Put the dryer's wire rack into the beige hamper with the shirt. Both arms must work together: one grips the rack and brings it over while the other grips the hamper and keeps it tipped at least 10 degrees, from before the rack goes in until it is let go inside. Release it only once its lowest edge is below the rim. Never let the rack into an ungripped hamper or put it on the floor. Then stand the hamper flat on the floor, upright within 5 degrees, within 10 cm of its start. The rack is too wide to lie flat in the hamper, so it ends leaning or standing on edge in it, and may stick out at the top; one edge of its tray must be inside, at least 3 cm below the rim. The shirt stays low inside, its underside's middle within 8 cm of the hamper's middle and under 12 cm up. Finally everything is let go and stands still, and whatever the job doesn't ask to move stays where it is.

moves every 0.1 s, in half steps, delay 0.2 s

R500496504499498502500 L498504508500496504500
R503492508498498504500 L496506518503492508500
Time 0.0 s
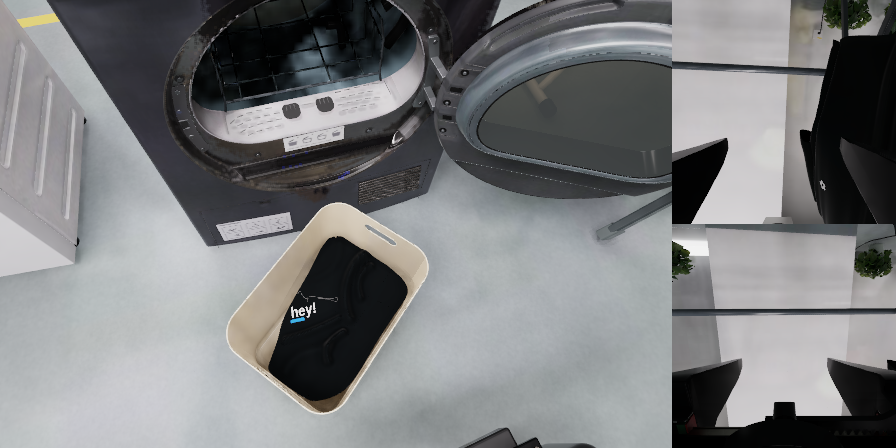C563 R668616148591511541459499591084 L620618260593509536463504593084

R512478526496492509500 L484514548507480523500
R521466541493488515500 L475522577509470537500
R536460561491486515493 L463534595506464549494
R546466572490484517493 L453540602504464553494
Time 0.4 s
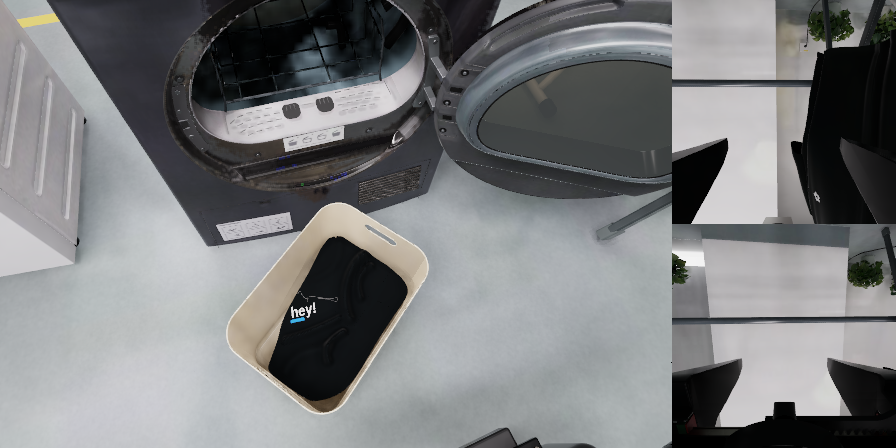C563 R670614152587520544455498589084 L617621268586521547453496588084

R560478585490484517493 L439544602499466555493
R566486595491484515500 L431546600494468555500
R569504607490482513495 L421550594489470552495
R572512615490482513500 L412554589485472551500
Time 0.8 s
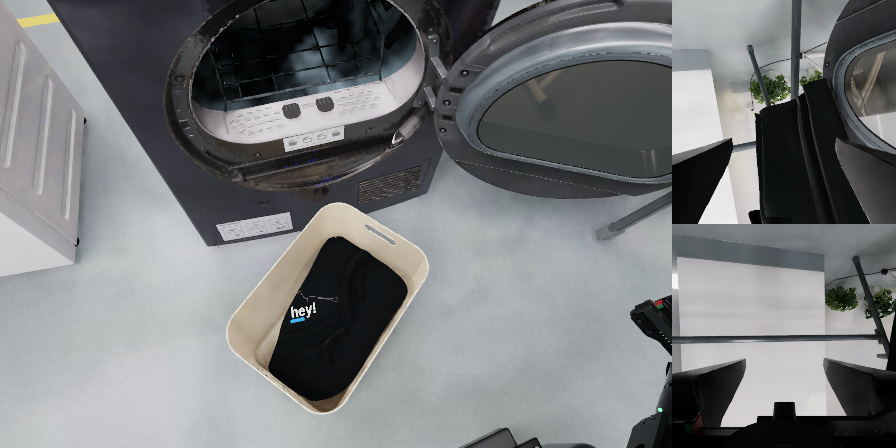C563 R682611172576537553444498583074 L604632291555552566436475573075

R570526621490484511495 L404558579481476546495
R567532621492484507500 L399560570476478542500
R562544623493486506495 L394562557472480538495
R557548624496486505500 L392564547470482532500
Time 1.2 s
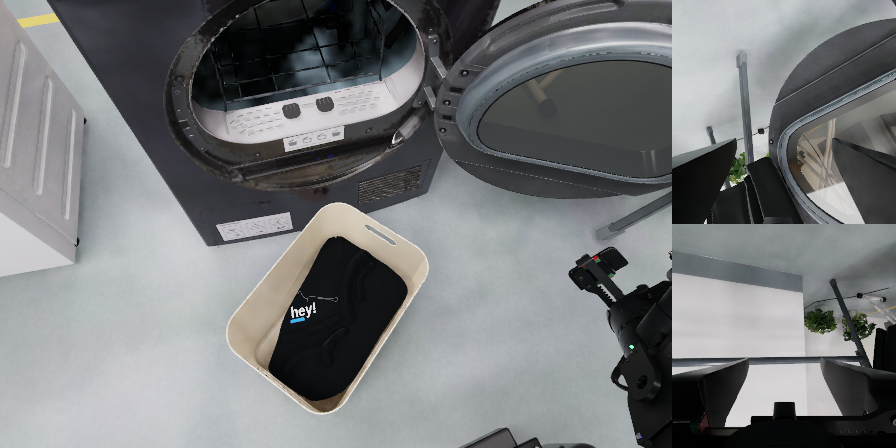C563 R693617192567547557436498577069 L587643304527572564433467566069

R551556623496486505495 L388568532466484526495
R547560623497486503500 L386570522465484523500
R538568623497486503494 L388572508464486516495
R533574623499488502500 L387576496463486514500
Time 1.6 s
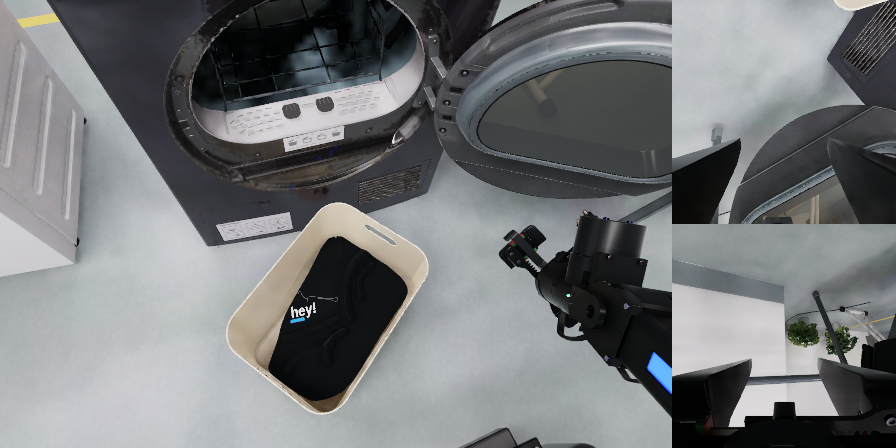C563 R703628217560551561430497571063 L565657312504588548430468564063

R523580621499488502495 L389578482462488507495
R517586620500488500500 L393580470462488502500
R508592616500488500495 L399582456461488498495
R502598611500488500500 L408582446461490493500
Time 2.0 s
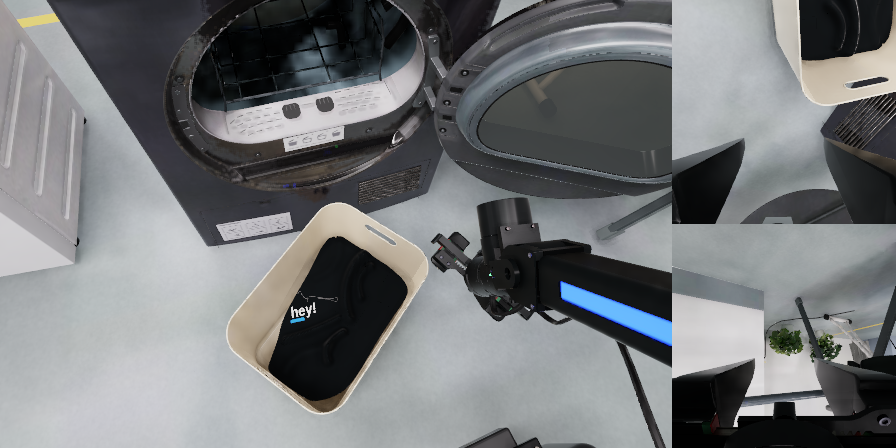C563 R708642241554552566424497565057 L542672310494597525424479562057

R494594594500490500495 L425574443467492489495
R488590578500490500500 L439566441473492487500
R492562547 L469542457483496490500
R496538522 L490522473490498493500
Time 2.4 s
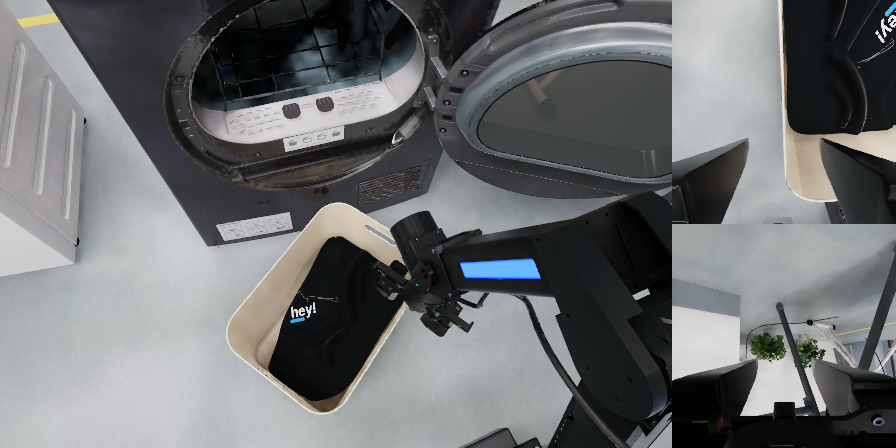C563 R706661262548552571419496558051 L525687300497600503418496558051

R503516508 L502508490494502495500
R502512501 L506506492495500496500
R501516498 L507504490
R501516498 L507504490
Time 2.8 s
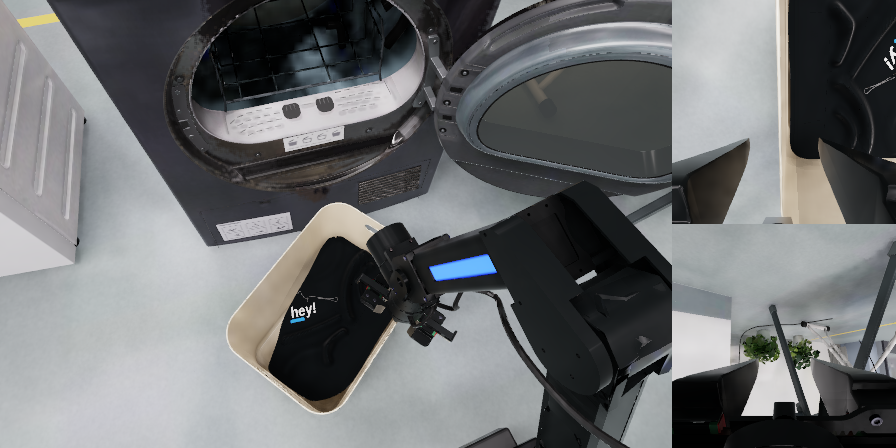C563 R706662264548551571418496558051 L523688299498600501419498558051

R501516498 L507504490
R499518497 L507504490
R499518497 L507504490
R501512498 L506504492
R501510498 L506504492
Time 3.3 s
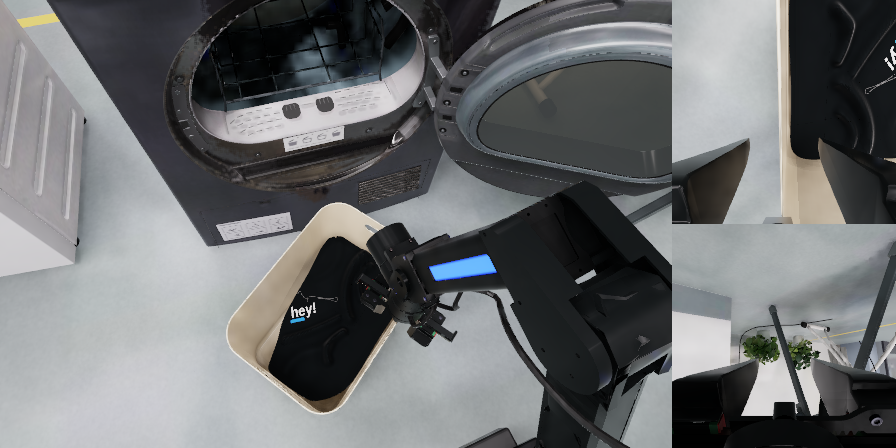C563 R706663264548552571418496558051 L524688299498600501419498558051

R501510498 L506504492
R501512498 L505504494
R501512498 L505504494
R501510498 L505504494
R501510498 L505502494
R501510498 L503502493
R501510498 L504502495
R501510498 L504502495
R500506500 L504502495
L504502495
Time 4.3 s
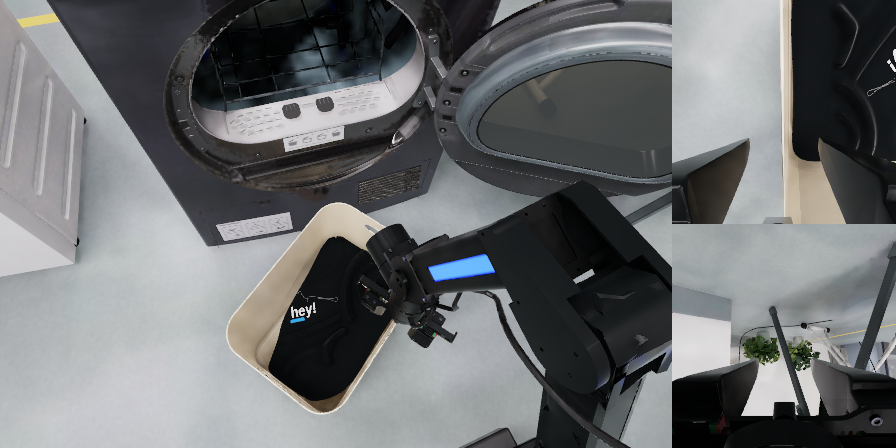C563 R706664263547552571418496558050 L524689298499600500418499558051

L503502497
L503502497
L503502497
hold
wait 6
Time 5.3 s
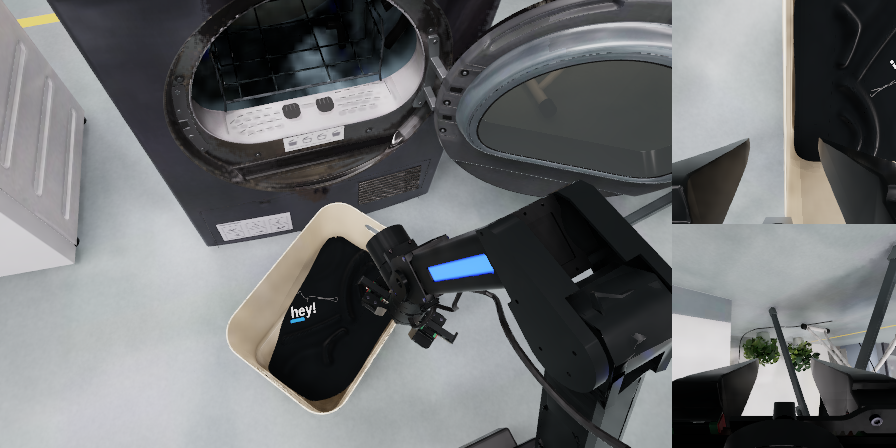C563 R706664264547552571418496558050 L524689298500600500418500558051

hold
L498506499
L498514499
L496540500
L492560503
L492572503
L490572507
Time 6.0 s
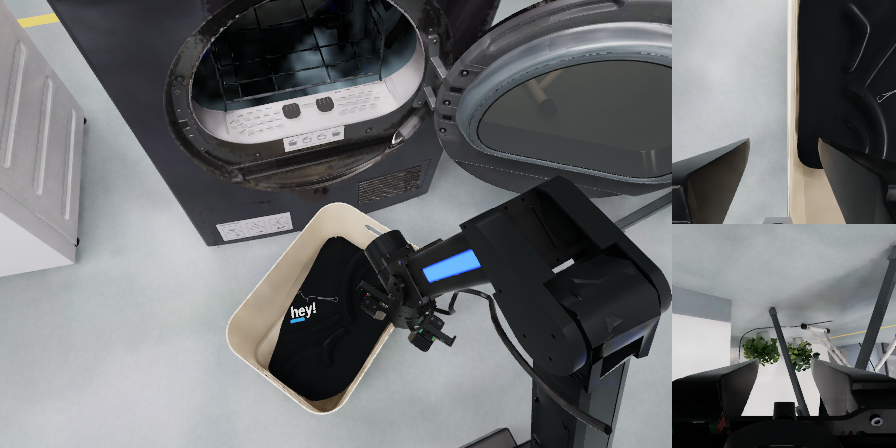C563 R706664264547552571418496558050 L524696296501600498418502557051

L490552508504502502460
L490534508504502502460
L492514507504502502465
L497506503504502502484
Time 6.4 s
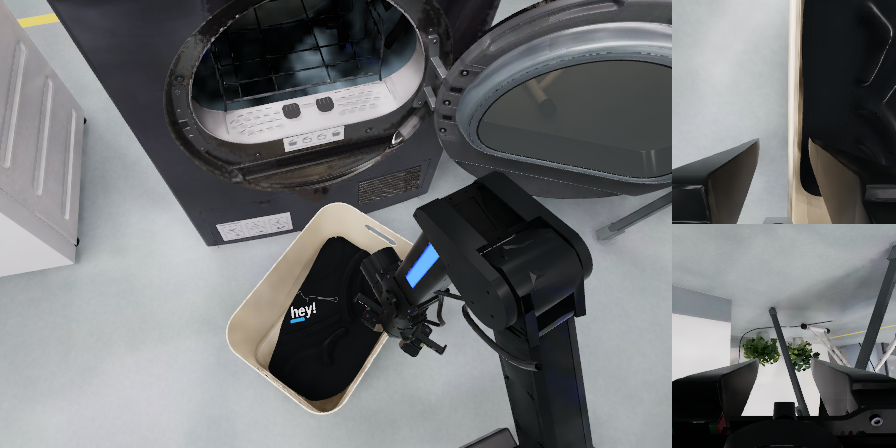C563 R706664264547552571418496558050 L523707297500600499418501557011

R499504502 L503502497
R499508506 L503502497500502500495
R488536530500496500500 L509500500498500499495
R479562550502492501500 L513500500498498499495
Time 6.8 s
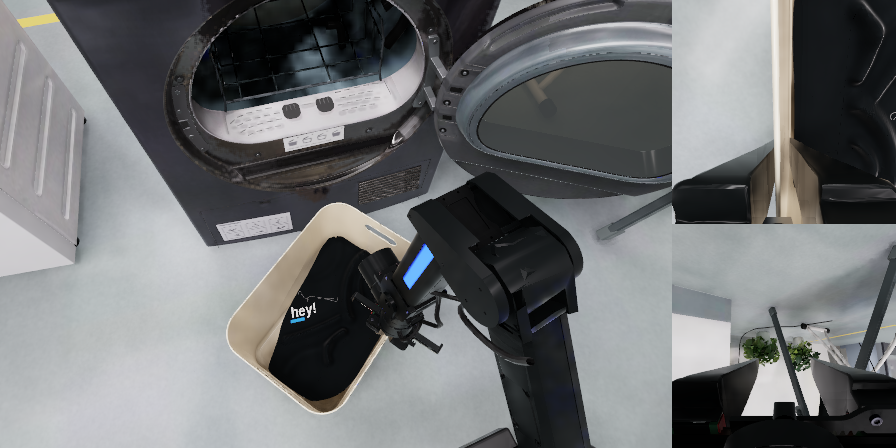C563 R706664264547552571418496557050 L523708297499600500418500557006

R459594560499490502500 L539494501499490497495
R447608568499488502500 L562490504499482497495
R430596565499486502500 L584488508500472496496
R419586555499484502500 L587486512500466496496
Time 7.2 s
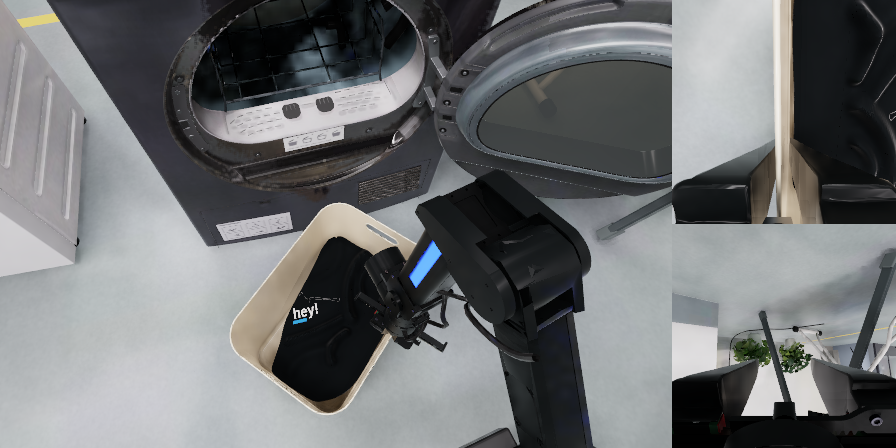C563 R700679276543550575415496552050 L528707298498600500415499553006

R402548554500482500500 L589488517500458496496
R389520554498480499500 L587492521500454496496
R376496557499476497500 L587494522499450497496
R369492554499476497500 L585496522499446497496
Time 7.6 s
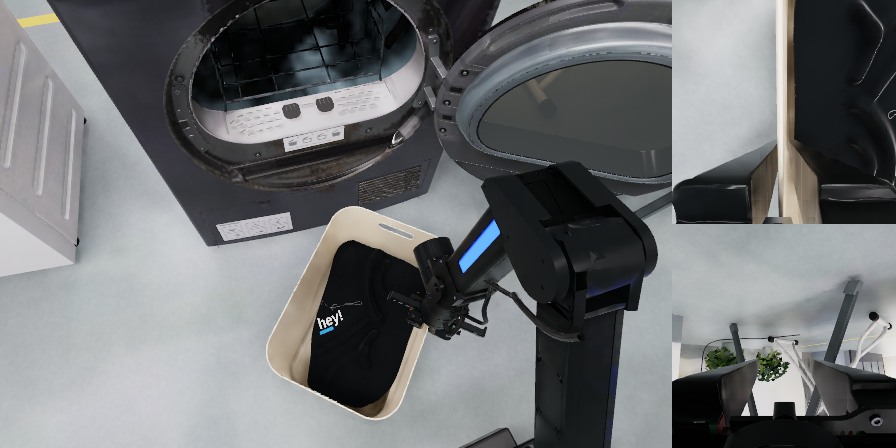C563 R681691286534551579409496542050 L544706301498600500406498535005

R367500544499476497500 L582496523500444496496
R368500538499476497500 L578498523498442495496
R369500532499476497500 L571506524498442495496
R368500527497476497500 L569510523498444495496
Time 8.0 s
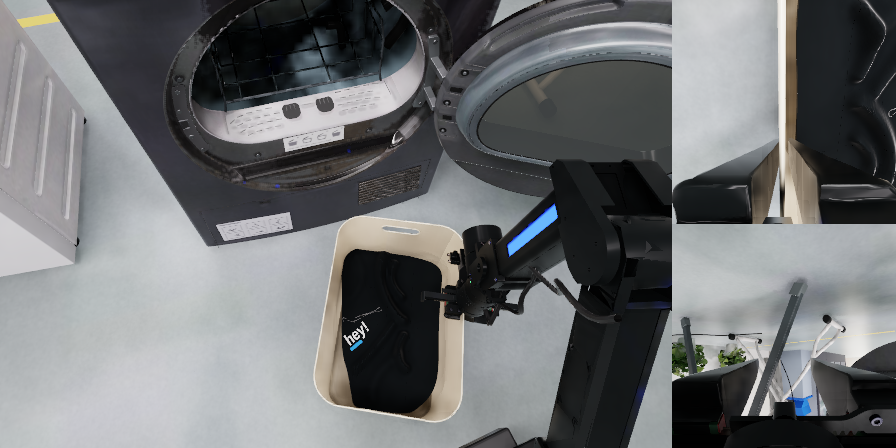C563 R651689297520550584403498524050 L560706308498600500400498503005

R366498522497476497500 L558510518498450495496
R363498520498476499500 L549508514498454495496
R362498513498476499500 L532504508498468495496
R362498507499476497500 L519502502498480495496
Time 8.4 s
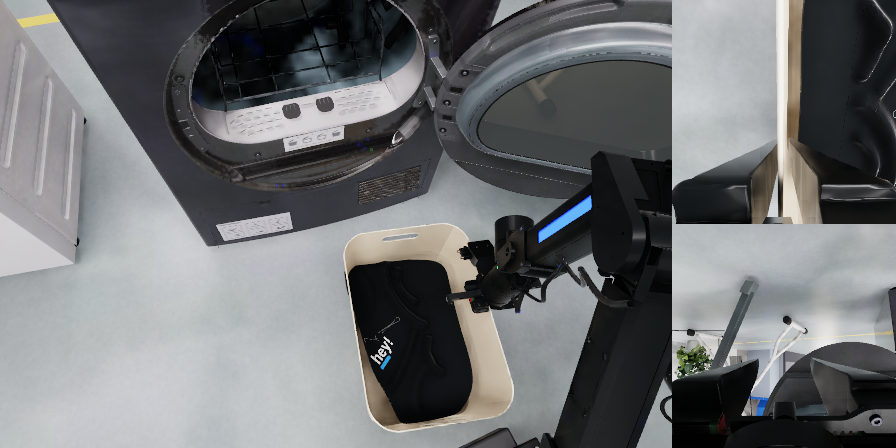C563 R628688302509550586401499510050 L569707311497600499402497479005

R365502491490474498500 L511498501500490496533
R366500480484474497500 L509494500500492496533
R376496454471470495500 L500464504501498498523
R383494433462468496500 L492432512
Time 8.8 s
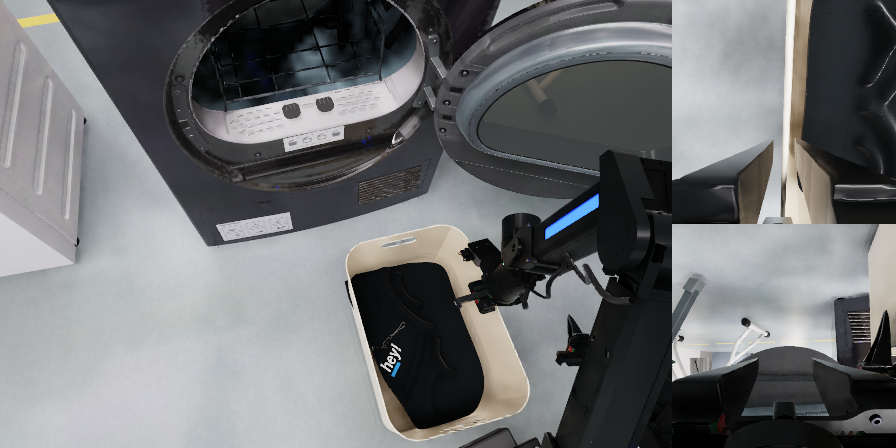C563 R601690300495555584400501493050 L571708311501600497404500471033

R402494421462470496500 L490414517
R419498418464474497500 L489412510
R454500443475484497500 L489438504
R478498468486492498500 L490466502
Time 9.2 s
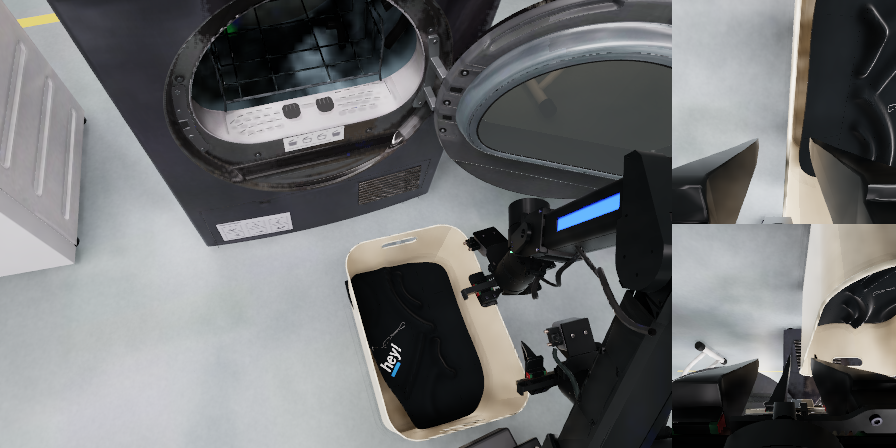C563 R580688287482572567403501474050 L571693313502600498404501471037

R498498486494496499500 L493488501
R503498495 L493494506
R501496498 L494496508
R501494498 L494496508
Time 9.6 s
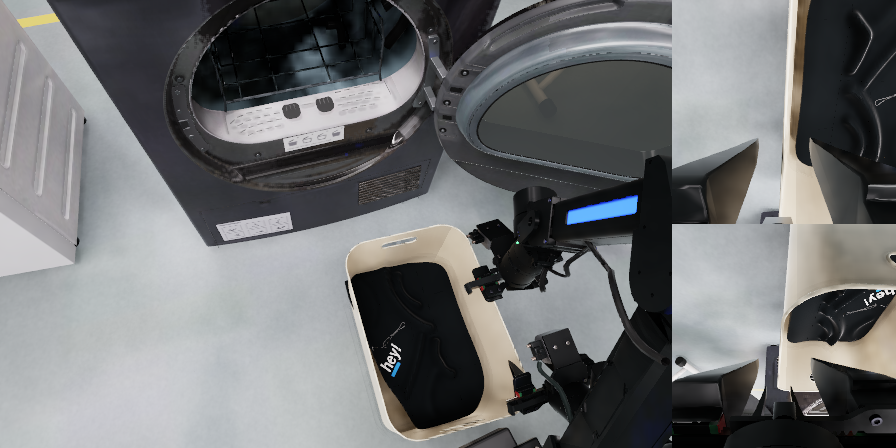C563 R577689283481576562405500470050 L571690312501600497404501471037

R503494499 L494496508
R501494498 L494496508
R503494499 L494496508
R503494499 L494496508
R503494499 L494496508
R501494498 L495496506
R501494498 L497498505
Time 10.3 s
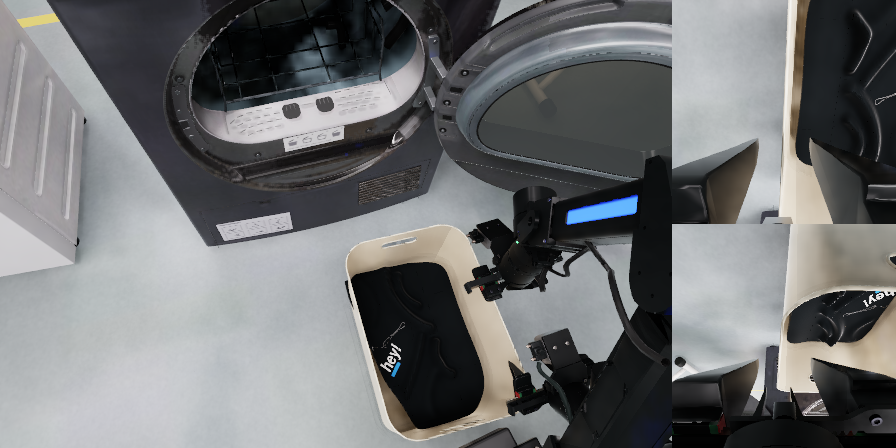C563 R577689283481576562405500470050 L570689313501600498404500471037

R503494499 L498500504
R501496498
R501496498
hold
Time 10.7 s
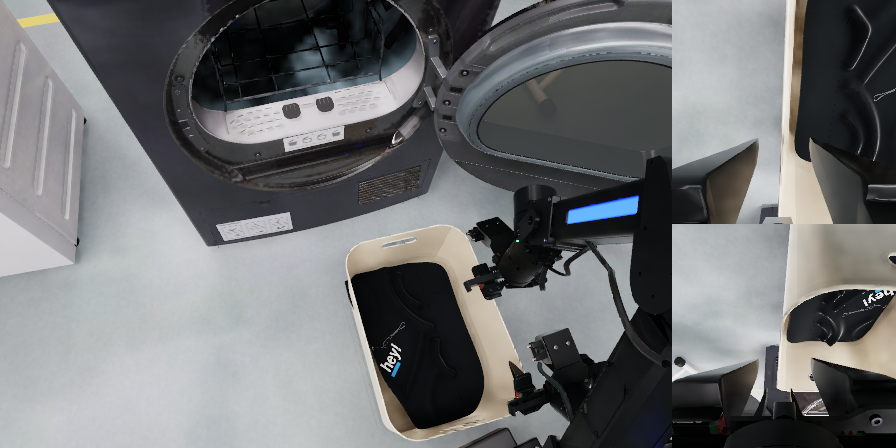C563 R577689283480576562405500470050 L570689313500600499404500471037

R500496500
R500496500
hold
R502496501
hold
R500496500
R500496500
R500496500
R500500500 L495496506503494499500
R500506500500502500500 L487492514506490496500
R498522499500504500500 L465478537518476491500
R498540499500508500500 L447466557530462483500
R499554497500510500500 L433456573537452477500
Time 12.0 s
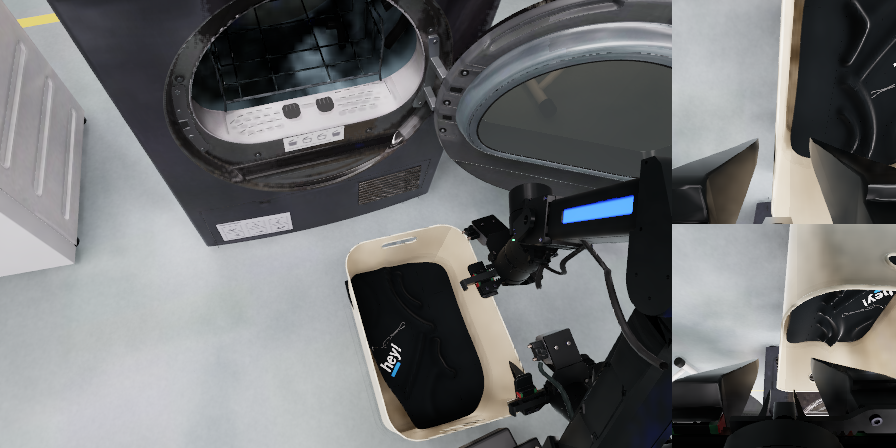C563 R577689283480576562405500470050 L566688316502600503406503465037

R497554497500508500500 L428452579540450476500
R498532499500506500460 L426450583542450475500
R499516502500506500460 L426450583542450475500
R499506502502504501463 L428448584542448475500
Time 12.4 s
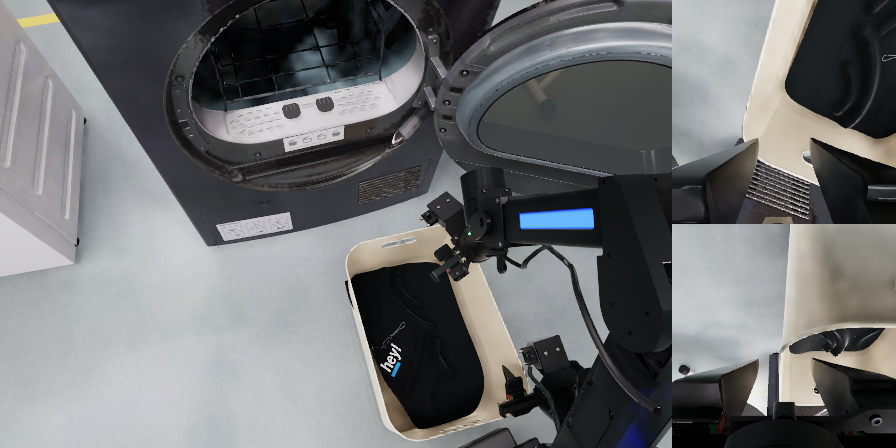C563 R577698282482576562404500473036 L551680330509595529424525440037

R500508500500502500482 L427444585544448476500
R495508497499500502494 L424442588545448475500
R495508496499498502494 L422442587545448475500
R495508496500498500494 L421446585544448476500
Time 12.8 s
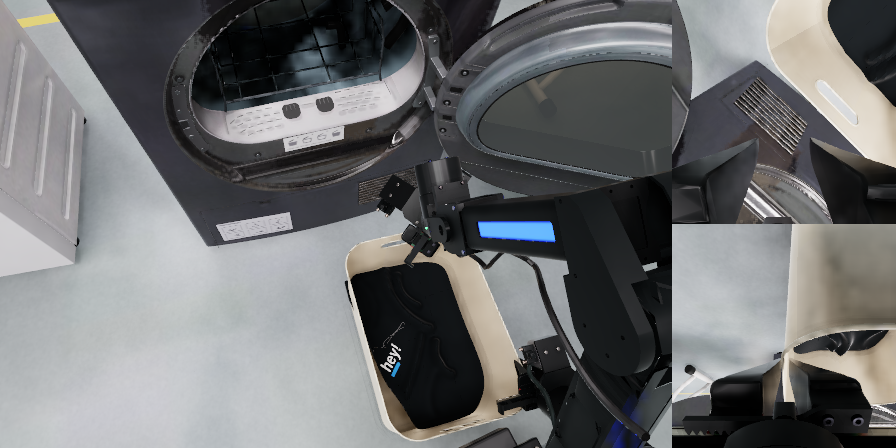C563 R578697283484576564403500476006 L536670345506583556452551429037

R495508497 L421448585544448476500
R498502499499498497494 L419446584545448475500
R501498503 L416444582544448476500
R505494504501498494494 L420450582541452479500
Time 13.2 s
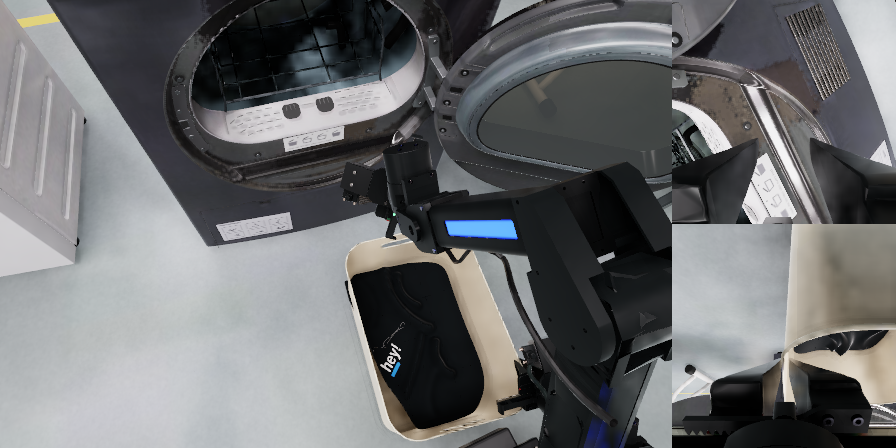C563 R578697283484575564403500476006 L520661361494565576485574435037

R506488507502498490494 L424454584538456480500
R507482508503496488494 L441474585528470487500
R508478510504496486494 L453490588519484491500
R508478510503498488494 L465506590512494497500
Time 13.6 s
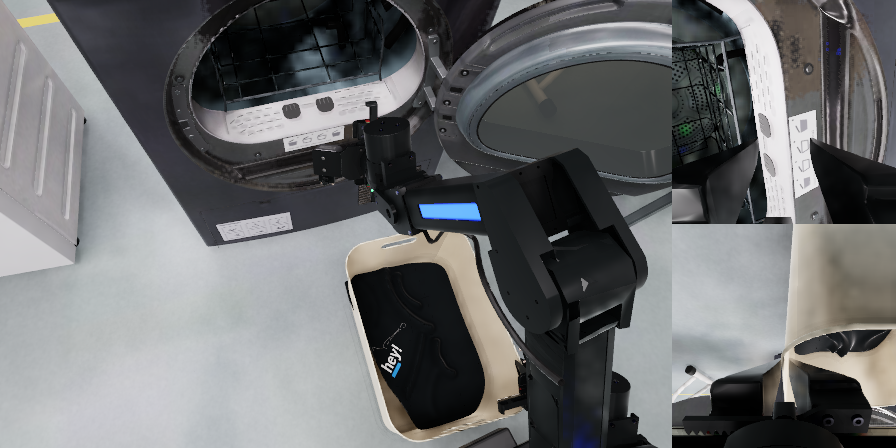C563 R578697283485576563403502476006 L506654378478548585509588453037

R509480513504500491494 L473512591507498499500
R510482511504500491494 L481516579504500500500
R508484510505500494494 L483516569
R509484509505502494494 L490514541501500498500
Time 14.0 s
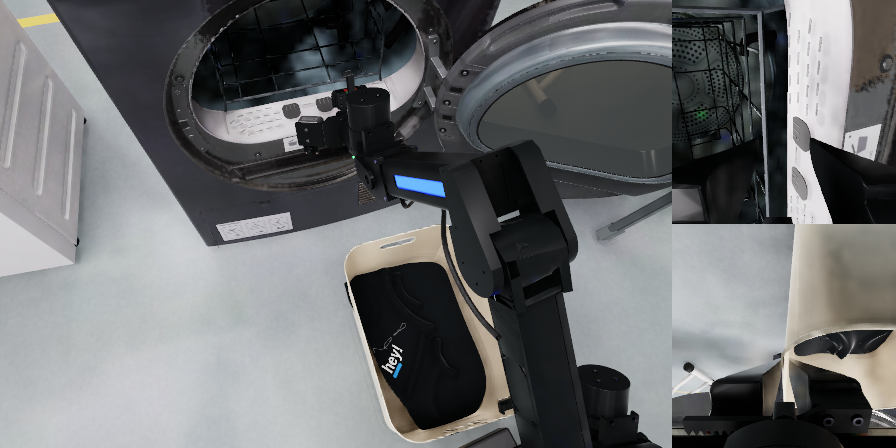C563 R578696283486577563404504474006 L498654397476541588511591460037

R508484510505502494494 L498514519
R508484510505502494494 L503510508
R510484511505502494494 L504506506
R510484511505502494494 L505506504
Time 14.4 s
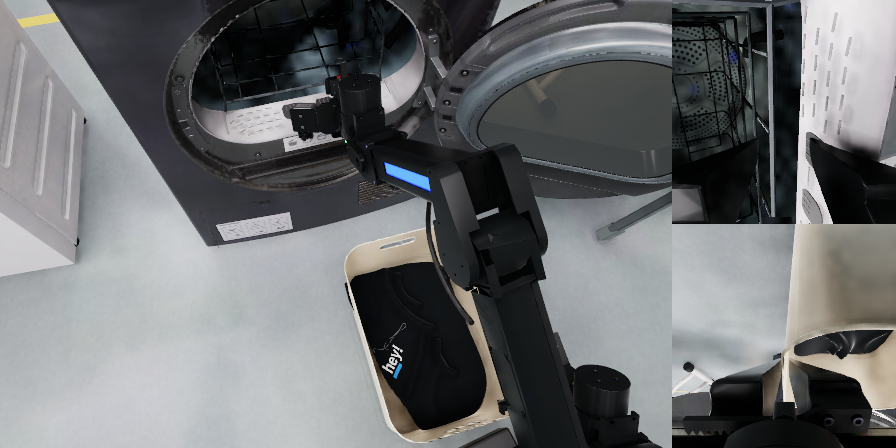C563 R578696283486577563404504474006 L497655401476542588511591460037

R510484511505502494494 L504506502
R510484511505502494494 L504508502
R508484510505502494494 L504508502
R508486510505502494494 L504508502
R509488509504502495494 L505508503
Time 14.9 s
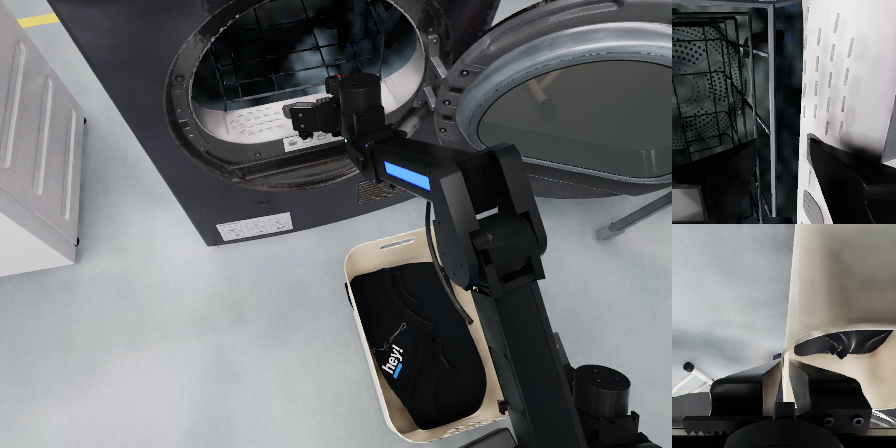C563 R578696283487577563404505474006 L497655401476542588511591460037

R509490509 L504508502
R507490510 L504504502
R507490510
R507490508
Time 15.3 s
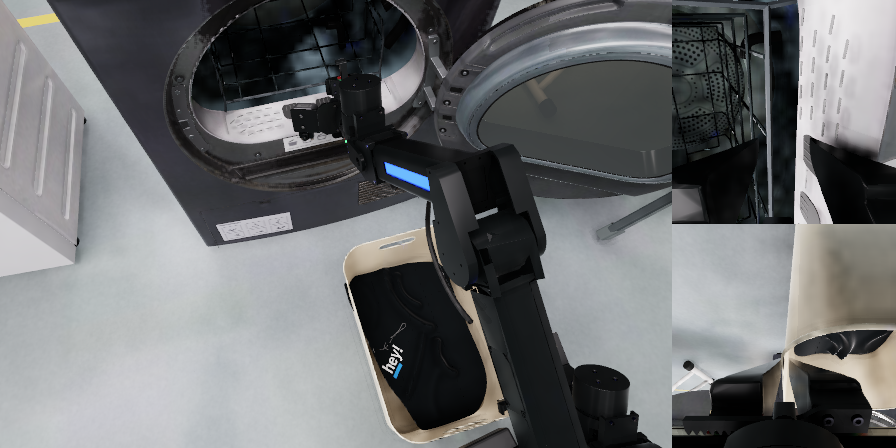C563 R578696283487577563404505473006 L497656401476542588511591460037

R507490508
R507490508
R507490508
R507490508
R507492508
R507492508
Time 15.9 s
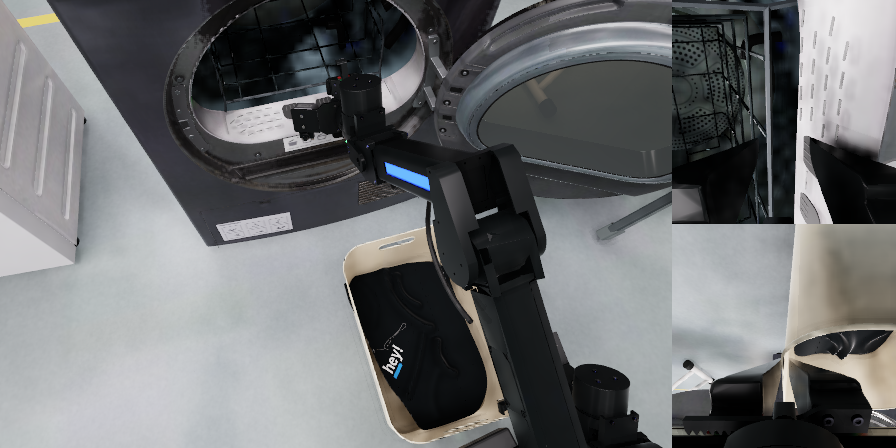C563 R578695283487577563404506473006 L497656401476542588511591460037

R507492508
R507494508
R507494508
R507492508
R507492508
R507494508
R507494508
R507492508
R509490509504502495494 L497498505
R510486511505502494494 L495498511
R515478516505504489494 L490496522
R520470518507504485494 L487496529
R526468521508506484494 L487498527
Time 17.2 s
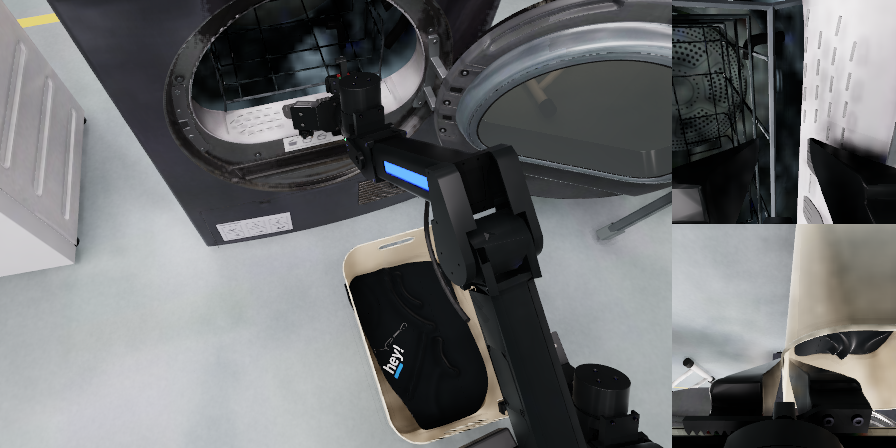C563 R578694284488577563404508472006 L496655404476541588511591461037

R532466521508506482494 L490502526
R532464521508508482494 L491502524
R531462523508508482494 L494502523
R531462523508508482494 L495502515
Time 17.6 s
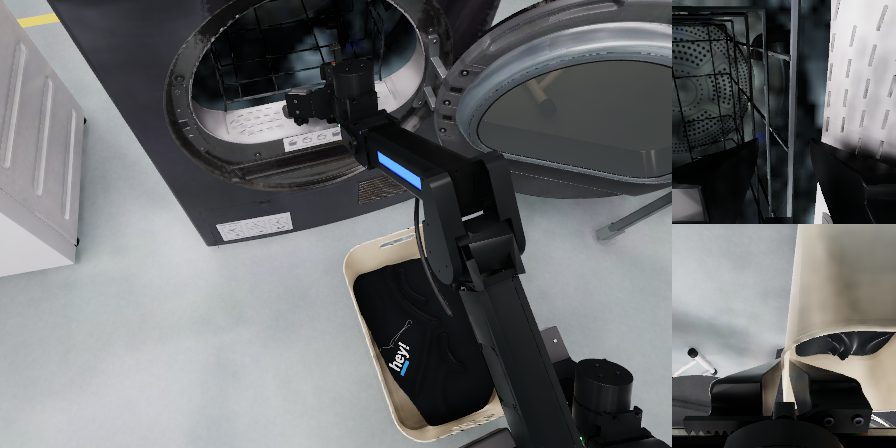C563 R580690286494576565406517471006 L494654410476541588511591461037

R529462522508508482494 L498504508
R526464521509508485494 L499504502498498499463
R525466518509506486494 L498502499500498500463
R519474516508506493494 L499496502501500503478
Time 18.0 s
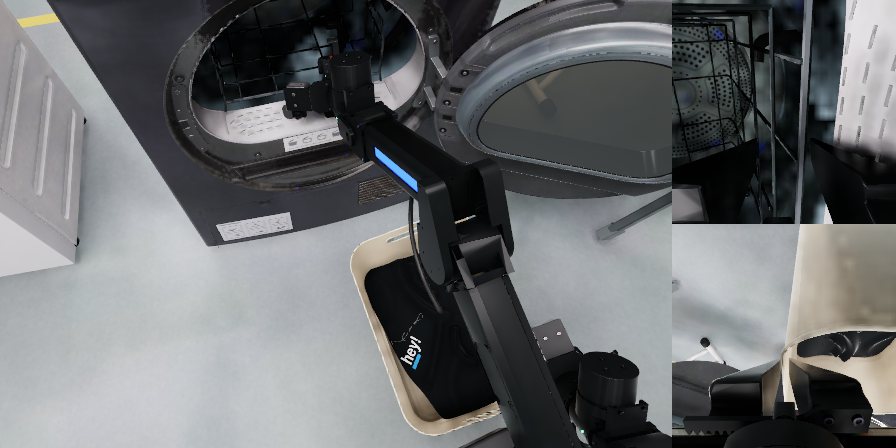C563 R583686288501574567408527472007 L494655412477542588512591460022

R516480514506506496494 L499488502501500503484
R512484512505508498494 L499484502501500503484
R512484512505508498494 L499480502500500504484
R511486510506508501494 L499476502
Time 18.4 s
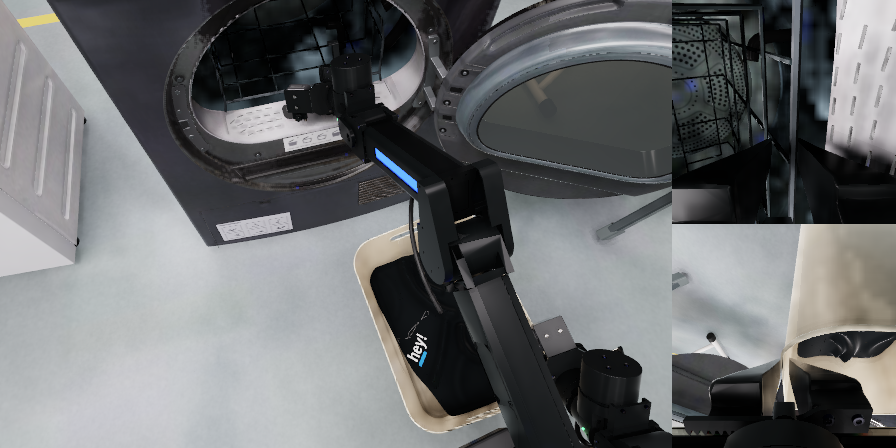C563 R584684289504574567409530471007 L494656411476542588511591459017

R509490509506506501494 L499472502
R508490510506506501494 L499470502
R508490510506506501494 L499466502500500504490
R508490510506506501494 L498464504
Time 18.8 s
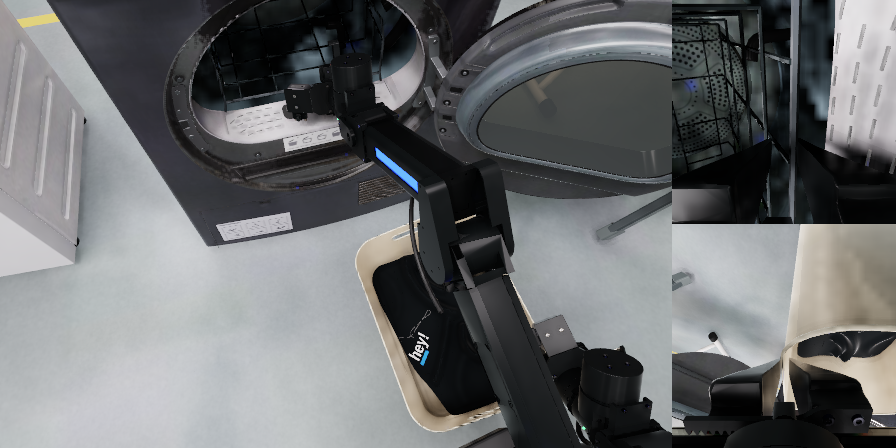C563 R585684289504574568409531472006 L494656411476543587511590459017

R508488510506506501494 L497460503
R508490510506506501494 L498458504
R508490510506506501494 L498454504502500505490
R508490510506506501494 L497452503504500506490
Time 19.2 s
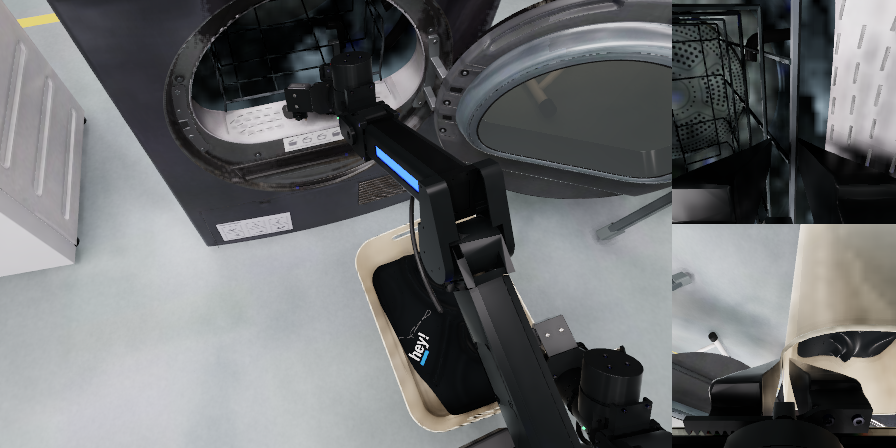C563 R585684289504574568409531472006 L494656411476544587511590458017

R508490510506506501494 L497448503504500506490
R508490510506506501494 L497446503505500504490
R508490510504506500494 L497444503
R507490508504506502494 L497442503
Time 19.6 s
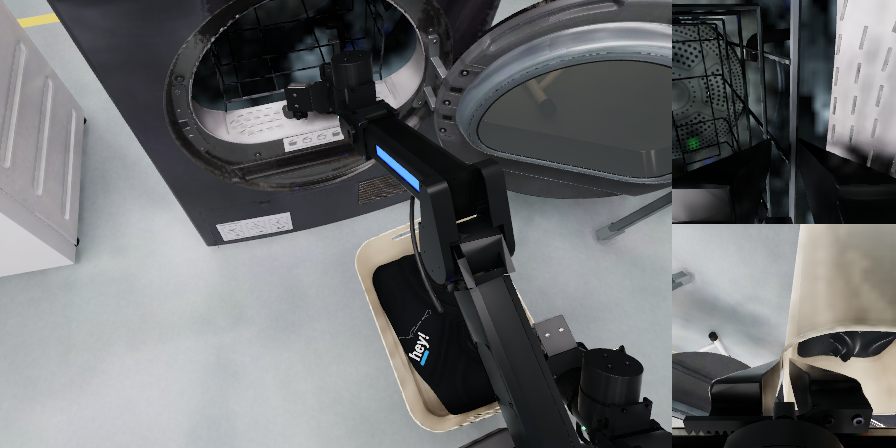C563 R585684290505573568409532472006 L494655411476544587511590458017

R504494506 L497440503505500503490
R501498503 L494440504507500503490
L492436507510500502490
L492434507512498503490
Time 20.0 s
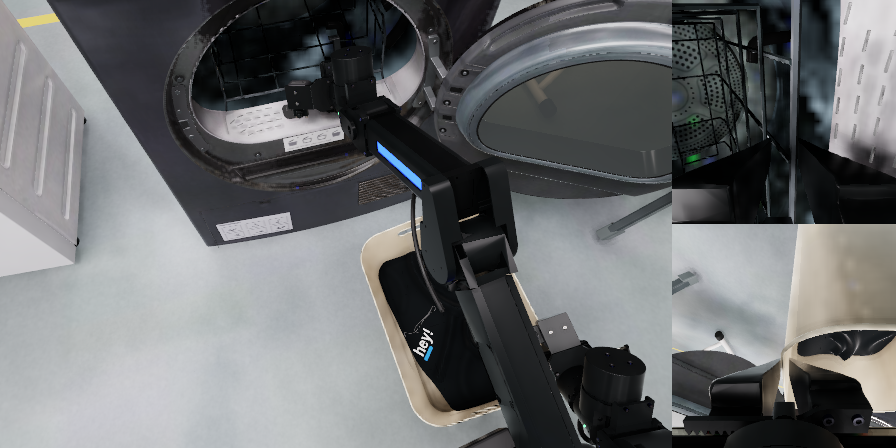C563 R586683290507572569409533474006 L495654411477546586512589456018

L492430507512498503490
L493428506514498504490
L493428506514498504490
R497498503 L494426504518498504490
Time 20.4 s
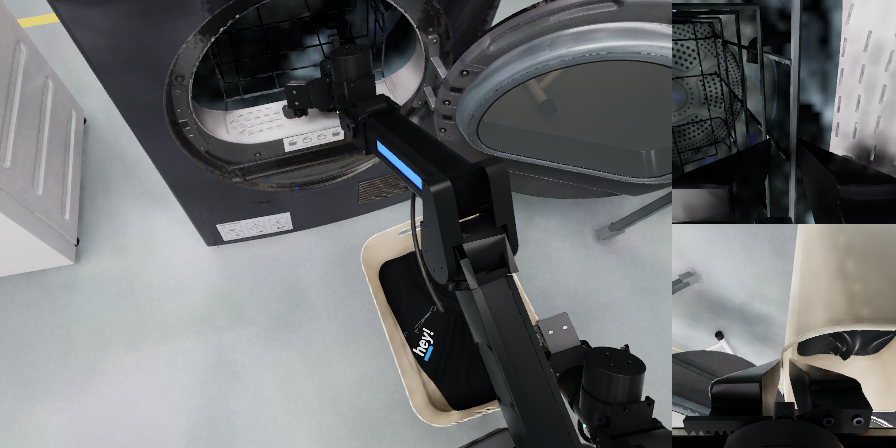C563 R586683290507572569409532475006 L495653410478547586513588455018

R497498503 L495426502520498505490
R497498503 L496430500522498506490
R497498503 L496432498525498507490
R497498503 L496440498526498510490
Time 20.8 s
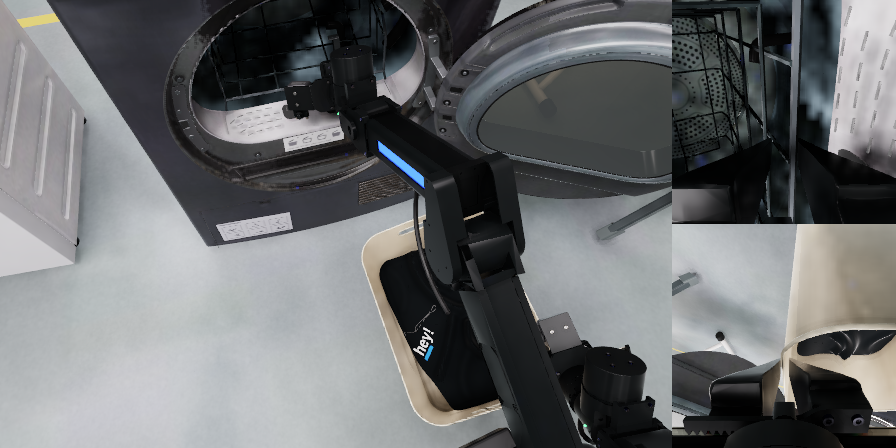C563 R586683290507572569409532475006 L495652408478545586514589457017

R497498503 L496446500528498511490
R497498503 L496454500527498513490
L497462501523498513490
L497462503519500511490
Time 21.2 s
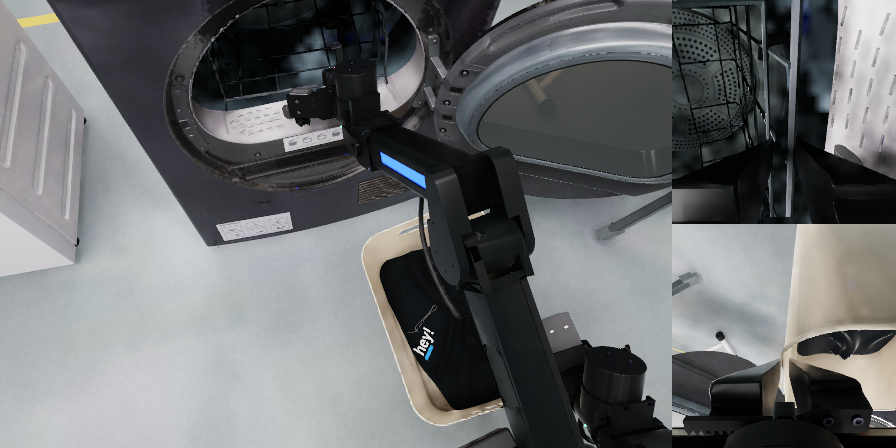C563 R586683290507572569409532475006 L496653406476536590511593466013

L497462505517500510490
L497466505515500511490
R496502498 L497470507513500510490
L498476508513500510490
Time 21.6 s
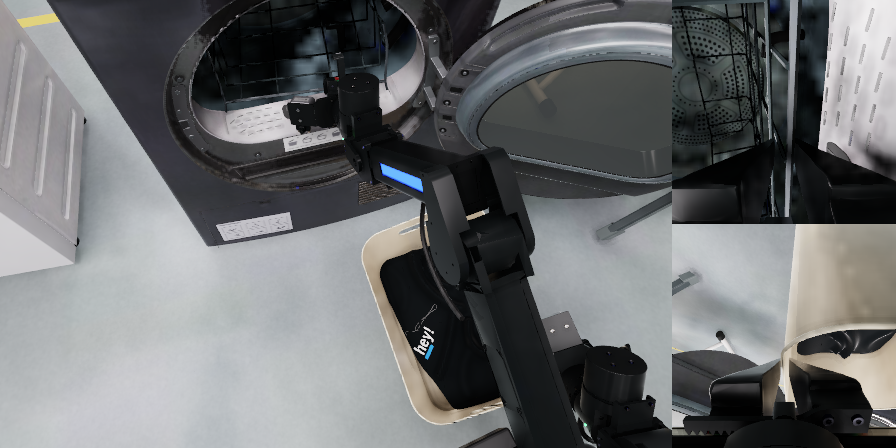C563 R586682291506572569408532475006 L496653405475532591509595469012

L499476506511500510490
L499476506509502509490
L499476506509502509490
L501474507508502506490
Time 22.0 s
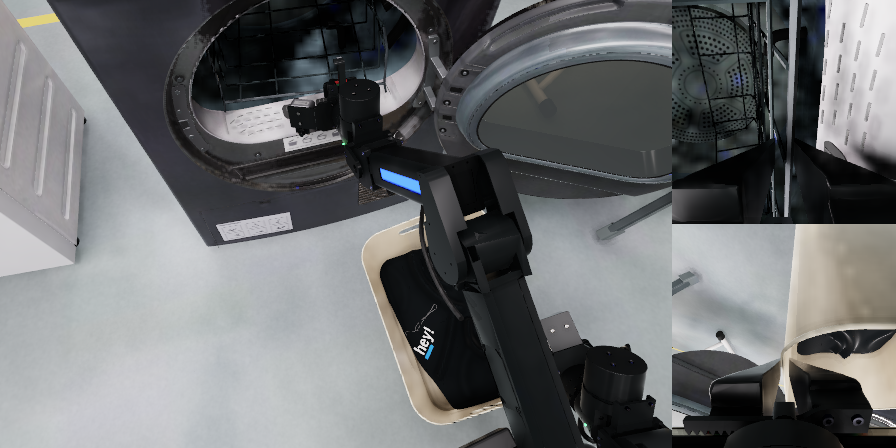C563 R586682291506572569408532475006 L495654405474529592508596472011

L501472507508502506490
L501472507506502505490
L503472508506502505490
L503472508506502505490
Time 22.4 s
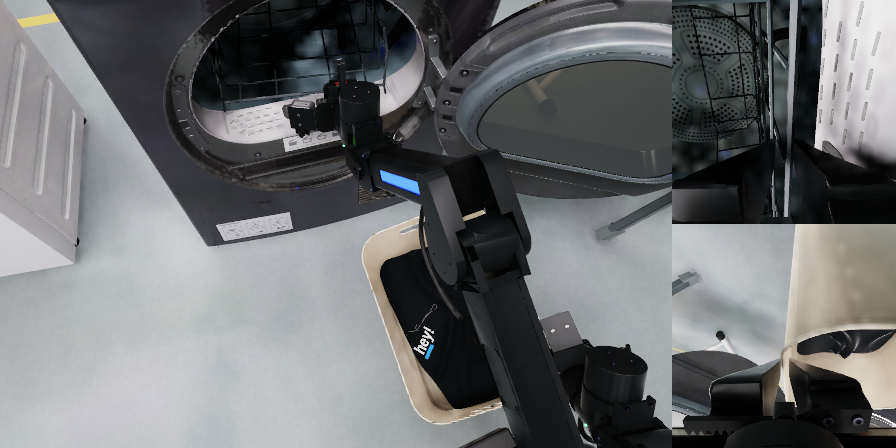C563 R586683291506572569408531476006 L495655405474529592507596472011

L501472507506502505490
L501472507506502505490
L503472508506502505490
L501472507506502505490
L501472507506502505490
L501472507506502505490
L501472507506502505490
L501472507506502505490
L500474509505502504490
L500476513502502505490
L499480517497502503490
L495482520492502503490
L496486522490502502490
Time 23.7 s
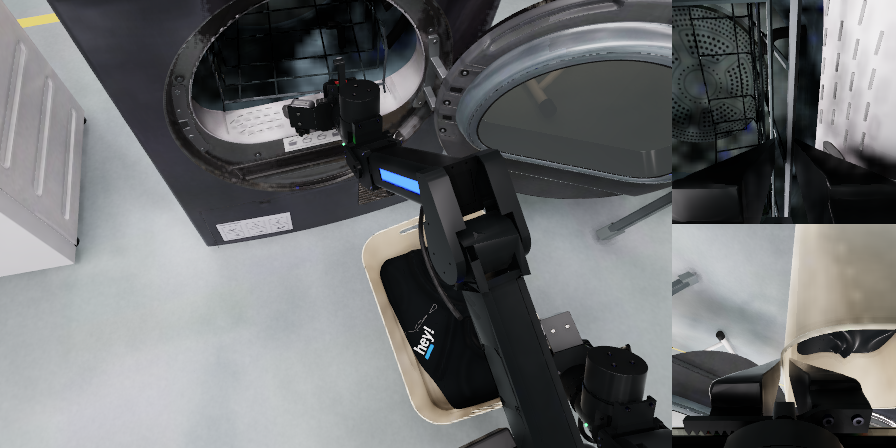C563 R586683291506572569408531476006 L495655406473531591507595470012

L494488522488502503490
L497486516490502502490
L499484511494504504490
L498480508497504505490
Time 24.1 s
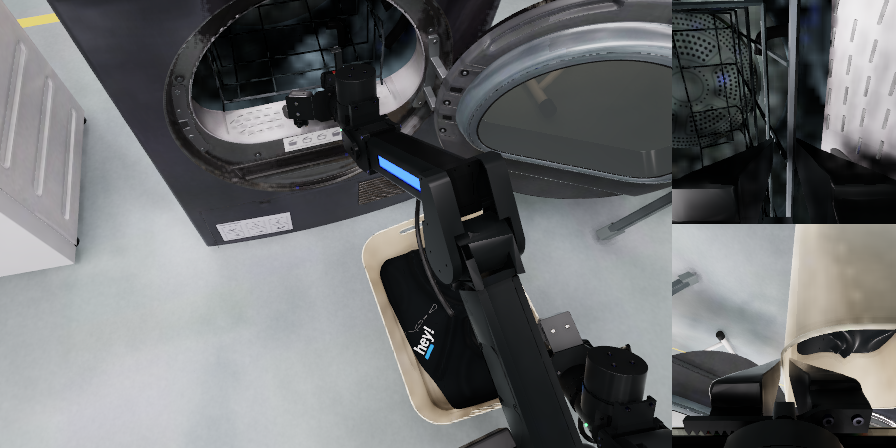C563 R586683291506572569408531476006 L494655409474539588510592463015

L499476506501504507490
L499472506503502508490
L499468506503502508490
L499464506503502508490
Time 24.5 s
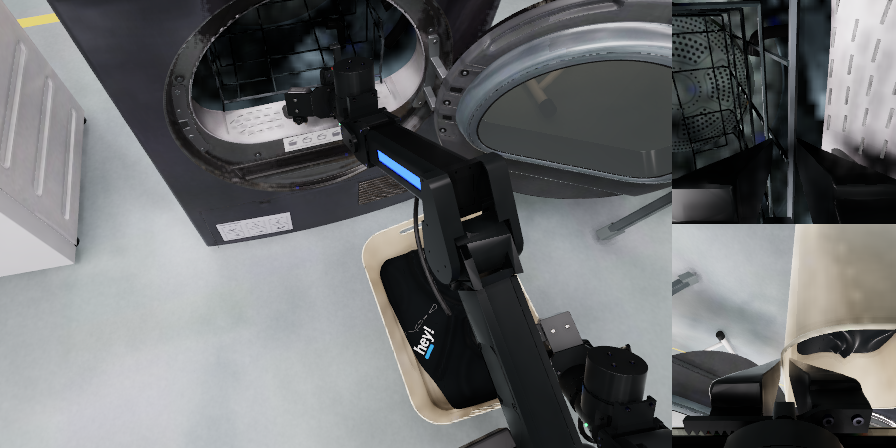C563 R586683291506572569408531476006 L494655409474541587510591460016

L497462505502502510490
L497458505502502510490
L497454505504502511490
L498452508505502509490
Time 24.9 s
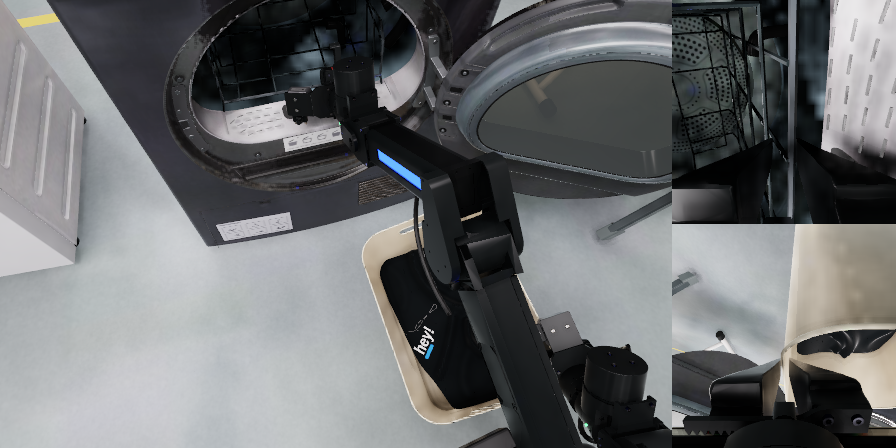C563 R586683291506572569408531476006 L494655409474542587509591459016

L498448508507502510490
L497446507507502510490
L497442507507502510490
L498442510508502510490
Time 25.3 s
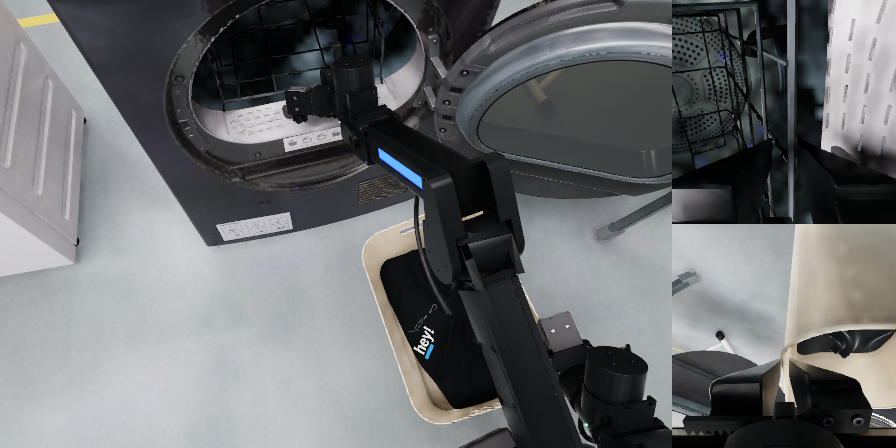C563 R586683291506572569408531475006 L494654408475543587509590458016

L498442510508502510490
L499440511508502510490
L502436514511504510490
L502432514511506510490
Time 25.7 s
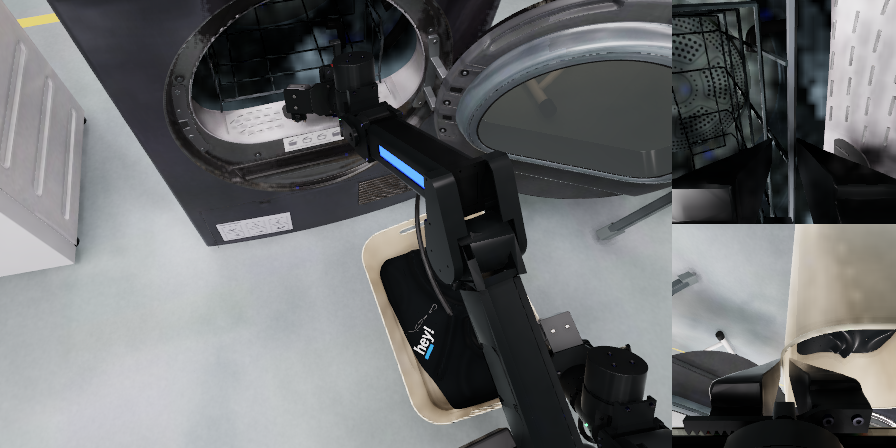C563 R586683291506572569408531475006 L493653408472545585509589456016

L502430514511506510490
L504432515511506510490
L504430515513506510490
L505428513515506511490
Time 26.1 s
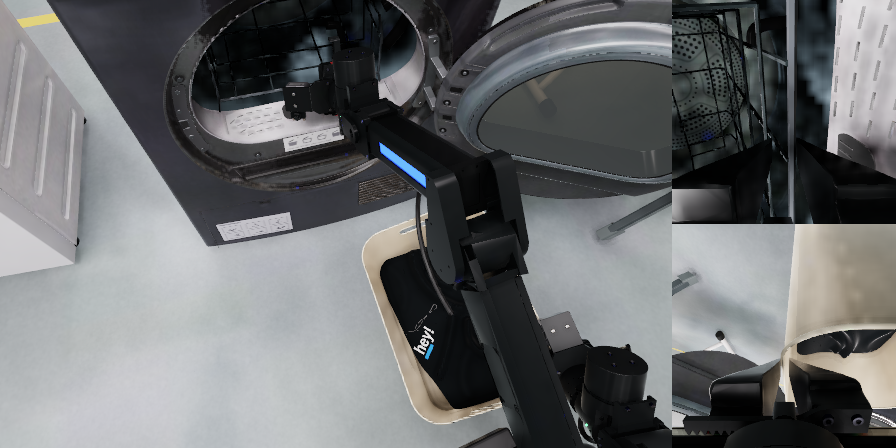C563 R586683291506572569408531475006 L493652407472546584509589455016

L503424512515506511490
L504424511518506513490
L505424509520508514490
L505426509525506512490
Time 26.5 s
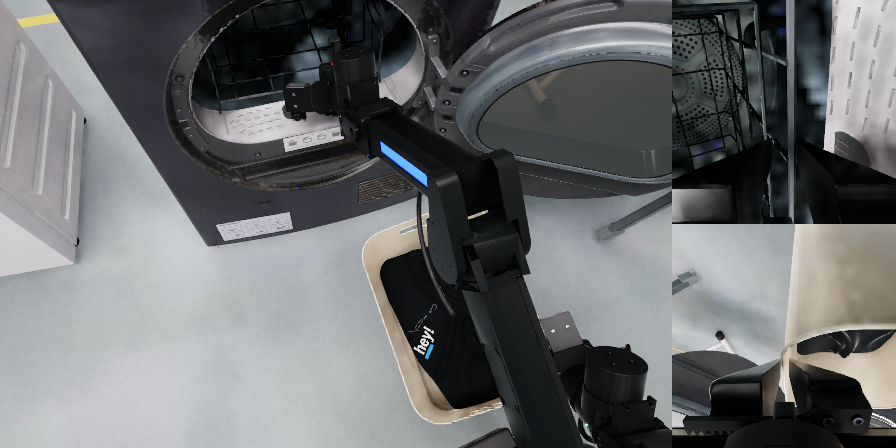C563 R586683291506572569408531475006 L493652406472547584509588453016

L504430511529506509490
L502438510532506506490
L501446507535504505490
L499456506531504504490
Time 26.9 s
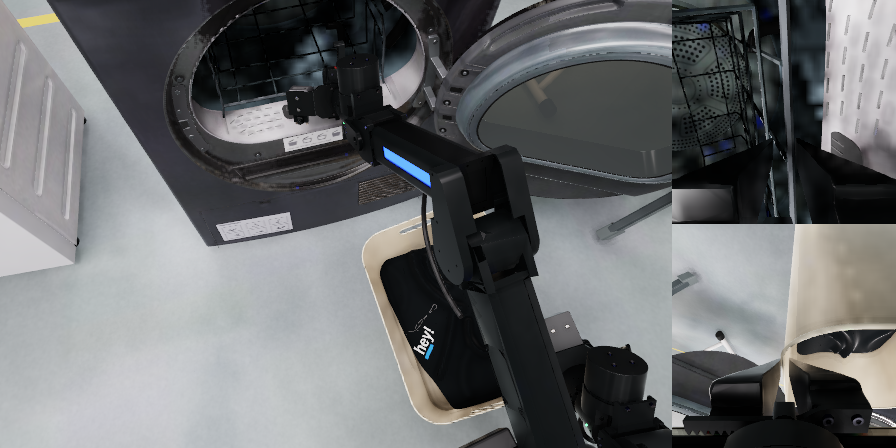C563 R586683291506572569408531475006 L495652405473541587507591459014

L498466504527502504488
L500470504522502504489
L497476505518502504489
L497482505514502504490
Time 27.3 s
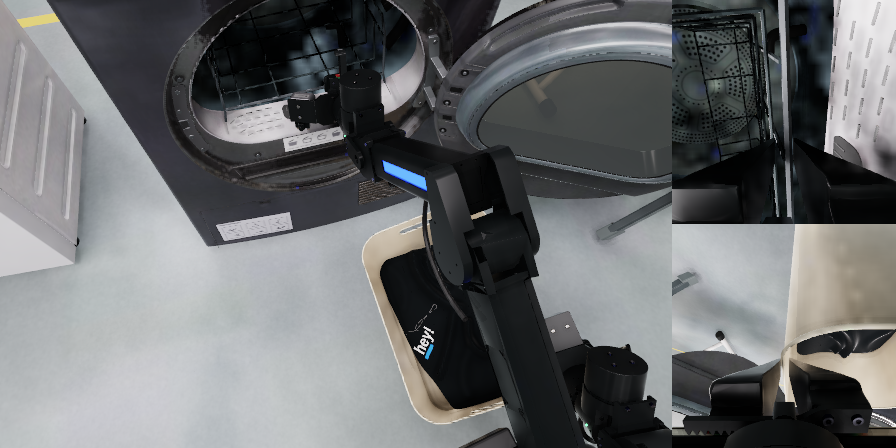C563 R586683291506572569408531475006 L495651404473531591506595470011

L498486504512502503490
L499492502512502503491
L499492502510502502491
L499492502507504503491
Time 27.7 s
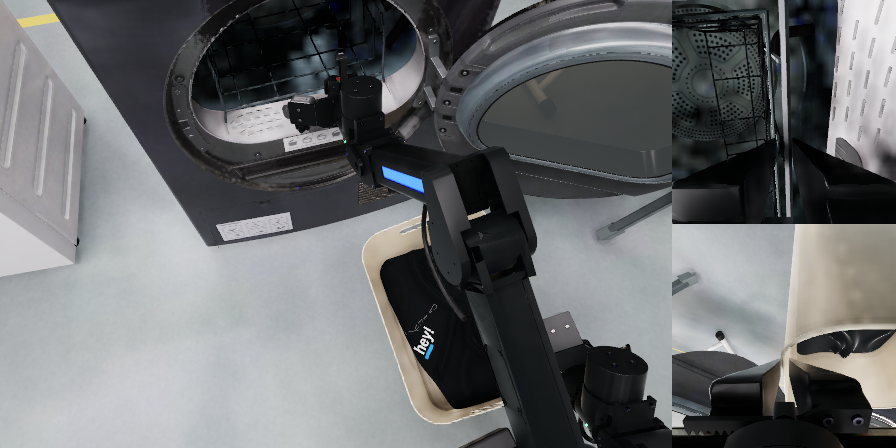C563 R586683291506572569408531475006 L495652404473527592505596473010

L501488503507504503491
L501486503505504503491
L501484503505502503491
L500484504505502503491
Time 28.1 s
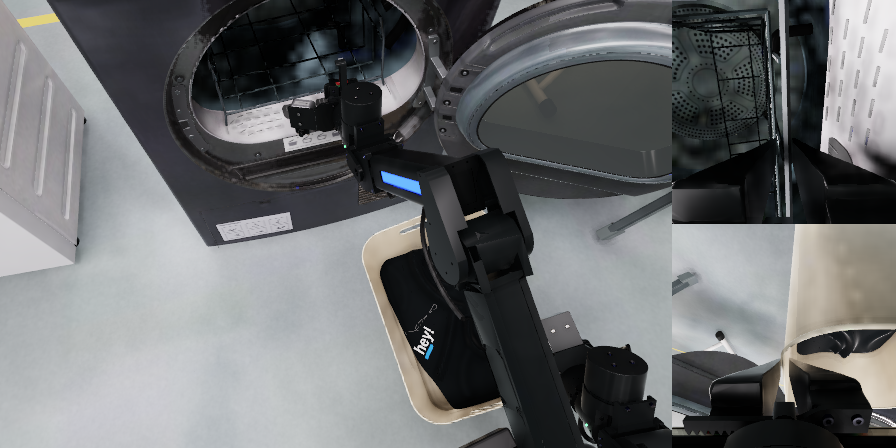C563 R586683291506572569408531475006 L495653404473526593505596474010

L500484504505502503492
L500482504505502503492
L500482504505502503492
L500482504505502503492
L500484504505502503492
L500482504505502503492
L500482504505502503492
L500484504505502503492
L500484504505502503492
L500484504505502503492
L502482501509504504492
L505482498514504504492
L509480485523506508492
L514478474533508511492
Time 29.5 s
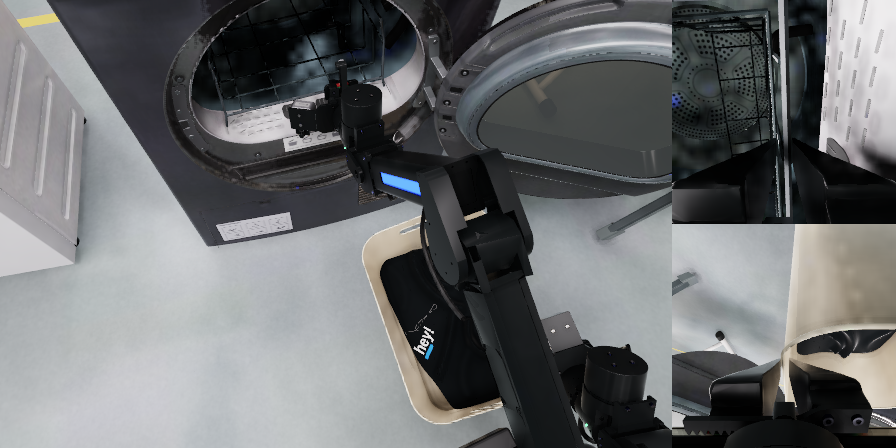C563 R586683291506572569408531475006 L495653404473524593505597476009

L515476463534508512493
L516472457537506511494
L517468448533504511494
L516464441531502510493
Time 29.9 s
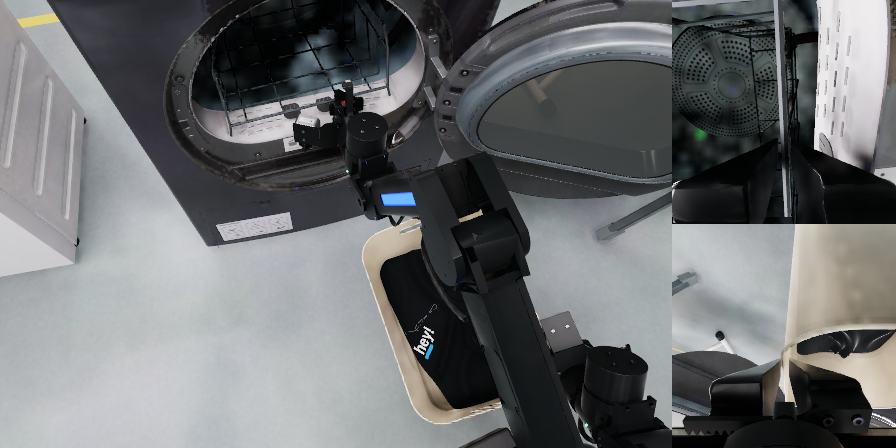C563 R586683291506572569408531475006 L498654397476509597499600491008

L509458434525498507493
L509448429519496507493
L511438428515496505493
L511434428513498506493
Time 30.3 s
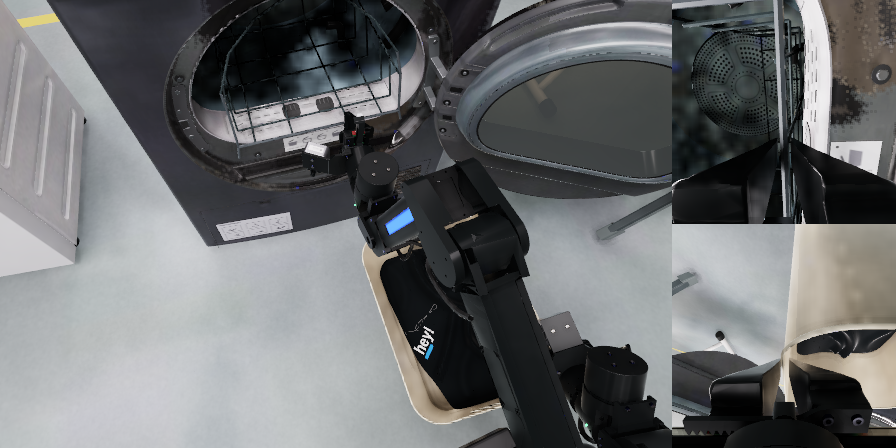C563 R586683291506572569408531475006 L503656384478502598498600498008

L507438446513498506493
L507432448511498505493
L512426441508498506493
L513424440508498506493
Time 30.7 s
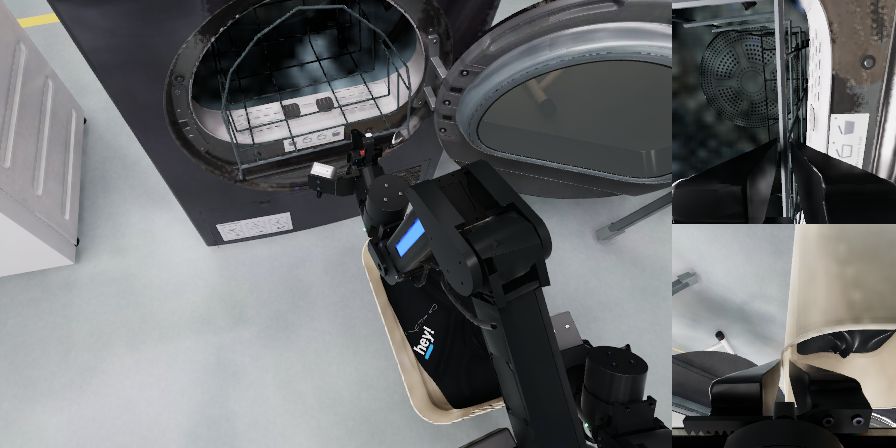C563 R586683291506572569408531475006 L507651371477505597500600495008

L510426436506498505493
L510426436504498506493
L512424437502498505493
L509438458506500507493
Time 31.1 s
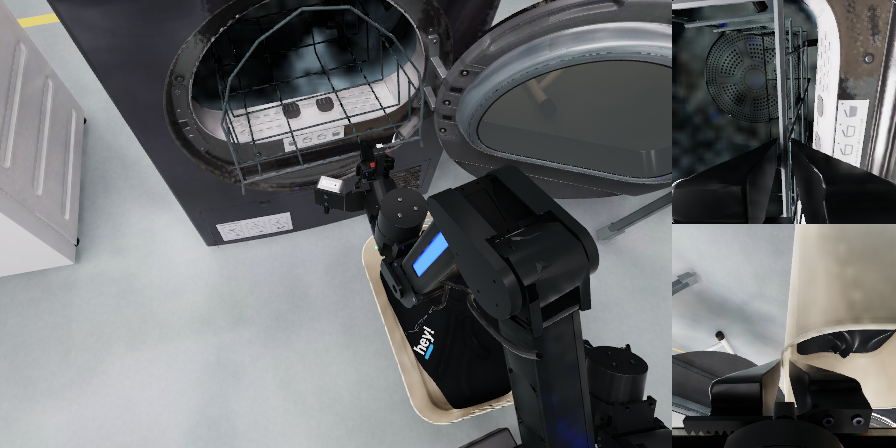C563 R586683291506572569408531475006 L509644360477508597501600492008

L509446458502500505493
L513446444497500505493
L517440435496498505493
L503450455499496506493
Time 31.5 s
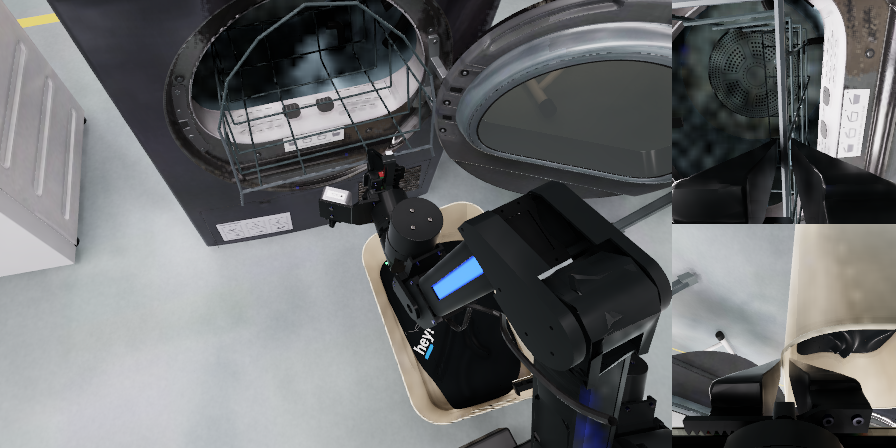C563 R586683291506572569408531475006 L513637351479513597502599487008

L503452455499496506493
L509448442496498505493
L513446440494498504493
L511446443492500503493
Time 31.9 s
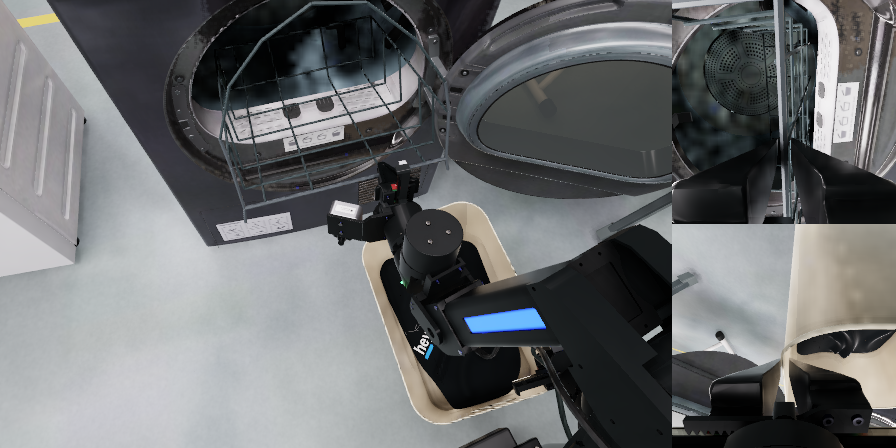C563 R586683291506572569408531475006 L515631340477520595504598480008

L514448442488500503493
L514450445484500501493
L513454449481500498493
L496450476483498490493
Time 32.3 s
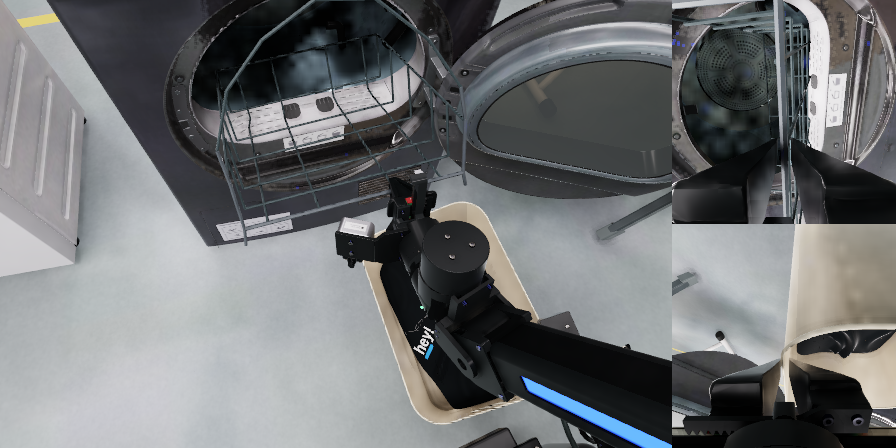C563 R586683291506572569408531475006 L518623329477530593506595471008

L481442502485498484493
L470438517484502486493
L469442519481506489493
L477458498474512503493
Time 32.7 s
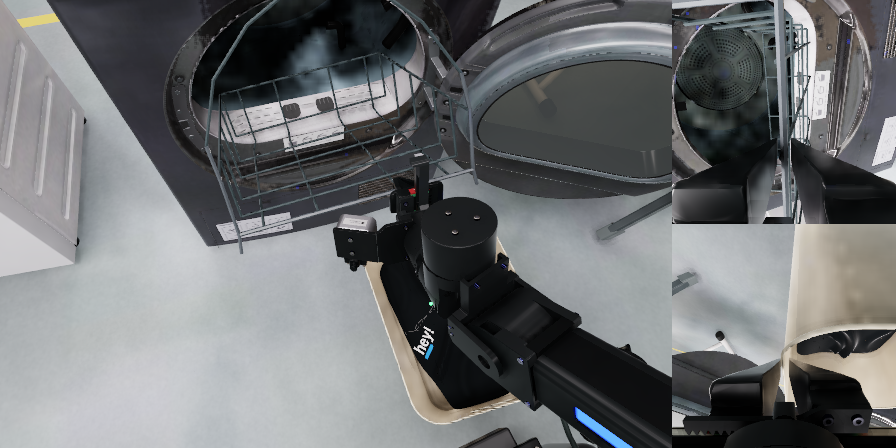C563 R586683291506572569408531475006 L516614327481544588515590458008

L488470474471516515493
L493484457471518524493
L493492453471520529493
L495494449475522530493
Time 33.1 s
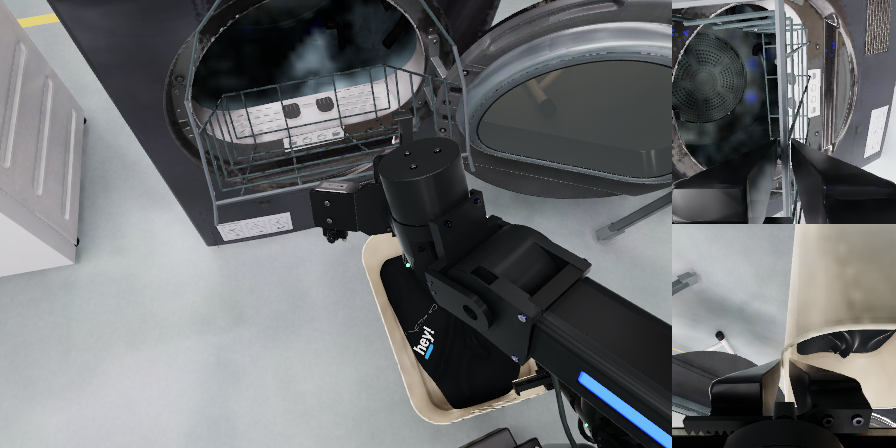C563 R586683291506572569408531475006 L513609325487558580506581442008

L497486454479526532493
L503480460483530532493
L505480460483532532493
L509484458482532529493
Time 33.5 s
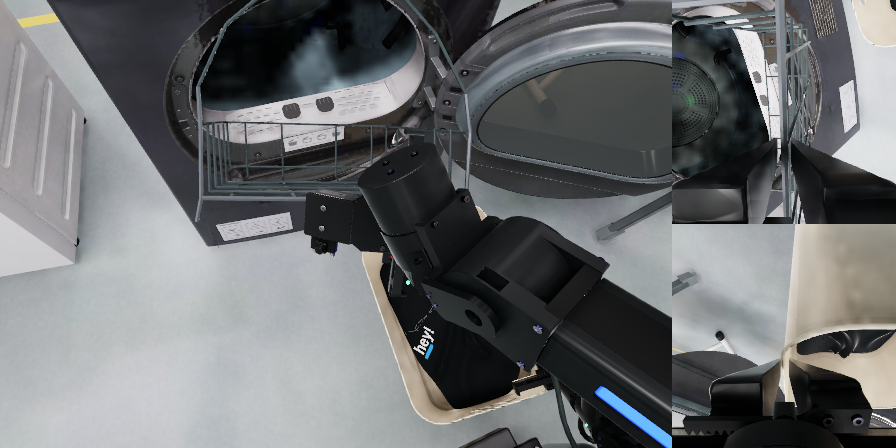C563 R586683291506572569408531475006 L512611315487571570486568428008

L509488458483534527493
L510490459484536526493
L514490460485536524493
L518488462486538520493
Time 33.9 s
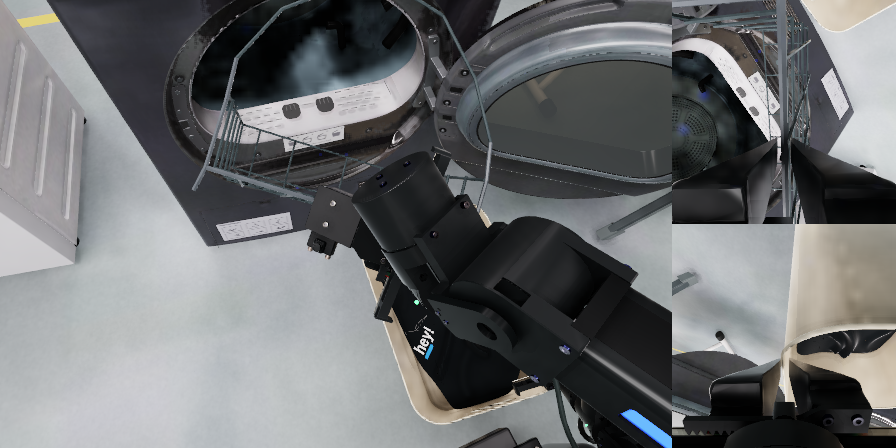C563 R586683291506572569408531475006 L513611306489578561461553425008

L519488465487540518494
L514488480495526511494
L515488483498524508494
L517488483497524505494
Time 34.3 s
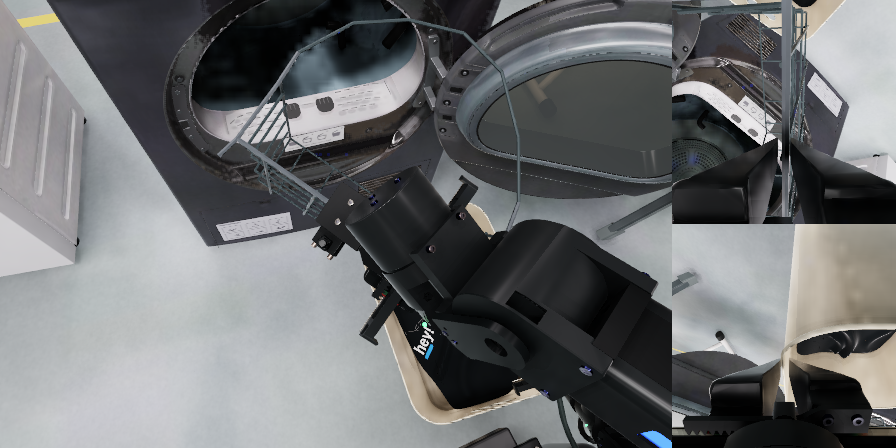C563 R586683291506572569408531475006 L515612299491584553439538430008

L519488482497526505494
L517490492501518503494
L516490494503514499494
L519488493503516499494
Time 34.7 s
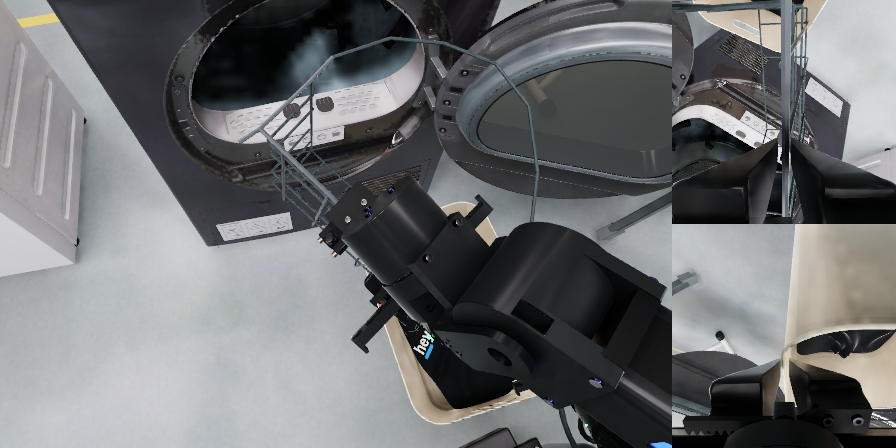C563 R586683291506572569408531475006 L515612295493586550430531436008

L519488491503518499494
L521490492501518498494
L520490496503514497494
L519490498504510495494
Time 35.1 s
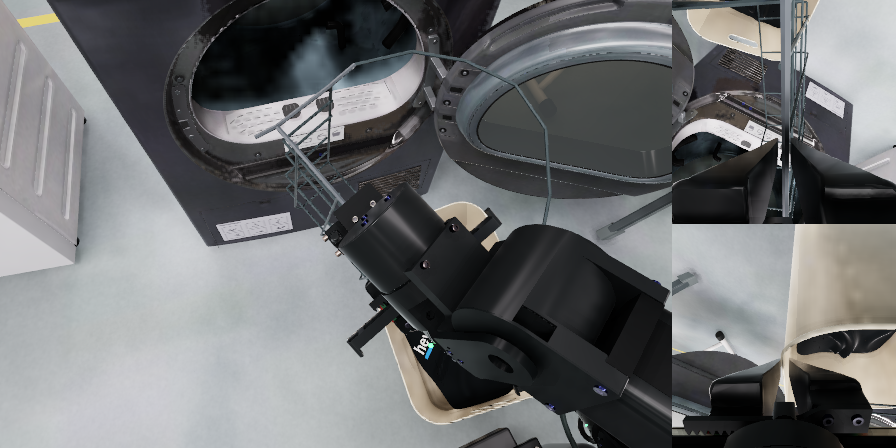C563 R586683291506572569408531475006 L516612293495588547423527442008

L518490499504508495494
L517490501505506494494
L516490503505502494494
L515492505508500493494
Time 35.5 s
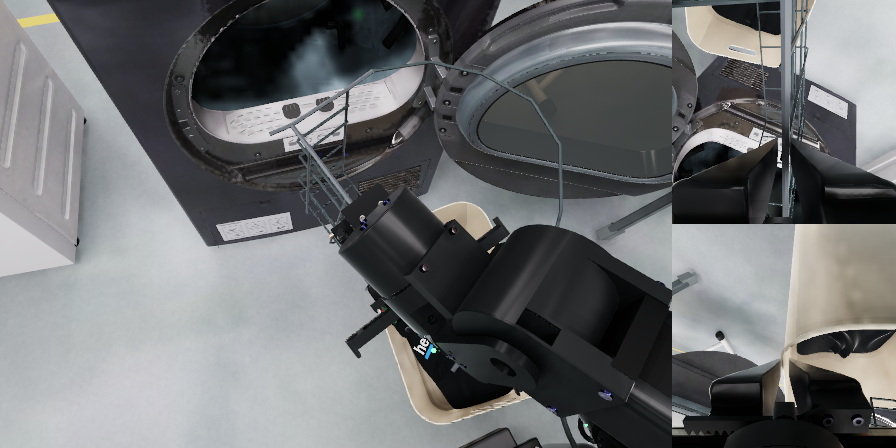C563 R586683291506572569408531475006 L517612292496589546420525446008

L515492505508500493494
L515492507508500493494
L515492507508500493494
L515492505506500492494
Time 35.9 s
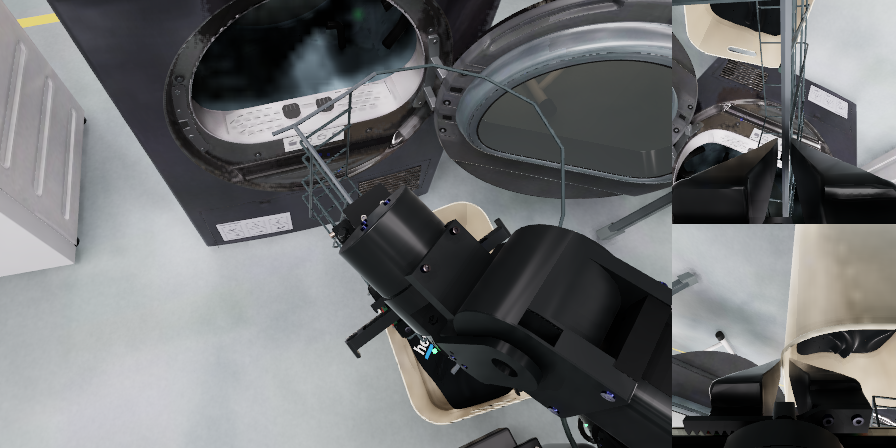C563 R586683291506572569408531475006 L517611292495589546420524446008

L515492505506500492494
L515492505506500492494
L515492505506500492494
L515492505506500492494
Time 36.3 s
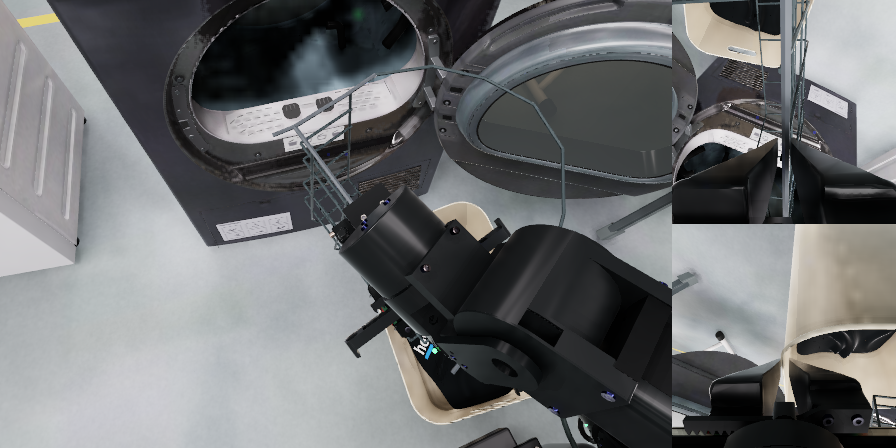C563 R586683291506572569408531475006 L517611292495589546420524446008

L515492507508500493494
L513494506508502493494
L508496506504502495494
L505498503
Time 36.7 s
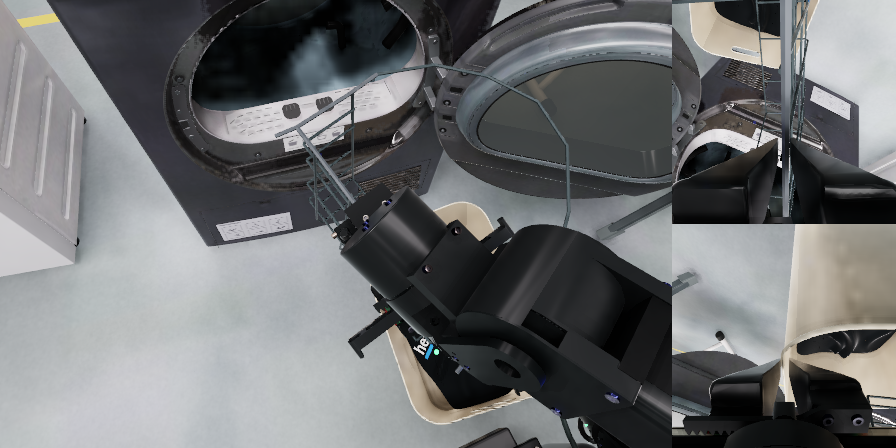C563 R586683291506572569408531475006 L518611292498588548420527446007

L504498502
hold
hold
hold
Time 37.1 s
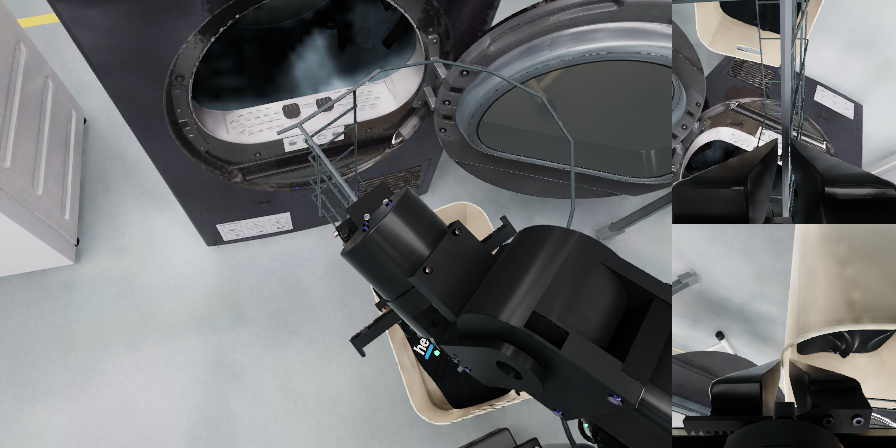C563 R586683291506572569408531475006 L518610292498588548420528446007

hold
hold
hold
hold
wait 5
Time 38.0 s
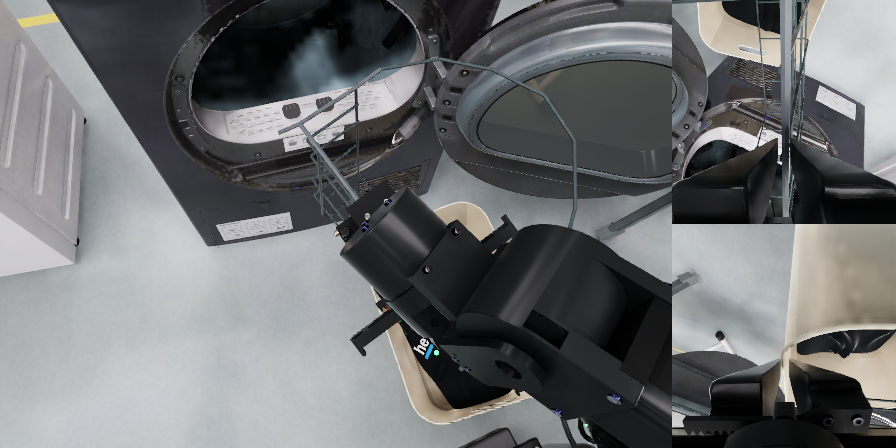C563 R586683291506572569408531475006 L518610292499587549420528447007

L501500498500502500494
L504502495500506500494
L511502490497518503494
L518502484496528505494
L523502480494536504494
L524502480495538502494
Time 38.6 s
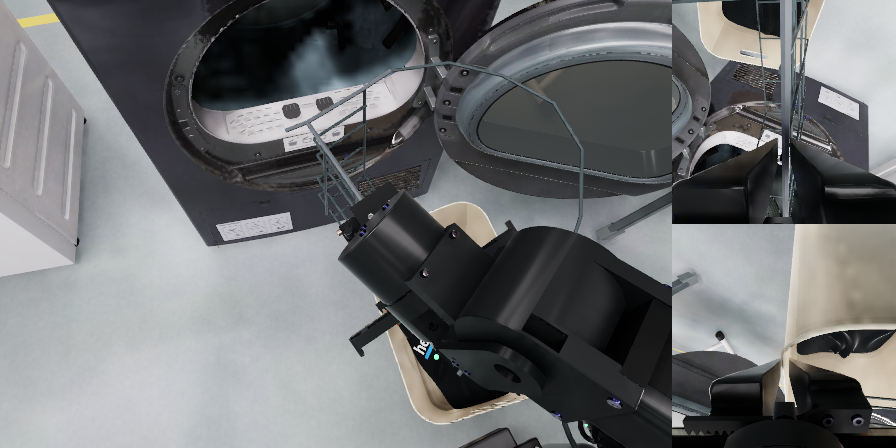C563 R586683291506572569408531475006 L520610291501588547415526454007

L524502480495540502494
L527500480497542501494
L526500481499542497494
L525500483500542496494
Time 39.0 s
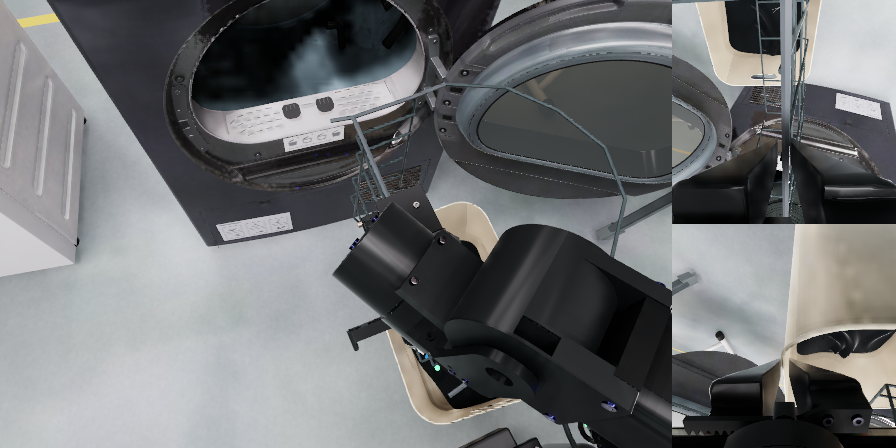C563 R586683291506572569408531475006 L522610287510590543405522477007

L522500486502542490494
L521498488504542486494
L508502493508536477494
L498504495509530471494
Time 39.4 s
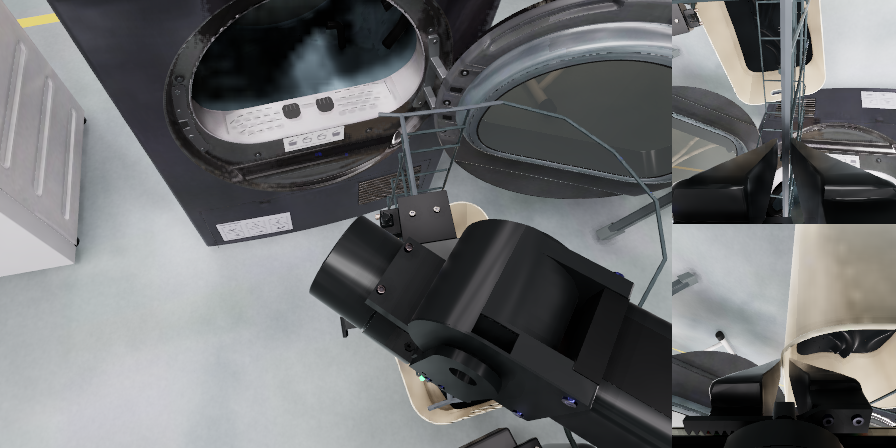C563 R586683291506572569408531475006 L522610285522589540403523501007

L488520492507516461494
L484532488503506455494
L487548485498498453494
L493556486494492451494
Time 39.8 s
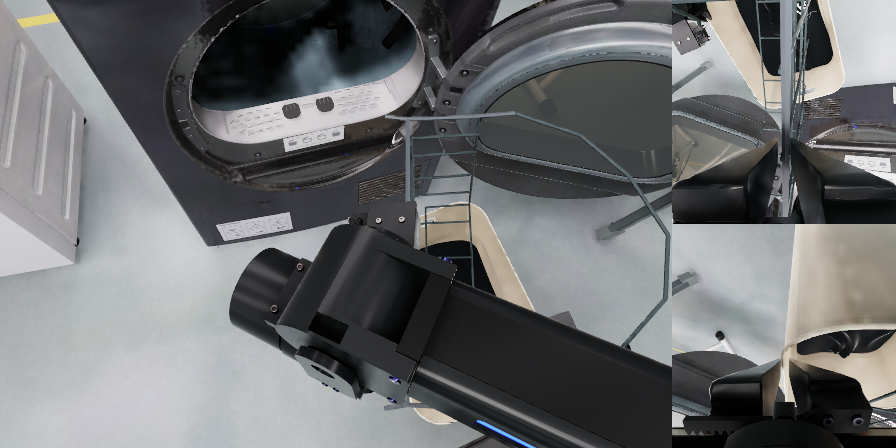C563 R586683291506572569408531475006 L514616283539583540408539510007

L502562490492488450494
L505564494492486450494
L512566497491484452494
L521568497491482452494
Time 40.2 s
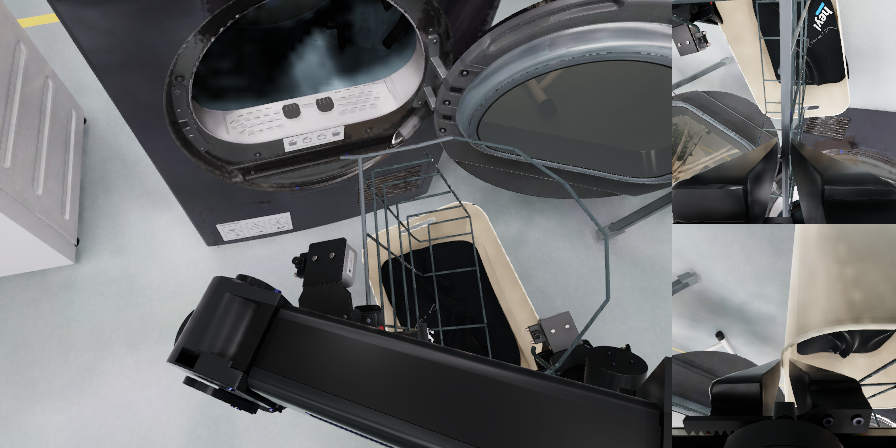C563 R586683291506572569408531475006 L509629281552576539416555504007

L529568496490480451494
L533566495490480451494
L538562493490482451494
L543560493490482451494
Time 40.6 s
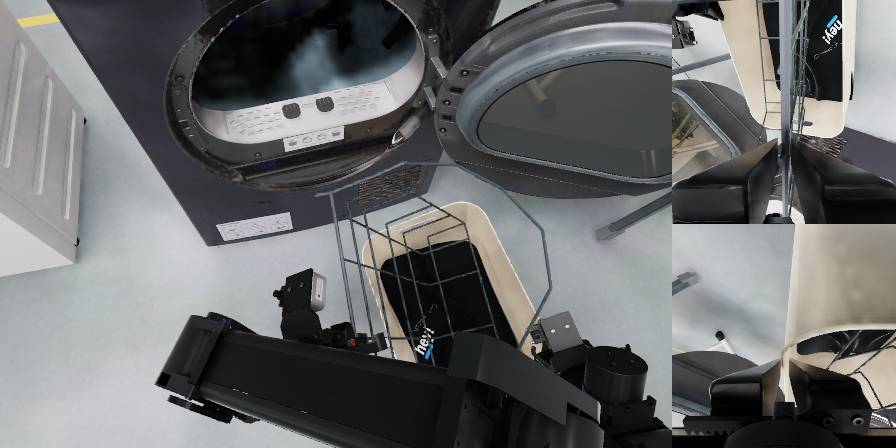C563 R586683291506572569408531475006 L507646281561568541428569493007

L535548490491486452494
L526538488493490453494
L512526484497494454494
L507518481501496454494
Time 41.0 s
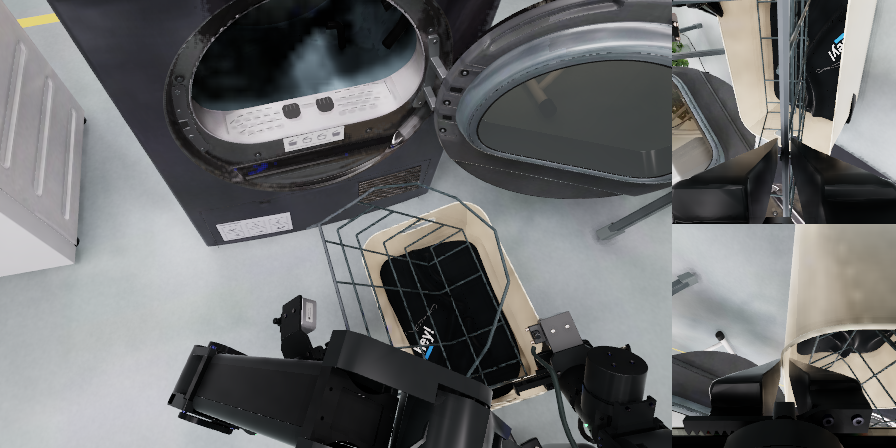C563 R586683291506572569408531475006 L507661280568559543440579485008

L513514482504498453493
L520514485504500453493
L527518490504502458493
L529522494503504460494
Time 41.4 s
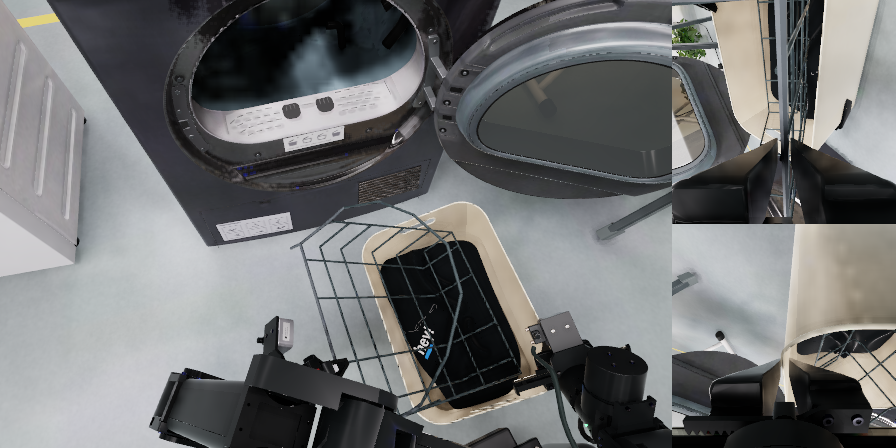C563 R586683291506572569408531475006 L501673278574548547452587488008

L534522494503506464493
L535522490502508468493
L537510486499508473494
L536500484495508478494
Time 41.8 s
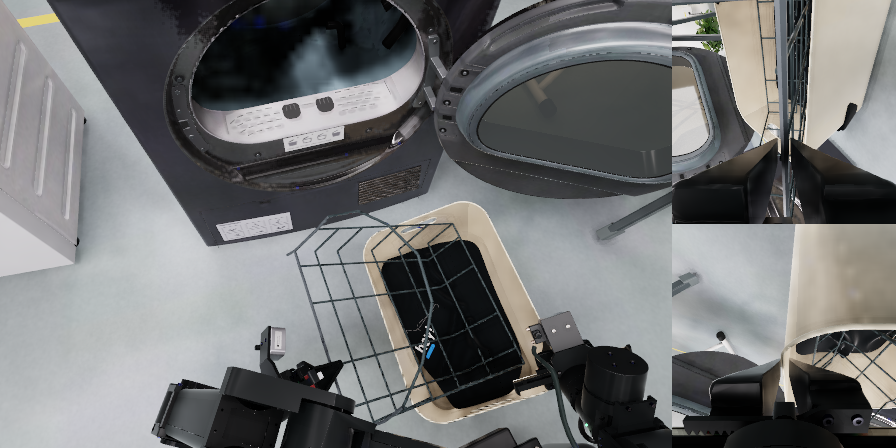C563 R587683291507572569408531476006 L501679279577538551460591492008

L534492483493510481494
R496500500 L534490483493510481494
R496500500 L534490483493510481494
L534490485493510481494
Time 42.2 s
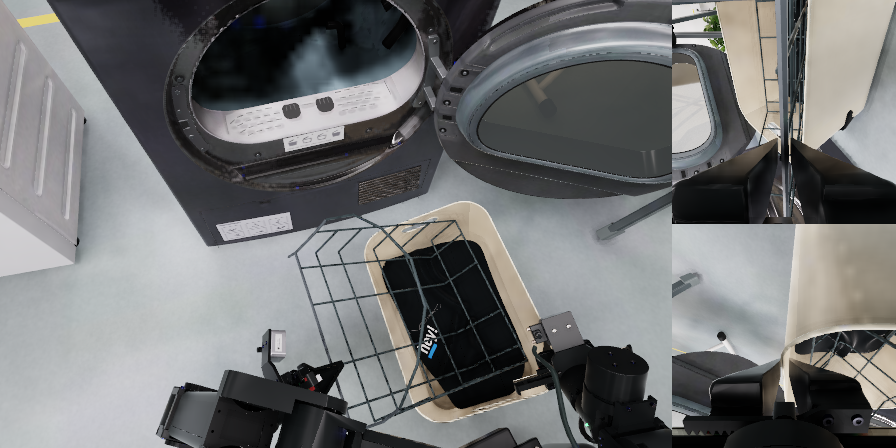C563 R587683291507572569408531476006 L501681279578536552462592492007

L534490483493510481494
L534488483493510481494
L534488483493510481494
L534488483493510481494
L534488483493510481494
L534488483493510481494
L532488484494512484494
L525488483493512486494
L521488483494510489494
L518488484494510489494
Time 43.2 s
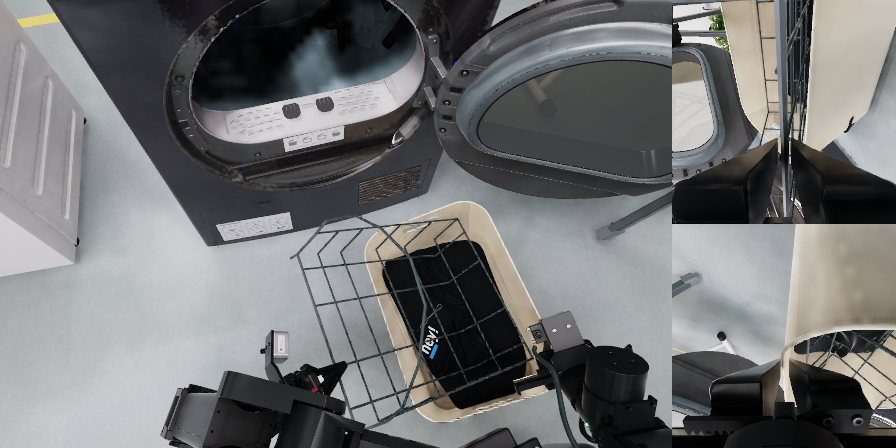C563 R587683291507572569408532476006 L503681279579534552465593493008

L518488484493510490494
L518488484493510490494
L518488484493510490494
L516488485493510490494
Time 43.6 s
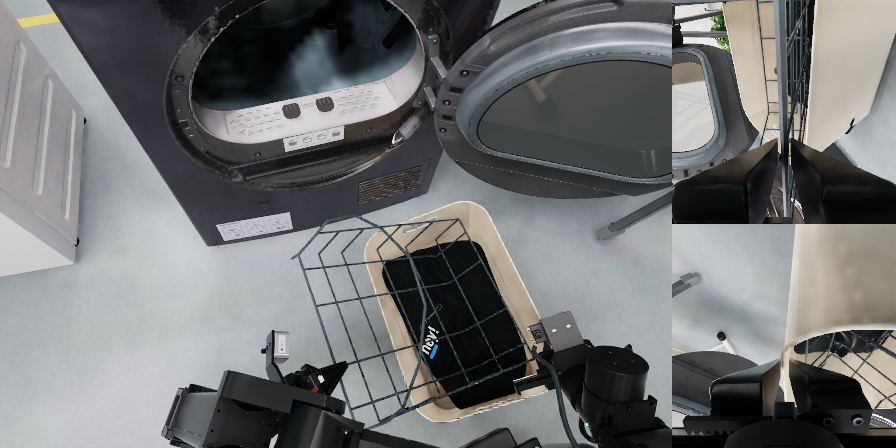C563 R587682291507572569408532476006 L503681279579533552465594493008

L516488485493510490494
L518488484493510490494
L518488484493510490494
L518488484493510490494
L516490485495508491494
L515490487495508491494
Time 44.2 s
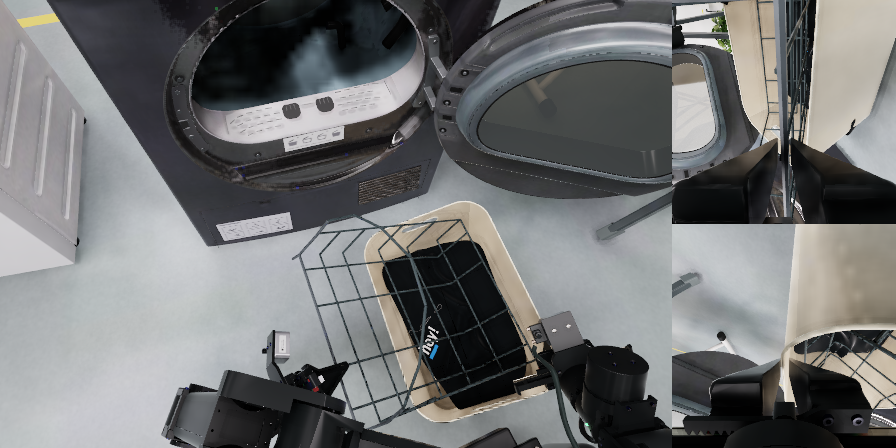C563 R587682291507572569408532476006 L503681278580533551466594492008

L514490489494508493494
L514490489494508493494
L512490488495506491494
L511490490496506494494
L511490490496506494494
L511490490496506494494
L511490490496506494494
L510490492496506494494
L510490492496506494494
L510490492496506494494
L509490491496506494494
L509490491496506494494
L510490492496506494494
L510490492496506494494
L510490492496506494494
L510490492496506494494
L509492491496506494494
L509492491496506494540
L510494492496506494540
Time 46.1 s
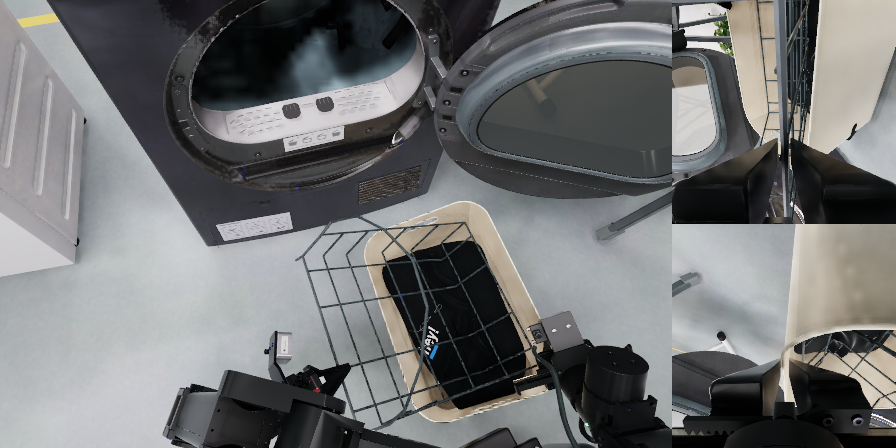C563 R587682291507572569408532476006 L504680278581533549467594492012

L506498496498502495540
L502504501499498497527
L487498494499498502514
L474494486498498508505
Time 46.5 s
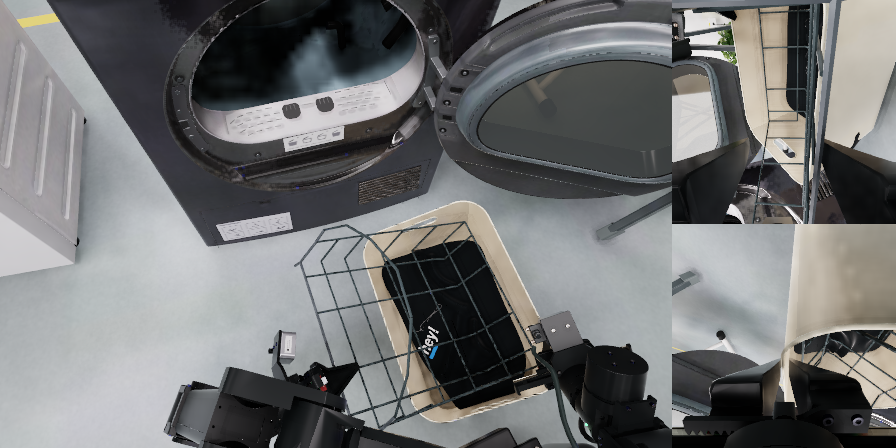C563 R586682291507572569408532475006 L505680277583532546468594492063

L447480476493498521500
L429466472489498533500
L426444499486494549500
L435434527484490559500
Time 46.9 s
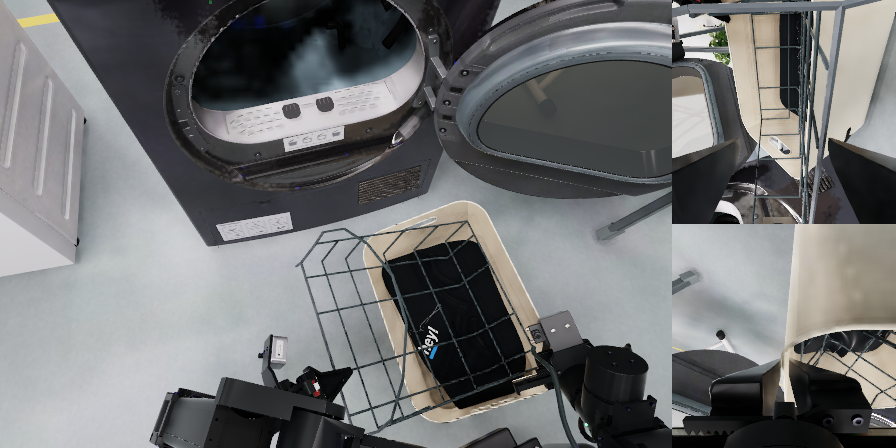C563 R586682291506572569408532475006 L497675273577545545456589488065

R507508499499500502494 L444420558488486569500
R512512499498500504494 L452410575491484573500
R522526499497500512494 L465398581495484573494
R533540500495502515494 L474390580498484570494
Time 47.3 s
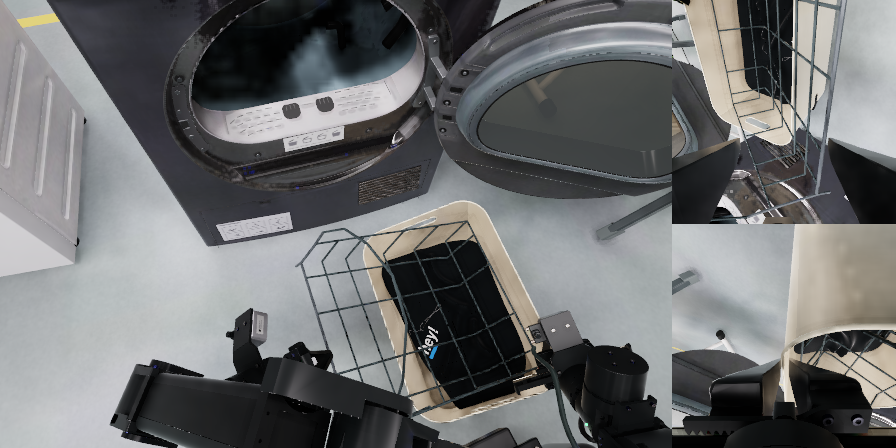C563 R586682291506572569408531475006 L491659281556571543429567480065

R534550498493500519494 L490384575496488562494
R536556494492500518494 L501380573494490555500
R531558490490500517494 L523382568485494546500
R526560486488498516494 L539386562476496542500
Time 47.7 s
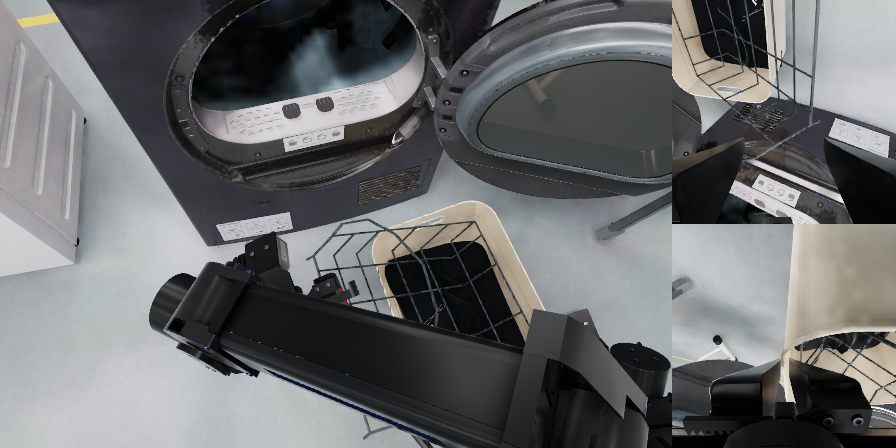C563 R594687293498572569405521476006 L493636295524589540409535476057

R519560482488496516494 L563398558471498533500
R515560483486496516494 L580410555470500528500
R485548480488494512494 L597436556474498519494
R456540475488494508494 L607456559478496514494
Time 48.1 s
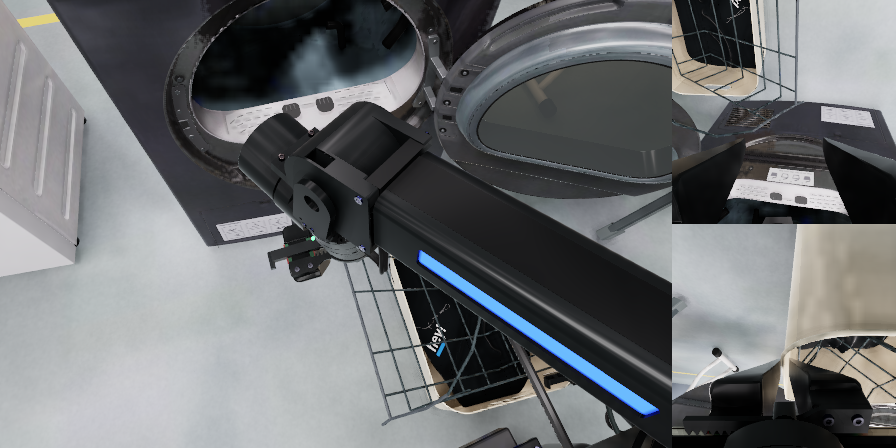C563 R600694293491573568403509478006 L508617305506598519403511477057

R425528476489492504494 L615482562485492508494
R405522476490490502494 L616498563490490507500
R394518473492488503494 L619518562494488504500
R392518472491486505494 L620530560498488504500
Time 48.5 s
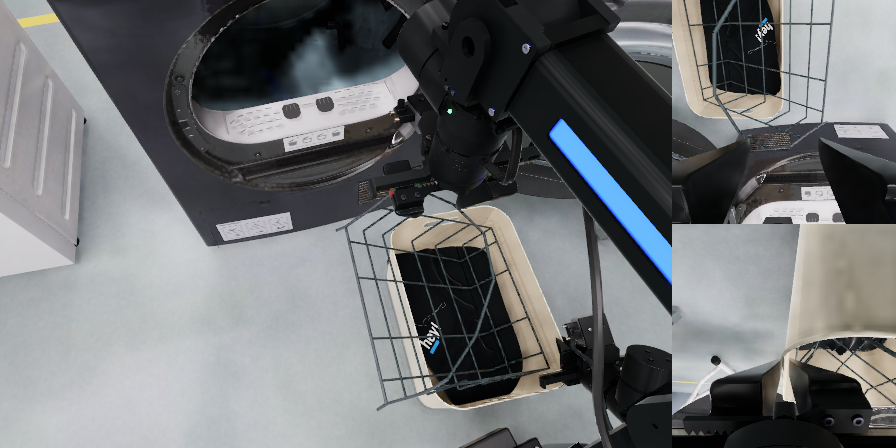C563 R595696293492573567402507480006 L533612314502600501402502479049

R394518471489484504494 L614552557503486503500
R399516471490486502494 L608568557505486504500
R419520471490488502494 L588594556509486504494
R437522473490488502494 L576610555514488502494
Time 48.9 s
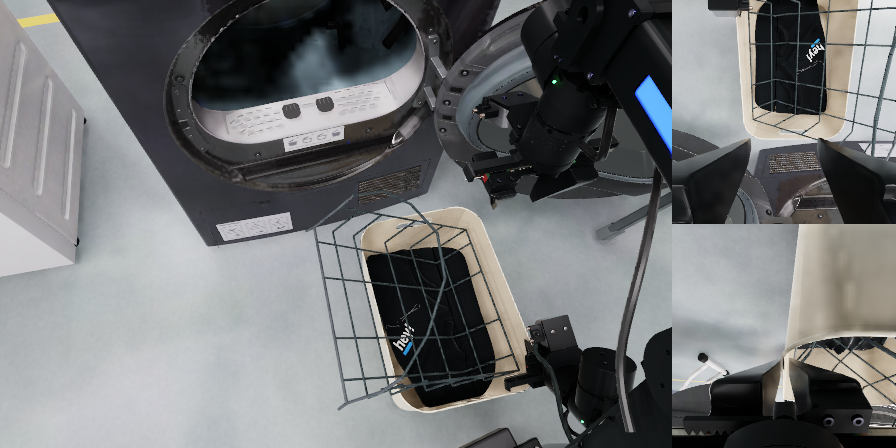C563 R580695292490573568403507478006 L558622319501600492403499477049

R461524475490488502494 L554626554517492501494
R477522478488490501494 L543634555520496500500
R481522478488490501536 L530640549520500500500
R481522478488490501536 L525640545521506498500
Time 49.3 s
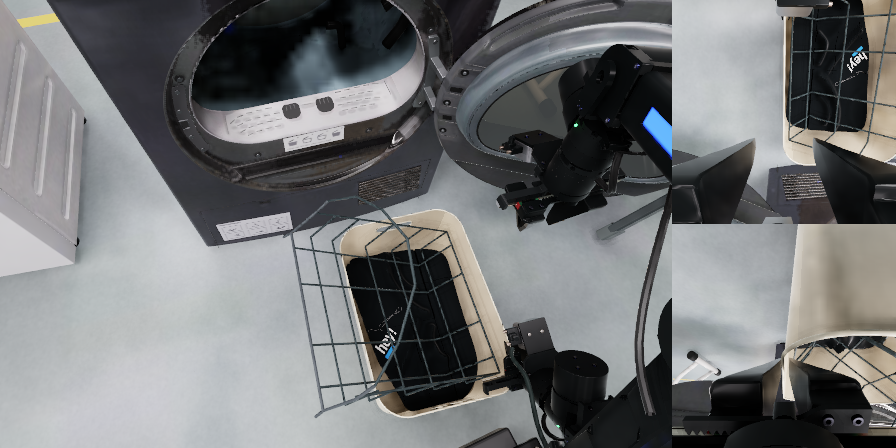C563 R574696291489573567403507477006 L570647321500599490403497476041

R486522478491492500526 L519640535521510498500
R501526478490496498508 L516640527519514498500
R515516478488500497500 L511622523519516498494
R521504479486500496500 L509602519519514498494
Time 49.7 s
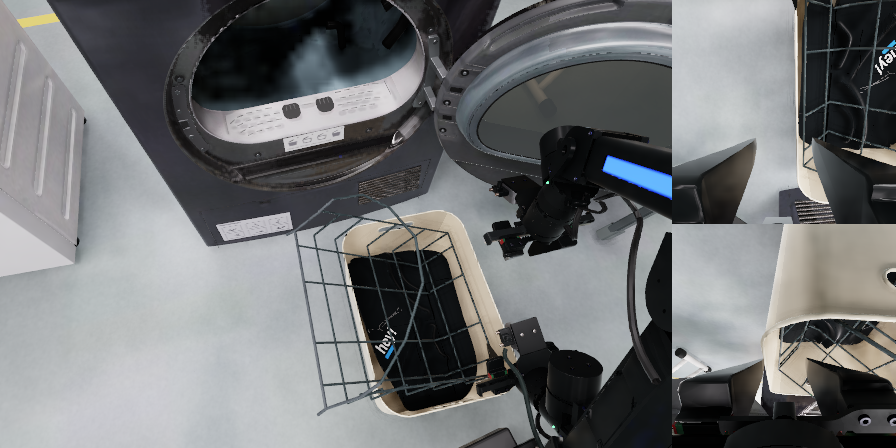C563 R570694291484572568404505473041 L574675320499600491401498483041

R533478482488500497500 L507558528519508498500
R544460485489500495500 L505526533516504499500
R559462492491500496500 L503506537516500499500
R566476495489498495500 L503502532513498500500
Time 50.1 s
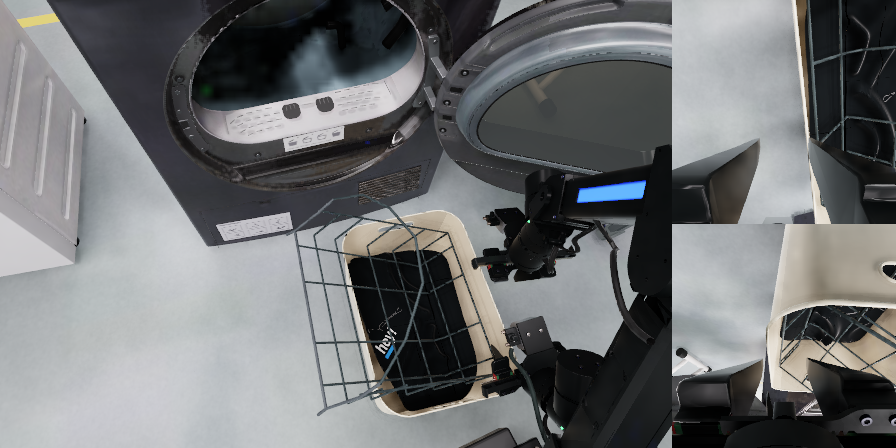C563 R574685291485572568404505474041 L575688318500600493400499491035

R552504487486498496500 L502500529513498500500
R535518481485498495500 L502500529513498500500
R516522481486498496500 L502500529512496499500
R505522480488496497500 L501500531513496500500
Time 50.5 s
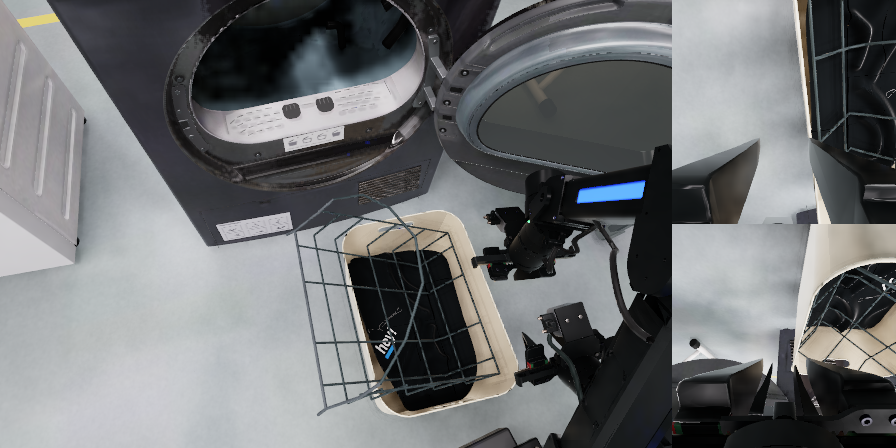C563 R582681293486572568403505474041 L575689318499600493400499492035

R506528478488498497500 L502500529513496500500
R506528477487498499500 L502500529512498499500
R507526479488498497500 L502500529512498499500
R508522482488498497500 L502500529512496499500
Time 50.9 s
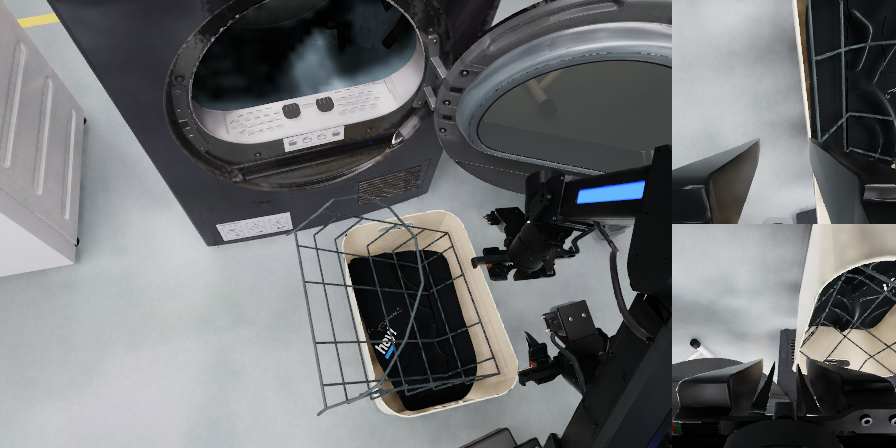C563 R582681293485573567404505474041 L575689318499600493400499492035

R508522482490500498500 L502500529512496499500
R509526480488500497500 L502500529512496499500
R507526479488500497500 L502500529512496499500
R508524482488500497500 L503500528512496499500
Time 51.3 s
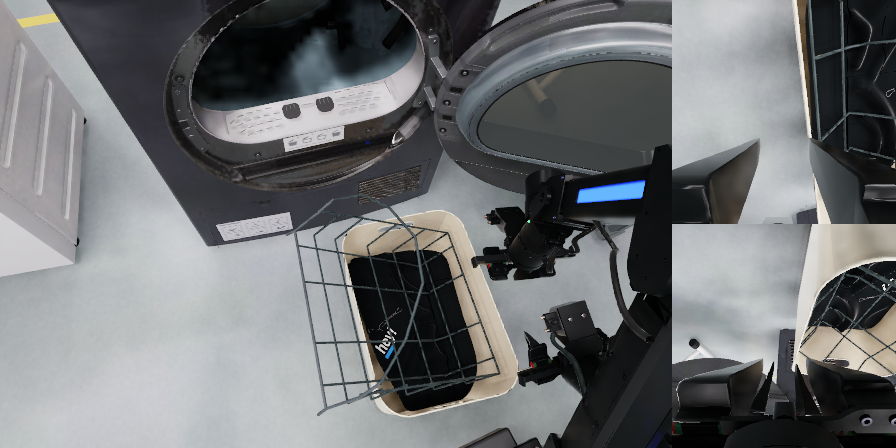C563 R582681293485572567404505473041 L575689318499600493400499492035

R509524480488500497500 L501500527512496499500
R509526480488498497500 L501500522512498499500
R510528478488498497500 L500500520509498500500
R509528480488500497500 L502498521509498500500
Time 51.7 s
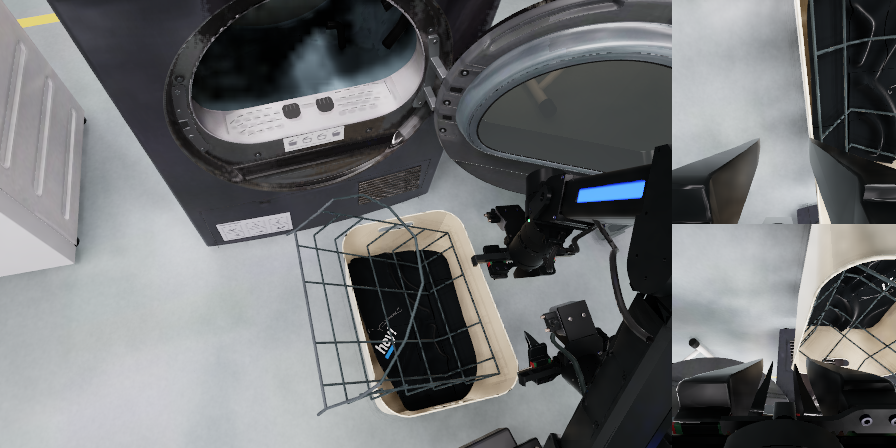C563 R582680293485572567404505473041 L575689319500600495400499492035

R509526480488500497500 L502498521509498500500
R511524481488500497500 L500498520509498500500
R509524480488500497500 L500498520509498500500
R509526480488500497500 L502498521509498500500
R509526480488500497500 L502498521509498500500
R509524480488500497500 L502498521509498500500
R511524481488500497500 L502498521509498500500
R509526480488500497500 L500498520509498500500
R511526481488500497500 L501498516507498499500
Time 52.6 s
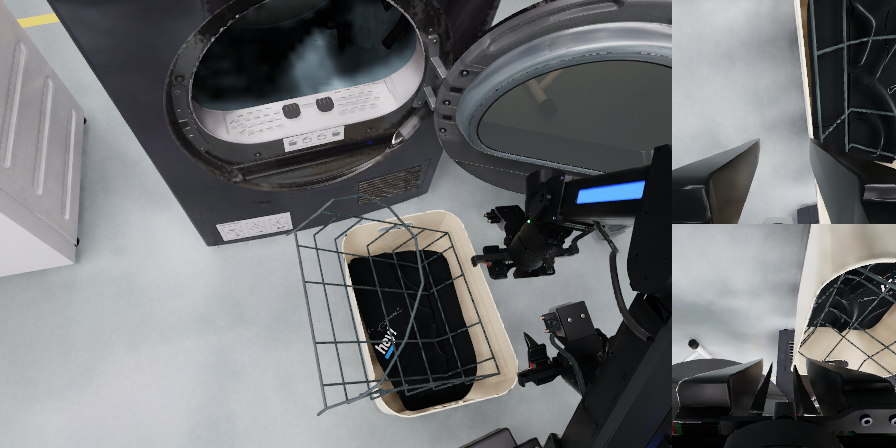C563 R582681293485572567404505473041 L575689319499600496400499492035

R511526481488500497500 L500498509
R509526480488500497500 L500498509
R509526480488500497500 L500498509
R509526480488500497500 L499498506
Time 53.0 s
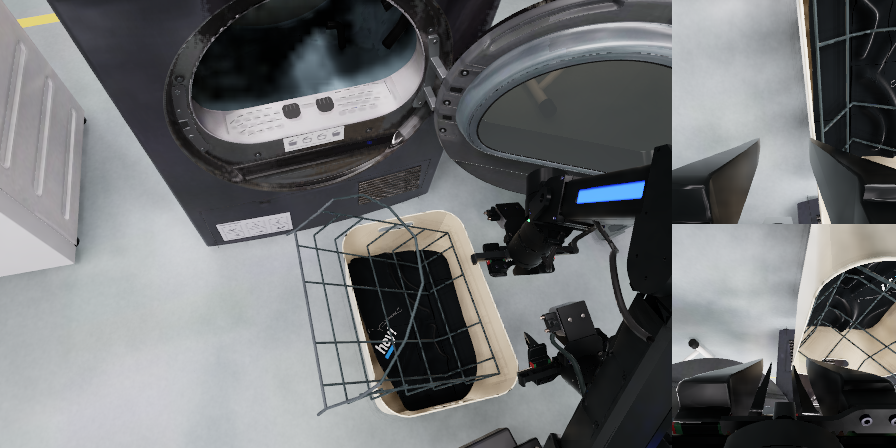C563 R582680293485572567404505473041 L575689320500600497400499491035

R509526480488500497500 L499498506
R509526480488500497500 L499498506
R509526480488500497500 L500498509
R509522485490500498500 L500498509
R507516490495500497500 L499498506
R505510494 L499498506
R504508495 L499498506
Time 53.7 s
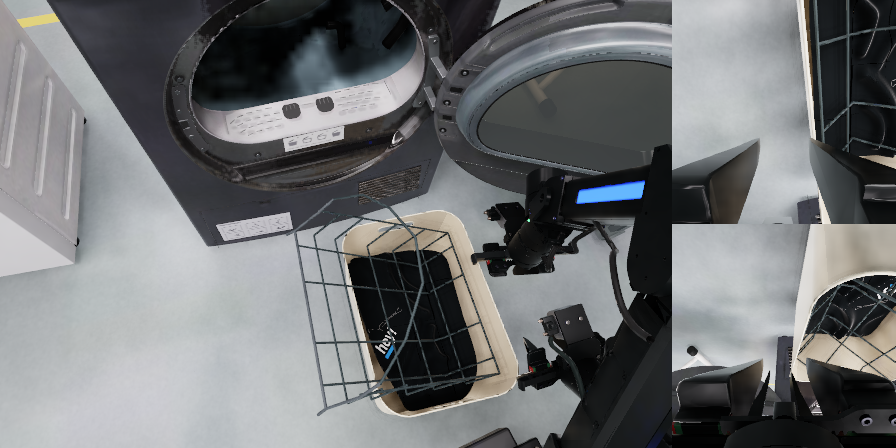C563 R582683291485575564404504473041 L575689321500600498400499491035

R504502500 L500498504
R506500501 L500498504
R504500500 L500498504
R504500500
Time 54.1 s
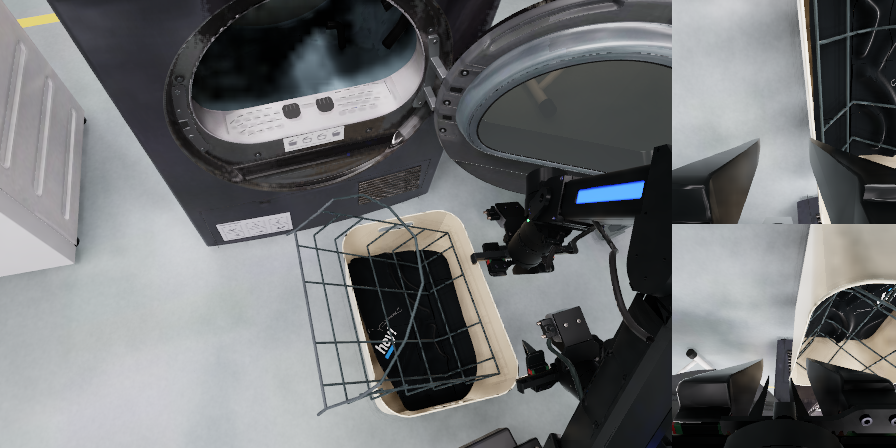C563 R582684290485576564404504473041 L575689321500600498400500491035

R504500500
R504500500
R504500500 L492502503500494500500
R504500500 L485506504500492500500
R504500500 L467524505500484500500
L456542504500480500500
L464558501500484500500
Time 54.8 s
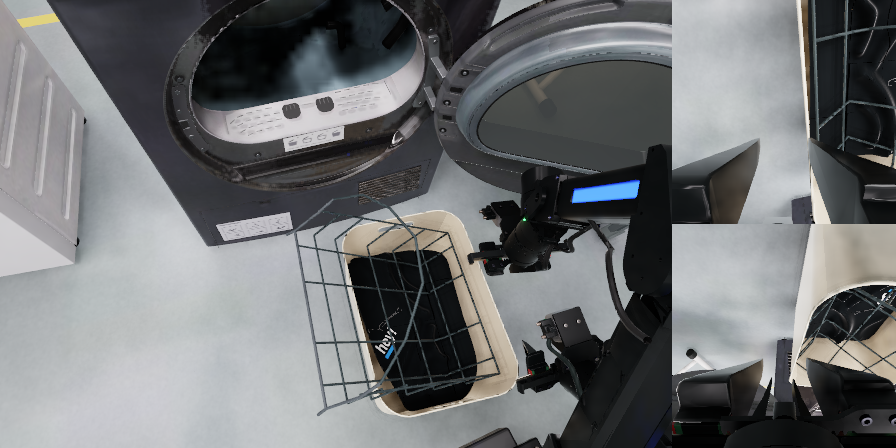C563 R582684290485576564404504472041 L572690322500600499401500486035

L483566499500492500500
L496552498500498500465
L500532500500500500466
L501514503500500500481
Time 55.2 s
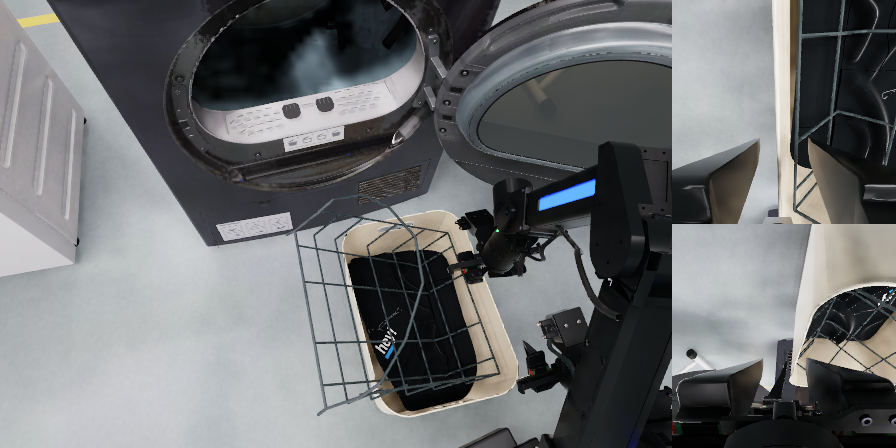C563 R582684290485576564404504472041 L567701322500600498402500478013

L496510500499500502495
L494510499500500500495
L491510500500500500495
L472510503
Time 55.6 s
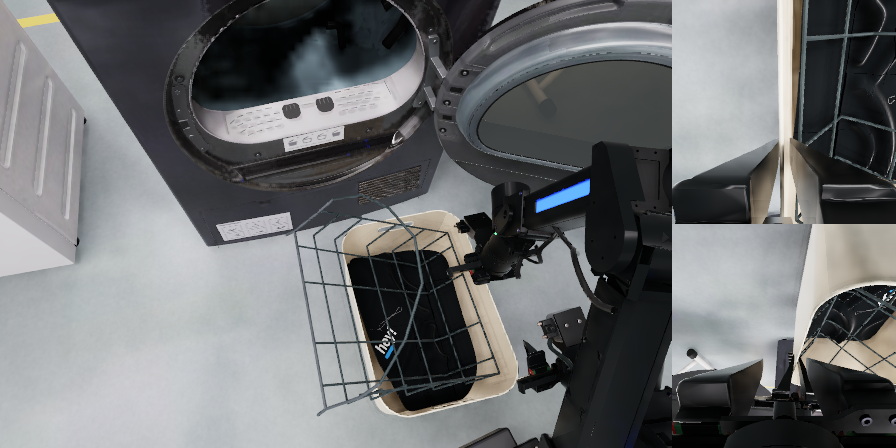C563 R582684290485576564404505472041 L567701322500600498402500478006

L452508504
L426508503
L414508500500504504495
L410508498499506506495
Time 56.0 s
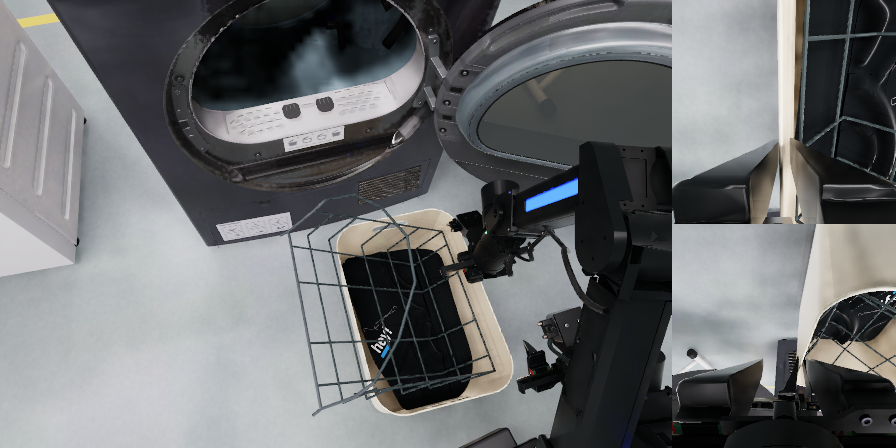C563 R582684290485576564404505472041 L560701323503600499403502475006

L410508498499506506495
L412508499497506505495
L410508498497506505495
L413506497497506505495
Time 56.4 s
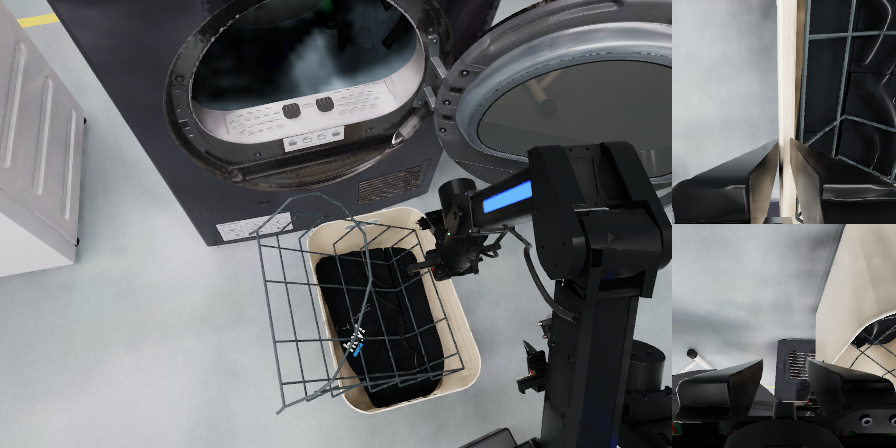C563 R582684290485576564404505472041 L547701324503600500403503475006

L413506497497506505495
L429508496497506505495
L445506494498506504495
L469506495497506503529
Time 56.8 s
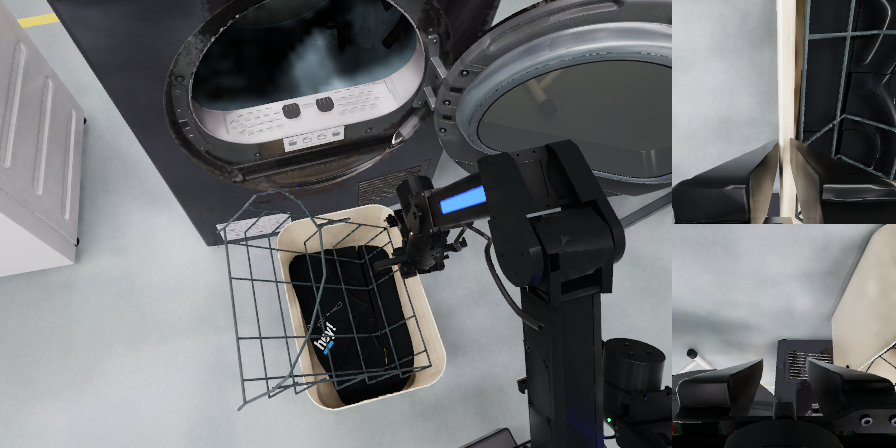C563 R582684290485576564404505472041 L532701325501600499403501475006

L485508495497506501529
L494504495497504501520
L502502496
L504478495
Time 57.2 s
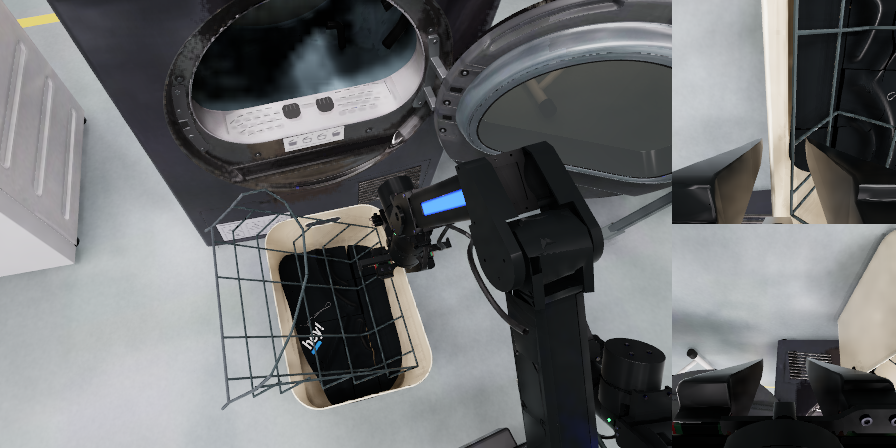C563 R582684290485576564404505472041 L528701325500600499403500477034

L504452495
L511418490
L520400481
L528402473
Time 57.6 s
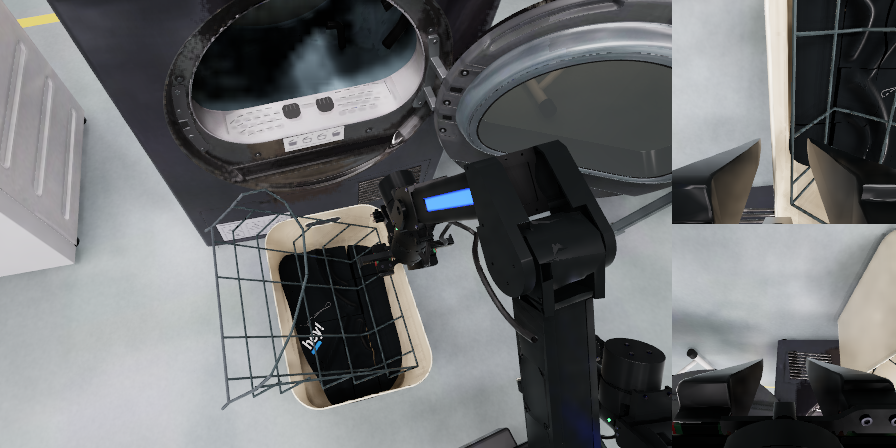C563 R582684290485576564404505472041 L529690325500600500403500478034

L532412469
L523446475
L514474484
L507494490
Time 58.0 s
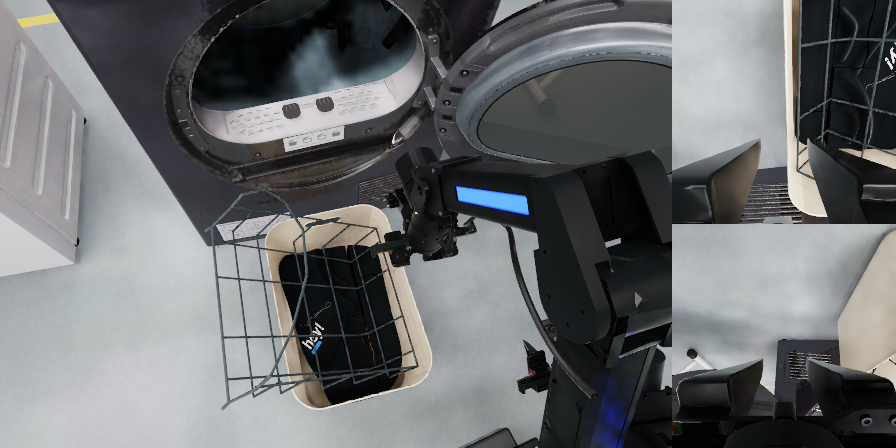C563 R582684290485576564404505472041 L533675321500600500402500479034

L505498494
L503500497
hold
hold
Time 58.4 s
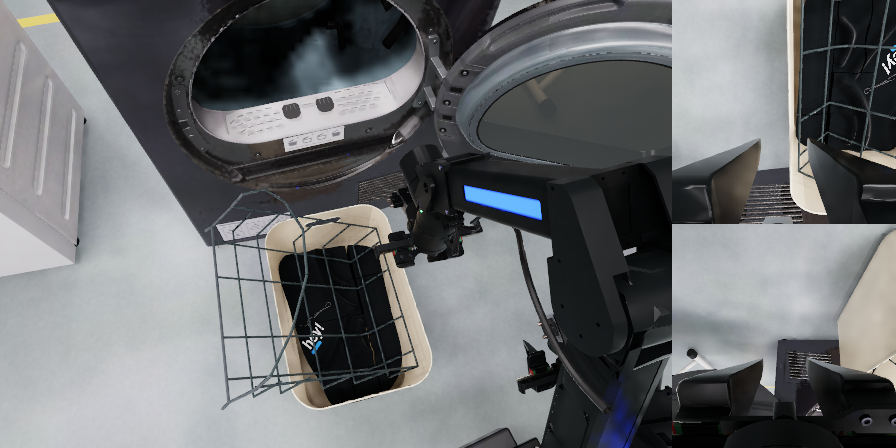C563 R582684290485576564404505472041 L533675320500600498402500478034

hold
hold
hold
hold
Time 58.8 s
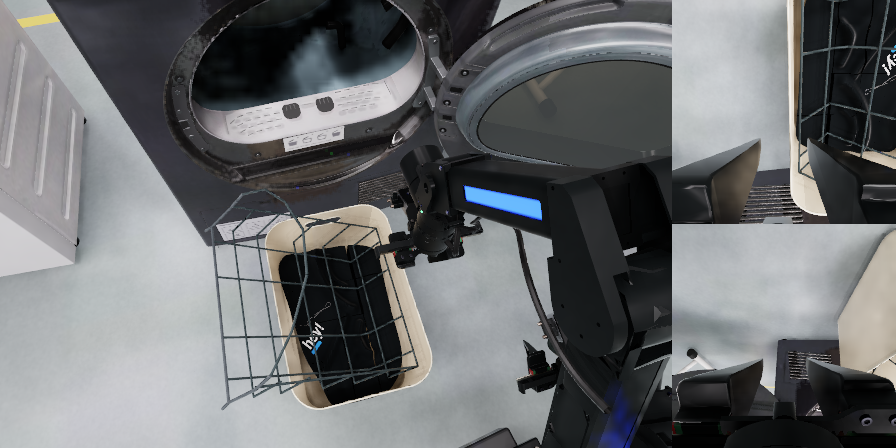C563 R582684290485576564404505472041 L533675320500600498402500478034

hold
hold
hold
hold
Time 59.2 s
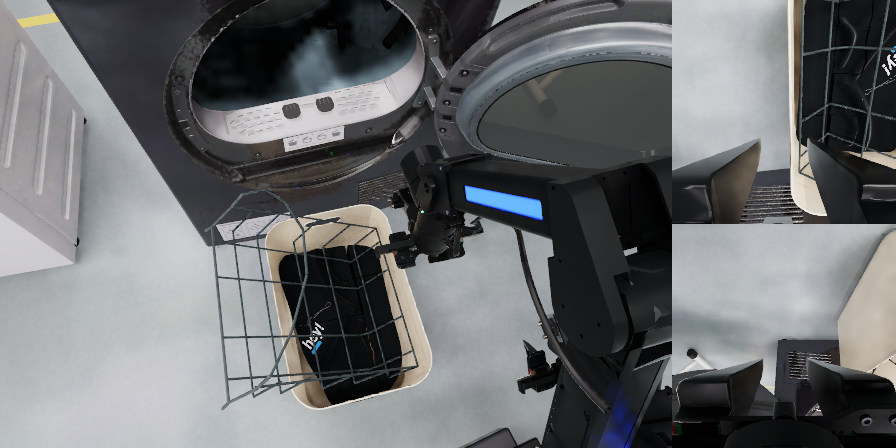C563 R582684290485576564404505472041 L533675320500600498402500478034

hold
hold
hold
hold
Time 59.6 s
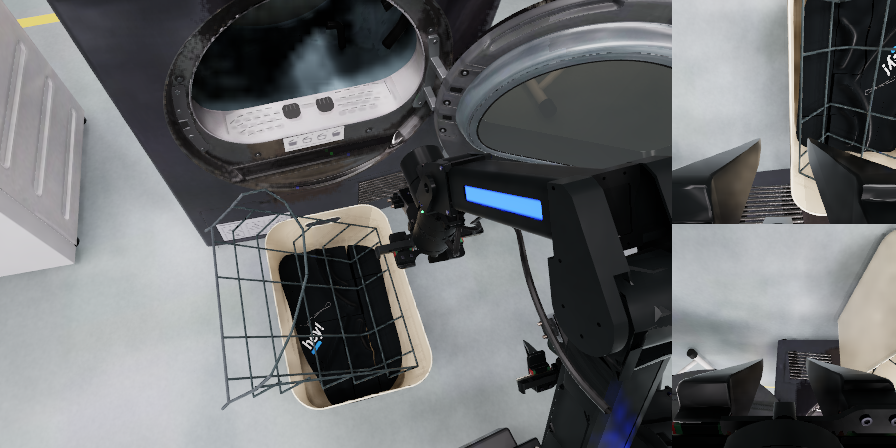C563 R582684290485576564404505472041 L533675320500600498402500478034

done
